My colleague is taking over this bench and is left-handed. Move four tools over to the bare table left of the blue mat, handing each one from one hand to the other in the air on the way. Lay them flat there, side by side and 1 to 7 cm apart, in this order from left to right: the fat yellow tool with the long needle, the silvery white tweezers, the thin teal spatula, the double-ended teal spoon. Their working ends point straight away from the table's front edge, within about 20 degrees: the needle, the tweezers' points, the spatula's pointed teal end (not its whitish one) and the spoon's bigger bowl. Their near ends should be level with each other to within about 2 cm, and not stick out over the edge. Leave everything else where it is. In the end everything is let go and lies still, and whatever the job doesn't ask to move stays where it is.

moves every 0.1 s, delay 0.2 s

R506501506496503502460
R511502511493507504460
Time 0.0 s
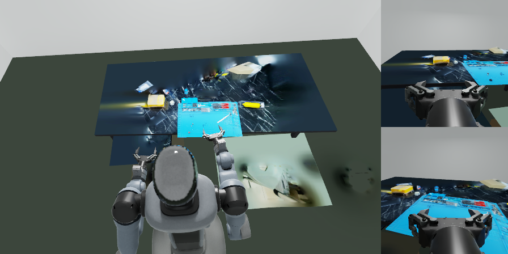C560 R528811435478530593597499523103e553803276 L427811399506529596600498494103e425787236

R519499520491510506460e500506529
R523502524489511507460e503506538
R516500518494507503461
R515503517493508505474
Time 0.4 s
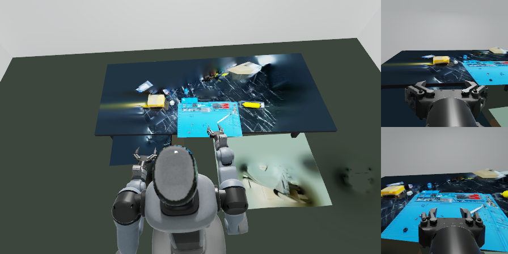C560 R536813441488542590599509509051e555804285 L427811399506529596600498494103e425787236

R521509520488511507489e583479548
R526509525486512505500e573476558
R526511525484513506500e546478558
R524509524486512506500
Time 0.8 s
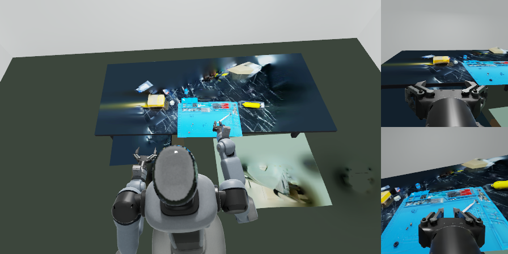C560 R542814447494551586598518496025e567802298 L427811399506529596600498494103e425787236

R520508522487512506500
R518511519487512507500e502488542
R517509518488512507500e499488541
R518511516487513506500
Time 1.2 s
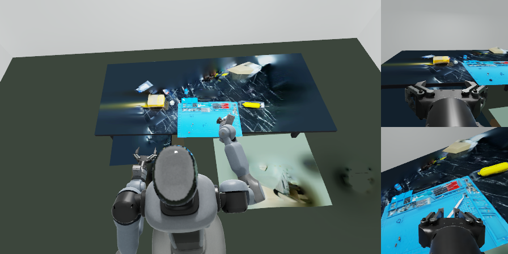C560 R551819457502569572592526472025e575795320 L427811399506529596600498494103e425787236

R514511516487513507500
R511511515487512508500e491485539
R513511513486513507500e499479538
R514511511486513506500
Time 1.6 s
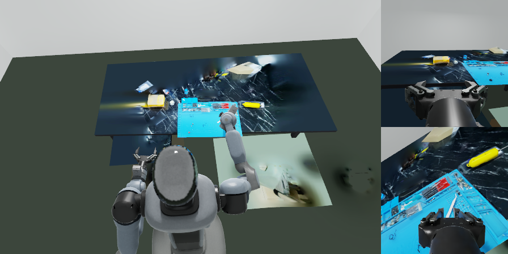C560 R556824462506582557582529450025e571791336 L427811399506529596600498494103e425787236

R508511509487512507500
R504508505492508505500e503484520
R504507504493508505500e508480519
R507509503490509504500
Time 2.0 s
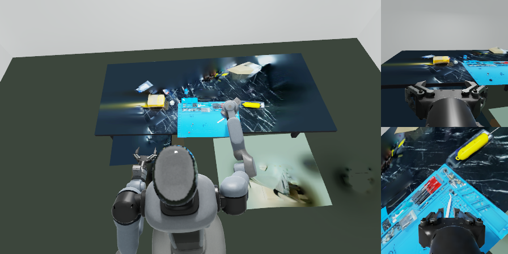C560 R560827466505591541570526434025e568783349 L427811399506529596600498494103e425787236

R504506504492507504500
R501506503493506504500e503482517
R503508502493507504500e507479517
R506505502495505501500
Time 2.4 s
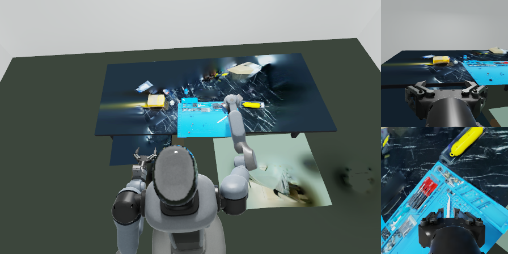C560 R560830467503595530561522424025e569777356 L427811399506529596600498494103e425787236

R503506501497502501500
R500507501
R500505501e510492502
R499502500e510492501
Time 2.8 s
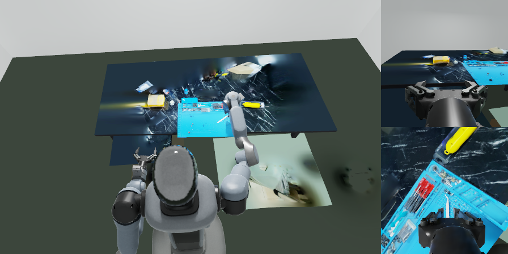C560 R562832468502597526557520420025e570772359 L427811399506529596600498494103e425787236

R504500500
hold
hold
R499506502 L505500506500501500460
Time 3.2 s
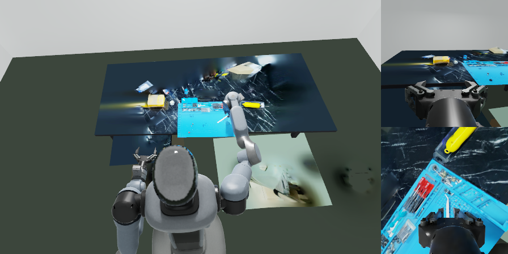C560 R562833468502597525558520421025e572771360 L427811399506529596600498494103e425787237

R499511504 L511500512500501500460
R499512503 L517499519499502501460e476511520
R500510502e507492503 L520499522499503501460e468513525
R500508502e510490502 L523497524499506502465
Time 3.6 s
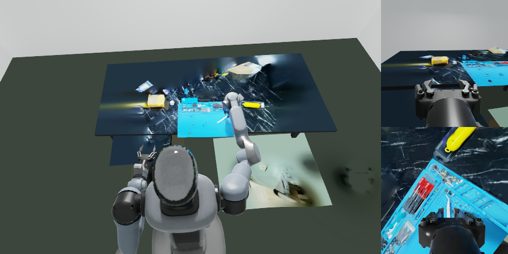C560 R562836469502597525557520420025e572770360 L430811403507530595600498493062e423790241

R504506501 L523499523499506501478
R501505501 L522498524499507502492
R500504501 L522500523498508502500e475511534
R500503501 L520497523499507503500e472508536
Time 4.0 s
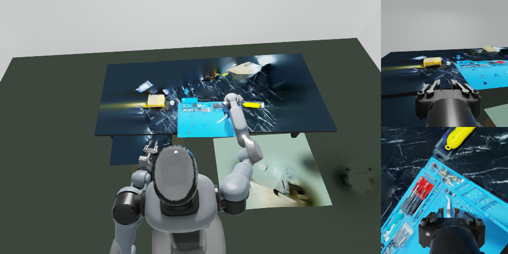C560 R562839469502597525557520421025e574768361 L440811412514532594599500485028e414795252

R500504501500499499500e507492502 L519498522499507504500
R500504500500499499475e509491502 L520499521498508503500
R501504499500500499475 L519499521498507503500
R500504499500500500485 L518499521499507504500
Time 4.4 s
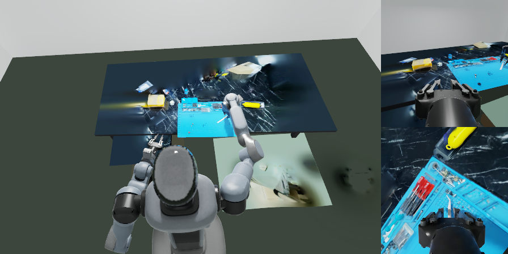C560 R562839470502597526558520421020e575767362 L447810420522534591597504475028e407799264

R500503500500500500493 L518499520499507504500e485502534
R501503499499500500493 L516500520499506505500
R501503499499500500493e506493501 L516499519499506505500
R500499498e508492501 L516500518499507505500
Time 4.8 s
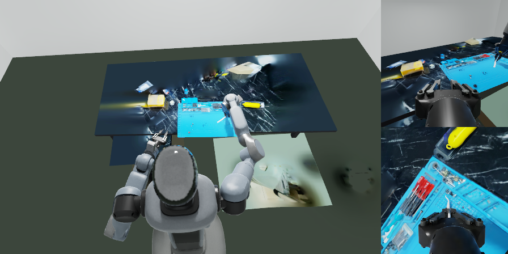C560 R562840470503597526558520421007e576765362 L456809429530538588593509465028e402801280

R500495498 L515500518499507505500
R495486499 L514501517499506506500
R491477501502500500494 L514501516499505506500e487494532
R479474502504500500494 L512501514499505505500e486492529
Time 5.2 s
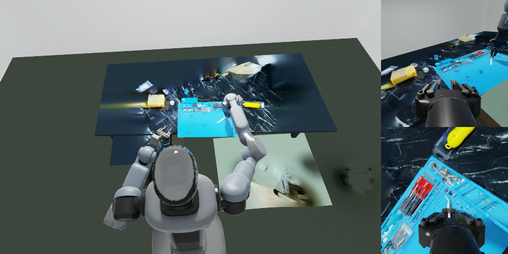C560 R561838469503597524558518420007e577764362 L463809436535541584588515456028e399800292

R471477500504499500494 L508500513499504505500
R468482499503498501494e502495502 L507501510499504504500
R467486499504499501494e502495502 L508501509499504504500
R468488499505499499494 L507502510499503505500
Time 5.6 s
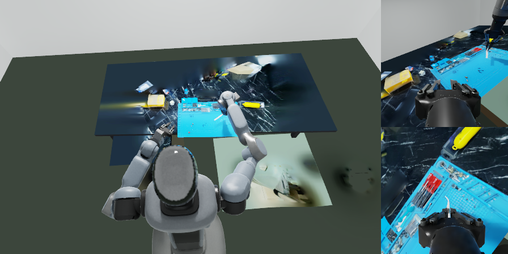C560 R551829469502596529558522422007e578763362 L467809441538545581584520450028e395797303

R465491498505498500494 L506500510500503505500
R463494497505498500494 L507500510500504505500
R463496498506499500494 L508502510499504505500e480478530
R466497498505499501494e498500501 L505501509499503504500e482478527
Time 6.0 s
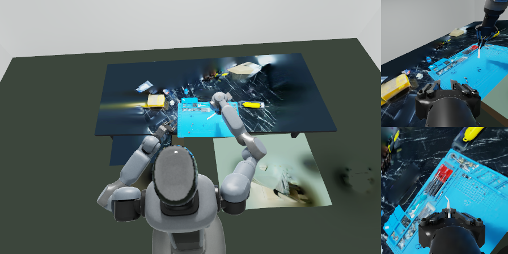C560 R539825469503593536558528423007e577763363 L471810444539548579580524445028e388791313

R467498497505498501494e500499501 L504500510499503505500
R467495499507498501494 L506501510499503506500
R472496498505498501494 L504500509500503505500
R470499496505498503494 L504501508500503505500
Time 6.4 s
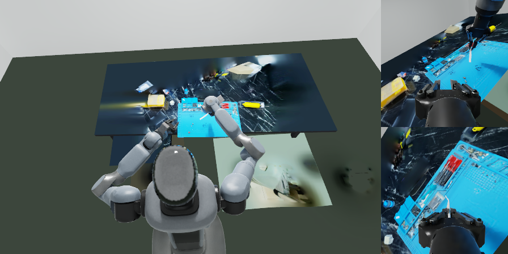C560 R526823470501590544558535427007e575765362 L474810448540552576576529441028e383783324

R468498498506499504494 L506503509499504506500
R475500497503498503494 L503500507499503504500
R476499497503498503494 L501500508499502504500
R474498498504499505494e499502499 L504504507499503506500e495475524
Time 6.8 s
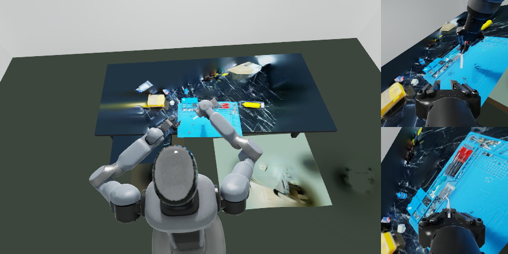C560 R514822469497587550559542431007e573767362 L476810451540555574571533437028e380775333

R467498497504498508494e498503498 L505501510499504507500
R471497498503498508494 L503501511499504507500
R475497497502499507494 L503502509499504506500
R476497497501499507494 L504502507499504506500
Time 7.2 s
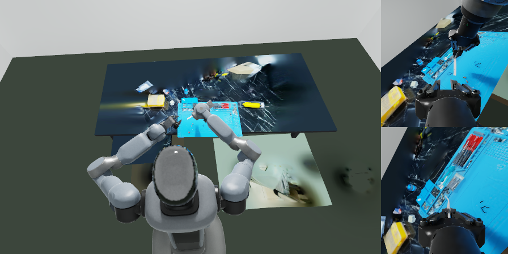C560 R504821469488583554555551434007e572769361 L478811453539560570564537433028e379767342

R485498498500499505494 L501501505499502504500e499479515
R489498499500500503494 L501500505500501503500
R488498499500500503494 L501502505500502503500
R488498499500499503494 L502502504e500484511
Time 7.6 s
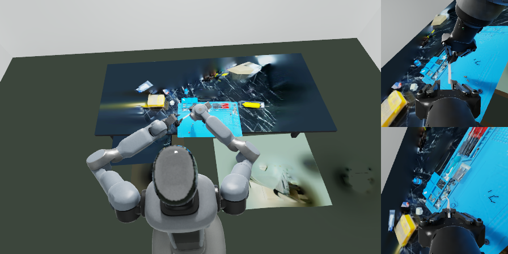C560 R497820468482582555552555435007e571771361 L480812455538563568559540430028e380759348

R492499499 L501500504e499481511
R492499499 L499500504
R491499499500500501494 L499501504500500502500
R495499500 L500501502e500486508
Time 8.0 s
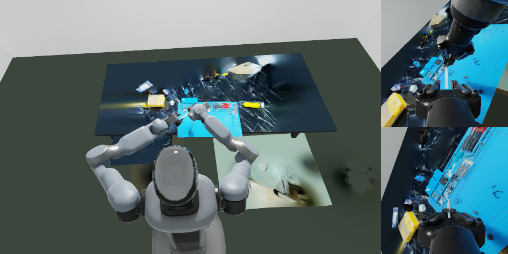C560 R493820468479581555551557436007e569771361 L481813456538564567557541429028e380754352

R496499500 L502500503e500483509
R494498500 L500501505
R494498500 L500502504
R497499501 L501501502
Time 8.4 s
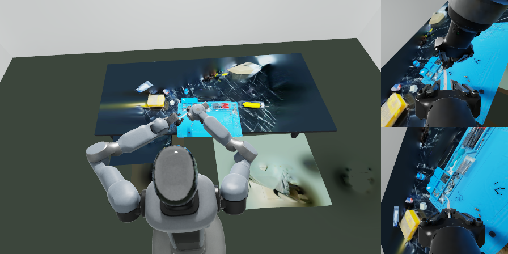C560 R490819467479581555551557436007e568771362 L481814457537564567557541429028e380750354

Le499492503
Le499492503
L499498501
hold
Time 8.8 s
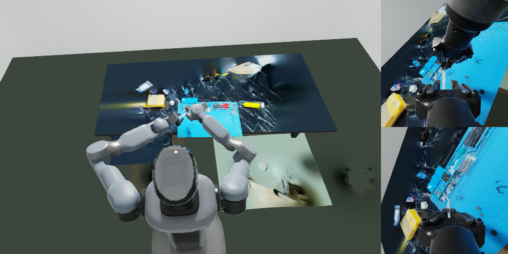C560 R490819468479581555551557436007e567771362 L482814457537564567557541429028e381749355

hold
hold
L501506504
L502509509
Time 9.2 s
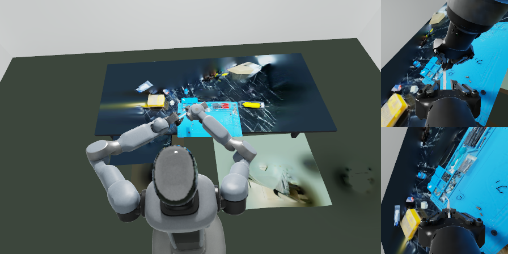C560 R490819468479581555551557436007e567771362 L482814458537564567557541429028e381749356

L503510510500499499500
L502508508e507492509
L502507506500498499500e505489509
L501502507
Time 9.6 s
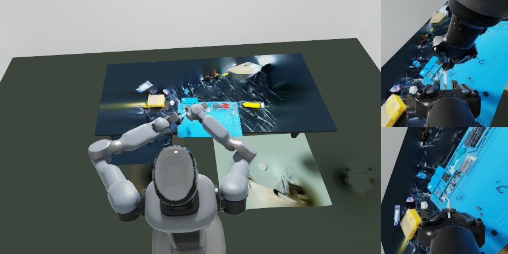C560 R490819468479581555551557436007e567771362 L483817460538564567558540429028e383749357

L502503506501499499472
L502504506501499499472
L501504503500499500483e504493505
L500502501500499500492e502492505
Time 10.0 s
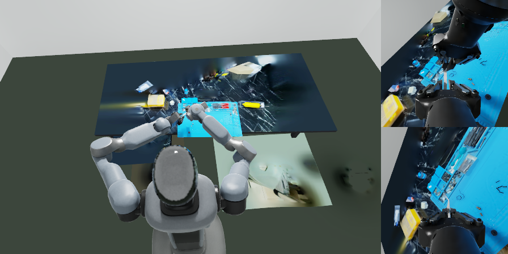C560 R490819468479581555551557435007e567771362 L484819463537563568560540430009e385747359

R498498499 L498500501500500501492
R498498499 L498500501500500501492
R499498498500500501520 L498501501
R499497498500500501520 L499501501
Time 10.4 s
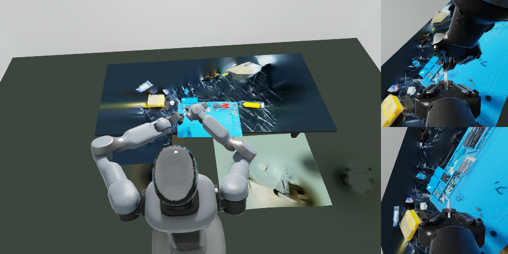C560 R490819468480581555551557435007e567771362 L484819463537563568560540431009e385745360

R501495497500500500516
R507496497500501500505
R515493497 L495499500500499499492e497488502
R521492495500502499500 L488499499e494485500
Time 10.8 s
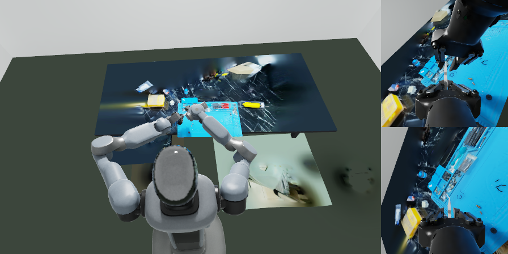C560 R490817467478580555551558436025e569771361 L484820463536563568560540431009e385744360

R530493496500503499500 L478499499500498499492
R534493498500503500500 L473500497499496498492
R535495499500504499500 L476501496499496499492
R534497500500504499500 L480501496499496498492
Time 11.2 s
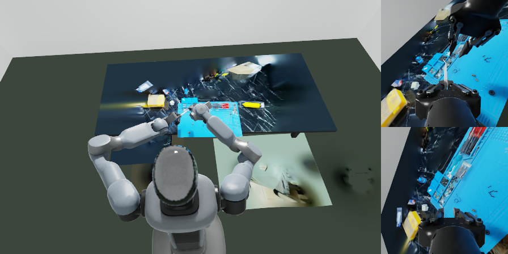C560 R500813465480580556548558434025e575770359 L475819463535563569563539433009e381741359

R535499501500505500500e520493492 L481501496499496497492
R541500503500506499500 L477502497499495497492e488495491
R528500502500504499500 L486501497499496498492e493494495
R527500503499504500500 L486500498499496499492
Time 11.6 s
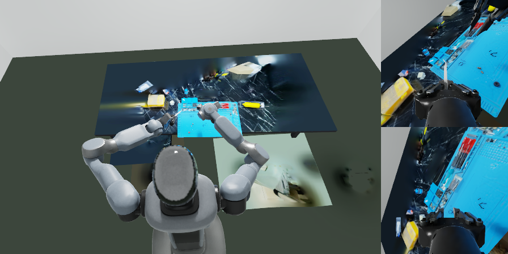C560 R514811465484580557545558432025e583768355 L466820462532563571569535437009e376741354

R534502503499505500500 L483500497499495497492
R542502505500507499500 L477501498499493497492
R529503503500505499500 L486502497499496498492
R528503503500505499500 L489501497499496498492
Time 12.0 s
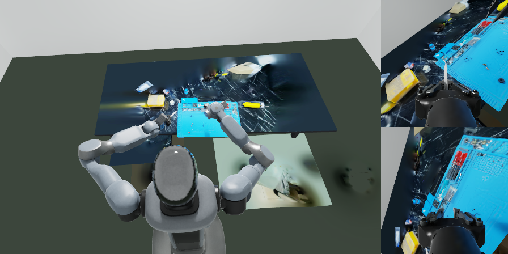C560 R525810467487580558540558429025e588766353 L458821461528563572575533442009e373740352

R535504504499506499500 L484502497498494497492
R542504506499507499500 L481503497498494497492
R530504504500505500500 L488502498499496498492
R529505503500505500529 L488501498499496497492
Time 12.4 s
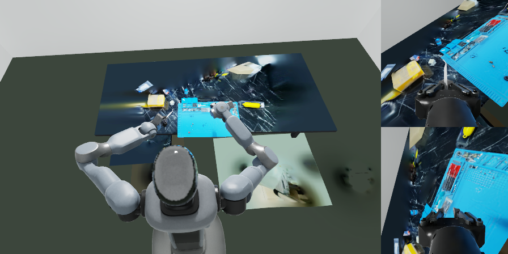C560 R537810468492580559535558426025e592765350 L452821460525564573580529447008e370740349

R535506504499506499529 L486502497499495497492e494497495
R542505506499507499520 L481503498499493497492e494497494
R530504504500505499505 L489501498499496498492
R530505504500505499500 L489501498499496498492
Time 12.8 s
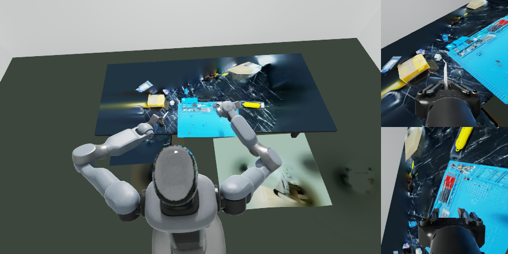C560 R549811470496580559530558424053e595764348 L446822460522565573585525453008e368740346

R535506505499506499500 L486502498499494497492
R543506506499507499500 L483503498499493497492
R527505504500504500500 L490502498499496498492
R527505504500505500500 L490502498499496497492
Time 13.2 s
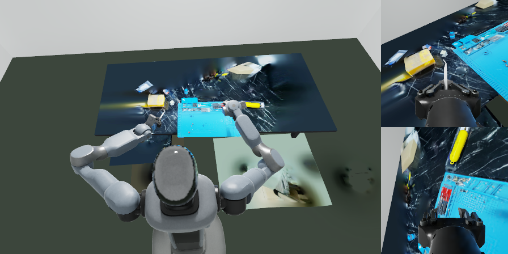C560 R561812472500580559525557422053e597763346 L439823459518565574589521460008e366740344

R534507505499507499500 L486503498499493496492
R539507505499507499500e499504498 L483504497498493497492
R539506507500508499500e498505498 L486504497498493497492
R538509506499509500500 L484504498498492497492
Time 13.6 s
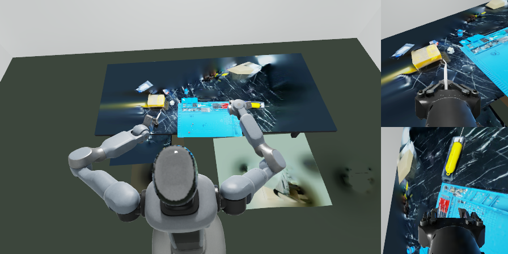C560 R572813474505580560520558421053e598763345 L434824459515566574593517467008e365741342

R531508504499507500500 L488504498499494497492
R533506506500507499500 L487504499499493496492
R537506507500509499500 L483505498498490496492
R529506504500507499500 L487504499498493498492
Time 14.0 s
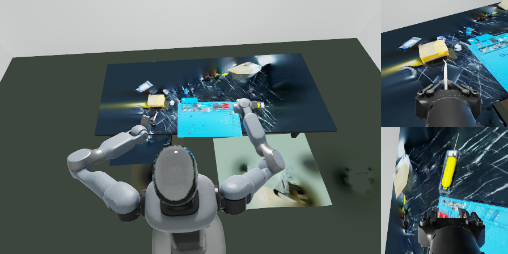C560 R583816477510580559512558419053e597763345 L429826458510567574596511476008e364742340

R527506505500507499500 L489504499499494497492
R532507507499509499500 L486505499498491495492
R535508507499511500500 L484508498498490496492
R533508507500511500500e489504508 L486507499498491496492
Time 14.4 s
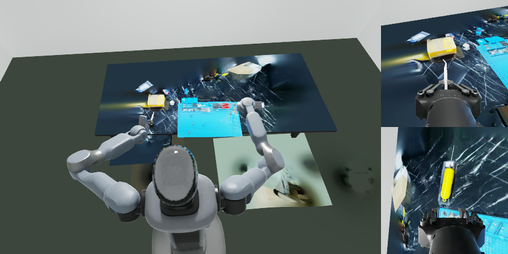C560 R594818479517580557504557418053e595763347 L423828457505569572599506488008e364743339

R529510506500509499500e489504508 L489508498498493497492
R524510504499508500500 L490506500499494498492
R517507502499506499500 L494505500500496498492e500507497
R514505502500505499500 L496505499e500507496
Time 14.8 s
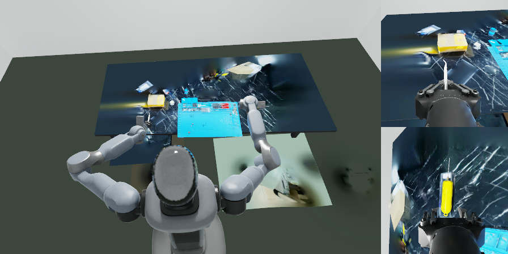C560 R604820482524580555493558419053e592763351 L418830457500571571600502499008e364745338

R513507502500504500500 L496505499
R514507501499503499500 L496504500499499500492
R512506501499503499500 L496503500
R509506502 L498504500
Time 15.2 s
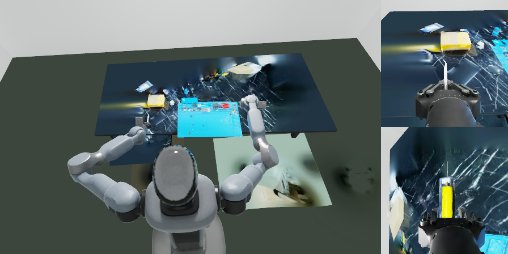C560 R608822483527580554489558419053e590763353 L416832457499571571600501501008e364747337

R509506502 L498505500
R508505500 L499503500
R507505500 L500504500
R507506501 L500505500
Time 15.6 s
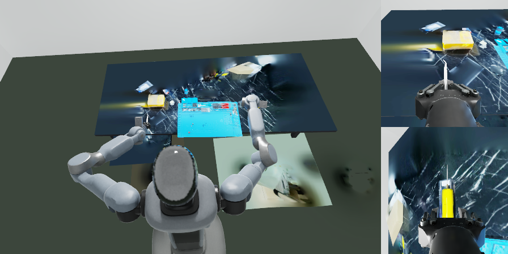C560 R610823485528580553488558419053e589763355 L415833457499571570600501501008e364747337

R506505500 L500505499
R505503499 L501502499
R503502498
R503502498
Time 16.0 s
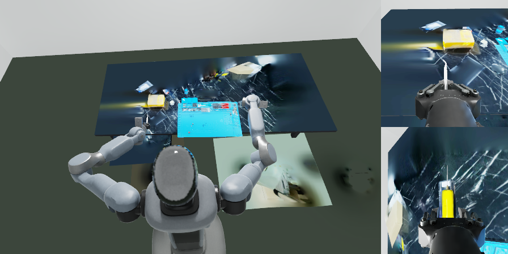C560 R611824485528580553488558419053e588762355 L415834457499571570600501501008e364747337

R503502498
R504503498
R503502498
R502502499
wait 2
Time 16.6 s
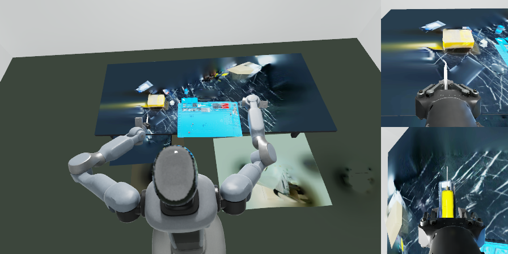C560 R612825485528580553488558419053e588762355 L415835457499571570600501501008e364747337

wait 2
R503505504 L500503500
R506510507 L500505499
R507514509 L500507499
R507515510 L499507499
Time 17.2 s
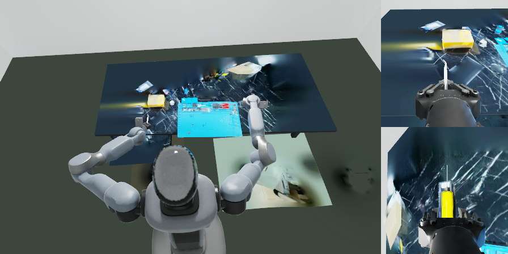C560 R613827487528580553489558419053e586762357 L416835457499571571600500501008e364748337

R506513509 L499507499
R506510507 L499507499499499499492
R505507505 L499507499
R504506504500502500500 L499506500
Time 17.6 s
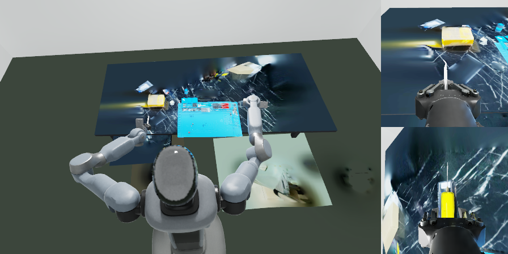C560 R615832490528580553489558419053e582760362 L416838456499571570600500501008e365749337

R503505504 L498504500500500500516
R501504504 L498502500500500500516
R502504503 L498500500500499500513
R502504503 L498500500
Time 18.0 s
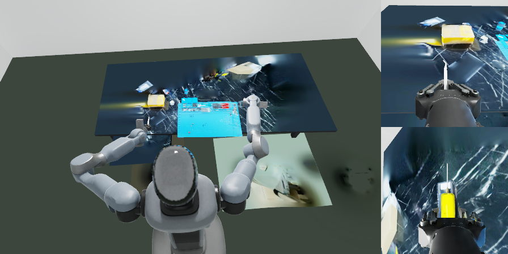C560 R616835492529580553488558419053e579759365 L416839456500571570600499501019e365749338

R501502502500500500460 L499497498
R500500501500500500460 L500493497
R499498501500500501460 L503484495500501500500
R499498501500500501463 L506476494
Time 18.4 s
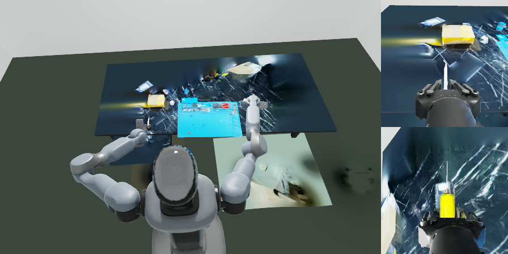C560 R617836492529580553488558419041e577758366 L416839456499571570600499502023e365749337

R500498501500500500462 L513471494501502500500
R499499501500500500462 L519471494501503500500
R499495501 L522473495500505500500
R499491500 L523474496500506500500e499499498
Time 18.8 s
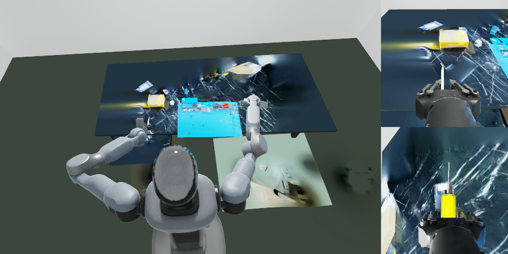C560 R617836492529580552488557419038e577758366 L420831453500571570600500500023e363746336

R494483500501499500490 L522476497501506500500e499500499
R488479498 L523479497501506500500
R476479498501497500490 L519483497500506500536
R467481498501495500490 L517484500500505500536
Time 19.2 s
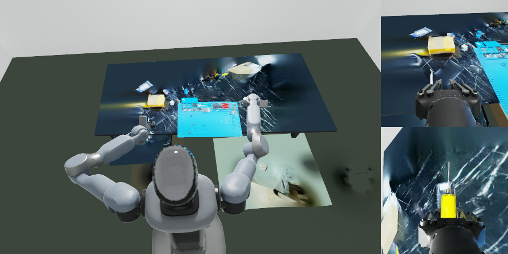C560 R615831491529581552488557419038e580759364 L430821450507571570600500490023e362745336

R467484497501495500490 L515487500500504500526
R467487496501495500490 L515488500501504500508
R465490495500494500490e500513491 L514489500501504500500
R463491494500493500490e498513492 L515489500500505500500
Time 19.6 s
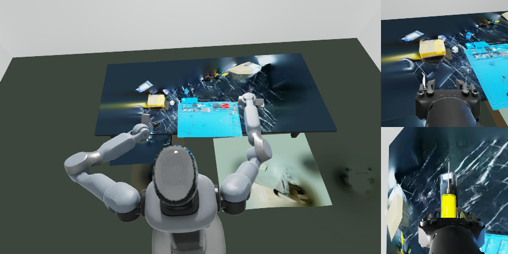C560 R604825490526580554492557419038e583762360 L436816450511571569599500485058e362743337

R474494497501495501490 L510491501500503500500
R475494497501495500490 L509491502501503500500
R471495494500495500490 L512492500500504500500e501489506
R463494494500493500490 L514490500500504500500e501487508
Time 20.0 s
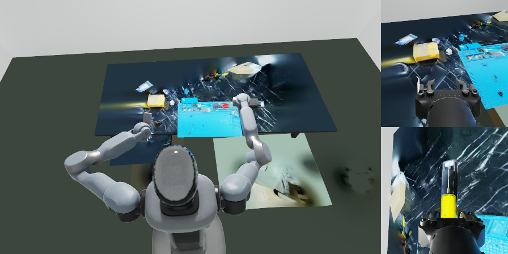C560 R591822488521580556498557418038e583766357 L441813450515571569598500479059e363742338

R474496496500495500490 L509491501
R474497496500495500490 L509494501500503500500
R469498494500494500490 L512494500500504500500
R463497493500492500490 L513492501501504500500
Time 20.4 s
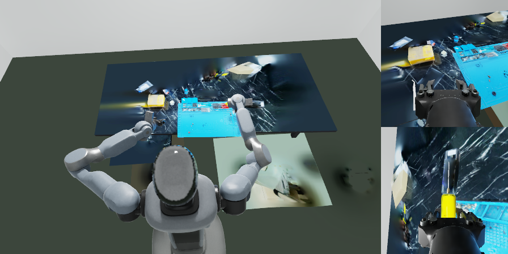C560 R579820486517580557505557418038e583768355 L446810449518571568597500474059e364739341

R474498495500495500490e495509497 L508494501e501489505
R474498495501495500490e493509497 L508494501500503500500e501487506
R468498494500494500490 L510492501500504500500
R462497493500492500490 L511492502500504500500
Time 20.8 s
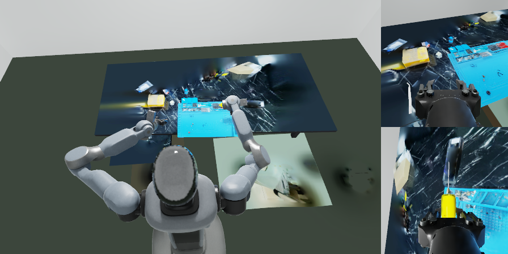C560 R567819484512580559512558419038e582770354 L450808449522571567595500469059e364737342

R474497496501494500490 L507496501
R475499495500495500490 L506496502500503500500
R469500494500494500490 L508495502500504500500e502487506
R461498494500492500490 L509493503501504500500e503484508
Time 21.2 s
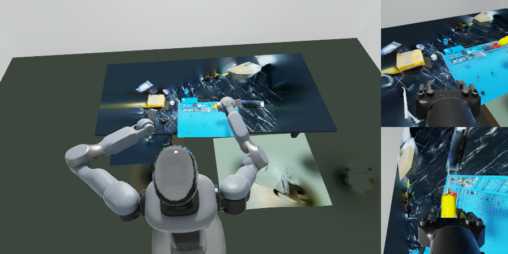C560 R555819482507580559519557420038e580772354 L454806449526571565593499464059e365735344

R475499495500495500490 L506494502
R476498495500495500490 L506496502500502501500
R470498494500493500490 L509496502500504501500
R463499493500492500490 L510494502501505500500
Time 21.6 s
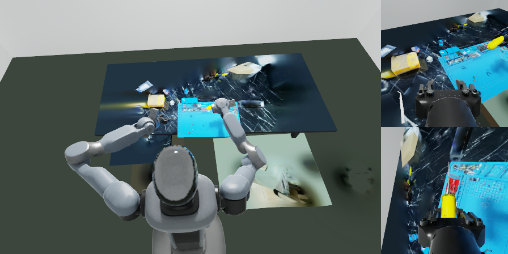C560 R543818480502580560525557422038e578773354 L458805450528571564592500460059e366731346

R464499493500492500490 L508495503500504500500e503487506
R464498493500491500490 L510495502500504500500e505484508
R470497495500492500490 L508493504501504500500
R469497495500492500490 L507496503500504501500
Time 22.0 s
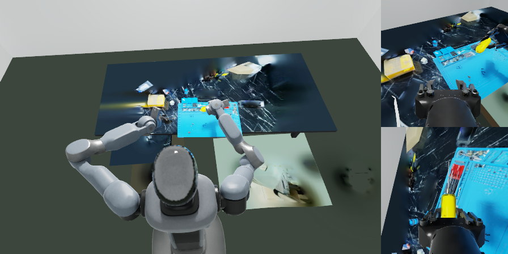C560 R530818478496580560533557425038e575774355 L462803450533571562589499454059e367729348

R466496494500491500490 L509497503500505501500
R473497495500493500490 L508496503501504500500
R475496496501492500490 L505497503501504500500e504486505
R470497495501490500490 L508497503500506500500e506483507
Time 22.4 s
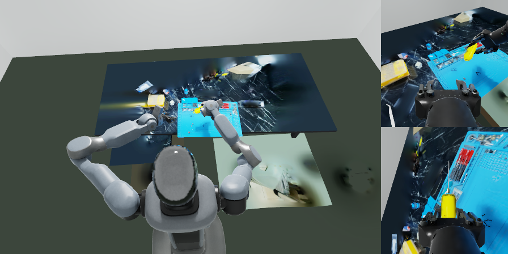C560 R516817475488580558542557430038e572774357 L467801450537571560585500448059e369725351

R465496494500489500490 L509496505500506501500
R467495494500489500490 L508497506501506501500
R472495496500490500490 L507499504501506500500
R476497496500491500490 L505499505500505500500
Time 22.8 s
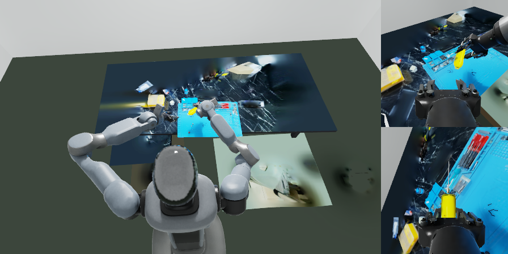C560 R504816473480580556553557437038e570774358 L472801451543570556580500440059e371722353

R486498498500494500490 L502499504e506486506
R489498499500496500490 L502499504500501501500e506485506
R487498499500496500490 L502499504501502501500
R487498498500496501490 L503499504
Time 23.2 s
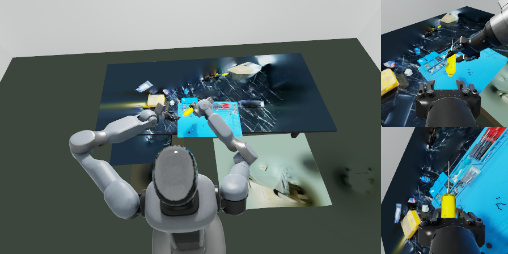C560 R497815472475580554559557442038e568773360 L474801451546571554576500436059e373719355

R490498498 L501500504
R492499499 L502500503e505491504
R491498499500499500490 L502500503500501500500e505490504
R495498500 L500499503
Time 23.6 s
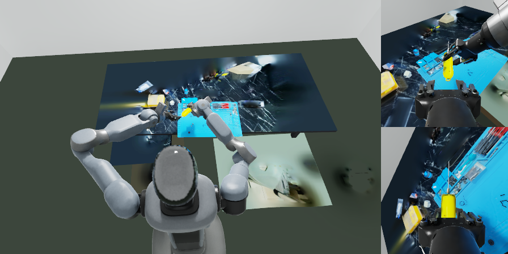C560 R492815471472580553560557444038e566773361 L475801452547570554575500434059e374718356

R496499500 L499499504
R494499499 L500501503
R493498499 L501501504
R496498500 L501501503e504493503
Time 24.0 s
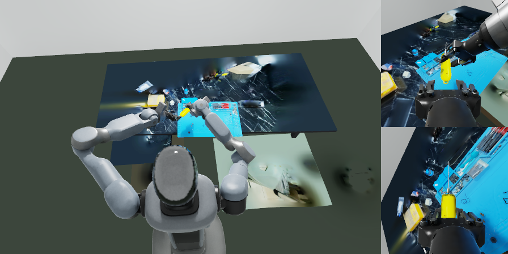C560 R489814470472580552561557445038e565773361 L476801453547570553575500434059e376716357

Le503493502
L499499501
L499498502
L498499501
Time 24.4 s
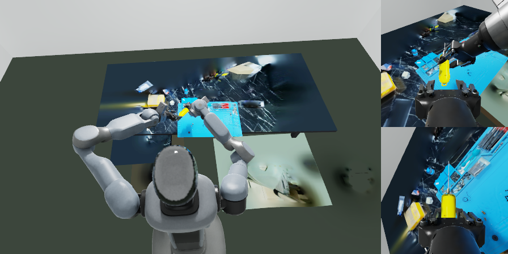C560 R488814470472580553561557445038e564773362 L477802453547570553575500433059e378715359

L499499501
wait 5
L503506506
L507512511
L511518513
L511520514
L509517513500501500500
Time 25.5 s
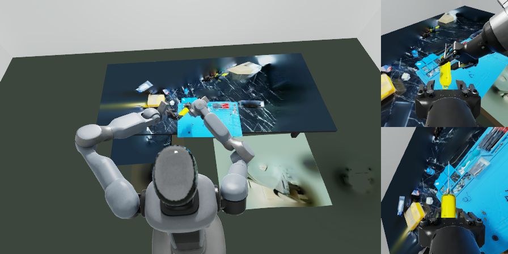C560 R488814470472580553561557445038e564773362 L479805457547570553575500434059e381716361

L506514510
Re505495502 L504511508
Re506494502 L505509505499501500500
L504508503
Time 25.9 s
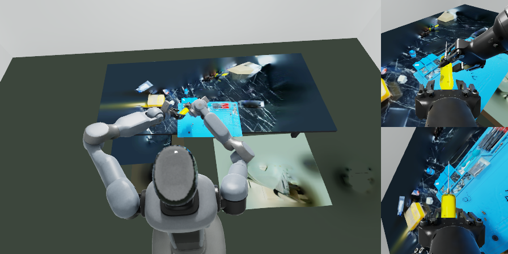C560 R488814470472580552560557445038e564773362 L482811462548570553574500433059e386720365

L502507503
L503507502500501501460
L504506502500501500460
L502504501500501500460
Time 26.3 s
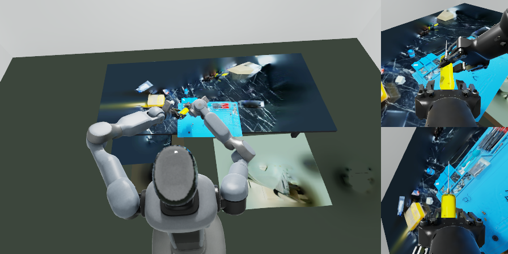C560 R488814471472580553561557445038e565772362 L484812463548570552574500432053e388721366

L499503501500500500462
L498502501500500500462
L498502501500500500462
R499499499500500500525 L498502501
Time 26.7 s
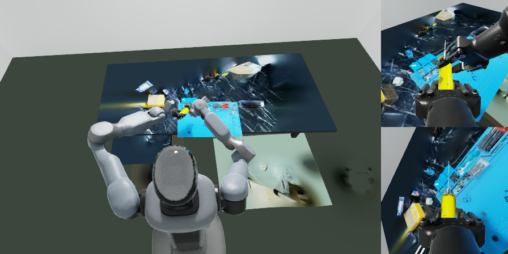C560 R489814471472580553560557445038e565771362 L485813463549570552573500431038e389721367

R499498498500500500525 L498503501
R500495496500499500521 L498502501
R504495496500500499507
R510490494 L496498500500499500490
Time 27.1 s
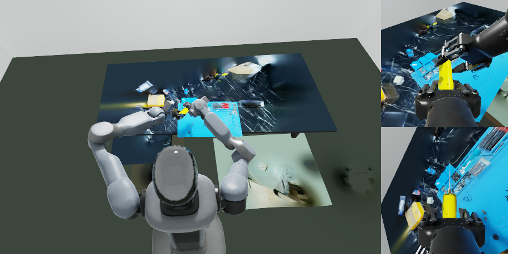C560 R488812470471580552561558445060e566771362 L484815463548571551573500432038e388722367

R513485492e516494497 L490498499500498500490
R523486495e522492496 L477498498500496500490
R531489498501500498500 L468499497500494500490
R524495500 L477499497500496500490
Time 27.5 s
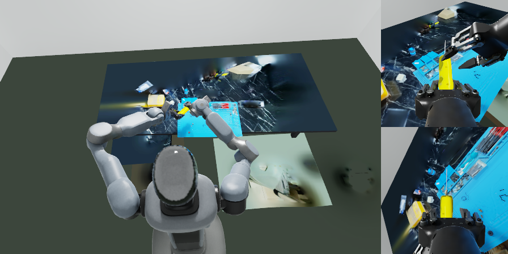C560 R492807467471580553561558445061e571770362 L479814463547571553575500434038e386721365

R517502504501499497500 L480500496500496500490
R517509508501498496500 L474498496500495499490
R524512511501499495500 L464500496500493500490e477506481
R518509508501500496500 L476500497500495500490e485506487
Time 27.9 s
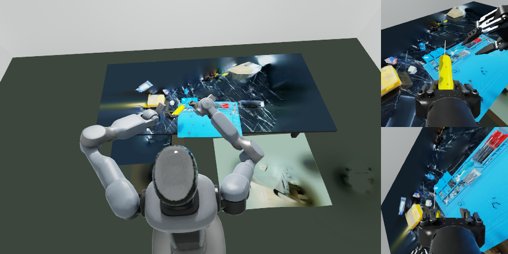C560 R500806468473580553564556448061e576768360 L467815462542571556580500440038e380721360

R515510508501499495500 L481501495500495499490
R515513511502498494500 L474501495500493499490
R519515513502498492500 L464502495500492500490
R514511507501499494500 L480502496500495500490
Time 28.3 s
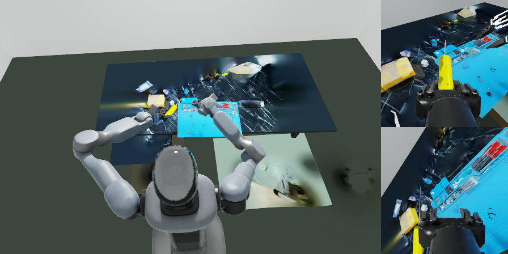C560 R505809472477580555569553452061e577766361 L455815462536570561586500448038e373723355

R512510508501498494500 L481503496499495499490e490507488
R514514511502496492500 L474503495499493499490
R516516512502497491500 L465504496500491500490
R515516512503497490536 L470504495500491500490
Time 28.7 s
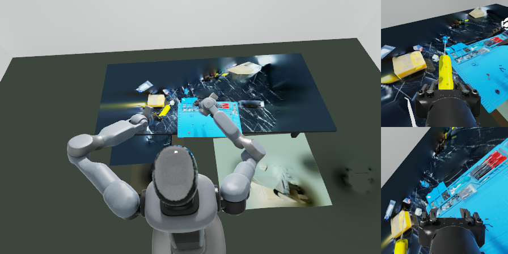C560 R510813476482581556576548457061e577765362 L443816461530571564590500457038e368724349

R514515513503496489536 L470504495500490499490
R512514509502497491526 L474504496500492499490
R512514510503496491508 L474505496500491500490e492510487
R513516512503495488500 L471506496500489500490e492511487
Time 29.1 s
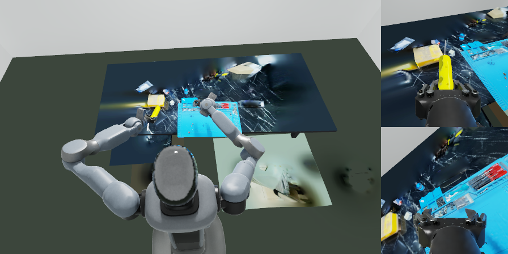C560 R514818480489580559584539463096e576764363 L429817459521570568595500470038e363725343

R511513508502497491500 L479506495499492499490
R510512509503497491500 L480507497499492499490
R513514512504495488500 L475506498500489500490
R512517511503494486500 L470511496500487500490
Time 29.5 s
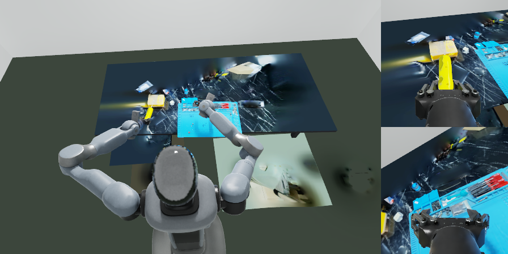C560 R517822484495578562591530470096e574763365 L420819458513571569598500482038e361728339

R511515511504495486500 L474512496500489499490
R510514511504495487500 L479513497500491500490
R509513509503495489500 L480513498500493500490e499512495
R508508505502498493500 L489509499500496500490e499510496
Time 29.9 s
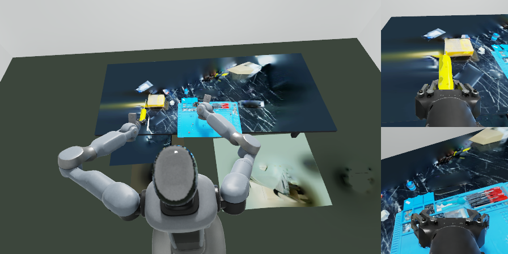C560 R520828489504574567597512481096e572762367 L407824457500570571600500500038e360730337

R507507504501499495500 L491509499
R506507506501498495500 L492508500500498500490
R507507505501499495500 L493508499
R506506504501500496500 L496509499
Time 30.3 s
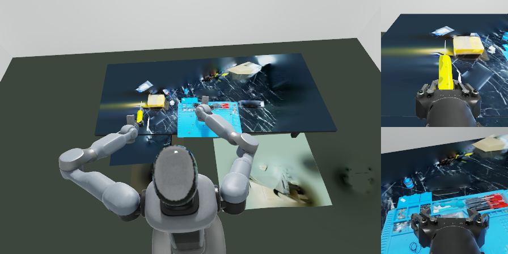C560 R521830491507572569599504485096e570761368 L403828457497570571600500504038e360733337

R504505504 L498508500
R505505504501500498500 L498508500
R506504503 L499505500
R505505503 L500506499
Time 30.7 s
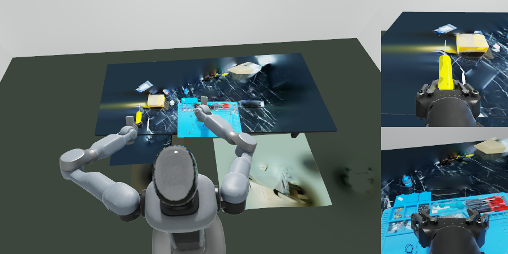C560 R522832493509571570599501486096e568761369 L401831457496571571600500505038e360734337

R504505504 L501507500
R505505504 L501507500
R505503502 L501504500
R504501501
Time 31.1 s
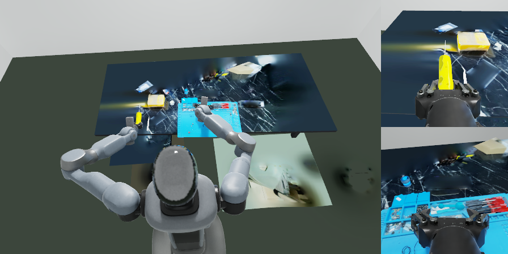C560 R523833494509571570599501486096e567761369 L401833457496571571600500505038e360735337

R503501501
R504501501
R504501500
R503501500
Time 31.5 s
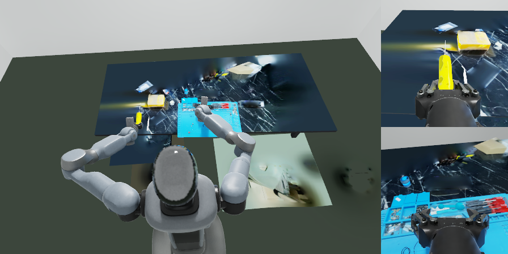C560 R523833494510571570599501486096e567761369 L401833457496571571600500505038e360735337

R502501500
hold
hold
hold
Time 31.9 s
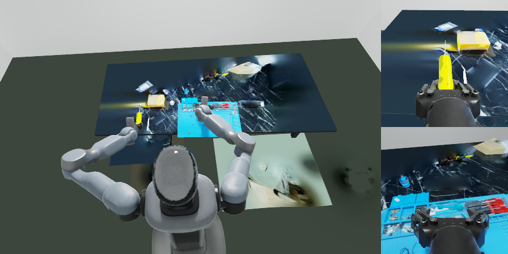C560 R523833494510571570599500486096e566761369 L401833457496571571600500505038e361735337

R501505508 L501504500
R502509514 L502507499
R503506513 L502507499
R504504509 L501505499
R502505506 L501505500500499500490
R500505504 L500506500
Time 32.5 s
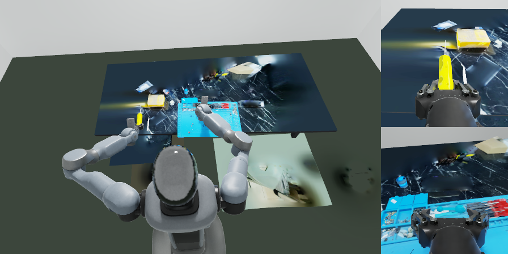C560 R524837499510571570599500486096e562761371 L402836456496571571600500505038e361736338

R500503503 L500506499499499500490
R500502502 L499505499
R499501502 L500504500
R499501501 L499503500499499500520
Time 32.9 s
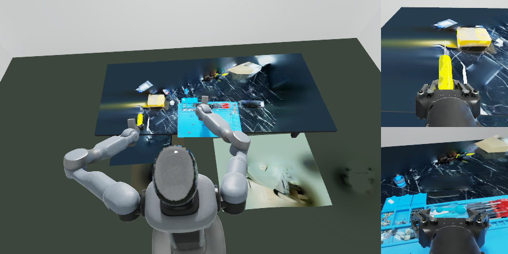C560 R525839500510571570599500485096e561761371 L402838456496571570600500506038e362737339

R498500501 L499501500499499500520
R499500501500499500494 L499500499500499500518
R498500501500499500494 L499499499500500500506
R499500501500500500494
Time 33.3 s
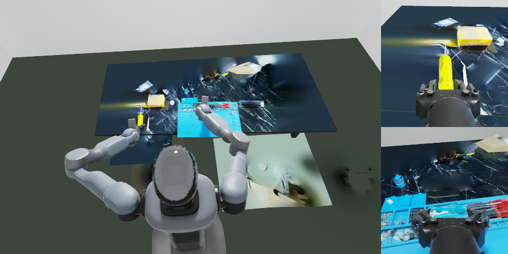C560 R524839500510571570599500486095e560761371 L402838457495571570600500507056e362737339

R499501500
R499502500
R500503500
R500504500
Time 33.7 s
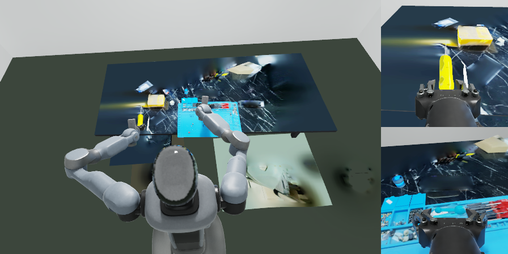C560 R525839500511571570599500485092e560761371 L402839456495571570600500506057e362737339

R499504500
R499505499
R498504499
R498504498499499500460
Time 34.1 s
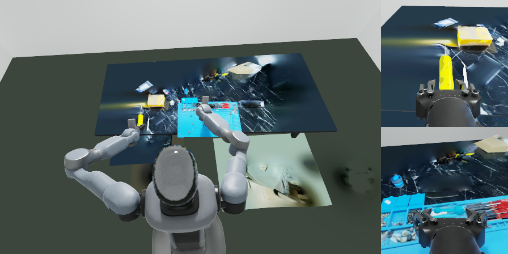C560 R526840501511570570599500485091e560761371 L402838456495571570600500506057e362737339

R498503498499499500460
R496501498500499501460
R497501498500499501460
R498502498499500500460e502496502
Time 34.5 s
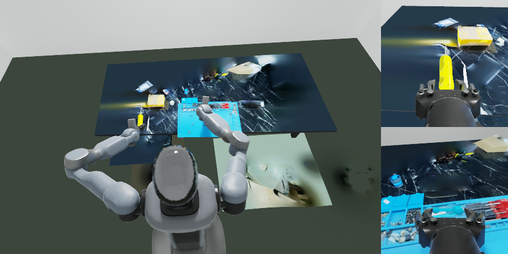C560 R526840501510570570599500486085e560761372 L402838456495571570600500506057e362737339

R500502499e501496502
hold
hold
hold
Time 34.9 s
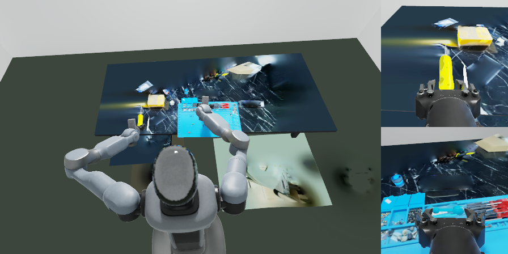C560 R525840500510571570599500486085e560760372 L402838456495571570600500506057e362737339

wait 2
R500499499 L500496499
R500498499 L500493498
R501495499 L503484497
R501492500 L506476496
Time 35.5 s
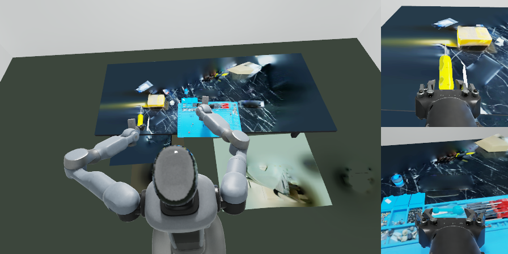C560 R525840500510571570599500486085e560760372 L402837456496571570600500506057e362737338

R500488501 L514470497
R499484502 L520469497500501499500
R499482503 L522472497500502499500
R491474496502498500490 L532470499500505498500e499499499
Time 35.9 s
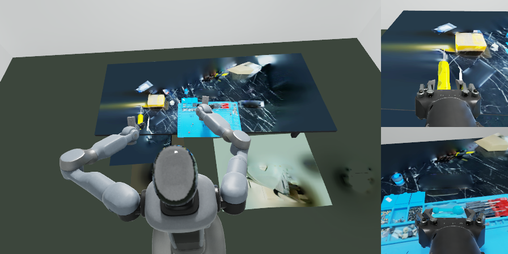C560 R525838499510572569599499486085e562760372 L406827454496572570600500506057e360733337

R484466489502497499490 L544469499499507497500e502501503
R477471487502495499490 L545475501500508497500
R475479488503493498490 L540484502500509497500
R480484487502493497490 L535487503499509497500
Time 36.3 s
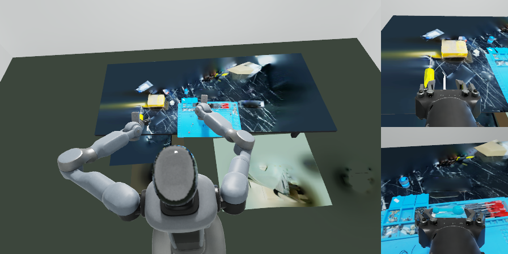C560 R520830495509571570599498489085e567758371 L421815454504572569600497497057e360732337

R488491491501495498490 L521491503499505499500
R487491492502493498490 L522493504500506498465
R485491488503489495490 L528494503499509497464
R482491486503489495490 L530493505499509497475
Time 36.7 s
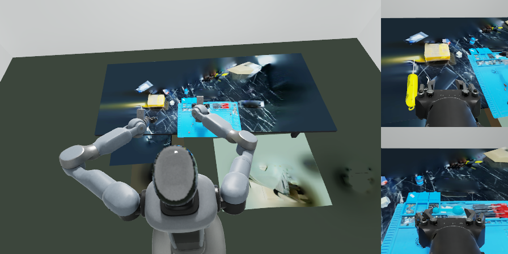C560 R514826490505570572600495499085e570757370 L433811454514573567599494487047e362731341

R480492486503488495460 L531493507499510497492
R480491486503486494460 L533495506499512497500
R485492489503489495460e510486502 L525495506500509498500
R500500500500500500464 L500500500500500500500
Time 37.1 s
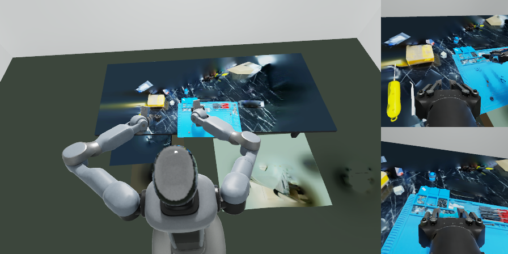C560 R506825483497568573598487516036e574756369 L447809456528573562595488470022e364730344

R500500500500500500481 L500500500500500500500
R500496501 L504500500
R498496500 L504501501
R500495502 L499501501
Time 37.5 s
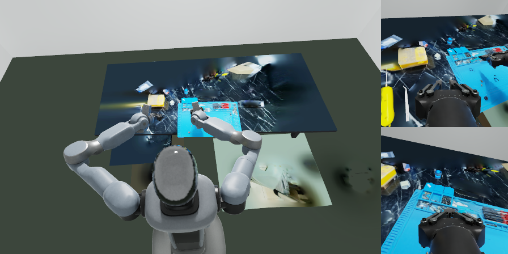C560 R505826482495568573597486520000e575754369 L450808456531573562594488468022e365730345

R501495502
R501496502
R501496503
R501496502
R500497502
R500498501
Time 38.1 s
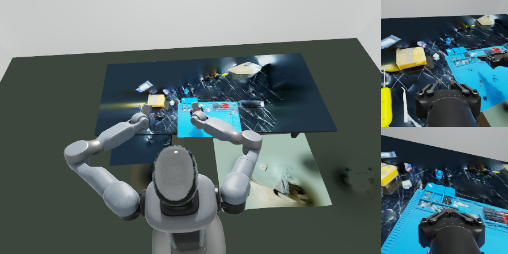C560 R505826482495568573597485520000e575754369 L449808456531573562594488468022e366730346

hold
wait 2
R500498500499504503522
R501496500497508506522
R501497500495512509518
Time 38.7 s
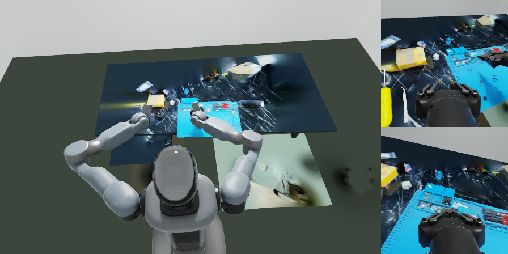C560 R505825482496568574598486517003e575754369 L449808456531573562594488468022e366730346

R504500501495515510505
R504502501495515511500
R504504500494515511500
R505504501494516511500
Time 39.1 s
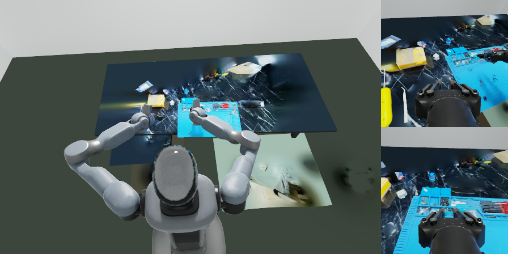C560 R506824482500572569600501499021e572756370 L449808456531573562594488468022e366730346

R504504501495516511500
R504506500494516511500
R503506500494515511500
R503505501495515511500
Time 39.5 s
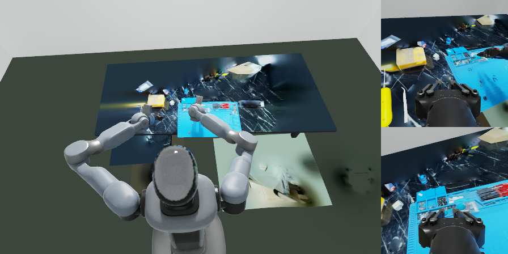C560 R508825483503578563595516475021e567759370 L449808456531573562594488468022e366730346

R503506500494516511500
R502506500494516511500
R502505501494516511500
R503506500494516511500
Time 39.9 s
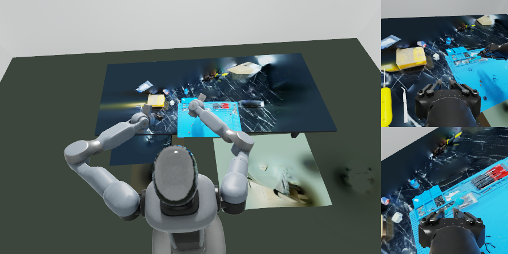C560 R508826483504583556584528453021e562761371 L449808456531573562594488468022e366730346

R502506500494516511500
R502506500494515511500
R502505500494515511500
R502504500494516511500
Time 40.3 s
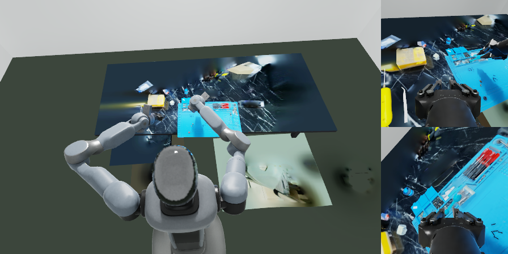C560 R509827483502588548566536433021e558762372 L449808456531573562594488468022e366730346

R500503500494516511500
R500503501495516511500
R501503501495516511500
R501504500494515511500e496493505
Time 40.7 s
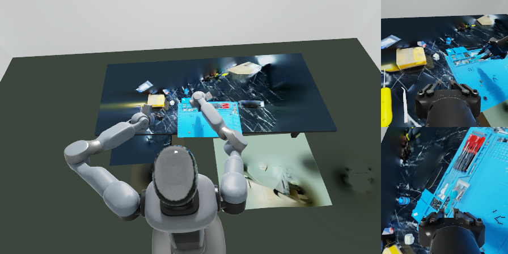C560 R509829483498591542542539418021e554761373 L449808456531573562594488468022e366730346

R501503500494515511500e496492505
R503502502495513508500
R501503501496511507500
R499503500498506504500
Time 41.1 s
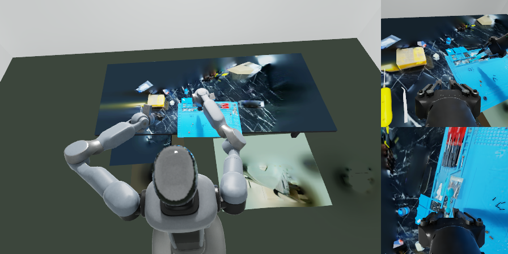C560 R509830483492593535518536409021e552760374 L449808456531573562594488468022e366730346

R500504501
R499503500
Re503496502
Re504496501
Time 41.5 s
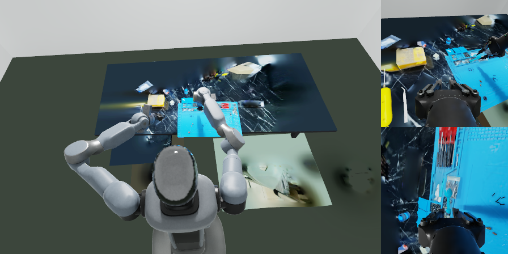C560 R509831483491593534512535407021e550759375 L449808456531573562594488468022e366730346

R502499501
hold
hold
hold
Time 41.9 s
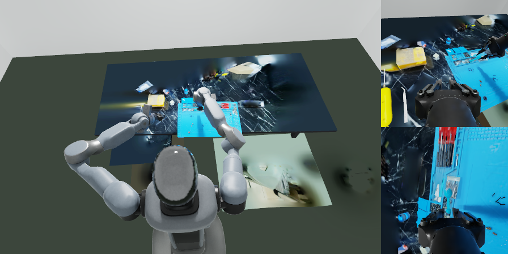C560 R509831484491593534512535407021e551759375 L449808456531573562594488468022e366730346

hold
hold
hold
hold
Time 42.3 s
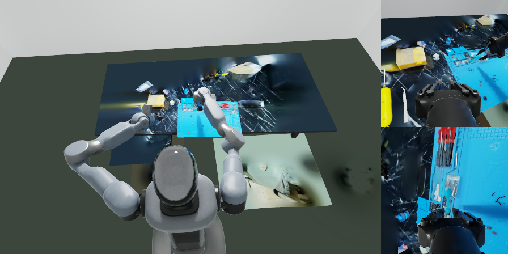C560 R509831483490594534512535407021e551759375 L449808456531573562594488468022e366730346

R500505504500500500495
R500510507500500500495
R500513505
R500513503
R500510502499499501500
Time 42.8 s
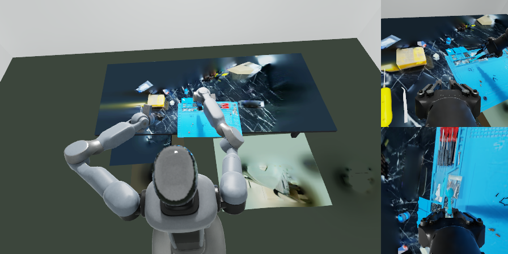C560 R509834485490593535512536407017e548758376 L449808456531573562594488468022e366730346

R500508502
R501507502499500501500
R499507501
R499505501499500501500e495492504
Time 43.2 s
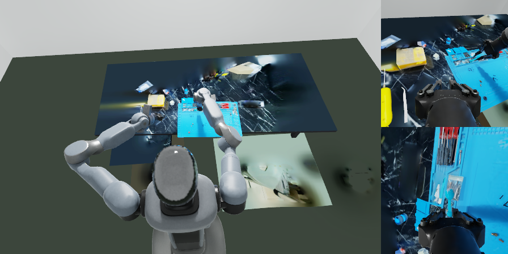C560 R509837486489594534513535407017e546757376 L449808456531573562594488468022e366730346

R499504501e496491504
R503503502499499499500
R501505501
R500504500500500500483
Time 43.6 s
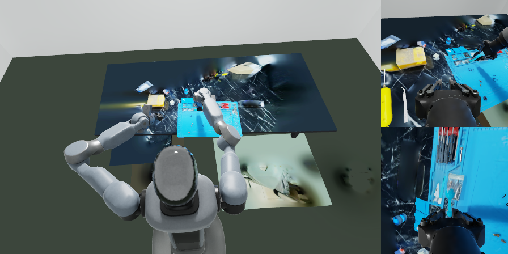C560 R508839487488594532513534407017e544755377 L449808456531573562594488468022e366730346

R500503499500500500483
R500503498499500500491
R501504498499500500492
R501503498500500500492
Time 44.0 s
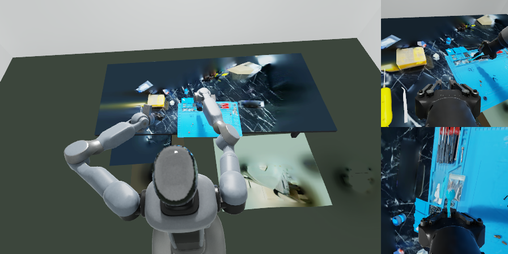C560 R508839487488594533513534407008e543754378 L449808456531573562594488468022e366730346

R500503498500500500492
R500503498
R500503498
R500503498
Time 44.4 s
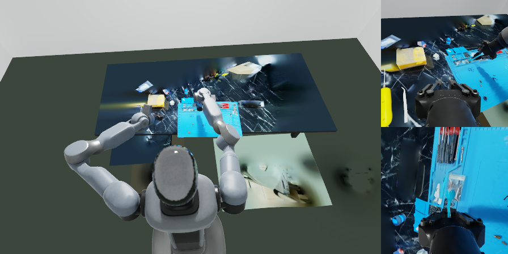C560 R508839487487594533513534407008e544755378 L449808456531573562594488468022e366730346

R500503498
R500503498
R500503499
R500502499
R500502498
R500503498
R500502499
R500502499
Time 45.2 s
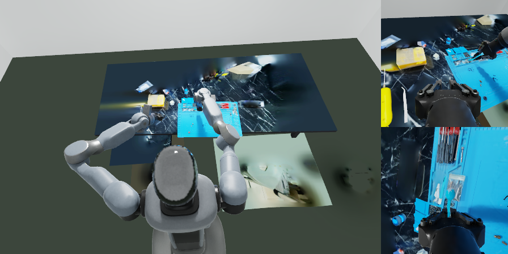C560 R508839487488594533513534407008e544755378 L449808456531573562594488468022e366730346

R500502499
R500502499
R500501499
R501500499
R500499498
R500497498
R500495499
R501494500
R501495501
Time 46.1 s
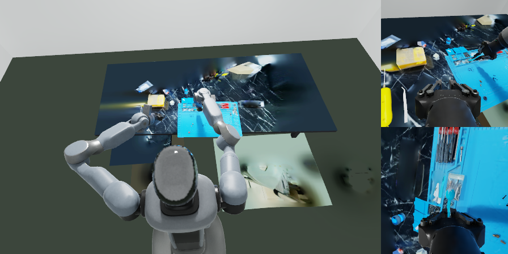C560 R508839487488594532514534407008e544755377 L449808456531573562594488468022e366730346

R500496502
R500497501
R500497501
R500497501
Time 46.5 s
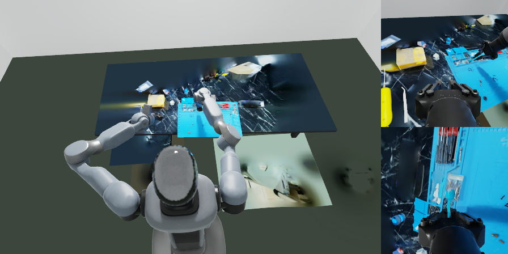C560 R508838486488594532514534407008e545755377 L449808456531573562594488468022e366730346

R500498501
R500498501
hold
R499495497 L508503501501503500510
R498492492501499500492 L515506502502505500510
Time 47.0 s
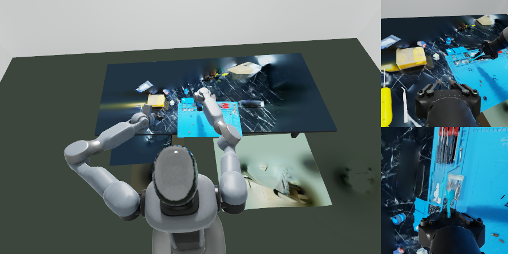C560 R508838486488594532514534407008e547756377 L449808456531573562594488468022e366730346

R489489484502497500492 L521509501504511501507
R481487477503495500492 L522509502505517501500
R474486478505493500492 L520509502505518501500
R474488479505492499492 L517508504506517501500
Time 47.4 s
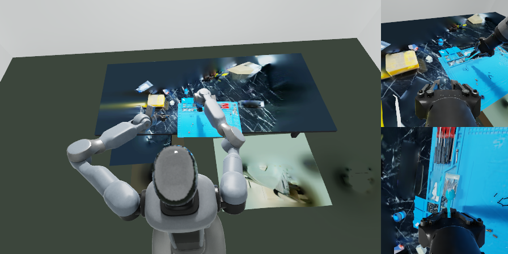C560 R506833481487593534515536408008e553759374 L458811456540569560587491452031e368731348

R476491480506491499492 L517507503507517501500
R477491482507491500492 L515507504507517502500
R480493483506491500492 L513507504506517502500
R480493485506491499492 L512506505506517501500
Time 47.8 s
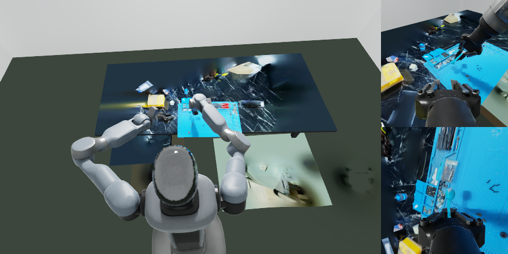C560 R498829474485591539524542413008e559763371 L465814457553565554573497432031e371732351

R482494486506491499492 L508506506507517501500
R484496487505492500492 L506506506506517502500
R491498492503495500492 L502504505503509501500
R492498493503496499492 L501502506504509501500
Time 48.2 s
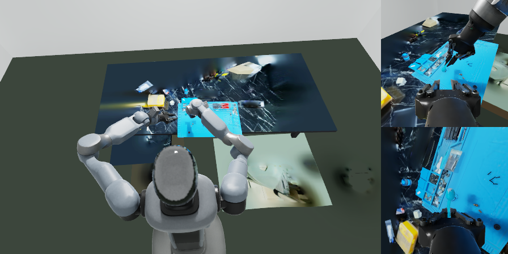C560 R491826469480587545534549420008e563766367 L472817457565561544552505415031e376732356

R492497493503496499492 L505503503505514501500
R492499493502497500492 L502504504504510501500
R495499495 L499504505502505501500e506507503
R495499494 L501505502501504501500
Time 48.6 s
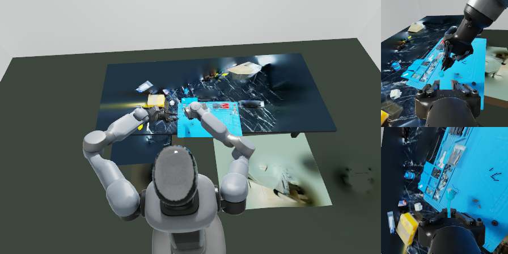C560 R487825466478585547539552424008e565767366 L474818459572559536536512408031e381733360

R495499494501499500492 L504502502501503500500
R495499495 L503502502
R496500495 L503503502
R496499495 L504503501
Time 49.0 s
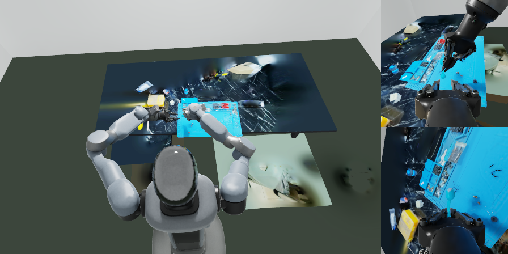C560 R485824464477585548540553425008e566767365 L475819460573560534532514406031e383735362

R497500496 L502501500
R498501498
R500502499
R500502499
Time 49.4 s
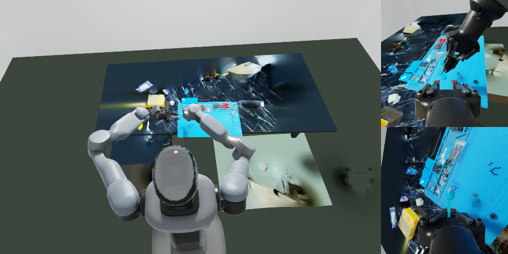C560 R484823463477585548540553425008e566768365 L476820460573560533532514406031e384735362

R500502499
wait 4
L504503503
L507506505500501499500
L507506504
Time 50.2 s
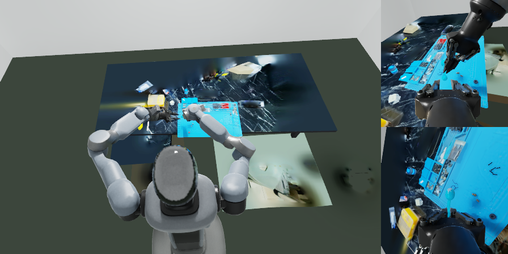C560 R484824463477585548540553425008e566768365 L476820460573560534532514406031e384736362

L504506504
L504504504499500499500
L506504503
L505504504499500499500
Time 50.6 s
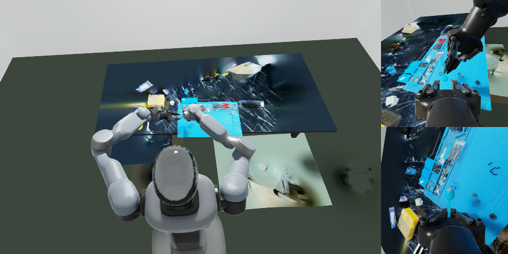C560 R484824463477585548540553425008e566768365 L479823461574559532531513406031e387738364

L505504503
L504503503
L502501502500500499469
L501500501500500499468
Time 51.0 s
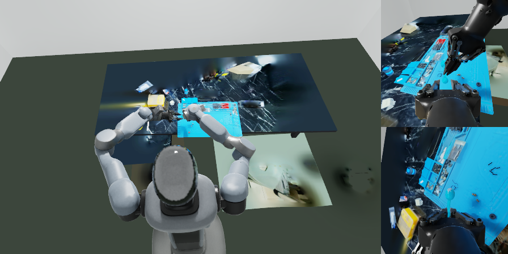C560 R484824463477585548540553425008e566768365 L481824462575559532531512406031e390739365

L500500500500500500480
L500500500500500500484
L500500500500500500484
L500500501500500500484
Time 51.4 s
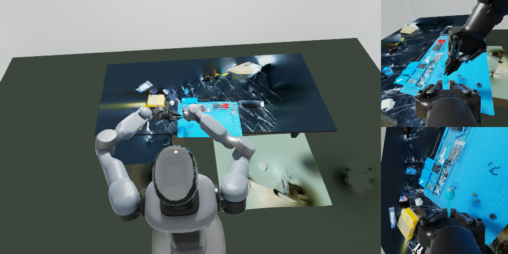C560 R484824463477585548540553425008e566768365 L481824462575558531530512405017e390740365

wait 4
R500499500499500500517
R500498499499500500517
R501495498500500500513
R503492498
R509487499500499499500 L495499497499497500490
R514483500501498498500 L490498495498493500490
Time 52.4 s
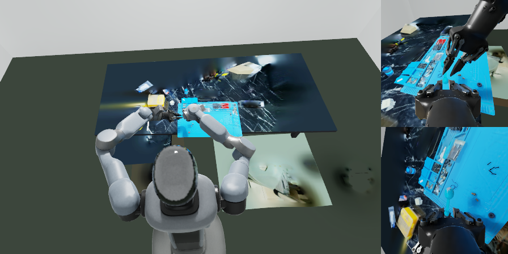C560 R485823462477585547540552425023e567767365 L481824463575558532531512406017e389739364

R522484509502496496500 L479496490498487500490
R526490515501494495500 L474493487498483499490
R528497520501492492500 L475495482496483499490
R528503522502491490500 L478497481496483499490
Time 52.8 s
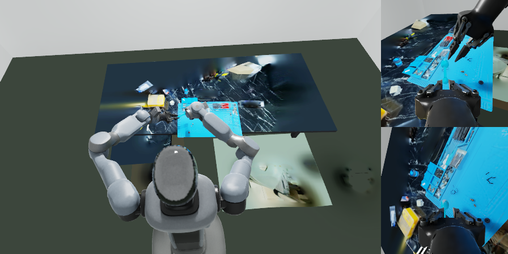C560 R490818463478586547546551428023e570764366 L473824462569559542545510411017e382738360

R525506522502489488500 L479498483497483499490e475506472
R524507521502488487500 L479502483496483499490e478509473
R521507520502488487500 L481502484496482499490
R519508519502488487500 L482502485497482500490
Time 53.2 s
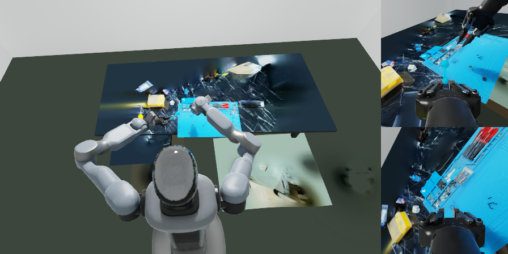C560 R500819471484587546564545438023e571759369 L460823457555561557568506427017e370738349

R517509519502488487477 L484503486497482499490
R517509518502488487477 L484505487496482499490
R515509516502488487486 L484506488496482500490
R514508515502488487500 L486505490497483500490
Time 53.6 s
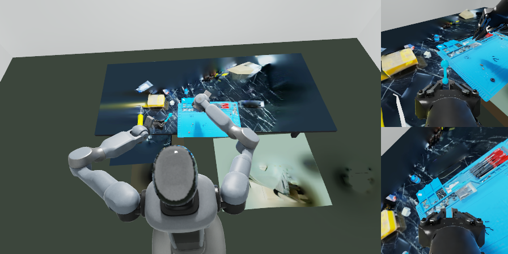C560 R507823479492588546584531456000e568753373 L449825453535565568588502453017e365741342

R512508514502487487500 L488506490497483499490
R512508513502487487500 L488507492497482499490e505519497
R511508512502489488500 L492507493497482500490e509522501
R509507511502490490500 L495509493497482499490
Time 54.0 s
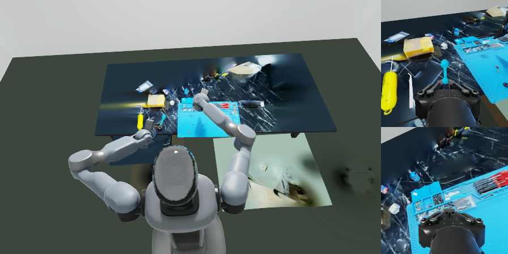C560 R512827485499588548596515474000e565750375 L441828450515568572598501479017e365745340

R506503507501494494500 L499504496498490499490
R506503506501496495500 L498505497499494500490
R504504507501495495500e495487506 L495505499499494500490
R503504504500496496500e496486506 L499506497499496500490
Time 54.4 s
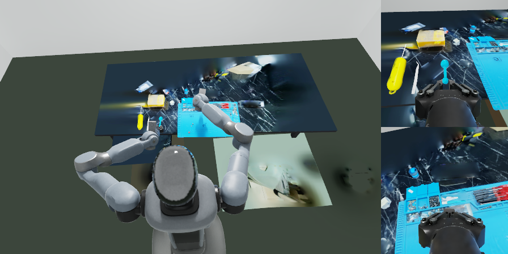C560 R514829488503586550599505485000e563748377 L439830448502570572600500497017e368751341

R506501506501498497500 L497504499
R504502506501499498500 L498506499
R504503504 L498505500
R503503504 L499505500
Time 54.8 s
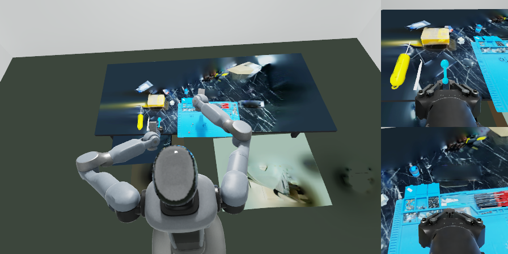C560 R515831490504586551599501490000e561745378 L438832447499570571600500501017e369752342

R503505505e495492504 L500505500
R502504503e496490504 L500505499
R504498503 L500503499
R502497502
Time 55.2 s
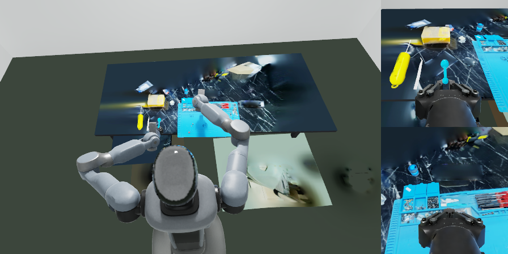C560 R515833490504586550599501490000e560744379 L438834447499570571600500501017e370753341

R502498502
R502499501
R501499501
R501499501
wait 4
R501505504 L500503500
R501509508 L501506500
R501511508 L501507500
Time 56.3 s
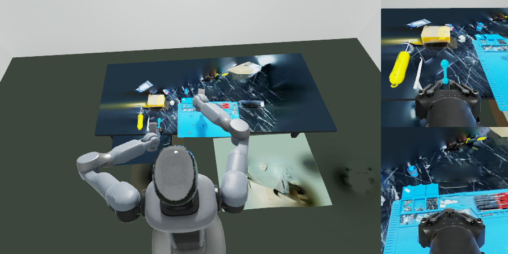C560 R515833491505586551599501490000e559743379 L438834447499570571600500501017e370753341

R502512506 L501506500
R502510504 L500506501501500500490
R502508503 L500507500
R501507501e493496502 L500507499
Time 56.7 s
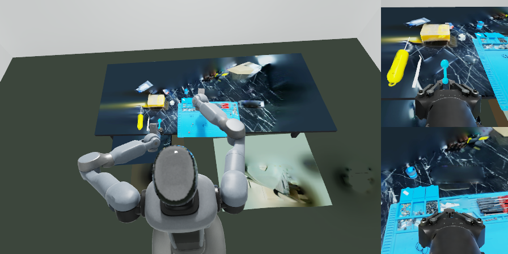C560 R515836495505586551599501490000e554744380 L438837448499570572600500501017e370754342

R501506500e495495502 L500505500501501500490
R502502502 L500503501501501500517
R500502502 L498503499500500500517
R499502501 L498500500500500500514
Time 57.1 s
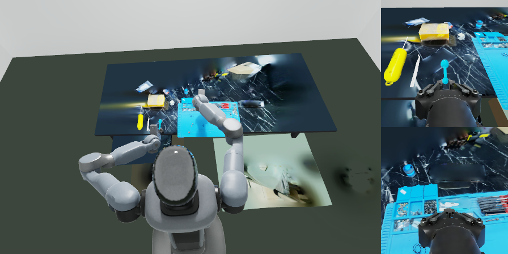C560 R516838495505586551599500490000e551743381 L439839448500569572600500500018e371755341

R500502501
R502502501 L500497497
R502502502 L500494496
R502502502 L502484495499501499500
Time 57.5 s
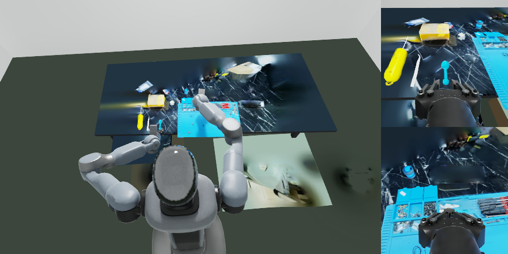C560 R516838496505586551599501489000e550743381 L438839447500569573600500500032e370755341

R502502503 L504474494
R503502503 L510467499500504498500
R504502503e494495502 L517469500500507497500
R503502502e495495502 L518472505500509497500e495494496
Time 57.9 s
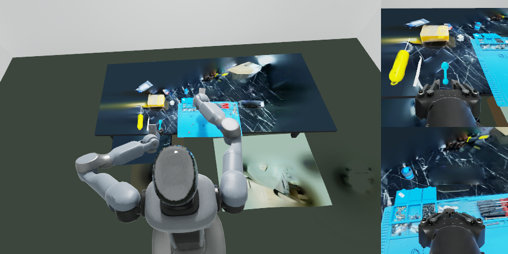C560 R517838498505586551599501489000e549743381 L440832445503570571600499497032e368752340

R504499504 L521476508499512496500e496495498
R502499503 L520481510499513495500
L515484512499513495500
R500497500 L514485514499513495489
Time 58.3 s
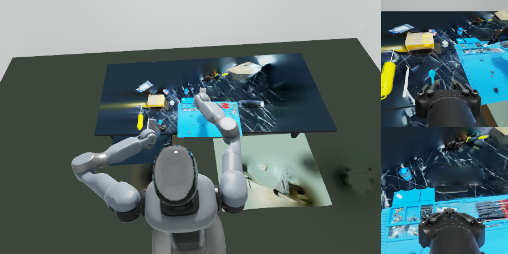C560 R518839499505586551599501489000e547742382 L450823446520571568598492480032e366749340

R498494500 L512487514498513496489
R500493498502499499500 L511489513498513496492
R501493496503499499500 L512489513499513495500
R500496494507499500540 L509491511499512496500
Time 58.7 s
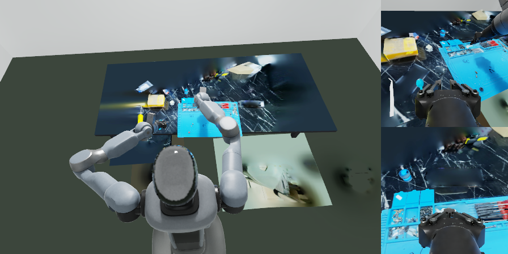C560 R519837499506585552599500489000e550741382 L457818450539571559590484460022e366745342

R498496494511499500540 L507492510499510496500e505482513
R497501492506498500540 L503494507499505498500e503482511
R495504491505497499540 L501494507500504499500
R498500495508499499540 L506493505500506498500
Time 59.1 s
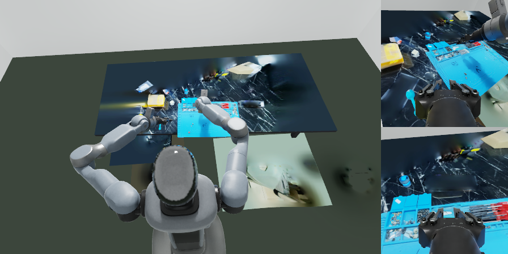C560 R521834498507579561599500489033e559740380 L461816453550569552583478448022e368741345

R500504493506499500540 L503495505499504499500
R498504493504499500525 L502495505e503487508
R500502494503499500511 L504494504500502500500e503485508
R500503494 L504494503
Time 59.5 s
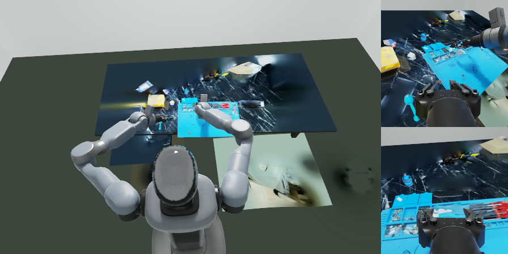C560 R521834497507572569599500490089e564741378 L463814454555569547579476444022e369738348

R502503494 L502493504
R502502494 L503494503
R501502495 L503495502e502491504
R499502497 L501497502e501491503
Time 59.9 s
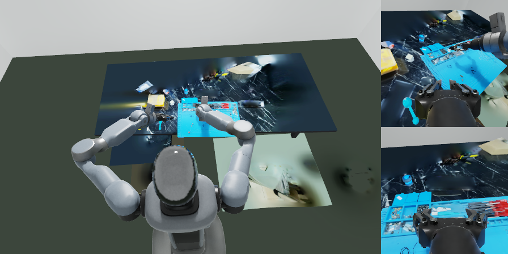C560 R522834495506571570600501490091e567742377 L465813455556569546578476442022e370734350

R499502499 L499498502
R499502499 L501498501
R499502499 L501497501
L500497501
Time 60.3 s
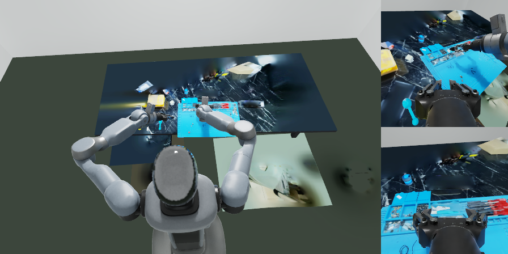C560 R522834495506571570600500491091e567742377 L465812455556569546578476442022e370733351

L500498501
hold
hold
R498500499499500500460
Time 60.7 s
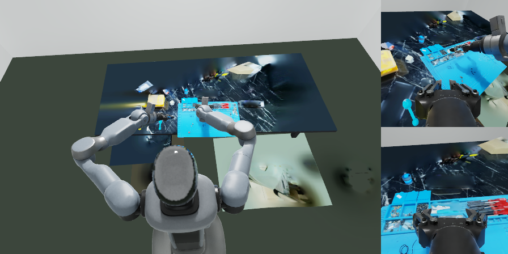C560 R522835495506571570600500491091e567742377 L465812455556569547578476442022e370733351

R495500499497500500460
R492499499492500500460
R491496501489501501460
R494493504488502502460
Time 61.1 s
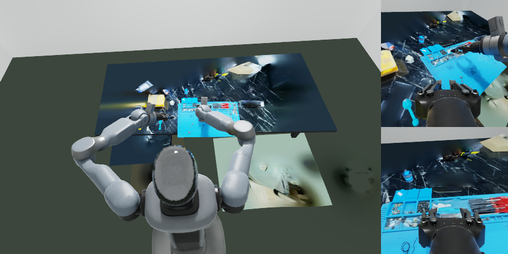C560 R521836493506575566600500491056e565742378 L465812455556569547578476442022e370733351

R497495503488502501462
R498495504492501501477
R497496503495501501493
R497498501
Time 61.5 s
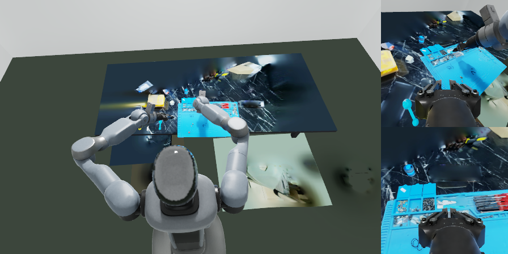C560 R517836493505586551600500491000e557739381 L465812455556569547578476442022e370733351

R494498502
R496501503
R499504504
R502506503
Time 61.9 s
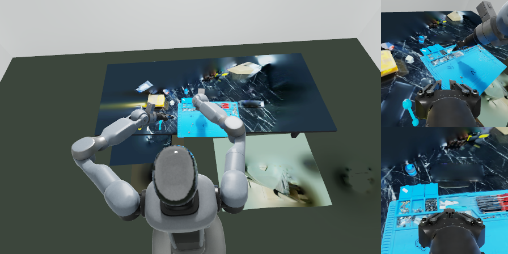C560 R515836493505587550600500490000e553740382 L465812455556569547578476442022e370733351

R503506503
R502505502
R501504502
R501503501
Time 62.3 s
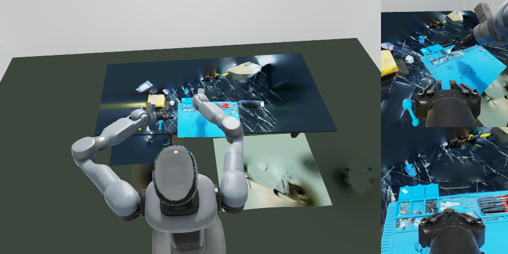C560 R515838494505587550600500490000e551741382 L465812455556569547578476442022e370733351

R501503501
R501503501
R501504500e497496501
R501504499e497496501
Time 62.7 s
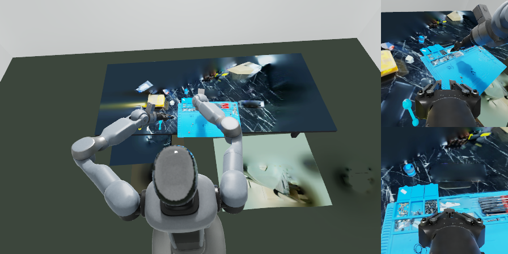C560 R515839495505587550599500490000e549741382 L465812455556569547578476442022e370733351

R501505499
R501505498
R501505497
R501505497
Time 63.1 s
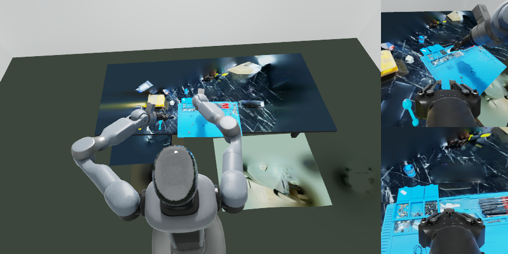C560 R515839496505586550599500490000e548740382 L465812455556569547578476442022e370733351

R501504497
R501504497
R501504497
R501504497
R500504497
R500504497
R501504497
R501504497
R500504497
R500504497
R501504497
R502504497
R503504497
R505504497
R506504497
R508504497
R509504497
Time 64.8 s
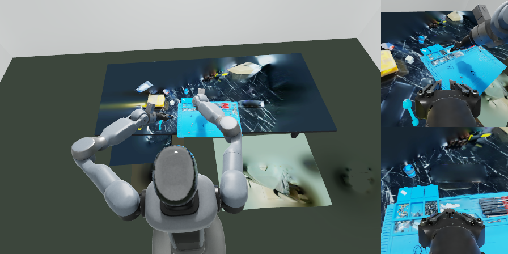C560 R515839496504586550600501490000e549740382 L465812455556569547578476442022e370733351

R510504497
R509504497
R509504497
R508504498
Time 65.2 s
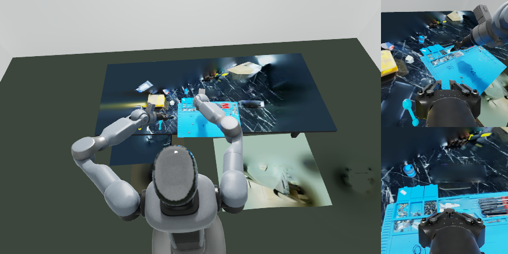C560 R516839496503586550600502491000e550740382 L465812455556569547578476442022e370733351

R508504498
R508504498
R508504498
R508504498
R508504498
R508504498
R508504498
R508504498
R508504498
R508504498
R508504498
R508504498
R504500498
R501496499
R497494498
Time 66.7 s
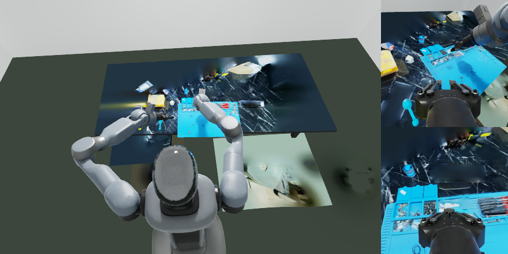C560 R516839496504586550600501490000e550740382 L465812455556569547578476442022e370733351

R493492498499499499500
R490492498498497500500
R489492500498495501500
R491493501497495501500
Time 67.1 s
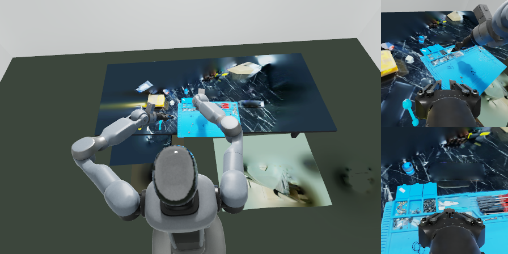C560 R515838494505588548600499492000e549739382 L465812455556569547578476442022e370733351

R494494501497496500500
R493495501498497500500
R494496501
R496498502
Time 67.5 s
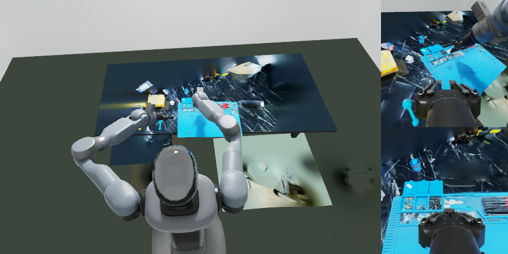C560 R512838493501590544600500497000e548738383 L465812455556569547578476442022e370733351

R497500503e494495501
R499501503e493496501
R500500500
R500500500500500500500
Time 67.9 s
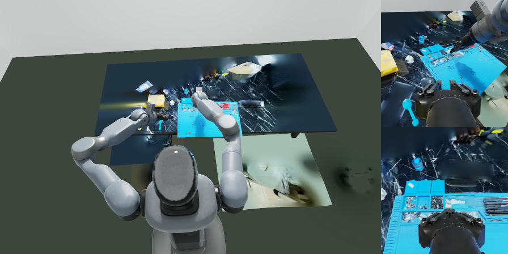C560 R512837492502590543600499498000e547738383 L465812455556569547578476442022e370733351

R500498500
hold
R500498501
R500498501
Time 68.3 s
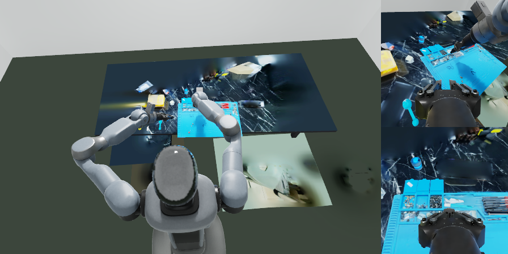C560 R512838492502590543600499498000e548738383 L465812455556569547578476442022e370733351

R498497502501500501500
R497495503502500502500
R497496504
R497497505
R497498505
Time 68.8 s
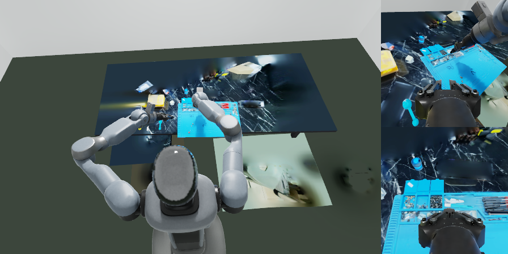C560 R512838492501590544600500498000e548738383 L465812455556569547578476442022e370733351

R499500504
R500502503e492496502
R501502503e492496502
R502500503
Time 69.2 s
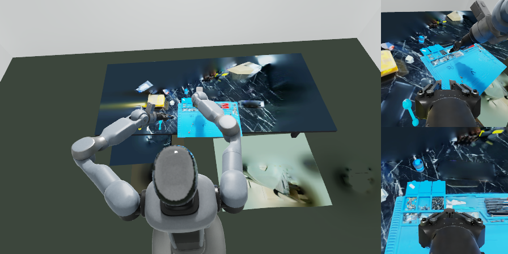C560 R511838493500590544600501498000e547738383 L465812455556569547578476442022e370733351

R501499502
R500498501
R499498501
R499498501
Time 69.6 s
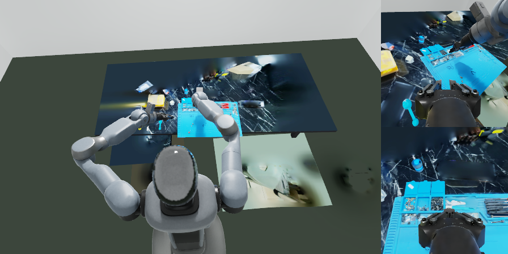C560 R511838494501589545600500498000e545738383 L465812455556569547578476442022e370733351

R499498501
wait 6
R500501500
R500502500
R500503501
R501504501
R503504500
R503503500
R502503502
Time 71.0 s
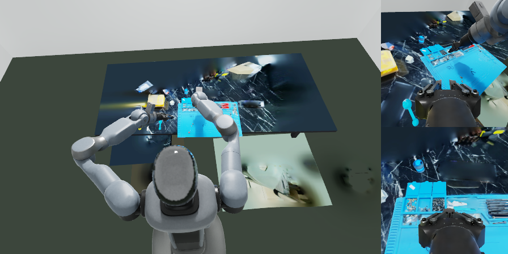C560 R510838494500589545600501498000e545738383 L465812455556569547578476442022e370733351

R501503502501500500500
R502502502
R502502502501500499500e497498501
R502502503
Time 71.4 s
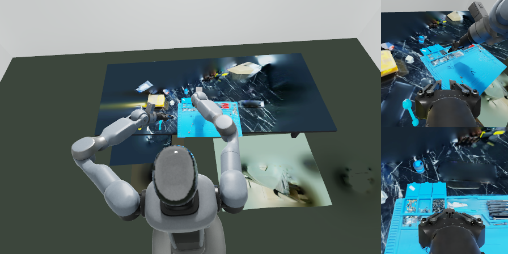C560 R510839495500589546600501498000e544738383 L465812455556569547578476442022e370733351

R502501504502499499500
R502502503
R502503502
R502502501
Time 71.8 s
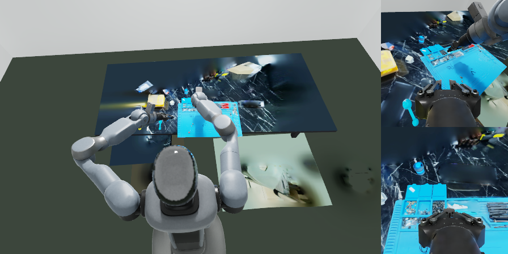C560 R510839497500588548600500499000e543738383 L465812455556569547578476442022e370733351

R503502500
R502502499
R502502499
R503502499
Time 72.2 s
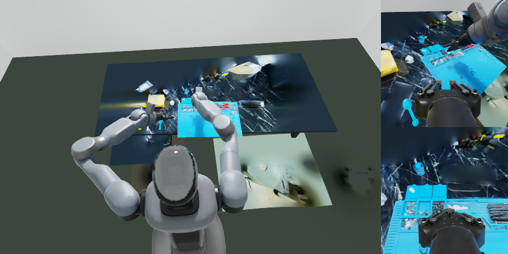C560 R510839497500588548600500499000e542738383 L465812455556569547578476442022e370733351

R502502499
R502501500
hold
hold
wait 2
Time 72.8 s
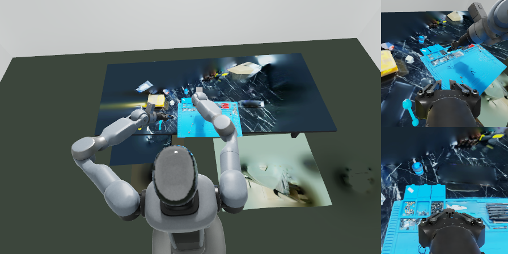C560 R511839497501588548600500499000e543738383 L465812455556569547578476442022e370733351

R499499498
R500498497
R499497495498500501500
R499496494
R499496495498500500500
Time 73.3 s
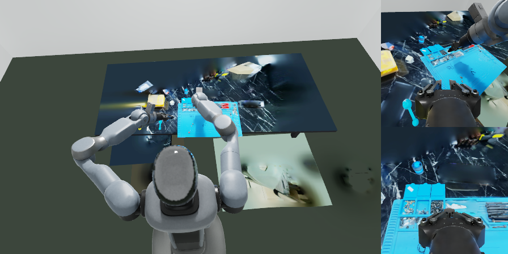C560 R511839496501588547600500499000e544737383 L465812455556569547578476442022e370733351

R499498495498500500500
R498499497
R498500498499500501500
R498501499
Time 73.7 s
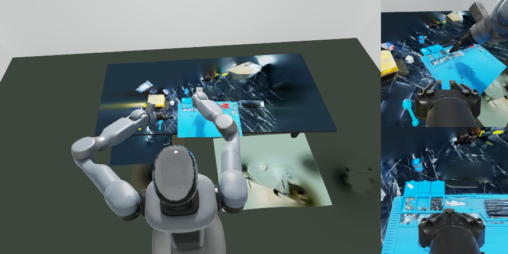C560 R512839494501589545600500499000e545737383 L465812455556569547578476442022e370733351

R499502499
R499503500
R499504500
R499503499
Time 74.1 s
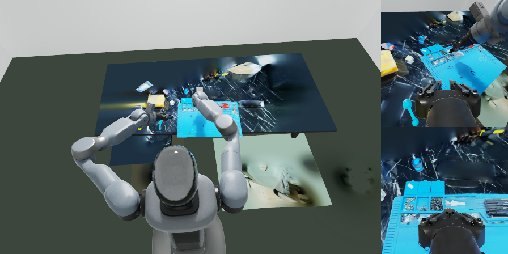C560 R511839494500590544600500499000e545737383 L465812455556569547578476442022e370733351

R499504499
R499504498e495498501
R499503498e496498501
R500503497
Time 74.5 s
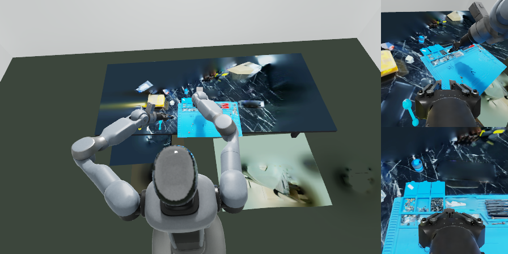C560 R511839495500590545600501498000e544737383 L465812455556569547578476442022e370733351

R499503497
R499503497
R499503497
R499503497
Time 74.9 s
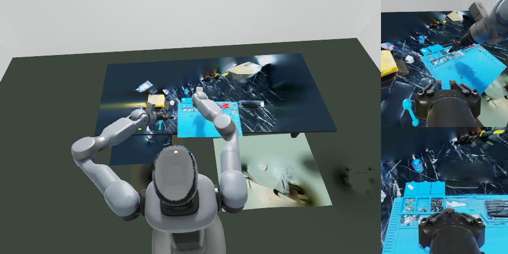C560 R511839495500589545600500499000e543736383 L465812455556569547578476442022e370733351

R499503497
R499503497
R499503498
R499503498
R500503498
R500503498
R499499499
R499496501
R502491501499502500500
R504487501500503500500
R512485503501506500500
R519484504502509500500
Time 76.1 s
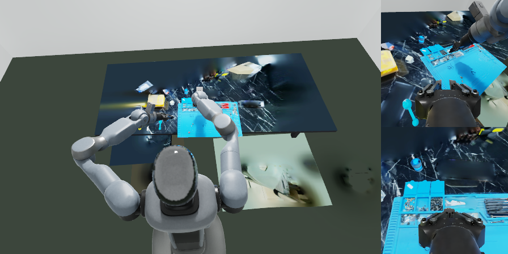C560 R512838493502590543600500497000e544735384 L465812455556569547578476442022e370733351

R520486505503513500500
R517490504503515501500
R508493503502509501500
R510496503502506500500
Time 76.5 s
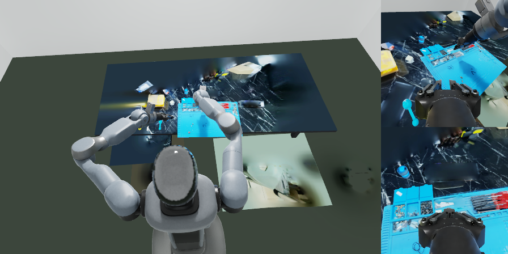C560 R520834494509589544598500479000e548734383 L465812455556569547578476442022e370733351

R512496503502507500500
R510496502501507500500
R508496503501504500500
R507496504502503500500
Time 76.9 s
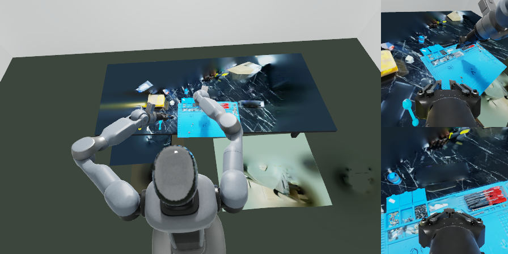C560 R524834493514589543596499471000e549734383 L465812455556569547578476442022e370733351

R509497504502503500500
R507499503
R507499503
R506498504
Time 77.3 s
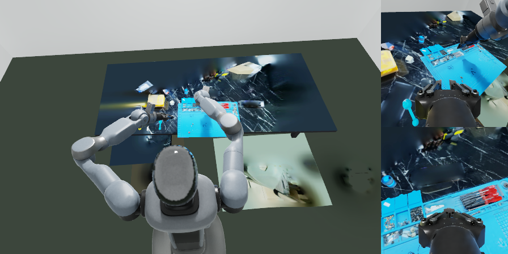C560 R527835493515589544595499468000e550735383 L465812455556569547578476442022e370733351

R505497504
R502497504
R502496504
R502496504
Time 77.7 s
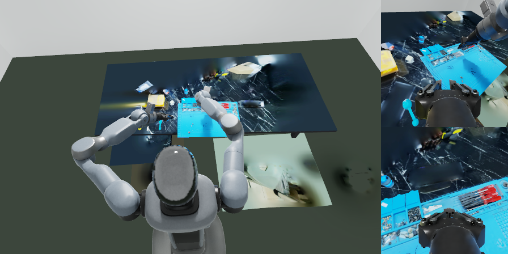C560 R528835493515589544595500468000e550735383 L465812455556569547578476442022e370733351

R502495503
R502495503
R501496503
R501497503
R501498502
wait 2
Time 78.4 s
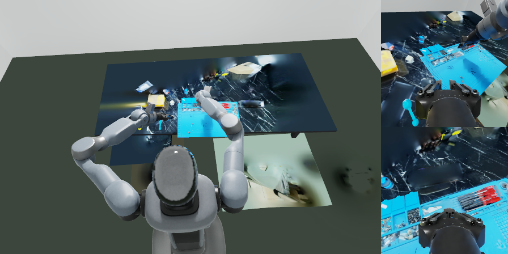C560 R528835494515588544595500468000e551735383 L465812455556569547578476442022e370733351

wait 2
R496498499500497501540
R493496499499495502540
R491497498499489502540
R490499498499484503540
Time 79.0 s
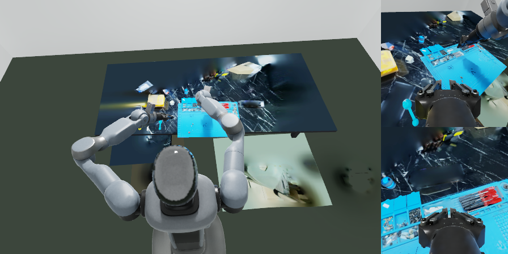C560 R527834494512589545596501471027e552734383 L465812455556569547578476442022e370733351

R492501496498482504540
R492501496498482504540
R493501497498482503536
R494502497498482503523
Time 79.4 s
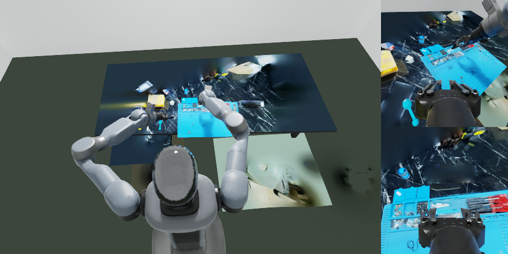C560 R522833493496589544600507497080e557731382 L465812455556569547578476442022e370733351

R497502499499483504511
R500502500499484504500
R501503499499489502500
R501504499499493501500
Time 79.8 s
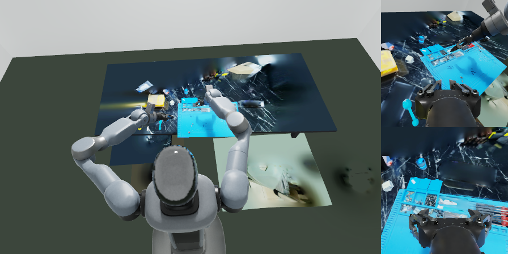C560 R518834492478589539596513524102e557730382 L465812455556569547578476442022e370733351

R497506498499496500500
R499507499
R498505499
R500503499e497497501
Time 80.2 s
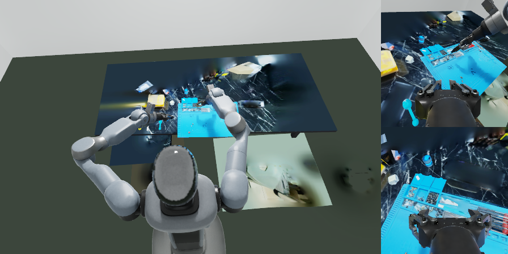C560 R518835492476590537595513530102e555731383 L465812455556569547578476442022e370733351

Re498496501
hold
hold
hold
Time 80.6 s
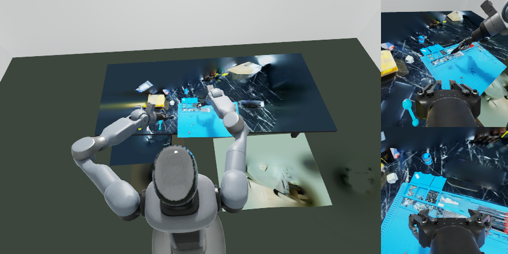C560 R518836492476590537595513530102e554731383 L465812455556569547578476442022e370733351

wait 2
R496502500
R493503501
R495503500
R497504500
R497505500
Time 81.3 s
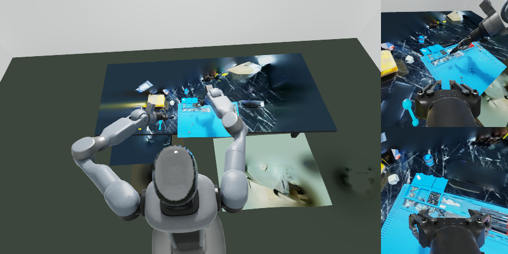C560 R516836492476590537595513530102e553732383 L465812455556569547578476442022e370733351

R496506499
R498506498
R500505498
R500505498500501500500
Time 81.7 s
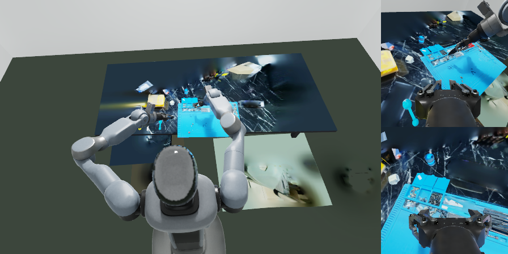C560 R515838493476590537595513530102e551733383 L465812455556569547578476442022e370733351

R499504499
R499503498e498496501
R500502499e498496501
hold
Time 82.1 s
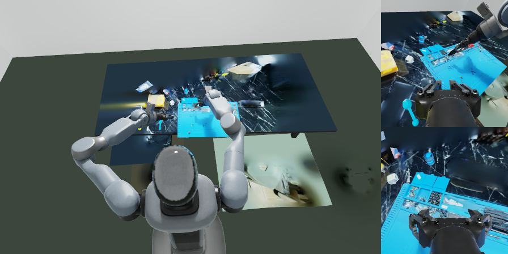C560 R514839492475589537595514528102e551733383 L465812455556569547578476442022e370733351

hold
hold
hold
hold
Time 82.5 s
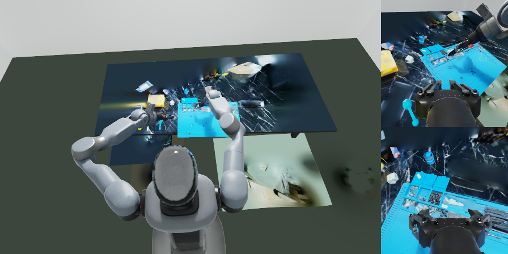C560 R514839492476590537595513529102e550733383 L465812455556569547578476442022e370733351

R501500499
R501500498
R501501498
R500501498
R501501498
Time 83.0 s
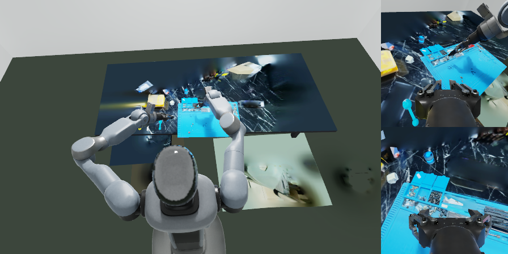C560 R515839492476590537595513529102e551732383 L465812455556569547578476442022e370733351

hold
R501501499
R501502499
R502501499
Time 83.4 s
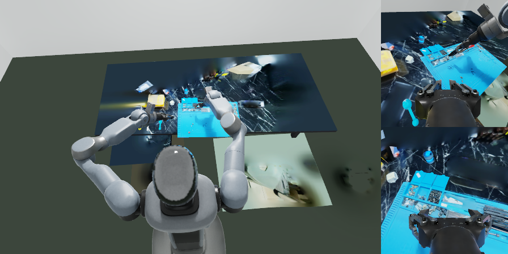C560 R515839492476590537595513529102e552732383 L465812455556569547578476442022e370733351

R502501499
R502501498
R502501498e498494501
R502501498e497494501
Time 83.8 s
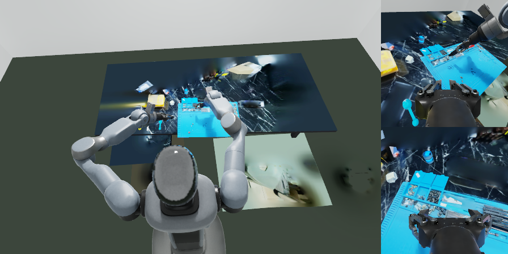C560 R516839492476589538595513529102e552732383 L465812455556569547578476442022e370733351

R502502498
hold
R500501499
R500500498
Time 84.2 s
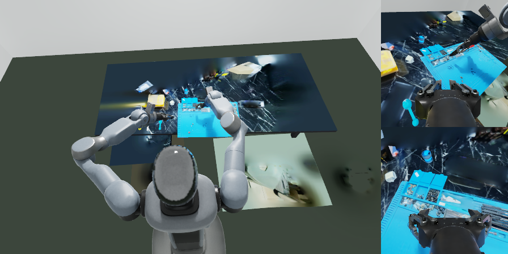C560 R517840491476590538595513529102e552730383 L465812455556569547578476442022e370733351

R501500498
hold
hold
hold
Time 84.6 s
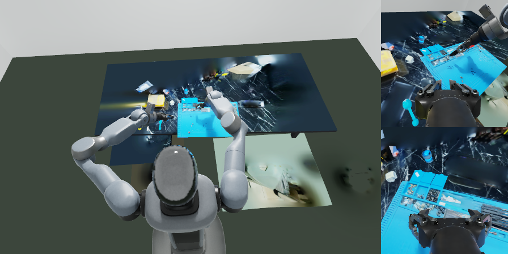C560 R517839491476589538595513529102e552730383 L465812455556569547578476442022e370733351

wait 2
R499501500
R498501500
R498500500
R497500500
R496500500
R496500500
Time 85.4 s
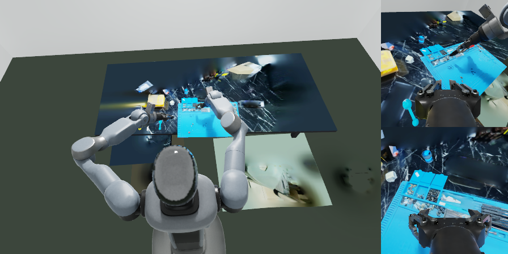C560 R517839491476590538595513529102e552730383 L465812455556569547578476442022e370733351

R496500500
R496500500
R497500500
R497500500
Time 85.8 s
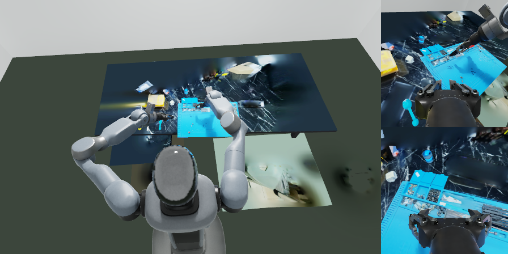C560 R516839491477590538595513529102e552730384 L465812455556569547578476442022e370733351

R497499500
R497499501
R498498502
R499498502501500501500e497495501
R501498503e498494501
R503498503
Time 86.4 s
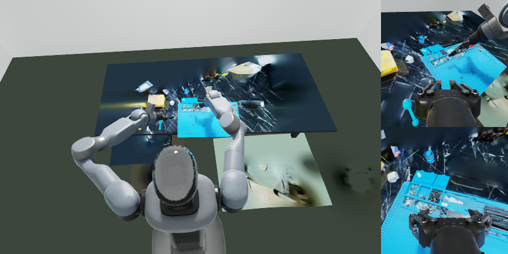C560 R514839491475589538595515528102e551730384 L465812455556569547578476442022e370733351

R501497505502500500500
R502498506
R502499505
R502498506502500500500
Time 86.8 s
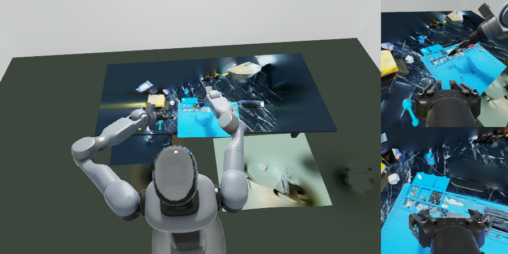C560 R514838492475589539595514529102e550729384 L465812455556569547578476442022e370733351

R502499506
R502500505502501500500
R502500506
R500499506502500500500
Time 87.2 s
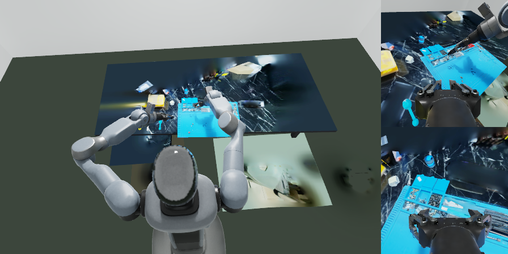C560 R515838494475588541595514529102e549731384 L465812455556569547578476442022e370733351

R501499506
R501499506502500500500
R501500504
R502500502
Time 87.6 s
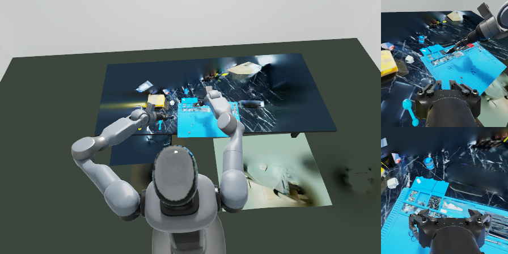C560 R514838496474587542595514529102e548732384 L465812455556569547578476442022e370733351

R502499502
R502499502
R502499502
hold
hold
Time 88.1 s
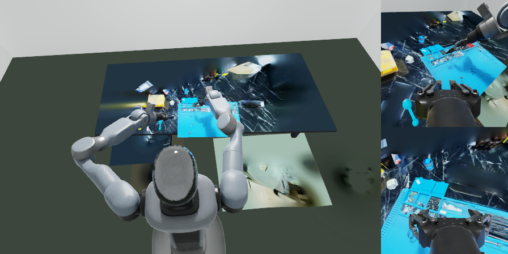C560 R514838496474587543595514529102e548732384 L465812455556569547578476442022e370733351

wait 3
R500499498500498500500
R500499497500497500500
R501499495499493500500
R502498494498490499500
R505498493498489498500
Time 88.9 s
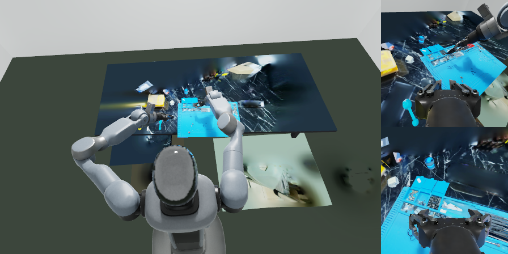C560 R514838495471587541593514535102e548732384 L465812455556569547578476442022e370733351

R504498492499488499500
R506499491500487499500
R506500491501487499500
R507502492501489498500
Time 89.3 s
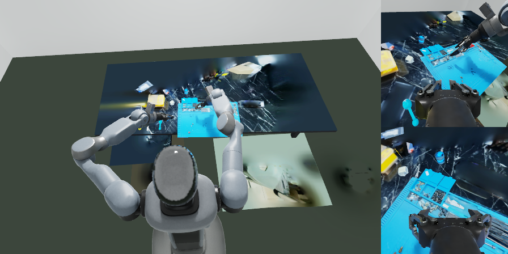C560 R514838491466588533585513552102e548733384 L465812455556569547578476442022e370733351

R505502494501491497500
R503501496500494497500
R502502497500496496500
R502503498500496494500
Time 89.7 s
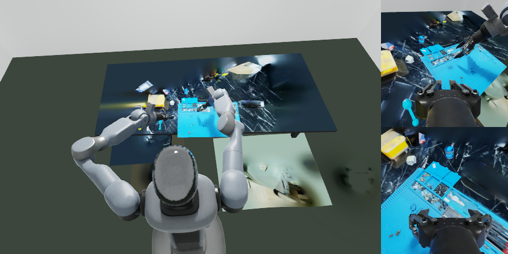C560 R516838488464589529577510563102e548733384 L465812455556569547578476442022e370733351

R500503498500497494500
R499502500500499494500
R501503499500500496500
R499501500500500497500
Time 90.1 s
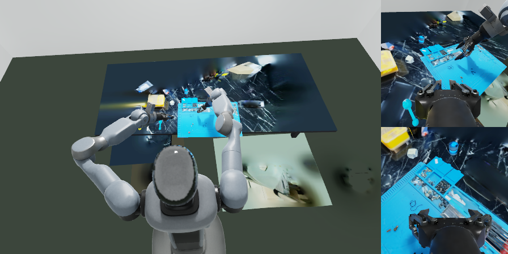C560 R517840487470591528575505566102e546733384 L465812455556569547578476442022e370733351

R500500500
hold
R502499501
R502499501
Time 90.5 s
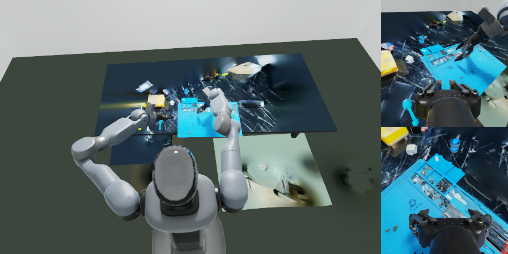C560 R516841487473592528575502566102e544732384 L465812455556569547578476442022e370733351

R501499501
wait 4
R500501500
hold
R500502498
R500503497
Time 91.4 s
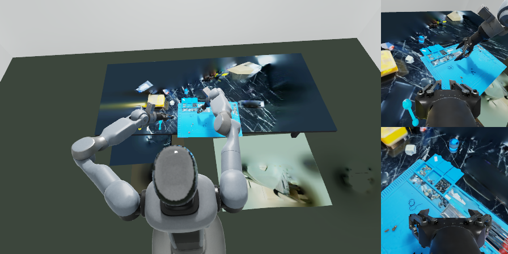C560 R517840488474592528575502566102e544732384 L465812455556569547578476442022e370733351

R499502497
R499501499
hold
R499501499
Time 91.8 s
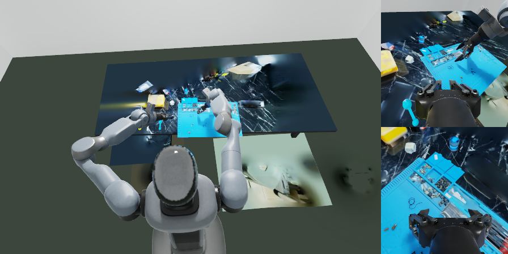C560 R517841487474593528575501566102e545732384 L465812455556569547578476442022e370733351

R500501499
R500501499
R501500499
R501500499
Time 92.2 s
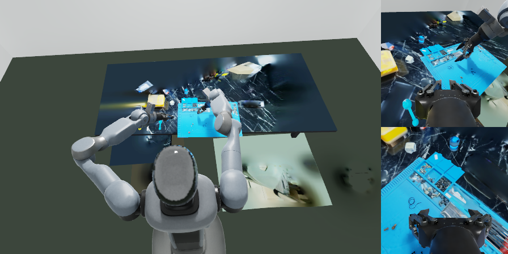C560 R517842487474593528575501566102e545731384 L465812455556569547578476442022e370733351

R501500499
R500500499
hold
hold
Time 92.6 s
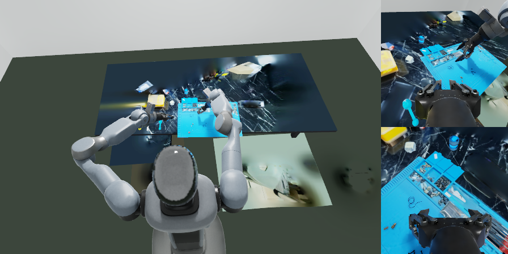C560 R518842486474593528575501566102e545731384 L465812455556569547578476442022e370733351

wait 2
R499500501
R498499501
R497500501
R496501500
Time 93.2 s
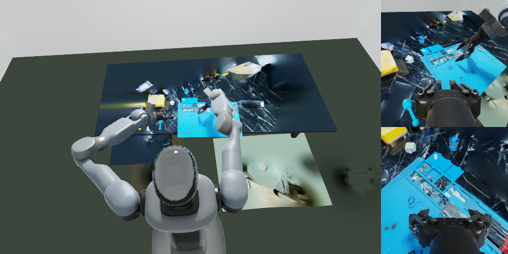C560 R518841487474592528575502566102e545731384 L465812455556569547578476442022e370733351

R497501499
R499501498
R500501498
R501501498
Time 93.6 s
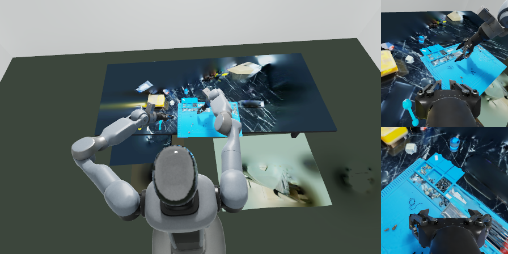C560 R517841487474592528575501566102e545731384 L465812455556569547578476442022e370733351

R501501498
R501501498
R502501498
R502501498
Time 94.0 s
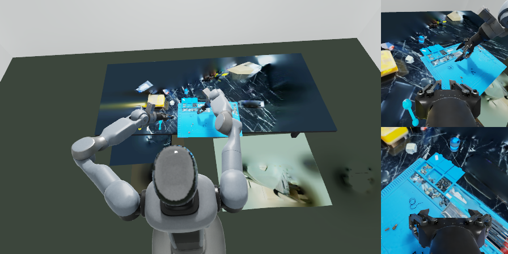C560 R517841486474592528575501566102e546730384 L465812455556569547578476442022e370733351

R503501497
R502502497
R502502497
R502502498
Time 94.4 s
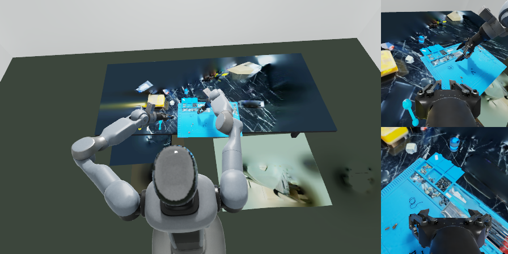C560 R517841486474592528575501566102e546730384 L465812455556569547578476442022e370733351

R502502498
R501502498
R501502498
R501502498
R501502498
R501502498
R500502499
R500501499
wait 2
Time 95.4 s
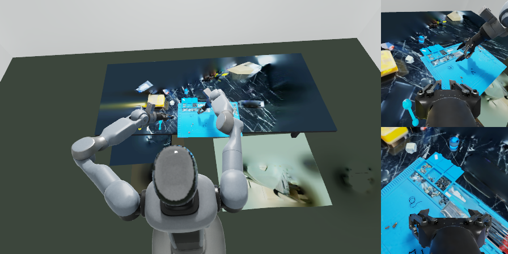C560 R518841486473592528575502566102e547729384 L465812455556569547578476442022e370733351

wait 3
R501501499
R502501499
R502501500500501500500
R502501500500502500500
R502501501499504500500
R500499502499505500500
R500499503500505500500
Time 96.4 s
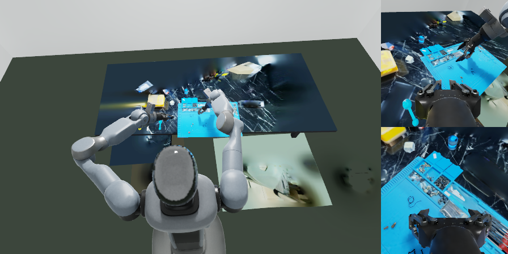C560 R518841486475592528577502564103e547729384 L465812455556569547578476442022e370733351

R499500503500505500500
R499499502500505500500
R499499503500504500500
R498499502500503501500
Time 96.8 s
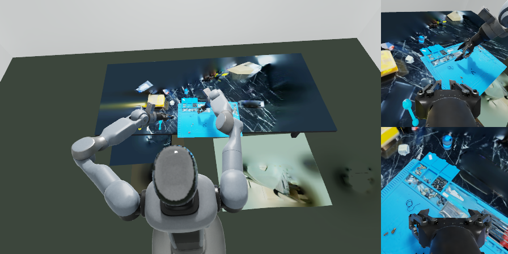C560 R519842487478593530582501558103e546729384 L465812455556569547578476442022e370733351

R498499503500503501500
R498499502
R499499501
R499499501
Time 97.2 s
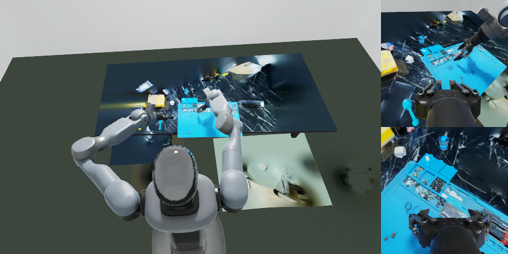C560 R518842487478593530584502555103e546730384 L465812455556569547578476442022e370733351

R499499501
R499499501
R499499501
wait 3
R498499501
R497499500
R497499500
R496499500
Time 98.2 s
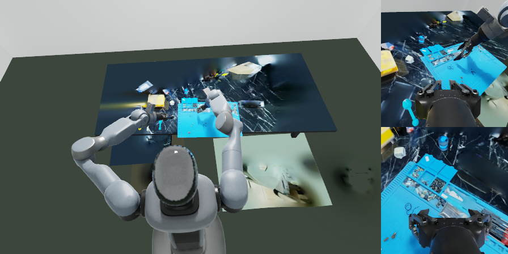C560 R518842487478593530584502554103e546730384 L465812455556569547578476442022e370733351

R495499500
R495499500
R496499500
R496499500
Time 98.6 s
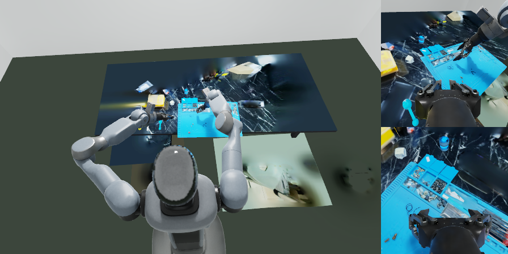C560 R517842487478593530584502554103e546730384 L465812455556569547578476442022e370733351

R496499500
R496498501
R496498502
R497497502501500502500
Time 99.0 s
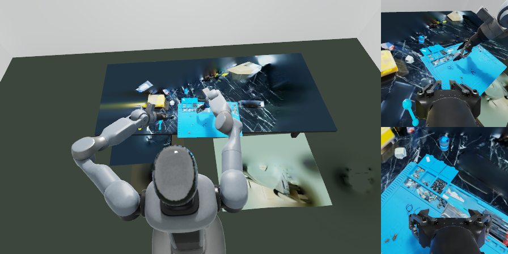C560 R517842487478593530584502554103e545730384 L465812455556569547578476442022e370733351

R498497502500499504500
R500496502499498506500
R503496506501500507500
R505496508503502507500
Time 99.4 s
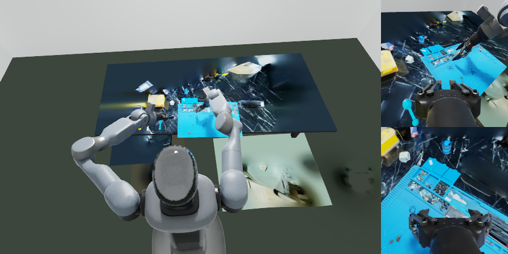C560 R514840488472591529583508556103e546731384 L465812455556569547578476442022e370733351

R504497509502505505500
R502498509501508503500
R500499509501508502500
R500498508501507501500
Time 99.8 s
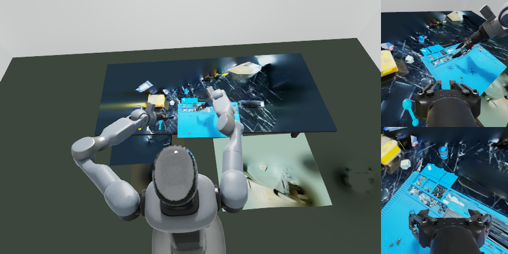C560 R515839491467588534585513550103e548733384 L465812455556569547578476442022e370733351

R502499508501506500500
R500499507502506500500
R500499508502506500500
R499499506501504500500
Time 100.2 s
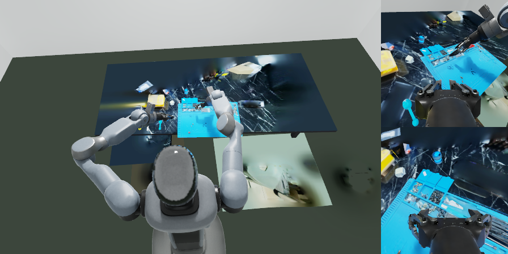C560 R515840494469587538590513542103e547734384 L465812455556569547578476442022e370733351

R502498505
R503499502
R503499501
R503498502
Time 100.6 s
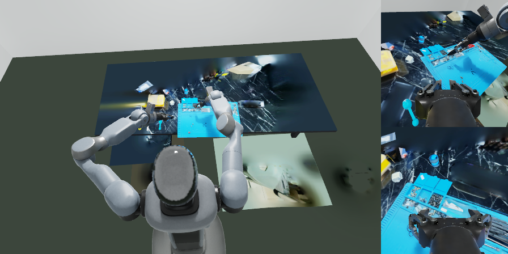C560 R514839495470587540591514539103e547734384 L465812455556569547578476442022e370733351

R503498502
R503498502
R502498502
hold
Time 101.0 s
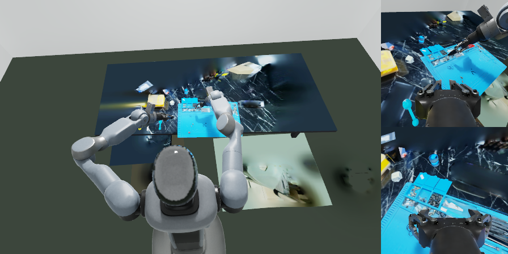C560 R514839495470587540591513539103e547734384 L465812455556569547578476442022e370733351

hold
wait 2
R502500497499498500500
R505499494498496499500
R509499492498494499500
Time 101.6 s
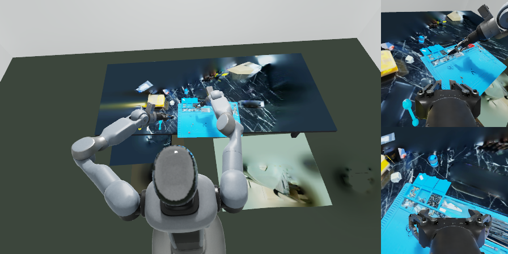C560 R514839495469587539591514540103e548734384 L465812455556569547578476442022e370733351

R509498492498493499500
R509499493499493498500
R506500493499493498500
R505501492499494497500
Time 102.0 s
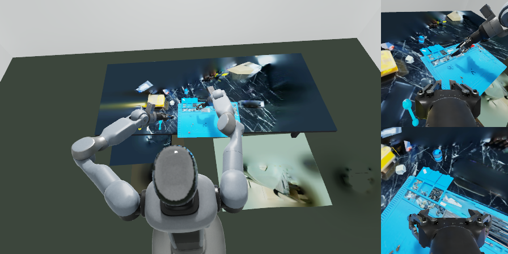C560 R517839491467588534586513549103e548733384 L465812455556569547578476442022e370733351

R504502494499495495500
R501502495499497497500
R500503497499499496500
R502504497499500493500
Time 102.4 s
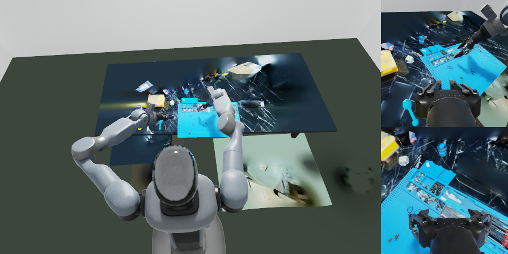C560 R518839488469590530583510555103e548731384 L465812455556569547578476442022e370733351

R499504497500500493500
R498504497501500495500
R499505496
R498504496499500499500
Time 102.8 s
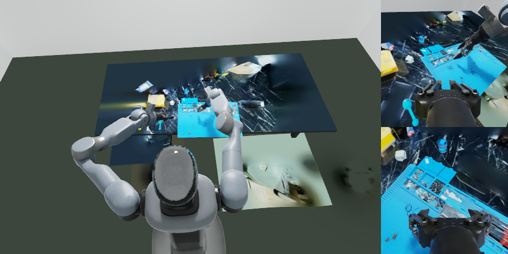C560 R519841488478593530584502554103e546730384 L465812455556569547578476442022e370733351

R499502498
hold
R500502499
hold
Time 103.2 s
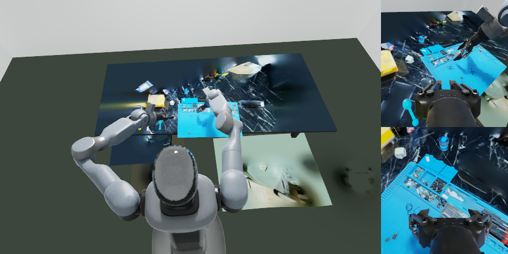C560 R518841487479593530584502554103e546729384 L465812455556569547578476442022e370733351

R500501499
R500501499
hold
R501500500500499500500
R501499501500498500500
R501499501500495499500
R500498502500493499500
R500498503502492501500
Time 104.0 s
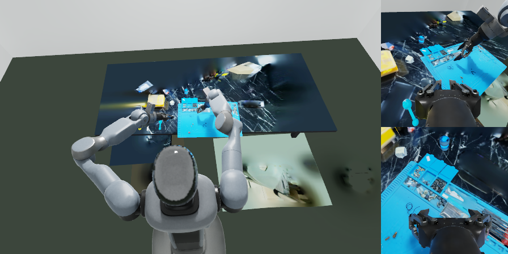C560 R518841487478593528582502557103e545730384 L465812455556569547578476442022e370733351

R500498503503492502500
R501500499502493501500
R500500499502493501500
R499500498501494500500
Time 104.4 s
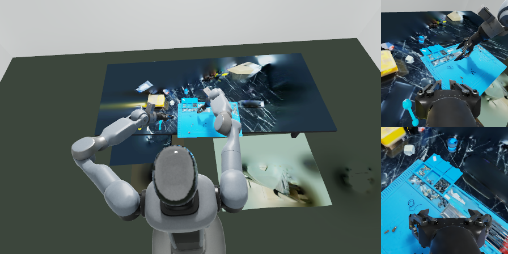C560 R517841487473592528575502566103e545732384 L465812455556569547578476442022e370733351

R501500499500496499500
R500501499
hold
hold
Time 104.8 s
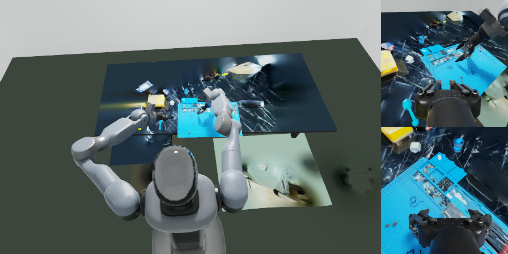C560 R516841486471592527571502570103e545733384 L465812455556569547578476442022e370733351

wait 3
R500500500
R500500499
R500500498
hold
R500500499
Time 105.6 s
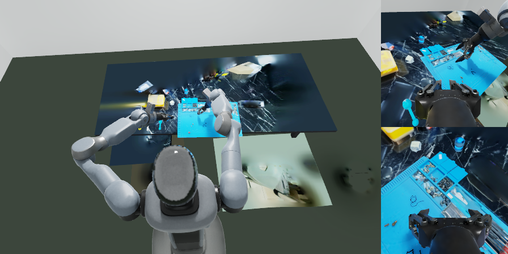C560 R517842486472592527571501571103e545732384 L465812455556569547578476442022e370733351

hold
R500500499
R500501499
R500501499
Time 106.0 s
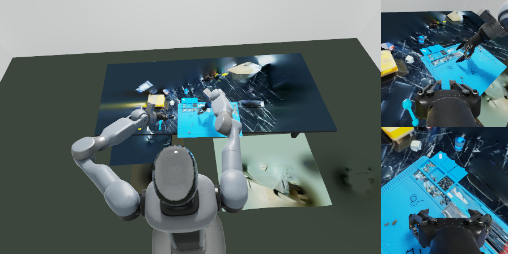C560 R517842486472592527571501571103e545732384 L465812455556569547578476442022e370733351

R501500499
R502500499
R502500499
R502500499
hold
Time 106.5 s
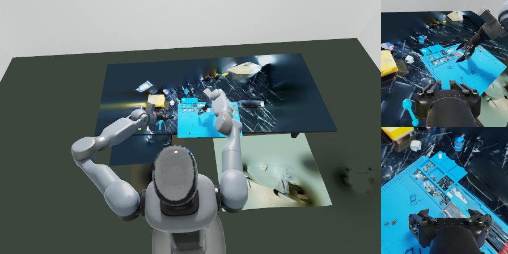C560 R517842486472592527571501571103e546731384 L465812455556569547578476442022e370733351

R501500498
R501500498
R501500499
R501500499
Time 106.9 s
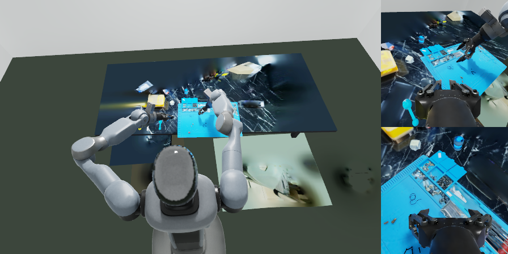C560 R518842485472592527571501571103e546731384 L465812455556569547578476442022e370733351

Re507500499
R501500499
R498499499
R499501498
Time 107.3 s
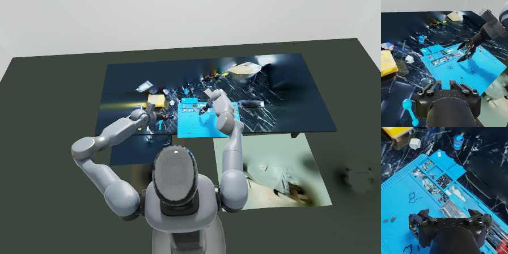C560 R519841485472592527571501571103e548731384 L465812455556569547578476442022e370733351

hold
hold
hold
hold
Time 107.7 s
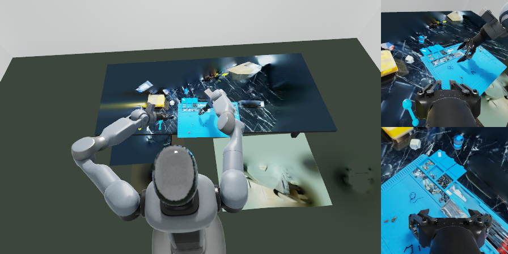C560 R519842485472592527571501571103e548731384 L465812455556569547578476442022e370733351

R498499500
R498499500
R497499500
R497500500
R496500500
R496499500
R496499500
R497498500
R497497500
R497497500
R497497499
R498497499
R498497499
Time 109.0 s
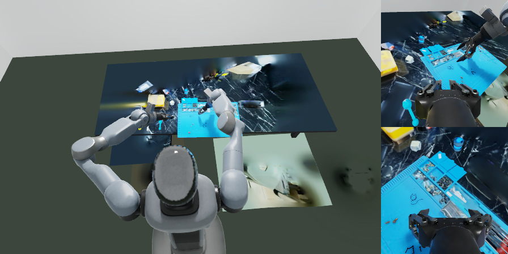C560 R518840485472592527571501571103e548730384 L465812455556569547578476442022e370733351

R500498500
R500497500
R500498500
hold
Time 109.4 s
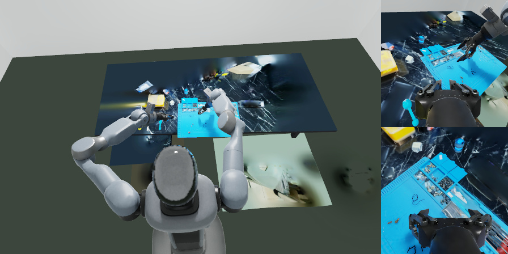C560 R517839485472592527571501571103e549728384 L465812455556569547578476442022e370733351

hold
hold
R500497502500503501500
R501493503501505501500
R502491507501511500489
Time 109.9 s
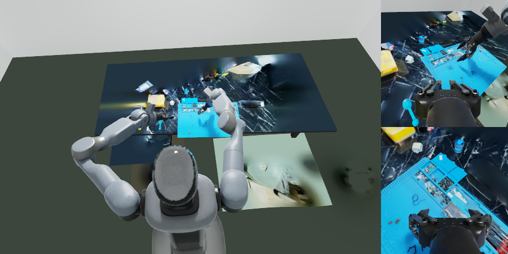C560 R517839485472592527572502569103e549727384 L465812455556569547578476442022e370733351

R502492509501516500489
R500495509501518501491
R502498509501518501500
R501499509501518501500
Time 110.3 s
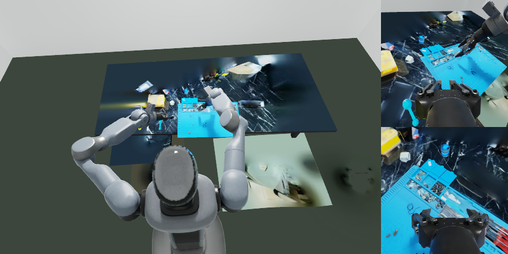C560 R519836489478591535585500552093e551724384 L465812455556569547578476442022e370733351

R501501508501518501500
R501503506501517500500
R501504506501517500500
R499504505501518501500
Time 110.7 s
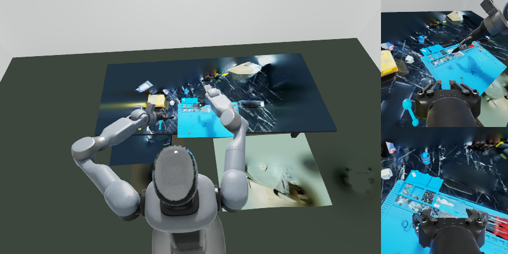C560 R522835494489590542596500527092e551725384 L465812455556569547578476442022e370733351

R501505505501518501500
R500505505501513500500
R500504505501508500500
R501505504500504500500
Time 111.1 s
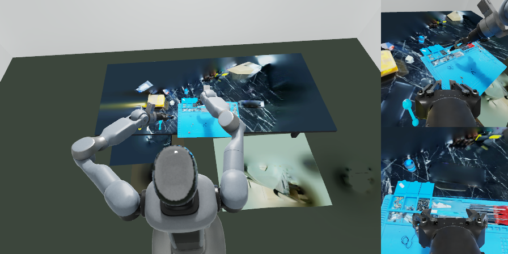C560 R522836495498590544600500503092e548729384 L465812455556569547578476442022e370733351

R502506503
R501504502
R501502501
hold
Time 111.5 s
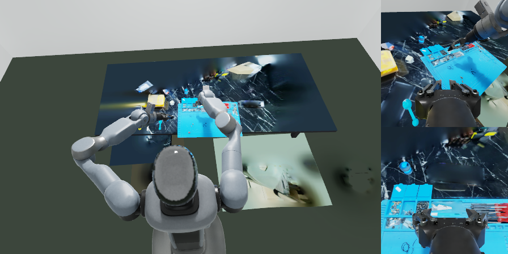C560 R522838497500590544600501500092e545732384 L465812455556569547578476442022e370733351

hold
R500502499
hold
hold
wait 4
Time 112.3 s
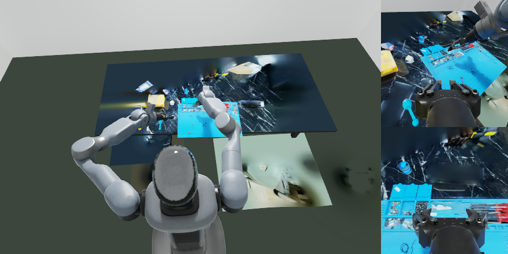C560 R522838497500590544600500500092e545732384 L465812455556569547578476442022e370733351

R500502500
R500503500
R501504500
R501503501
R500503501
R499502501
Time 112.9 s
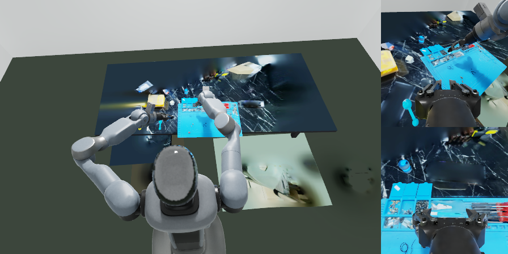C560 R522840496500590544600500500092e544733384 L465812455556569547578476442022e370733351

R499501501
R498501500
R497501499
R496501499
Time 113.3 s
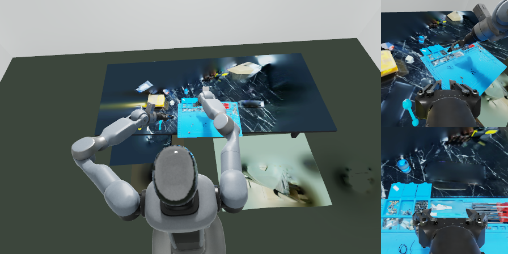C560 R522840497500590544600500500092e544734384 L465812455556569547578476442022e370733351

R496501499
R497501499
R497501499
R497501499
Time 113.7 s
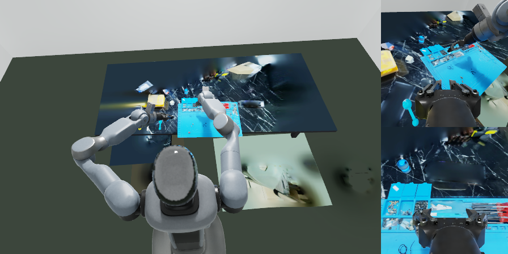C560 R522840497501590544600500500092e543734384 L465812455556569547578476442022e370733351

R497501499
R497501499
R497501499
R497501499
R497501499
R498500500
R498500499
R498500499
R498501499
R498501499
R498500499
R498500500
R500500500 L492500499500499500538
R502499500 L484500499499498501538
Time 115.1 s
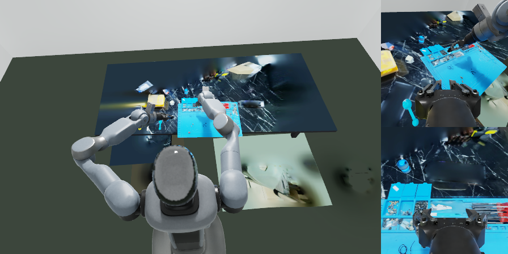C560 R522840497501590544600500499091e544734384 L465812455556569547578476442022e370732350

R503496500 L473501498499496502527
R503493500 L467501497498496502509
R504492500 L472502496498496502500
R510487501501498500500 L473502497498495503500e492487492
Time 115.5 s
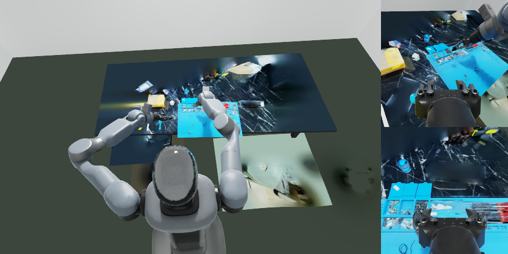C560 R522840496500590544600500500091e544734384 L457812455553570548580477445058e368731348

R516483502501496500500 L470503495497494503500e492486492
R519483502501496499500 L468501498498494504500
R525485501501492498460 L468503497497492504500
R531486499500487498460 L468504495496491505500
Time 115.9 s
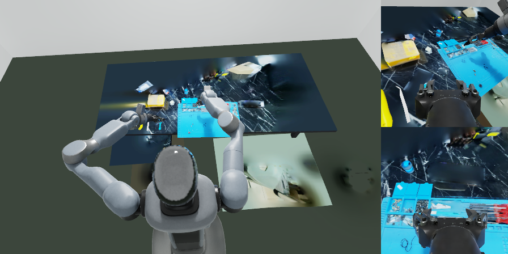C560 R524836496496590544600502505091e551728384 L442814453545575549586479454059e364727343

R532488500500490498460 L474503496497493504500
R532489501501489498462 L475502497497492504500e497488497
R531492499501484499473 L469505496496490506500e498486498
R530494502501490498485 L477502499498493504500
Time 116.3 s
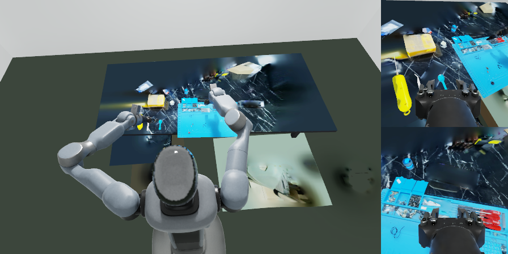C560 R530832494487590542597502525039e557724383 L431816451534580550592482466059e361725340

R530494504501490498500 L480503498497493504500
R527494503501484499500 L472507497495490506500
R537496504502484498500 L470507498495489506500e503489505
R536497504502484497500 L472507499495488506500e505488507
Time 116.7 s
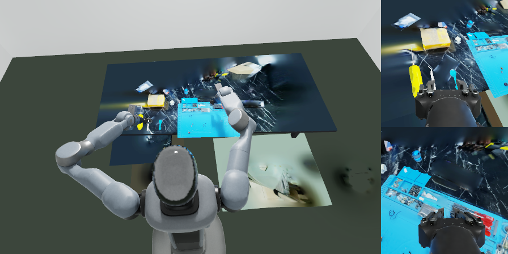C560 R538831493477590538589503546024e560724382 L420818451521585549597488480059e361722341

R531498504501488497500 L474506501496489507500
R527497507502494498500 L478506501496490506500
R521497508502498498500 L487505500498494503500
R520497506502500497500 L490505502499496502500
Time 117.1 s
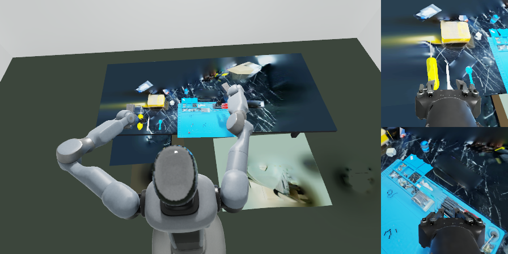C560 R545832492471590533579503561024e558732382 L410821450507589546600495495059e362720343

R519497506502501497500e500508498 L488507501498496503500e507489509
R517497504 L489507500498496502500e507487509
R512497504 L491503503499498502500
R508497504 L492504504
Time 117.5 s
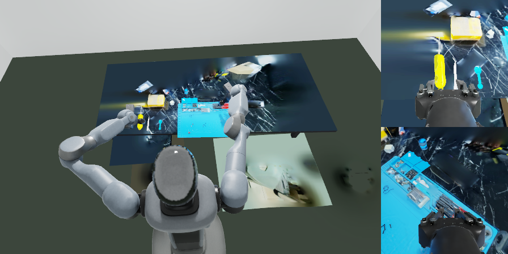C560 R549832493472590533578502562024e556739381 L406824450501590543600498501059e364718345

R508497504 L494505502500499501500
R509498503 L495505500
R509498503 L497506501e506492506
R507498502 L497507502e507490508
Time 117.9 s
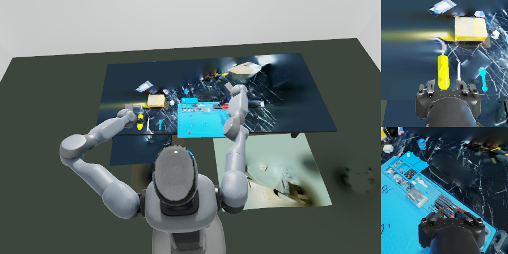C560 R550832493472590534578501562024e555741381 L403825451499590543600500503059e366716347

R504499501 L496505504
R502500501 L497502503
hold
hold
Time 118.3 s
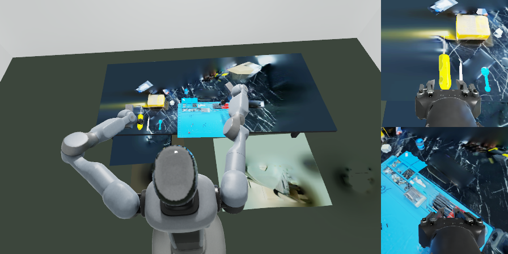C560 R552831493473590535579500562024e555741381 L403827452498590543600500503059e367715349

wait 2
L500507503
L500513506
L499517507
L498518508
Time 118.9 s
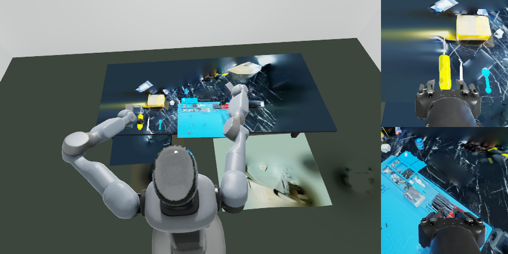C560 R552831493473590535579500562024e555741381 L403829453499590543600500503059e368716349

L498515507499499500500
L498512505e510500510
L499509505e509497509
L498506505
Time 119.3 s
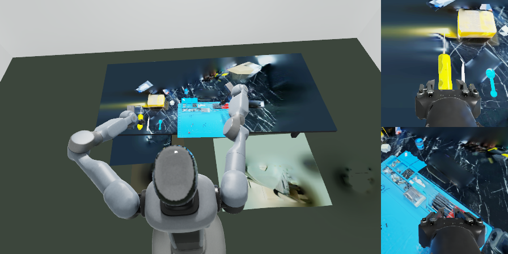C560 R552831493473590535579500562024e555741381 L403836455499591542600499504059e372719353

L499503505
L499505503
L500506502
L500505502
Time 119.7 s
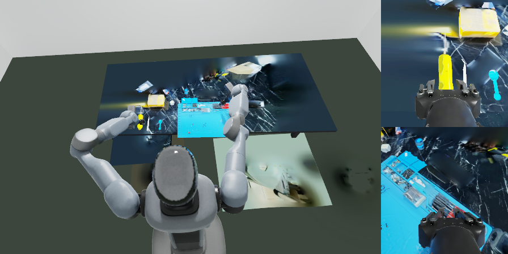C560 R552831493473590535579500562024e555741381 L402838457499591542600500504059e374719356

L500503501500499500460
L500501501500499500460e505494504
L500500500500500500460e505492504
L499499499500500501462
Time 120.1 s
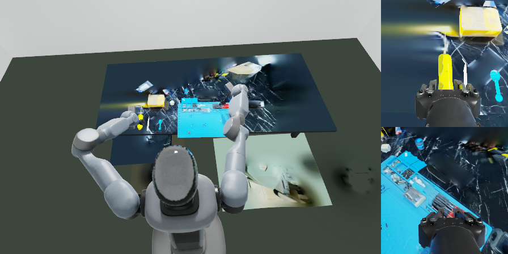C560 R552831493473590535579500562024e555741381 L403839458498591542600499505038e375719357

L499500499500500501462
L500500499500500500462
L500496499
L500492499
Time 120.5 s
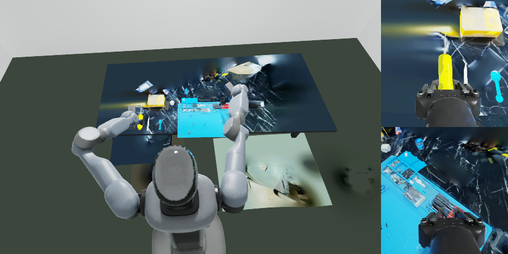C560 R552831493473590535579500562024e555741381 L402839458498591542600500505038e375717357

L501481500501501500490
L502472501
L503469501503502500490
L505471499505504500490
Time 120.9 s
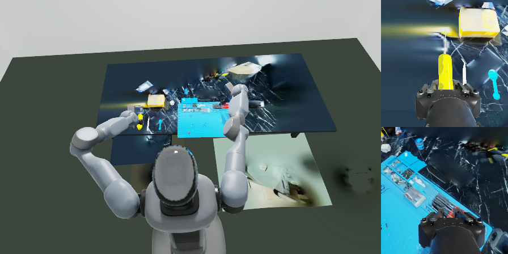C560 R552831493473590535579500562024e555741381 L402836456498591542600500504038e374716355

L505477498507505500490
L505481498507506500490
L505486498506506499490e493490490
L504487500506504499490
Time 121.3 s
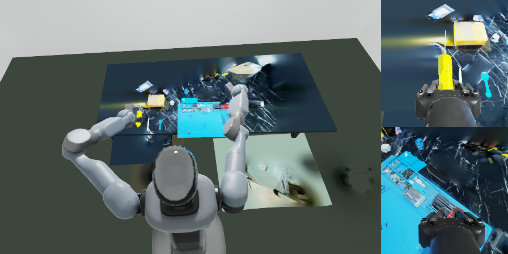C560 R552831493473590535579500562024e555741381 L403825456501587549600500497038e369710350

L502490500504503500490
L503491500
L502490501
L501490501
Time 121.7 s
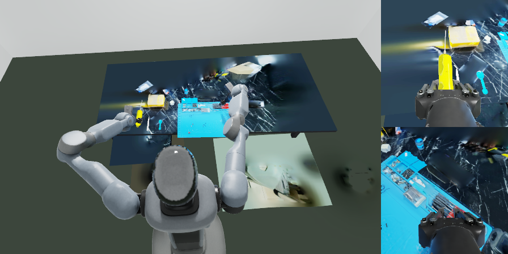C560 R552831493473590535579500562024e555741381 L404822455504584553600500493038e367708347

L500493501
L500495502
L500496502
L500496502
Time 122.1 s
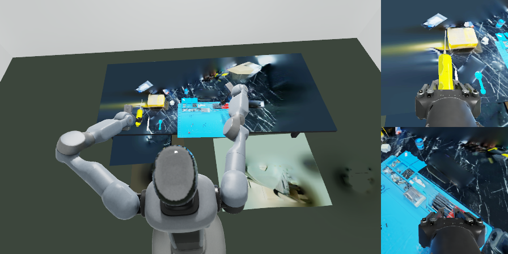C560 R552831493473590535579500562024e555741381 L405820455504584554600500492038e366707346

L500496502
L500497502
L500498501
hold
hold
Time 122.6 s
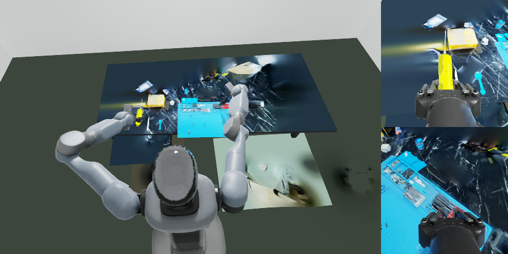C560 R552831493473590535579500562024e555741381 L405820455504584554600500492038e366707346

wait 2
L501499501501502501490
L502498501501504502490
L506496502502508503490
L509494503503512505490
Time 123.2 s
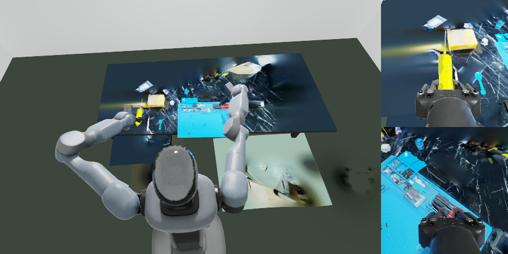C560 R552831493473590535579500562024e555741381 L405819455504584555600501491038e366707346

L514492504504515506490
L517491505504517507490
L519490506505518508490
L519489506506517508490
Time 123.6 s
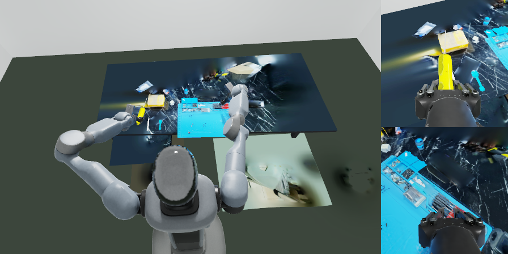C560 R552831493473590535579500562024e555741381 L409816457509581558595511470038e367704346

L521490506505517508490
L523490507505517508490
L524489509506516508490
L524489508506516508490
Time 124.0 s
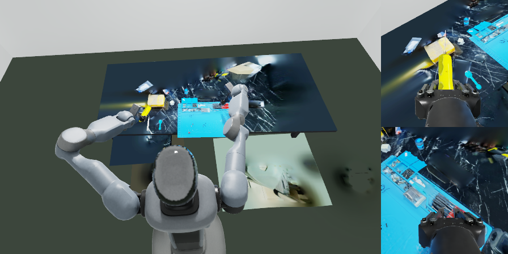C560 R552831493473590535579500562024e555741381 L418811460514577562582526449038e370701349

L526490508507517509490e507498507
L527490509507516509490e507500507
L530491508506515508490
L531491509507516509490
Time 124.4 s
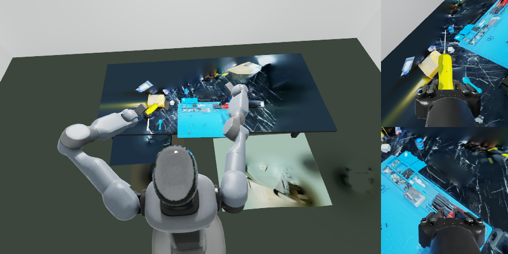C560 R552831493473590535579500562024e555741381 L427806464519573566564542435038e374698352

L529490510508516510490
L528490511508515509490
L529491512508514509490
L529491512508514510490
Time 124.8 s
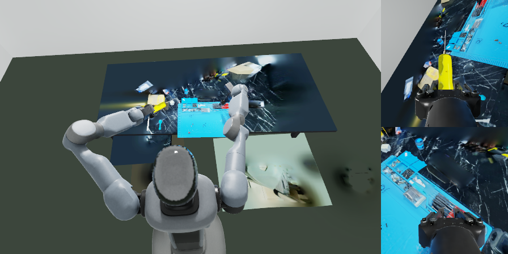C560 R552831493473590535579500562024e555741381 L439803467525569568544554429038e379697356

L530490512509514511490e514501511
L529490513509514510490e513502510
L531493512509513510490
L532494512509513511490
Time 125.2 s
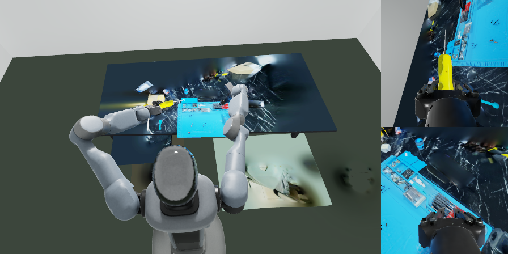C560 R552831493473590535579500562024e555741381 L453798472531563571517570430038e387695361

L532493512509513510490
L530492514510513510490e519502511
L529493514511513511490e519504511
L530495513510512511490
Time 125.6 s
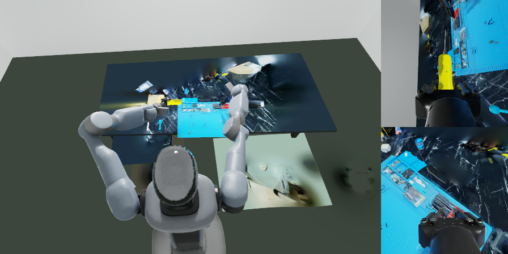C560 R552831493473590535579500562024e555741381 L466795477536558573492580440038e396694366

L531496512510512511490
L530495513511512511490
L529496513511511511490
L529497513511511511490e517512509
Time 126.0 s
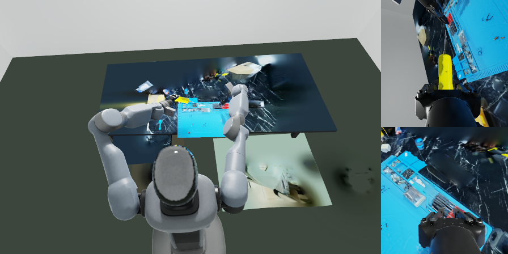C560 R552831493473590535579500562024e555741381 L480793481541553574469585457038e405695371

L529497513512511511490e514515509
L527498513512510510490
L529497512512510511490
L526498513512510511490
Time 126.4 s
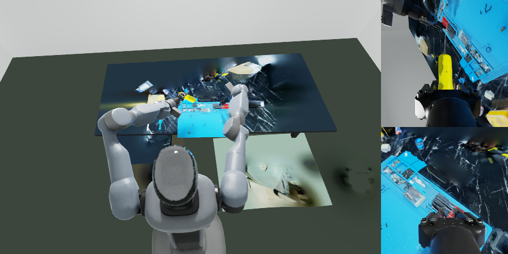C560 R552831493473590535579500562024e555741381 L492792486546547575450584478038e413698374

L524498513513510511490e513518507
L523500512513509512490e509521506
L523501511512508511490
L524499511513508511490
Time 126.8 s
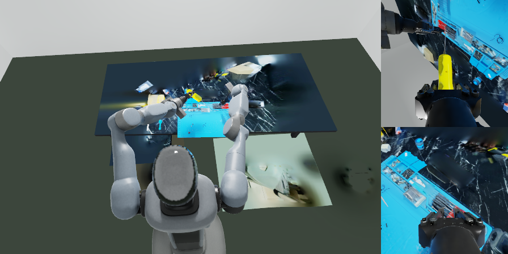C560 R552831493473590535579500562024e555741381 L503791490550541576434575502038e422703377

L521499511514508511490e514518504
L519501511514508511490e510522504
L517502510513507510490
L517501509512507510490
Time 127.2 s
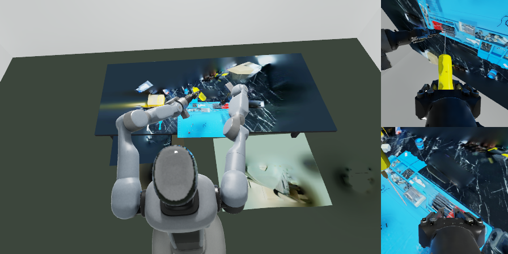C560 R552831493473590535579500562024e555741381 L513791493554535577425561525038e428708378

L510500506508504507490
L506500506508503506490e498517501
L507501506509504507490e496520501
L507503505507503505490
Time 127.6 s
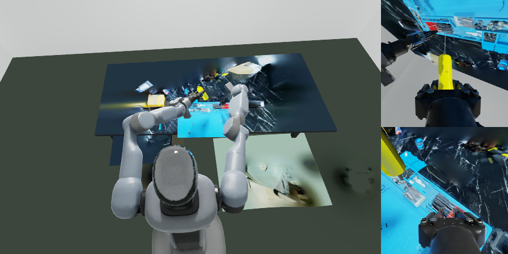C560 R552831493473590535579500562024e555741381 L519791495556531577421546540038e433713379

L505500505506502503490
L506499504507502504490
L505502503507503505490e498516500
L505502503507503505490
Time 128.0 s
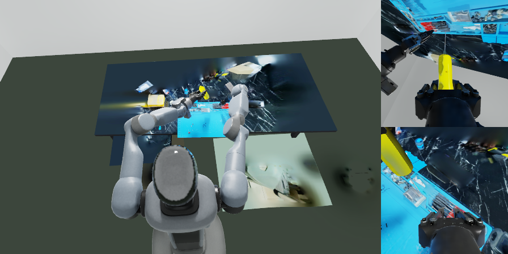C560 R552831493473590535579500562024e555741381 L521792497558527577420536547038e433718379

L501502504505501504490
L502500504505501503490
L503500502
hold
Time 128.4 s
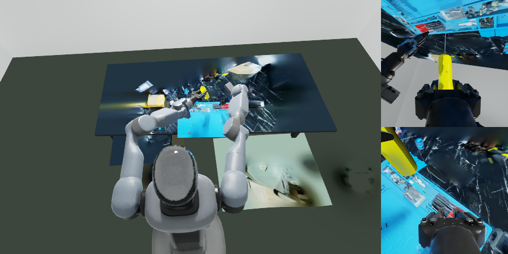C560 R552831493473590535579500562024e555741381 L522793497559525577420528553038e433722379

hold
L501498500
hold
hold
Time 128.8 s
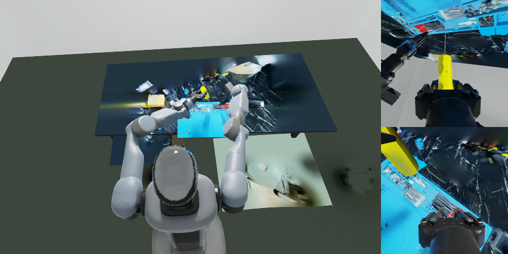C560 R552831493473590535579500562024e555741381 L523793498559525577420527553038e433724379

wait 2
L500504500
L500508499
L499511499
L499509499
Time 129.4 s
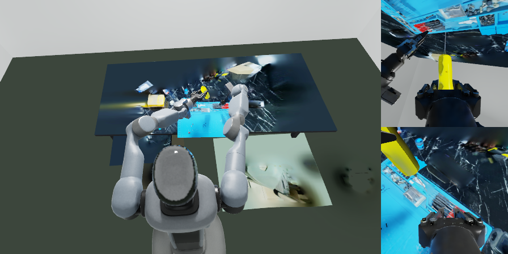C560 R552831493473590535579500562024e555741381 L523794498559524577420527553038e433724379

L499506500e492514499
L500505500e491515498
L497508501
L497506500
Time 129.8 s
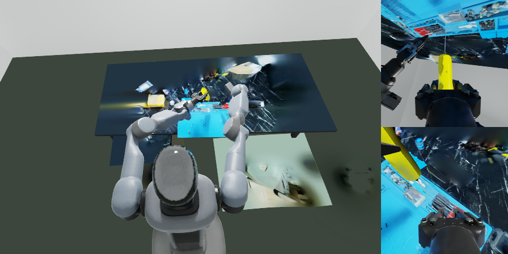C560 R552831493473590535579500562024e555741381 L524797497560524577420526554038e432729379

L498504500
L499504500
L498504500e494510498
Le494508499
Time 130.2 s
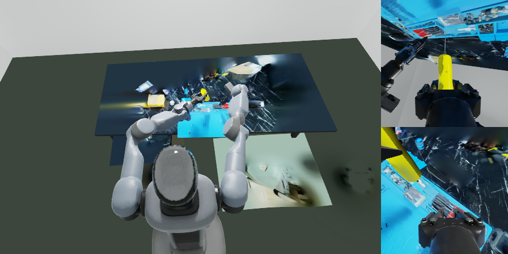C560 R552831493473590535579500562024e555741381 L523799497559524577420527553038e431731379

L497501501
hold
hold
hold
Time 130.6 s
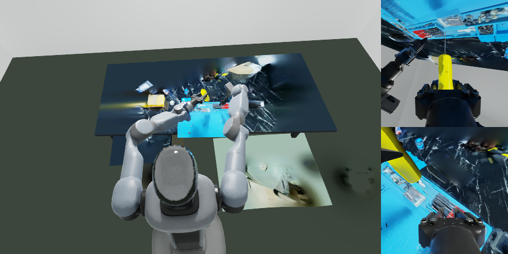C560 R552831493473590535579500562024e555741381 L523800497559524577420527553038e430733378

L499501500
L499502499
L499502498
L499502497
L498501497e491507498
L498501498e490509498
L497501499
L499502498
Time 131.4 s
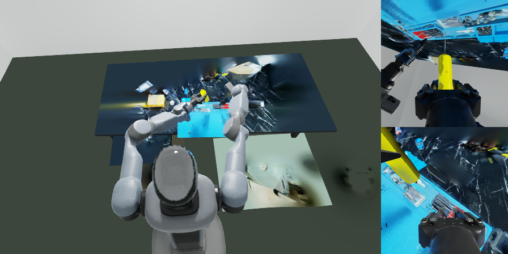C560 R552831493473590535579500562024e555741381 L522799496559524577420527553038e428734378

L498501499
L497501499
L497500499e493507498
L497500500e492508498
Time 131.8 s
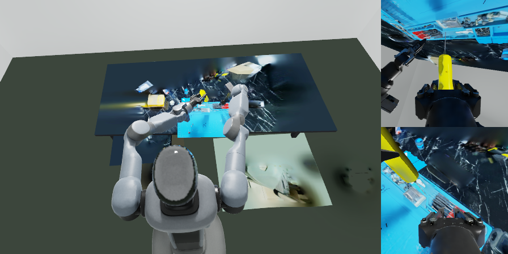C560 R552831493473590535579500562024e555741381 L521800496559524577420527553038e426736378

L496502501
L498502500
L498502501
L497502501
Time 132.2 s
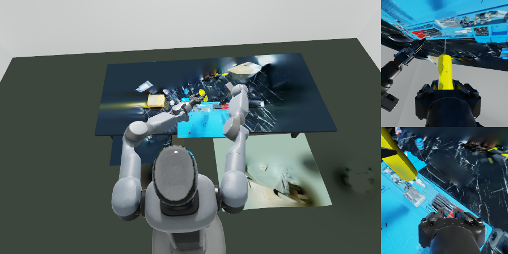C560 R552831493473590535579500562024e555741381 L520799496559524577420527553038e424737377

L497502502
L498502502e497508498
L498502502e497509498
L498502502
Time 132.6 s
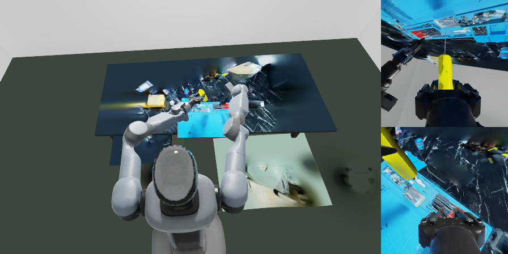C560 R552831493473590535579500562024e555741381 L520799497559524577420526554038e424738377

L498501502
hold
hold
hold
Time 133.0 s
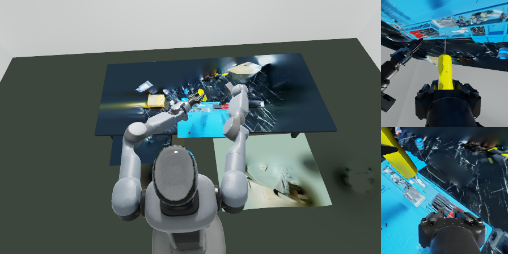C560 R552831493473590535579500562024e555741381 L518800498559524577420527553038e424739377

hold
L503500500
L504501501
L506501500
L507501499
L507500498
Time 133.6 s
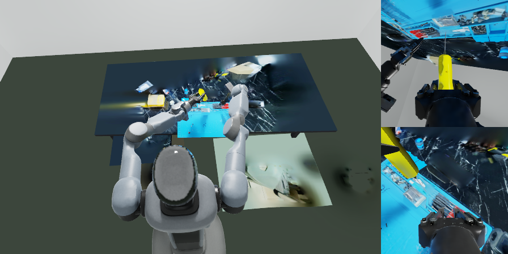C560 R552831493473590535579500562024e555741381 L520800498559524577420527553038e425740377

L506500498
L504501497e497508498
L503501496e495508497
L501502496
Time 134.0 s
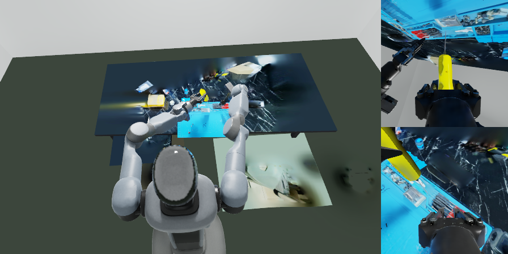C560 R552831493473590535579500562024e555741381 L522799497559524577420526554038e425740377

L500501497
L500500497
L499499498
hold
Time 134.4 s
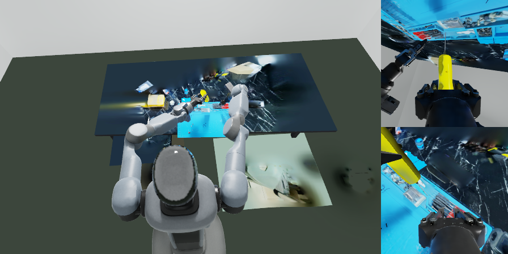C560 R552831493473590535579500562024e555741381 L523800496559524577420527553038e424742376

hold
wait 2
L499499500
L498499499
L498500499
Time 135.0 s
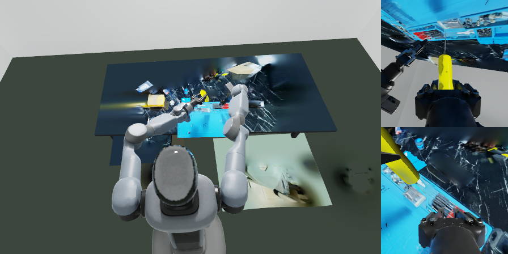C560 R552831493473590535579500562024e555741381 L522800495559524577420527553038e424742376

L498500499
L498500499
L497500500
L498501500e495506498
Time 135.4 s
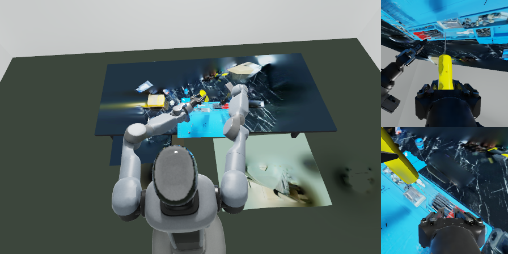C560 R552831493473590535579500562024e555741381 L522800495559524577420527553038e423742376

L498501500e495507497
L498502499
L499503499
L500502499
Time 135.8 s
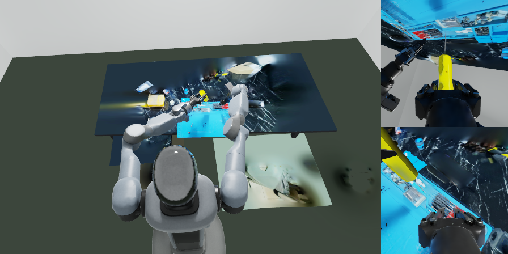C560 R552831493473590535579500562024e555741381 L520800495559524577420527553038e422743376

L500502499
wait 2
L501500500
L501498501499500500490
L503498503498500500490
L504497505
L505497505498500500490
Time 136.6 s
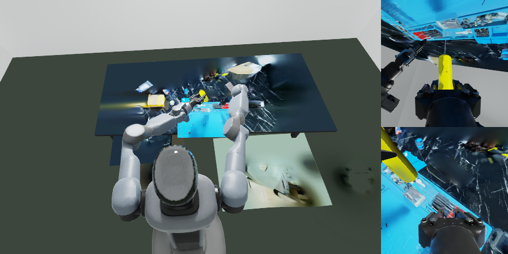C560 R552831493473590535579500562024e555741381 L521800495559526577420528553038e422743376

L504498506
L503497506499500500490
L502499504498501500490
L500499503e500505499
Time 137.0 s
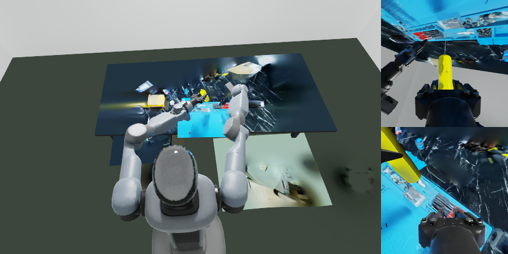C560 R552831493473590535579500562024e555741381 L523800497559528576420529552038e424743376

L499497503e499506498
L498500500
L496501500
L497499500
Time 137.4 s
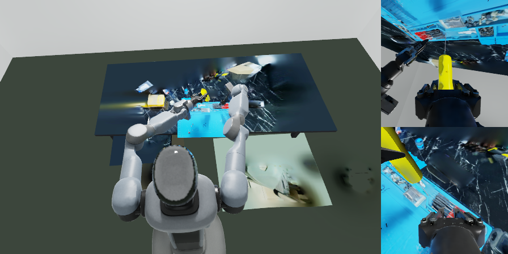C560 R552831493473590535579500562024e555741381 L523800497560529575420529553038e425744376

hold
L499498500
L498498500
L498498500
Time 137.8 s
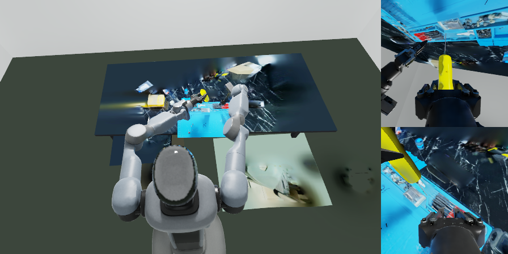C560 R552831493473590535579500562024e555741381 L522801497560529575420529553038e424744376

L499498500
L499498500
L499498501e498504499
L500498501e498504499
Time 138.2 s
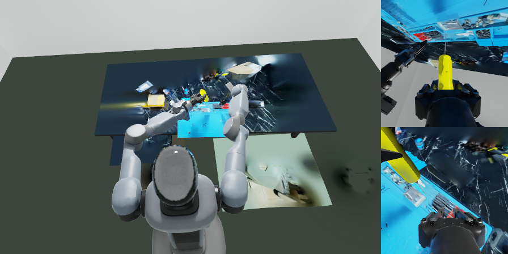C560 R552831493473590535579500562024e555741381 L522801497560529575420530552038e423744375

hold
hold
hold
hold
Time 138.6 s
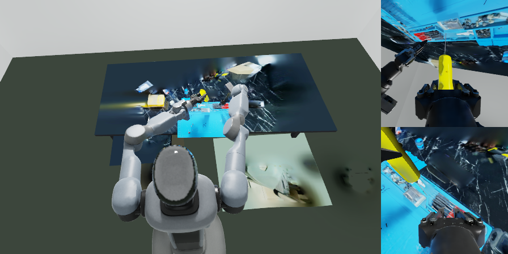C560 R552831493473590535579500562024e555741381 L522801497560529575420529553038e423745375

L501498501
L502498501500500502490
L506497501501501504490
L511494500502503506490
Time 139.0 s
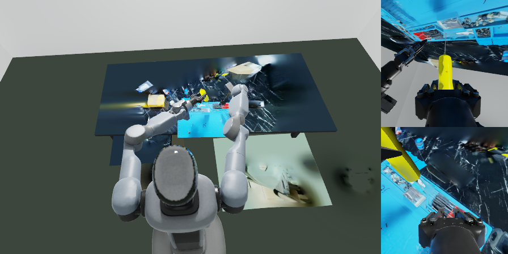C560 R552831493473590535579500562024e555741381 L521801497559529575420529552038e424744375

L514494499502504508490
L514495499503504509490
L509496499502502505490
L508498499502502505490
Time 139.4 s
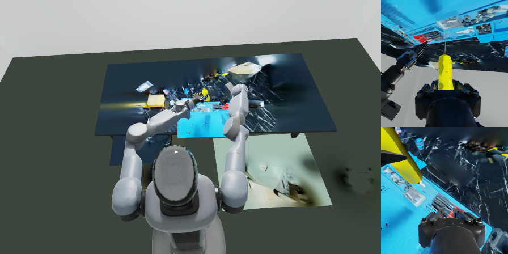C560 R552831493473590535579500562024e555741381 L526799497560533573420520556038e426742376

L508499498502503506490
L510497498502503506490e506500500
L505498500501501504490e503503499
L504499499500501503490
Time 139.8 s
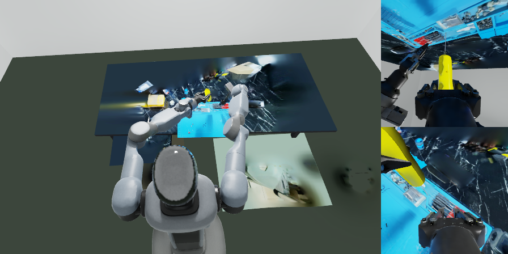C560 R552831493473590535579500562024e555741381 L529799496559536572421512560038e429740377

L507502497501502504490
L506500498501501503490
L502499499
L499499499
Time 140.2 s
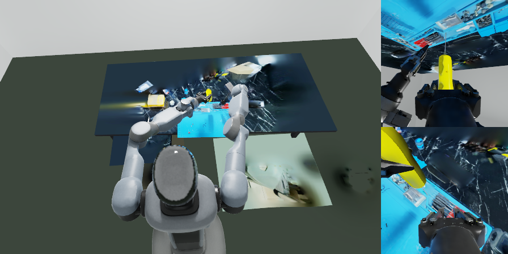C560 R552831493473590535579500562024e555741381 L532799495559538571421507561038e430740377

hold
L499500498e496506498
Le496506498
L499501498
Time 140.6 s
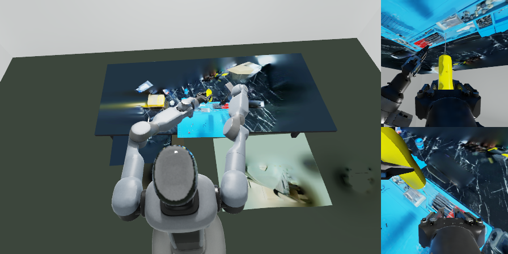C560 R552831493473590535579500562024e555741381 L531799495558538572421506561038e430740377

L500501498
hold
hold
hold
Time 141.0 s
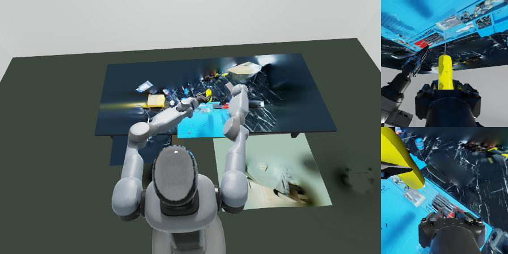C560 R552831493473590535579500562024e555741381 L531799494558538572421506561038e429741377

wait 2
L500501499
L500501499
L499501499
hold
L499501500
L499501500
hold
L498501500
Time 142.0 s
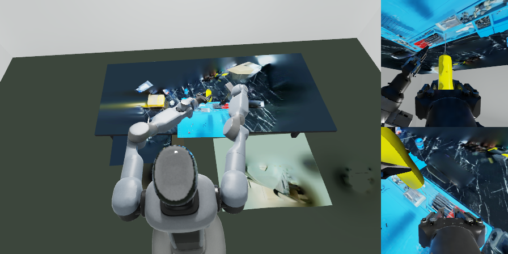C560 R552831493473590535579500562024e555741381 L530799494558538572421507561038e428741377

Le497506498
L498500500e496506498
L498501500
hold
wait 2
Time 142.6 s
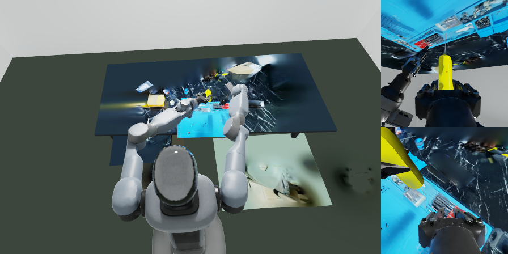C560 R552831493473590535579500562024e555741381 L530799494559538571421507561038e428743376

L498500500
L498501500
L498501500
L497500500
L497500500
L497501500
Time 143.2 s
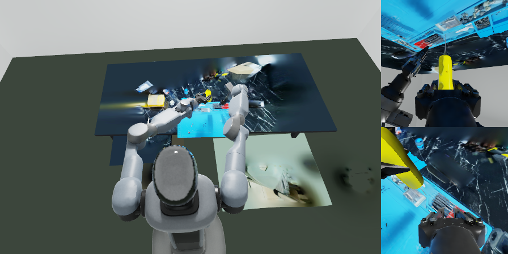C560 R552831493473590535579500562024e555741381 L530799494559538571421507561038e427743376

L498501501
L498500501
L498500501
L498500501
L498500501
L498500501
L498500501
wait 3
L498500501
L498500502
L498500502
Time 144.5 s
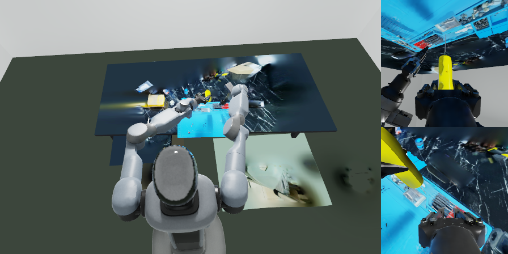C560 R552831493473590535579500562024e555741381 L529799494559538571421507561038e426743376

L503498499
L506498498
L505498498
L504498499
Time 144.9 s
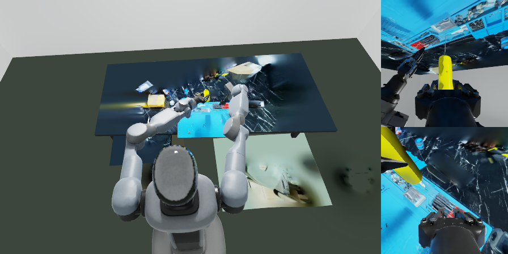C560 R552831493473590535579500562024e555741381 L527800495558539572420506560038e426743376

L505498498
L505498498
L506498497
L506498497
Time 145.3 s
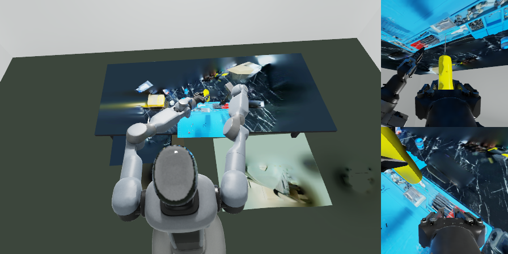C560 R552831493473590535579500562024e555741381 L527800495558539572421506560038e426743376

L506498498
L505498498
L504499498
L502499499
L502499499
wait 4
L497500499
L494500498
L489500499
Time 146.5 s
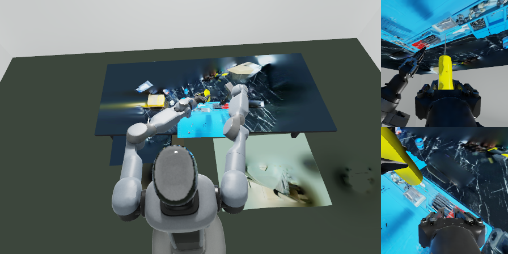C560 R552831493473590535579500562024e555741381 L528800494559538571421507561038e426743376

L487500499
L487500498
L486501498
L485501499
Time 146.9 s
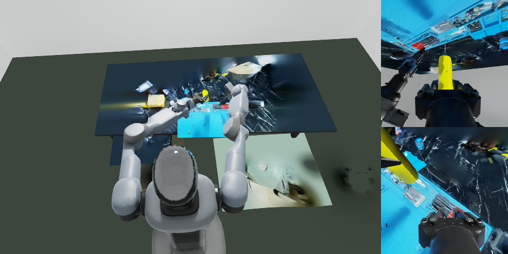C560 R552831493473590535579500562024e555741381 L524799494559538571421507561038e422742376

L484501500
L485500500
L486500499
L487501499e489505496
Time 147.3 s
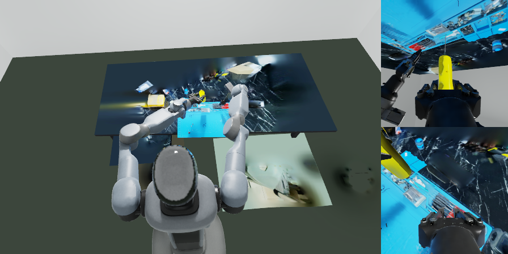C560 R552831493473590535579500562024e555741381 L518799494558538572421507561038e417742375

L488501500e490506496
L490503500
L491503500
L493503502
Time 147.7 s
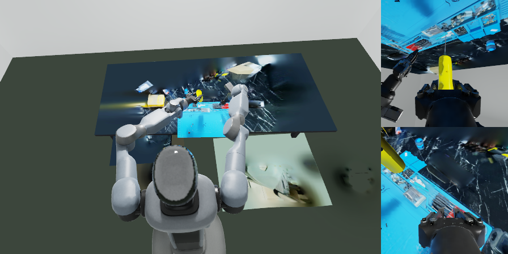C560 R552831493473590535579500562024e555741381 L513799494559538572421507561038e413743374

L494504504
L495504507
L496504508
L497504508
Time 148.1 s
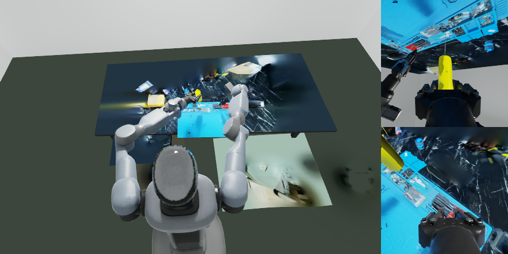C560 R552831493473590535579500562024e555741381 L512799495559538571421507561038e413743374

L497503508
L497503505
L497503505
L498502505
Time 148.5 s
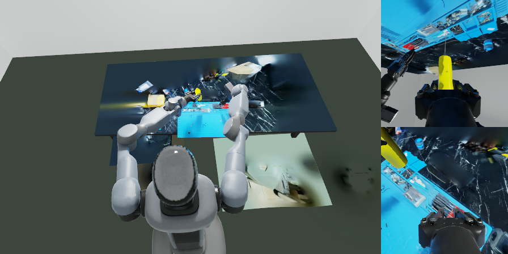C560 R552831493473590535579500562024e555741381 L512799498559538571421507561038e416743374

L499502505
L498502505
L498502503
L497502501
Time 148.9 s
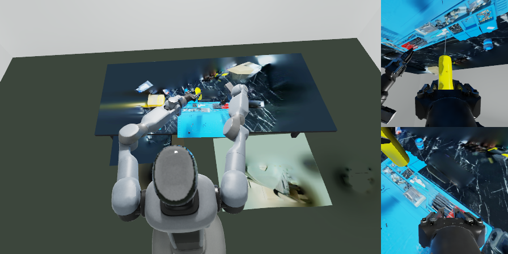C560 R552831493473590535579500562024e555741381 L512799499559538571421507561038e417743375

L498502500
L498502500
L498502501
L498502501
L498502501
hold
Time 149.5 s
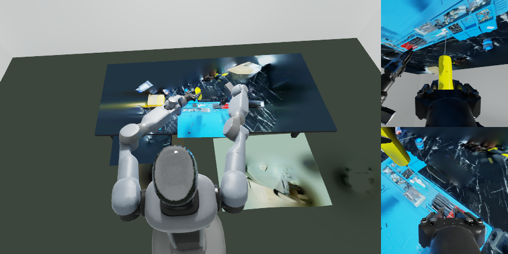C560 R552831493473590535579500562024e555741381 L512799500559538572421507561038e418743375

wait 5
L501497499
L501494498
L503491496
L504489496
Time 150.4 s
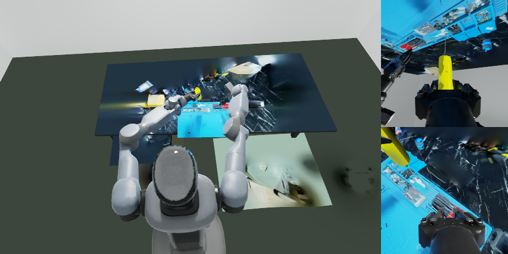C560 R552831493473590535579500562024e555741381 L512800499559539571421507561038e417743375

L508492492
L510495490
L508496493
L506498494
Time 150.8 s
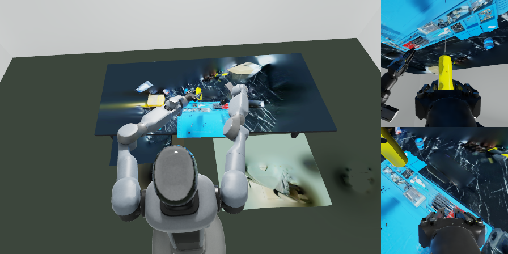C560 R552831493473590535579500562024e555741381 L514797497558539572421506561038e416742375

L504499495
L504500496
L503501497
L501503498
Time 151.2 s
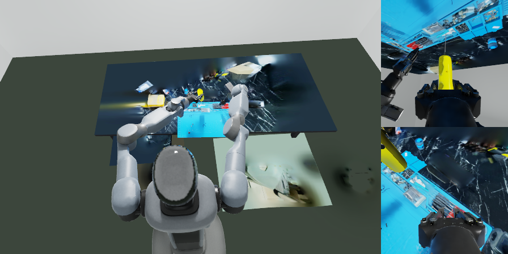C560 R552831493473590535579500562024e555741381 L516797494559538571421506561038e415742375

L501504498
L500504499
L500503500
L500503501
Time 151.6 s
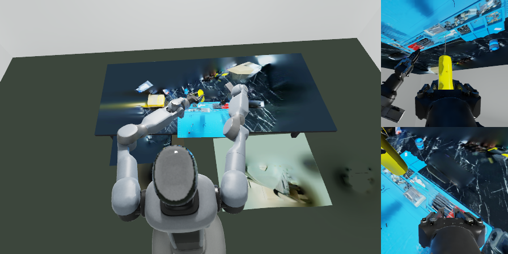C560 R552831493473590535579500562024e555741381 L517799493559538571421507561038e415743374

L500503501e501507498
L500502500e500507498
hold
hold
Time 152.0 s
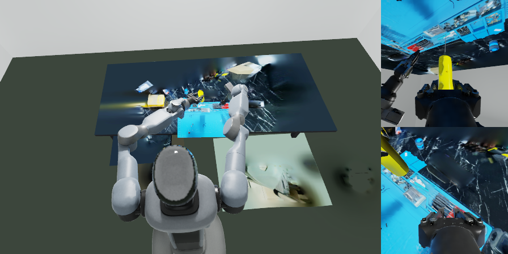C560 R552831493473590535579500562024e555741381 L517800494558538572421506561038e416744374

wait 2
L498500500
L495500500
L494500501
L494500502
L495500503
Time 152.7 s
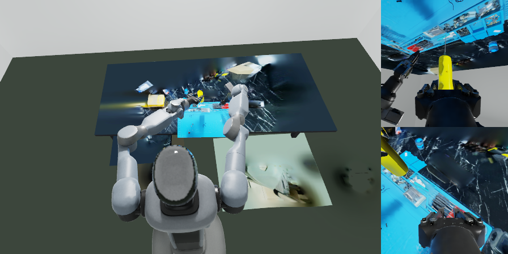C560 R552831493473590535579500562024e555741381 L515800494558538572421507561038e415745374

L493500505
L492500507
L492500508
L493500508
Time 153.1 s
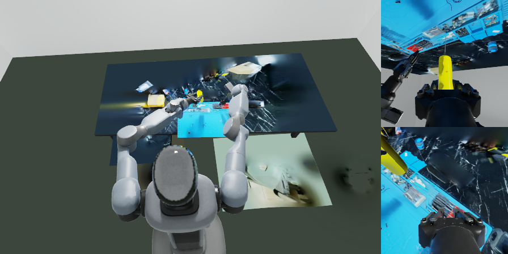C560 R552831493473590535579500562024e555741381 L514800494559538571422507562038e415745374

L495500508
L495500508
L495500508
L495500508
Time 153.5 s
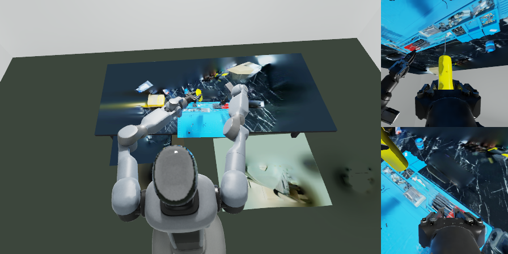C560 R552831493473590535579500562024e555741381 L513800497559538571421507561038e416745374

L496500508
L496500505
L496500503
L497500502
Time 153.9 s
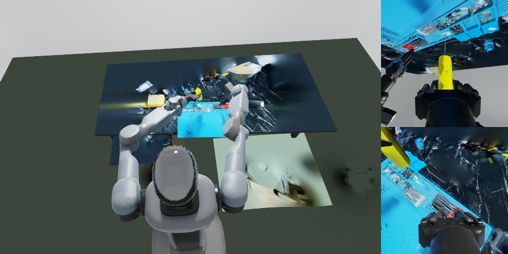C560 R552831493473590535579500562024e555741381 L513800499559538571421507561038e418745374

L497500502
L497500502
L497500502
L498500501
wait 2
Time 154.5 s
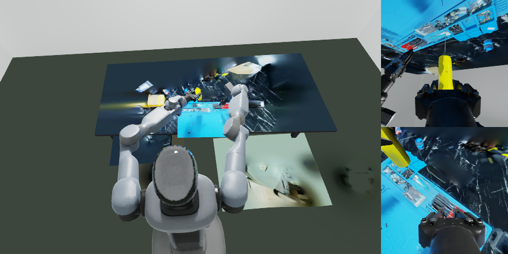C560 R552831493473590535579500562024e555741381 L512800499559538571421507561038e418745374

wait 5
L500500501
L501500502
L501500503
L501500503
L501500502
hold
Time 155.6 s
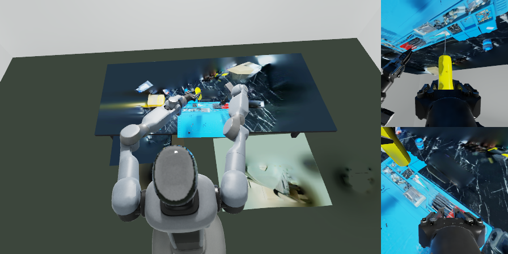C560 R552831493473590535579500562024e555741381 L512800500558538572421507561038e419745375

L501496500
L501493499
L506490499
L512489499
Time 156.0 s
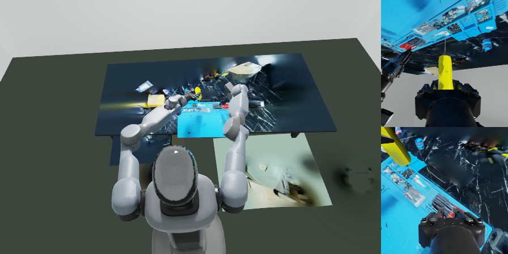C560 R552831493473590535579500562024e555741381 L511799500558539572421506561038e419744375

L521491500
L526494500
L524498501
L519500503
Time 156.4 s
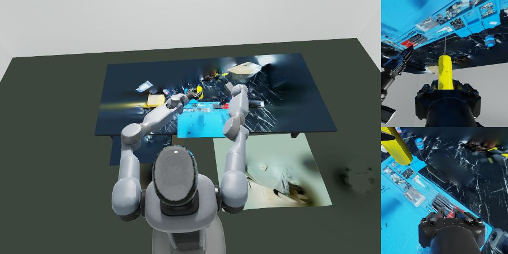C560 R552831493473590535579500562024e555741381 L518797500558539571421506561038e422743376

L510501502
L507503500
L506505500
L507506499
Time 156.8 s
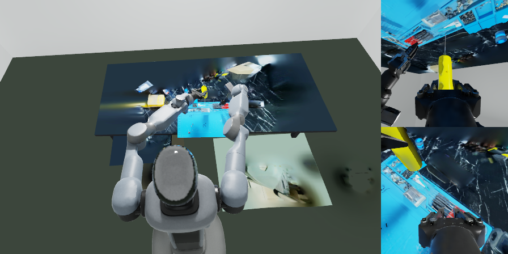C560 R552831493473590535579500562024e555741381 L523797501558538572421506561038e428743376

L505506498
L502505499
L502504499
L503502497
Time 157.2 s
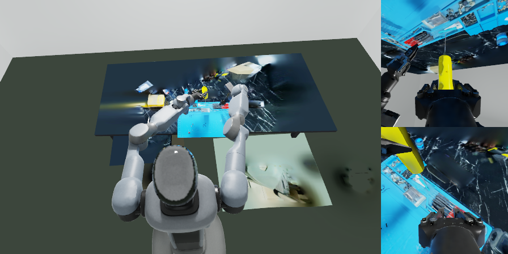C560 R552831493473590535579500562024e555741381 L523799501558539572421506560038e429745376

L503501495
L502500494
L502500493
L502500493
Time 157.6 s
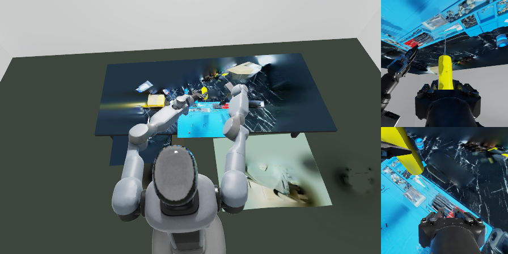C560 R552831493473590535579500562024e555741381 L523800500558539572421506561038e428745376

L503500493e494506498
L503500494e495506498
L503500494
L503500496
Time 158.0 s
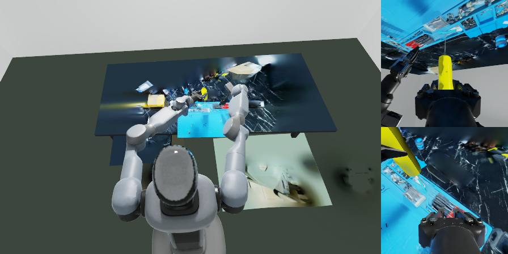C560 R552831493473590535579500562024e555741381 L523800499558538572421506561038e426746375

L503500498
L503500499
L503500499
L503500498
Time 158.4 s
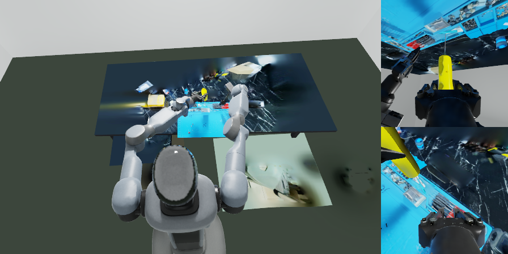C560 R552831493473590535579500562024e555741381 L523800498558538572421506561038e425746375

L502500499
L502500499
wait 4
R500500500500500500493 L500498501
R500500500500500500493 L499496501
R494497497500499500495 L499492502
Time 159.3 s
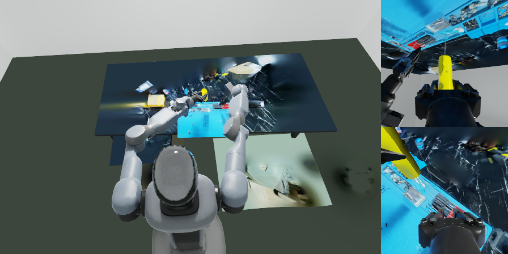C560 R552831493473590535579500562022e556739381 L524800497558538572421507561038e425746375

R487495494 L499489502
R479494493502498499500e528441503 L494485502
R466495487501495500500e519454500 L490485501
R460500488501492500500 L479486500
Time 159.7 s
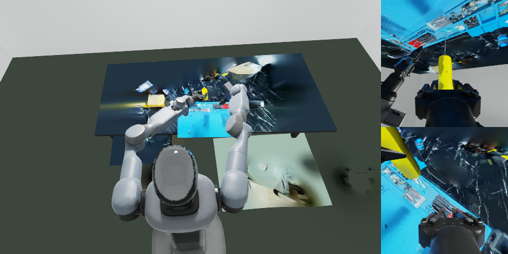C560 R551830494475590536579497562018e558733382 L524797497559538571421507561038e424745375

R468501493503491499500 L473487498
R475500498504491498500 L470491498
R476501499504491497500 L474492497
R478502500504491497500 L479493496
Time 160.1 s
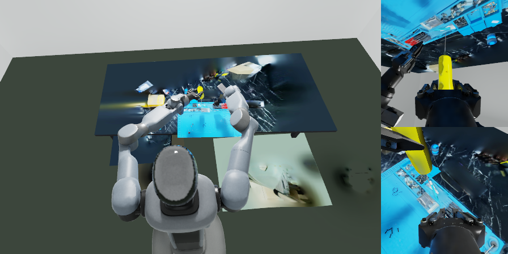C560 R537829491472588537571493570018e562721382 L512793498558538572421506560038e414743374

R479501500505490497500 L480494497
R483502502505491497500 L482494498
R483502501504491497500 L483494498
R485503502504491497500 L486494499
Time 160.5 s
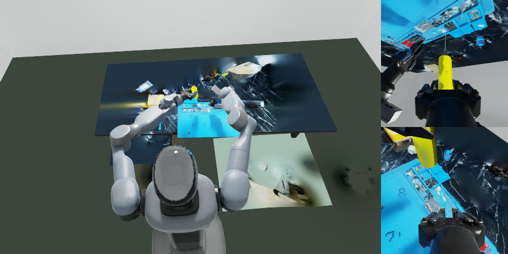C560 R528829492471587540560485578018e559720383 L504792496558538572421507561038e407742372

R488504502504492497500 L488495499
R494504501502496498500e502505500 L494496499
R495503501502497499500e502506499 L494496500
R493502502502497500500 L494495500
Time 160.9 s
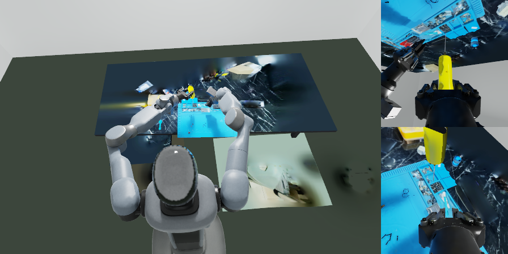C560 R523830493470586541550478584018e556721383 L499791496558538572421507561038e402741371

R495503501 L493496500
R495503501501498499500 L497497500
R495503502 L500497500
R496503502 L500497500
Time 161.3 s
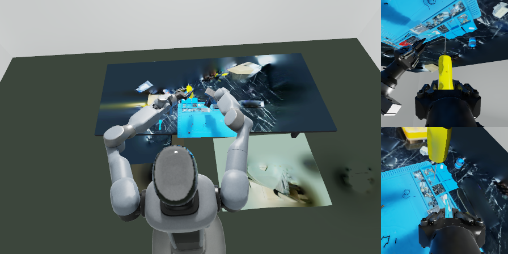C560 R521831494469586542548476584018e556722383 L497790496558538572421507561038e401741370

R497504502 L500497500
R497504502 L500498501
R497503501 L499498501
hold
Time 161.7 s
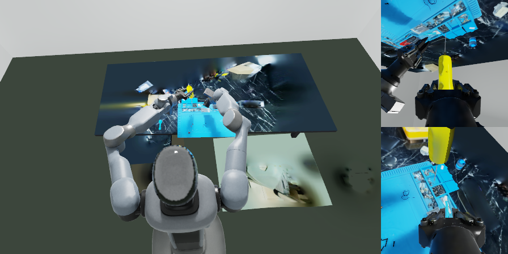C560 R519832495469585542547475585018e554724384 L498790496559538571421507561038e401740370

hold
hold
hold
R498503501
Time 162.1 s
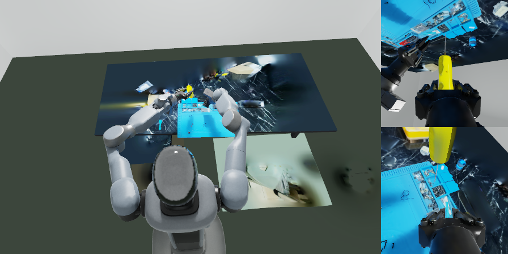C560 R519832495469585542547475585018e553725384 L497789496558538572421507561038e401740371

R497506503
R497507503
R498505503
R498504504
R498504504
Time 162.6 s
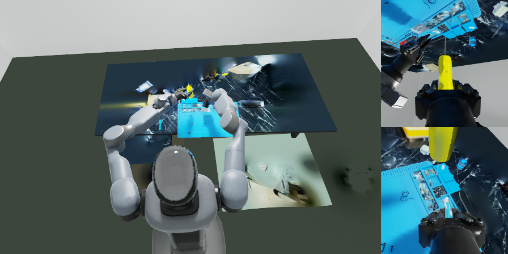C560 R518835495470586542547476585018e551729384 L497789496558538572421507561038e401740370

R498505503
R499504503
R498504502
R499503502
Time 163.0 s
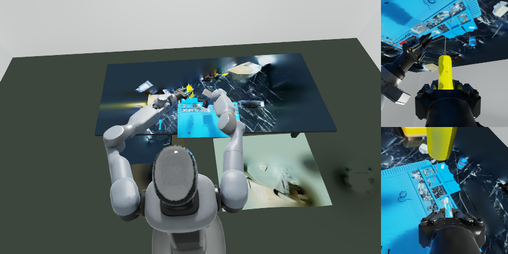C560 R517837496470586542547476585018e549732384 L497789496558538572421507561038e401740370

R499502502
R499502501
R499502501
R500503500
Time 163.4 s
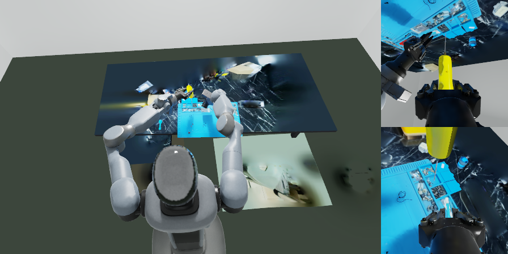C560 R517838497470586542547476585018e547735383 L497789496558538572421507561038e401740370

R500503500
R500502500
R499501501
R499502500e501507498
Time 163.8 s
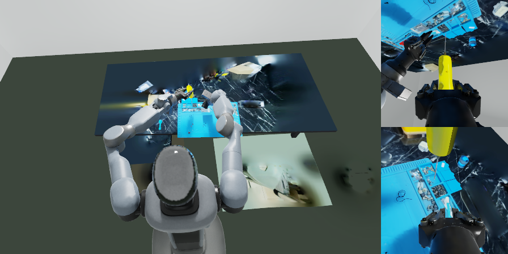C560 R517839497470586542547475585018e547736383 L497789496558538572421507561038e401740370

R499502500
R498502499
R500502499
R500502499
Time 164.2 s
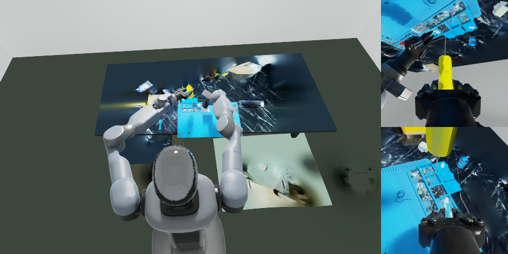C560 R517839497469585542547475585018e547737383 L497789496558538572421507561038e401740370

R500502499
R500502499
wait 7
R500502499500500499492
R500503499500500499492
R500503499500500500494
R500503500
R500503500
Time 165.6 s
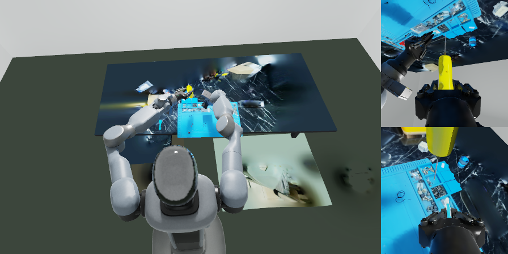C560 R516839497469585542547475585011e547738383 L497789496558538572421507561038e401740370

R500503499
R500503499499500500489
R500503499499499500489
R501502500500500499494
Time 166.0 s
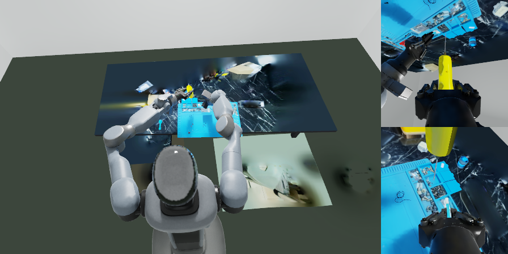C560 R516840497469585542547476585007e546738383 L497789496558538572421507561038e401740370

R501502500501500499494e503497500
R501502498500500499494
R501502498
R501502499
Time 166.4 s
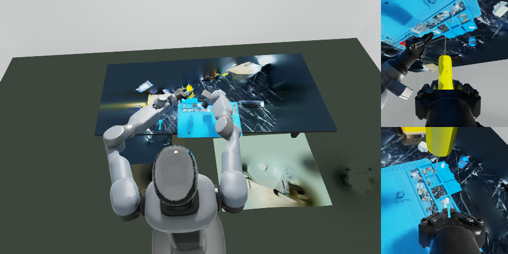C560 R516840498469585542547475585007e546739383 L497789496558538572421507561038e401740370

R501502499
R501502499
R501502499
R501502499
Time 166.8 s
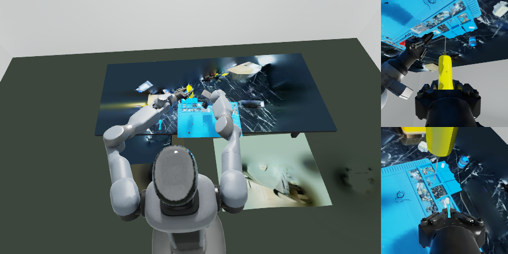C560 R516840498469585542547475585007e546739383 L497789496558538572421507561038e401740370

R501502499
R501502499
R501502499
R501502499
R501502499
R501502499
R501502499
R501502499
R501502499
R501502499
R501502499
R501500499
R501499499
R500498499
R501497499
R501495499
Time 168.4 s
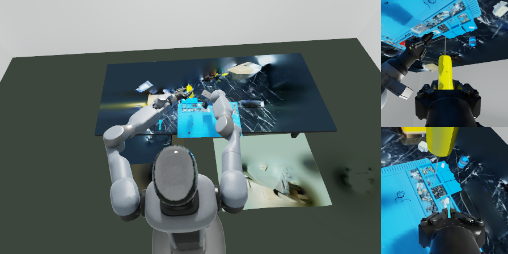C560 R516840497470586542547475585007e546738383 L497789496558538572421507561038e401740370

R500493500
R500491501
R500489502
R500487502
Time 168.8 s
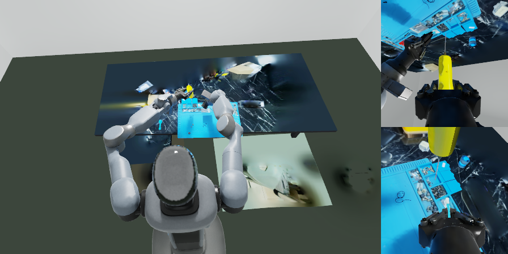C560 R516839496470586541547476585007e548736383 L497789496558538572421507561038e401740370

R500487501
R500486500
R500485499
R500489500e511493499
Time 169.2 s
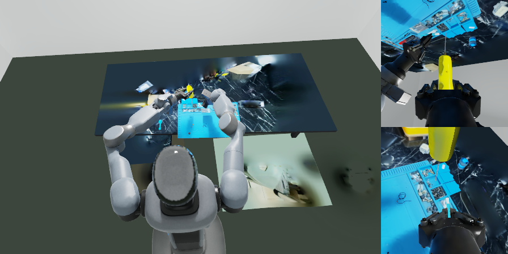C560 R517836496470586541547476585007e551732383 L497789496558538572421507561038e401740370

R499493502e507499499
R497495502
R499496502
R500496503
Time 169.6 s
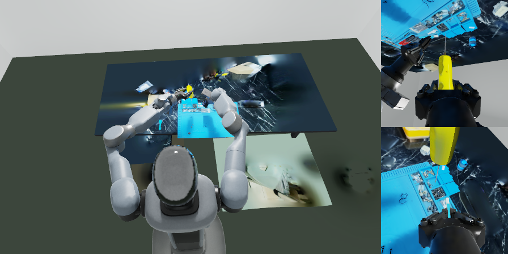C560 R517834495470586541547475585007e553729383 L497789496558538572421507561038e401740370

R500495504
R500496503
R498497501
R498498501
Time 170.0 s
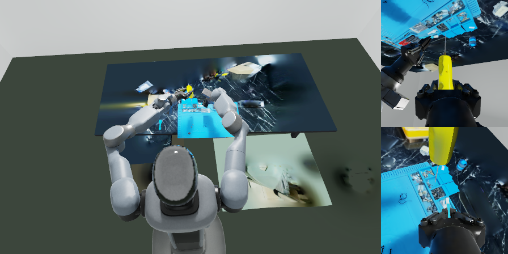C560 R517833496470586541547475585007e554730383 L497789496558538572421507561038e401740370

hold
hold
hold
hold
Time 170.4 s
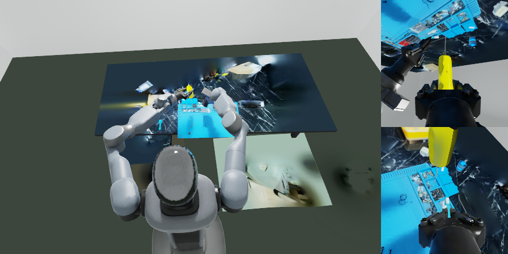C560 R517833496470586542547475585006e553729383 L497789496558538572421507561038e400740370

L495500497498499497490
L490500494496498495490
L479501488493497490490
L474501482490496487490
L470502480489495486490
L473500480489495486490
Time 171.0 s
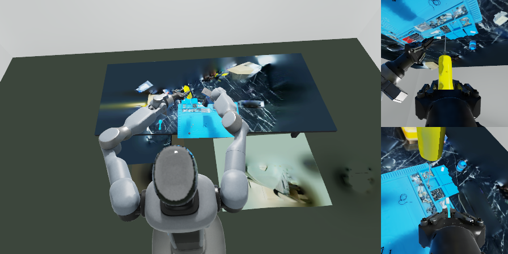C560 R517833496470586542547475585006e553729383 L489789492560538571420523555038e393742366

L474501480488496486490
L473501481489495486490
L473502482489495486490
L475504481488495487490
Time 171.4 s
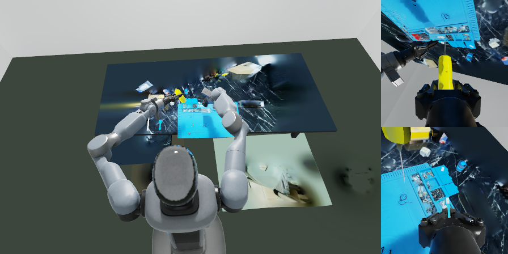C560 R517833496470586542547475585006e553729383 L478788485562537569423545545038e383745358

L475504483488495487490
L475504484488494487490
L474507485488493488490
L475508486488494488490
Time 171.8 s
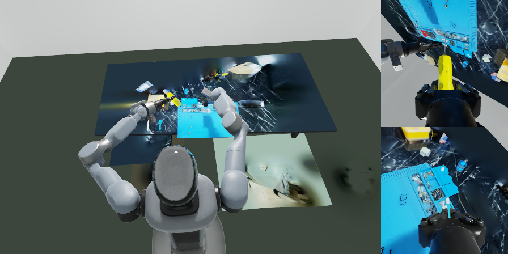C560 R517833496470586542547475585006e553729383 L465789478563536568432569526038e373747349

Re504504499 L477508487488494488490e489509481
Re505504499 L476508488488492489490e490509481
L477509488487492489490
R502500500 L478509488487492489490
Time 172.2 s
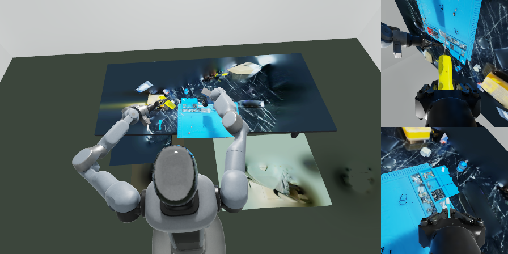C560 R516833496470586542547475585006e554730383 L454792473562538569444582506038e368749341

R502496498 L479509490488491489490
R501493496 L480511490488491490490
R496486491 L481511490488491490490
R490482486500498501494 L480510492488490490490
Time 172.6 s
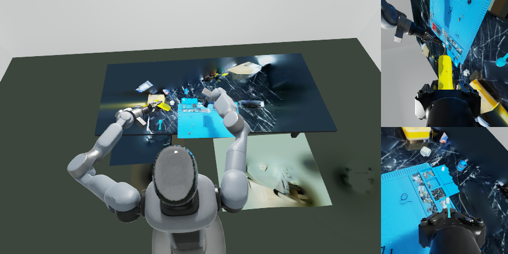C560 R517832495470586542547475585006e557728383 L445795469560541569458589483038e364750335

R485483483500497501494 L482510493488490490490
R483486482501496500494 L483510493488490491490
R481489481501495500494 L483510493489489491490
R481490481501494501494 L484510493489488491490
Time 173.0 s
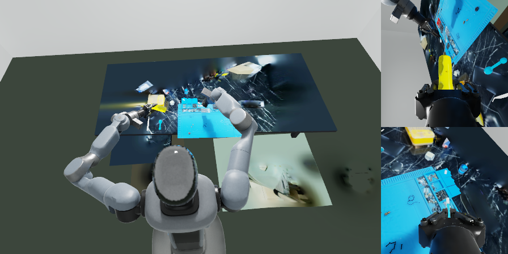C560 R514826489469586542545475585006e563720382 L437799466555545570476589461038e362750331

R482491483501494501494 L486511493488489491490
R482491484502493500494 L487510494489489492490
R482492485502493500494e510496496 L486509496490487492490e499507492
R483493485502493500494e510498496 L488510494490487492490e500508493
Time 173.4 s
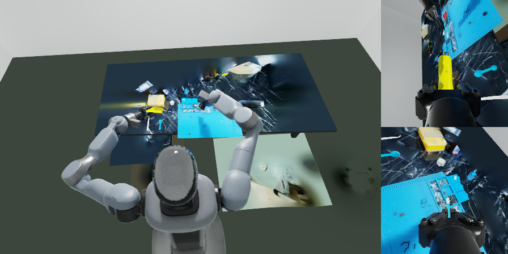C560 R508823482466585540539474588006e568715380 L430802465548550572496583445038e360751327

R482494486502494501494 L490510494489488492490
R481493487502493501494 L490509495490488492490
R482492488502493500494 L489507496491487492490
R484493489502493500494 L490509495490486492490
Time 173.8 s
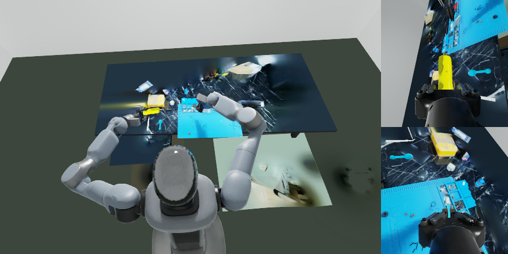C560 R503822477463584539532473591006e570714379 L425806463542556572514574435038e360753325

R484494489502493500494 L491508496490486492490
R485495490502493500494 L492507497491487492490
R484494491502493500494 L493507496492487493490
R485495491502493500494 L492508496492486493490
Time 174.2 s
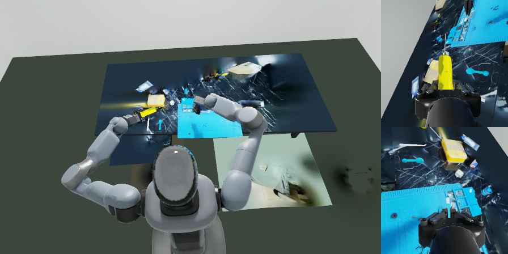C560 R496821471459584536523471593006e571712379 L419809462532562571540560430038e360754325

R484495491502493500494e503502499 L494507497492485492490
R485496491502493500494e503503499 L494507498491485493490
R485496492502494501494 L494506498492486493490
R486497492502494501494 L494505498493485493490
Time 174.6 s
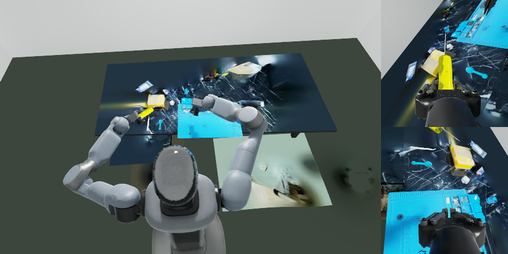C560 R492820467456583534515469594006e571711379 L415812460523569569560545434038e361755325

R486496493502493501494 L492507497493484493490
R486496493503493500494 L492505498493485494490
R487497494503493500494 L488502500493485496490
R486496494502493500494 L489504500493485496490
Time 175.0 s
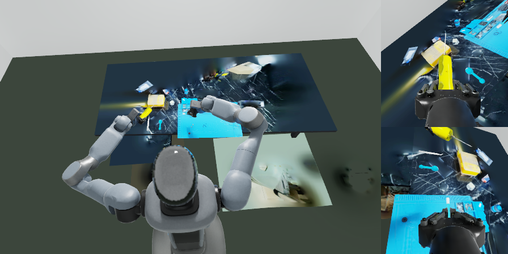C560 R487820464453582532507468594006e570711379 L413815459516574565579530447038e360748330

R488496496502493500494 L489505500494485495490
R488496497503493500494 L491504500494484495490
R490496498503494500494 L492504499494484495490e505483514
R490496497502494500494 L492503501494485495490
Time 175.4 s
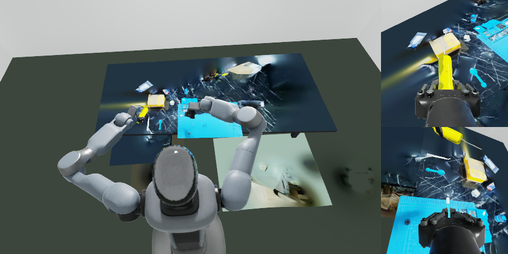C560 R483820461450582529500466594006e569711379 L409816458509579561590519462038e360737335

R490496497502493500494 L491504501494484495490
R490496499503493500494 L491505500495483494490
R491496500503494500494 L492504500495483494490
R492497500502494500494 L492505500495483495490e506493511
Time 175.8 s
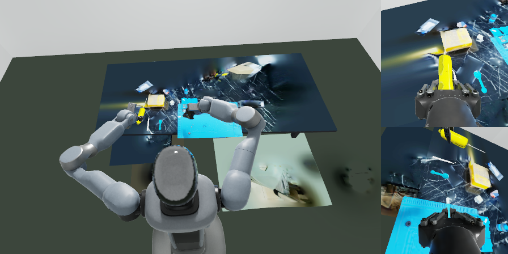C560 R480820459448581526491464593006e568711380 L406818458502585553599507486038e362733340

R493497500502495500494e500506501 L495504500496488496490e505488511
R493498501502497500494e501506500 L494501501498492498490
R492498500 L493507502499495500490
R493497500501498501494 L497515501
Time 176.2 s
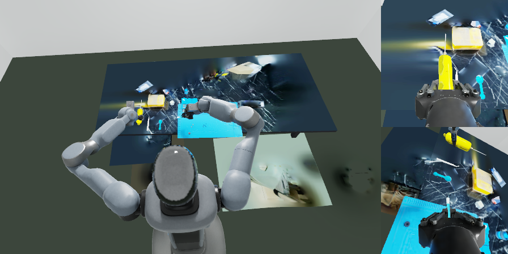C560 R478820458446581524485463592006e567712380 L404820457498588548600500505038e364731343

R492497501 L497519499e503494505
R492497501 L495520499e502492505
R493497501 L495510501
R495497502 L497507502
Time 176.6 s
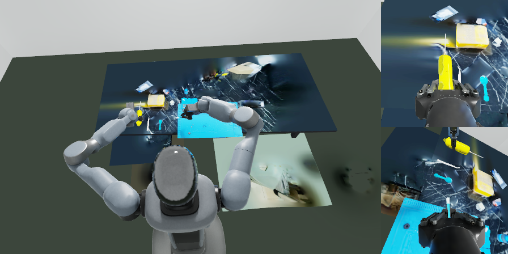C560 R476821458446581523484463591006e566713380 L403826457497588547600500506038e365731345

R496497502 L498509502
R497496502 L498510500e502493504
R497496502 L498510499e502491504
R497496502 L497506501
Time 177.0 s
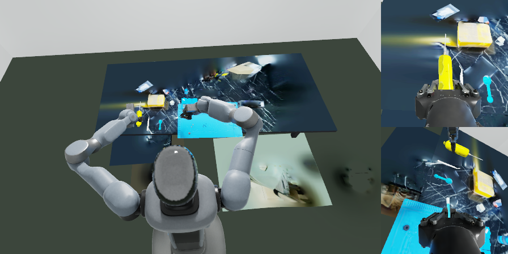C560 R476821458446581523484463591006e566713380 L402830457497588547600500506038e366730346

R498498501 L498505502
L498507501
L499509500e503495504
L499507499e503492504
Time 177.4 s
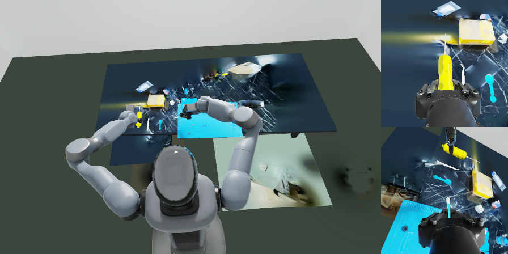C560 R475820458445580524484462591006e566713380 L402831458497588548600500506038e366729347

L499502500
L499499503
hold
hold
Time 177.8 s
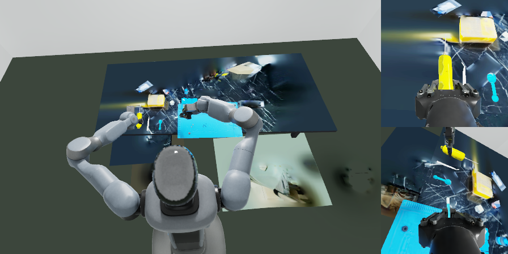C560 R475820458445580524484462591006e566713380 L402833457497588547600501506038e367727348

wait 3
L500504501
L500508501
L500510500
L499509499500501500490
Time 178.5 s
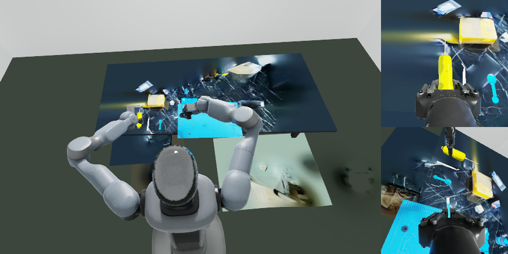C560 R475820458445580524484462591006e566713380 L402834458497588548600500506038e368728349

L499508500
L498507500e503495504
L499506499e504493505
L499503500
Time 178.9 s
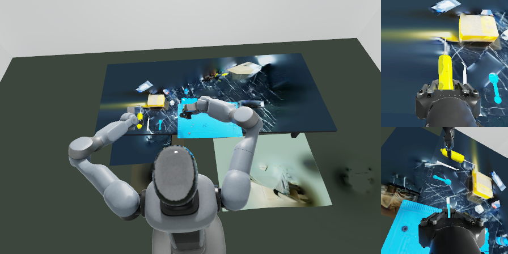C560 R475820458445580524484462591006e566713380 L402838458497588548600500505038e368728350

L499501501500500500520
L500501501500500500520
L500500500500500500518
L500500499500500500506
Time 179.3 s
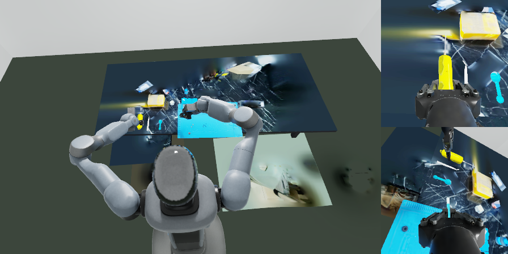C560 R475820458445580524484462591006e566713380 L402838458497588548600500505045e369727351

L500497498
L500493498e500489500
L502483497e498484498
L504476496
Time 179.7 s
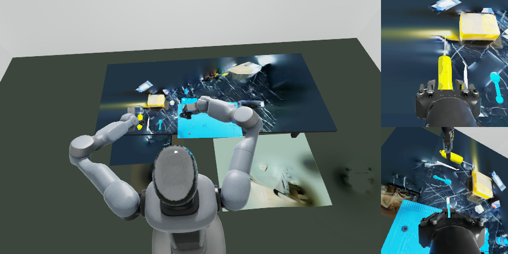C560 R475820458445580524484462591006e566713380 L401837458497588548600500506057e369725350

L514466494501505500500
L522459493502509499500
L533460495504514499500
L539467495504518499500
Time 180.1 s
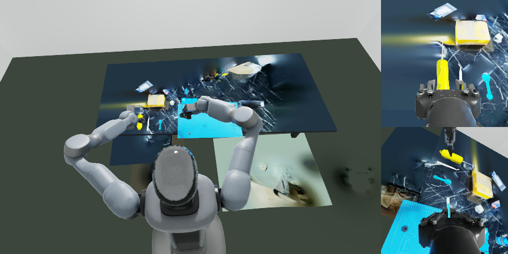C560 R475820458445580524484462591006e566713380 L406824456500587549600500500057e367719348

L540479494503518499500
L535484497504516499500
L525491496502512499500
L526494497502513499468e504487504
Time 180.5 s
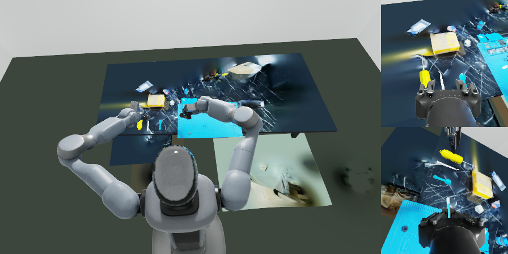C560 R475820458445580524484462591006e566713380 L422813456514583553597500475057e365714345

L531494499504516499469e507486506
L523496498503511500478
L522497498503512500494
L531498499504517500500
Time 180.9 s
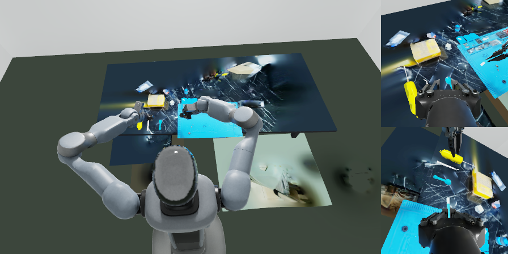C560 R475820458445580524484462591006e566713380 L432810455525581553591500458027e367711347

L533499501504519499500
L530500501504519499500
L525503502505518500500
L525505501504518499500
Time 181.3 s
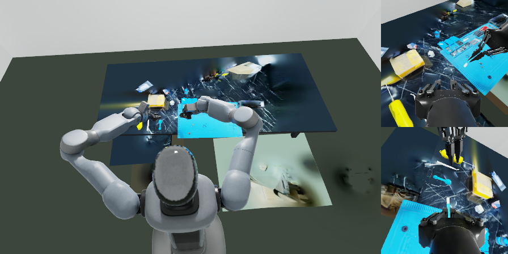C560 R475820458445580524484462591006e566713380 L446808455541577549575502434026e370710350

L522507501504518499500
L518507503505517500500
L516508502504517500500
L514507502504517499500
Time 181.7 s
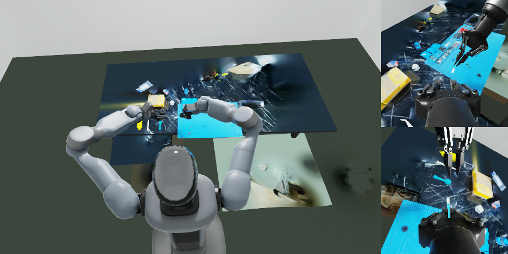C560 R475820458445580524484462591006e566713380 L456809455553573543557506418026e374711355

L505506503502510500500
L503507503502509500500
L507505501503513500500
L505507502503511500500
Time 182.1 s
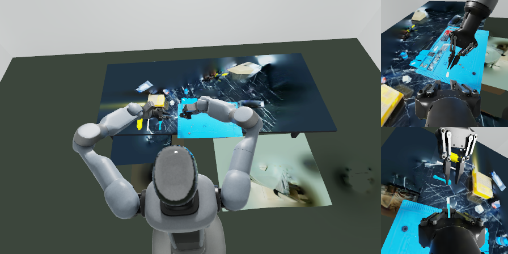C560 R475820458445580524484462591006e566713380 L462811455562570534539510408026e379713359

L502506503502507500500e506512505
L503507502501506500500e506512505
L505504502501506499500
L504505502
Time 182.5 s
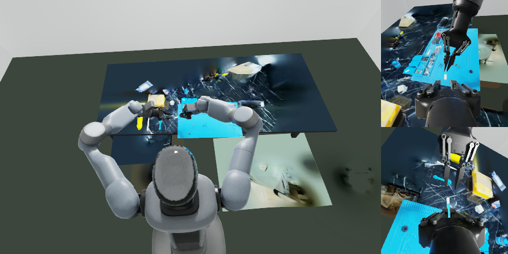C560 R475820458445580524484462591006e566713380 L465812455568569526523513404026e383717363

L503506503
L503505500
L501502500
hold
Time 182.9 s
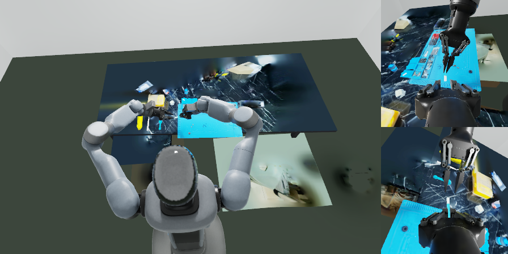C560 R475820458445580524484462591006e566713380 L467814456569568524520514403026e385719364

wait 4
L503506501
L507509502
L508508501
L506505501500499500500
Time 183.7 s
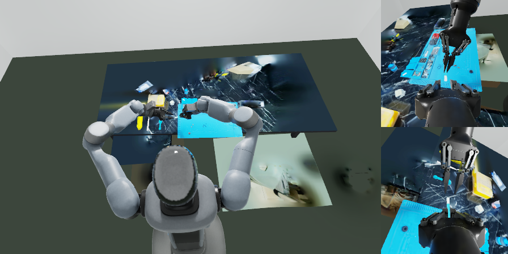C560 R475820458445580524484462591006e566713380 L467816456569569524521514403026e386720365

L505504503
L507505500
L507506501
L505505502
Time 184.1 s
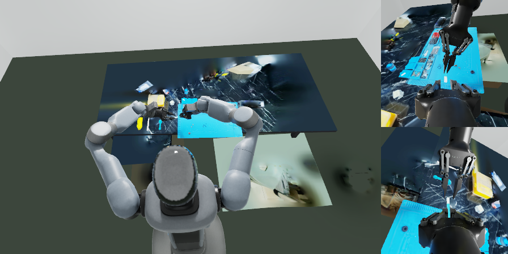C560 R475820458445580524484462591006e566713380 L470818457568568525521514403026e387721366

L505504502
L503502501500500500474
L502501500500500500474
L501500500500499500484
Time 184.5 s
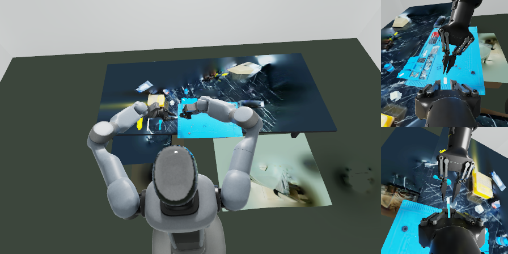C560 R475820458445580524484462591006e566713380 L471819458568569525521514403016e389722367

L501500500500500500494
L501500499500500500494
L500500500500500500494
hold
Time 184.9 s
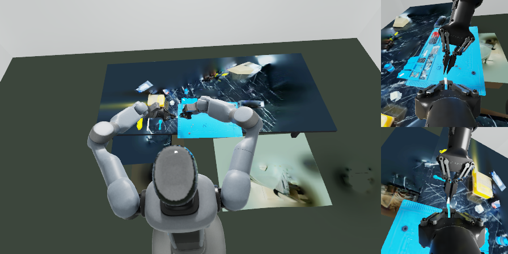C560 R475820458445580524484462591006e566713380 L471819458568569525522514403007e389722367

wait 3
R500500500500500500521
R500500500500500500521
R500500500500500500516
R500500500500500500505
hold
hold
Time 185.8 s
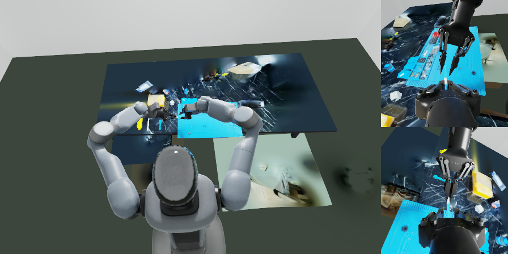C560 R475820458445580524484462591025e566713380 L471819458568569525522514403007e389722367

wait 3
R503496499
R506492498
R516485496 L495500498500497500494
R525481494 L489500497500495500494
R531482494 L478501493499489499494
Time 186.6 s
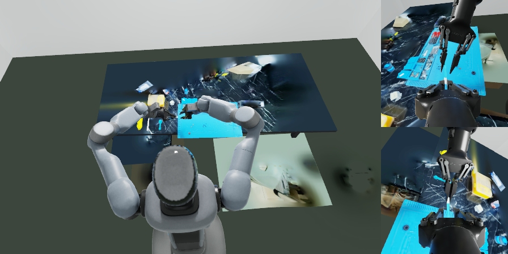C560 R477817457445580524484462591025e570711379 L471819458568568527523514404007e387722365

R531484494 L471501491498483499494
R519491496 L483502490498490499494
R519493497e517499491 L488501490499490499494
R524492494e521499488 L479501492499484498494
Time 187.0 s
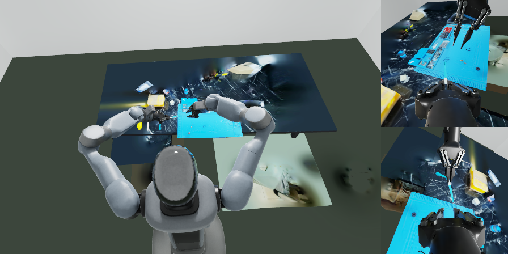C560 R488811456445580524484462591025e578706375 L461820456563569537539513409007e379721360

R530490497 L473504488498482498494e471507472
R526490496 L477504488498482498494e475510474
R524491497 L481504488498482498494
R524493497 L480505488498482498494
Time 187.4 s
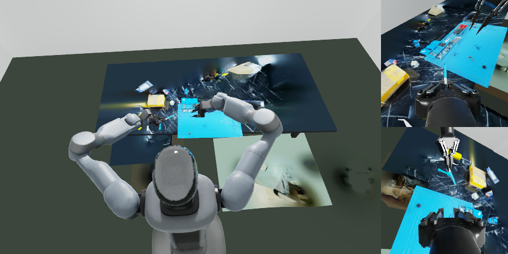C560 R499807454445580524484462591025e586705370 L450821454552568552563510423007e369722351

R521493497 L482505489498483498494
R520494497 L482507489498483498494
R517494498e513502490 L484507491499482498494
R516494498e512503491 L484508491498482498494
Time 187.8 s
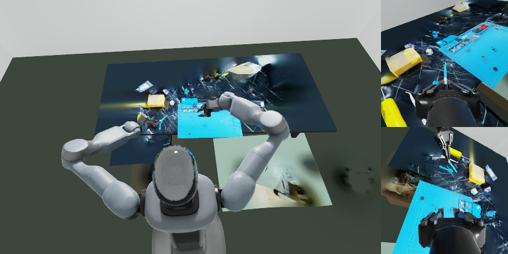C560 R508804453445580524484462591025e591704366 L440823452538568563582507443007e364724344

R512495498 L487507491498482498494e495515491
R510496498 L486506494499482498494e497516493
R509495499 L489509492498482498494
R510495499 L489509494498482498494
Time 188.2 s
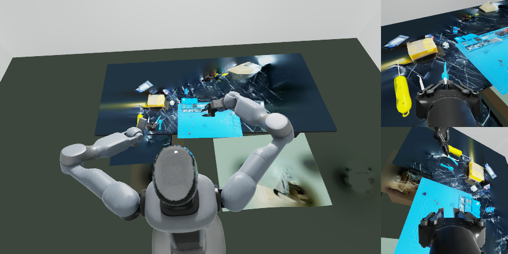C560 R513803452445580524484462591025e595704362 L433826449521568570594504467007e362729341

R506498499 L494508495499482498494
R502499500 L494508496499482498494
L499506496499490499494
L498505498499495500494
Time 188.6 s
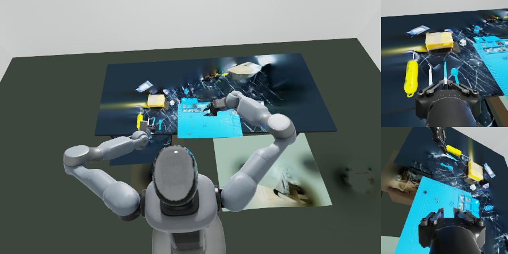C560 R516801452445580524484462591025e596704361 L428829448505569572600501492007e363733342

L495506498499495500494e501509499
L497505499500497500494e501509498
L497506499
L497506499
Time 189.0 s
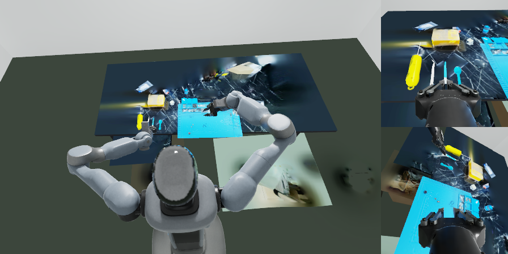C560 R516801452445580524484462591025e596703361 L427831447499570571600501501007e365736343

L498506499
L499507499
L499505500
L499502500
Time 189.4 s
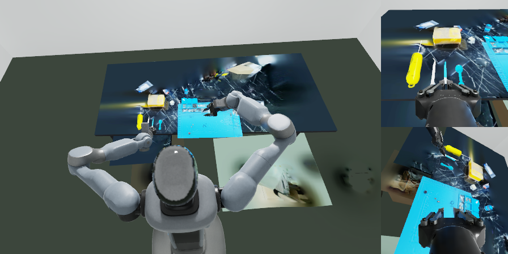C560 R516801452445580524484462591025e596703361 L426833447499570571600501501007e365737343

hold
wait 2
L500504500
L501507500
L501508499500499500494
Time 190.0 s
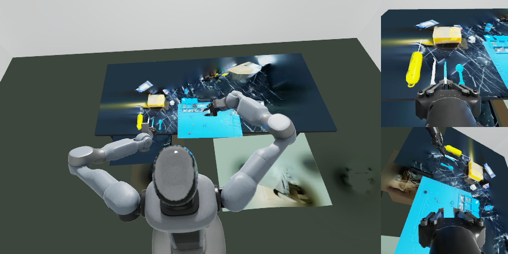C560 R516801452445580524484462591025e596703361 L426834447499570572600501501007e365738343

L501507500
L500506500500498500494
L499506500
L500507499
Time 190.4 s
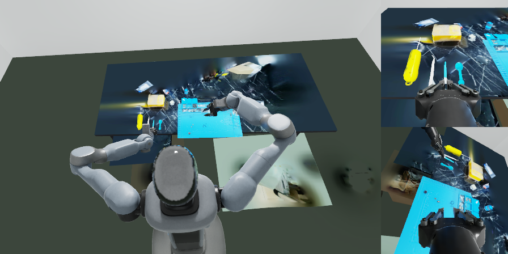C560 R516801452445580524484462591025e596703361 L427837447498570572600500502007e366739344

L499506500501499500494
L499504500501499500516
L499503499500500500516
L499500500500500500513
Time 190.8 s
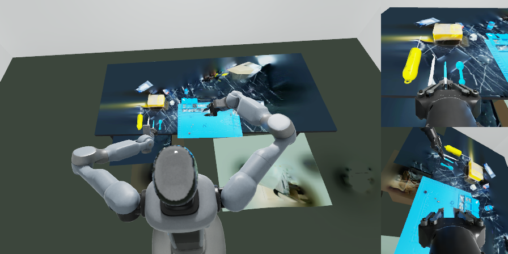C560 R516801452445580524484462591025e596703361 L427839447497569572600500504008e367741344

hold
L499496498
L499493496
L501485491
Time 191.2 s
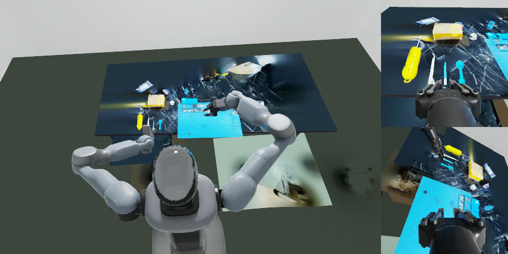C560 R516801452445580524484462591025e596703361 L427839447497569572600500504021e367741344

L502478487
L504471478
L505467471
L507467466e483493475
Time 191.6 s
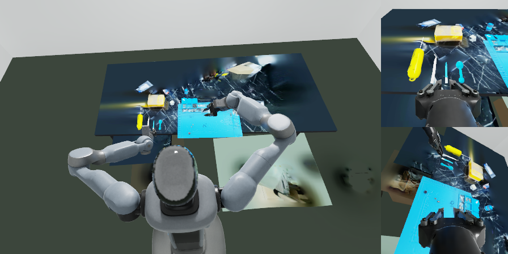C560 R516801452445580524484462591025e596703361 L426831441496569572600501505021e363738339

L508467466e484495474
L507473468
L507476471
L505480479
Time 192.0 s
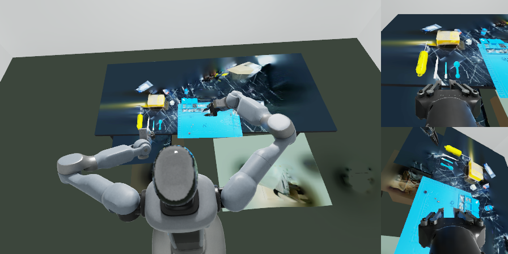C560 R516801452445580524484462591025e596703361 L426820430496569572600501505021e357735332

L505483485
L503487489
L502489492
L501492494
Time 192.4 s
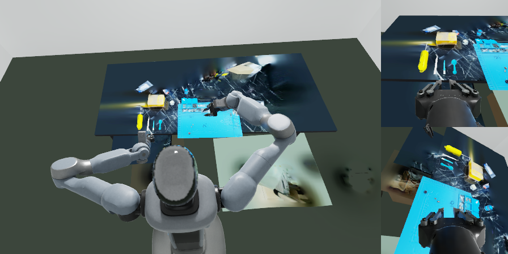C560 R516801452445580524484462591025e596703361 L428813421497569572600500504021e354732326

L501493495
L501493496
L501492496
L500495498
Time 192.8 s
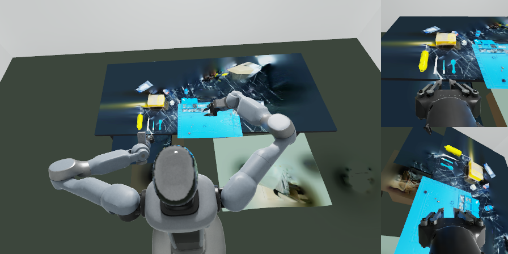C560 R516801452445580524484462591025e596703361 L428810419497569572600500504021e353731325

L500497500
hold
hold
hold
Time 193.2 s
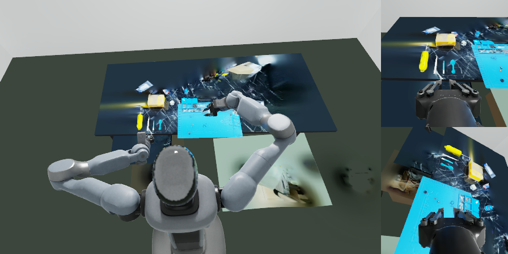C560 R516801452445580524484462591025e596703361 L428809418497569572600500504021e353731324

hold
hold
hold
hold
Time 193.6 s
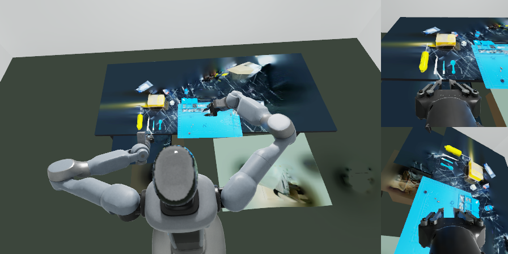C560 R516801452445580524484462591025e596703361 L428809418497569572600500504021e353731324

hold
hold
hold
hold
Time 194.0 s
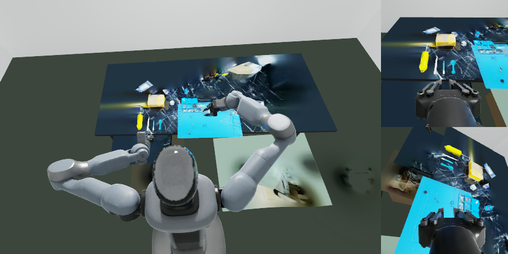C560 R516801452445580524484462591025e596703361 L428809418497569572600500504021e353730324

hold
hold
hold
hold
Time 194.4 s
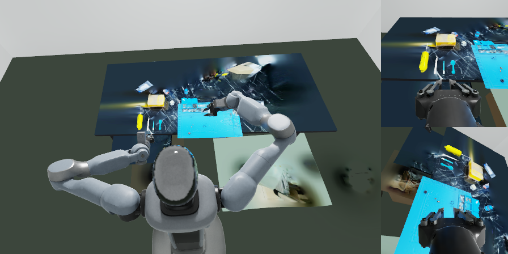C560 R516801452445580524484462591025e596703361 L428809418497569572600500504021e353730324

done
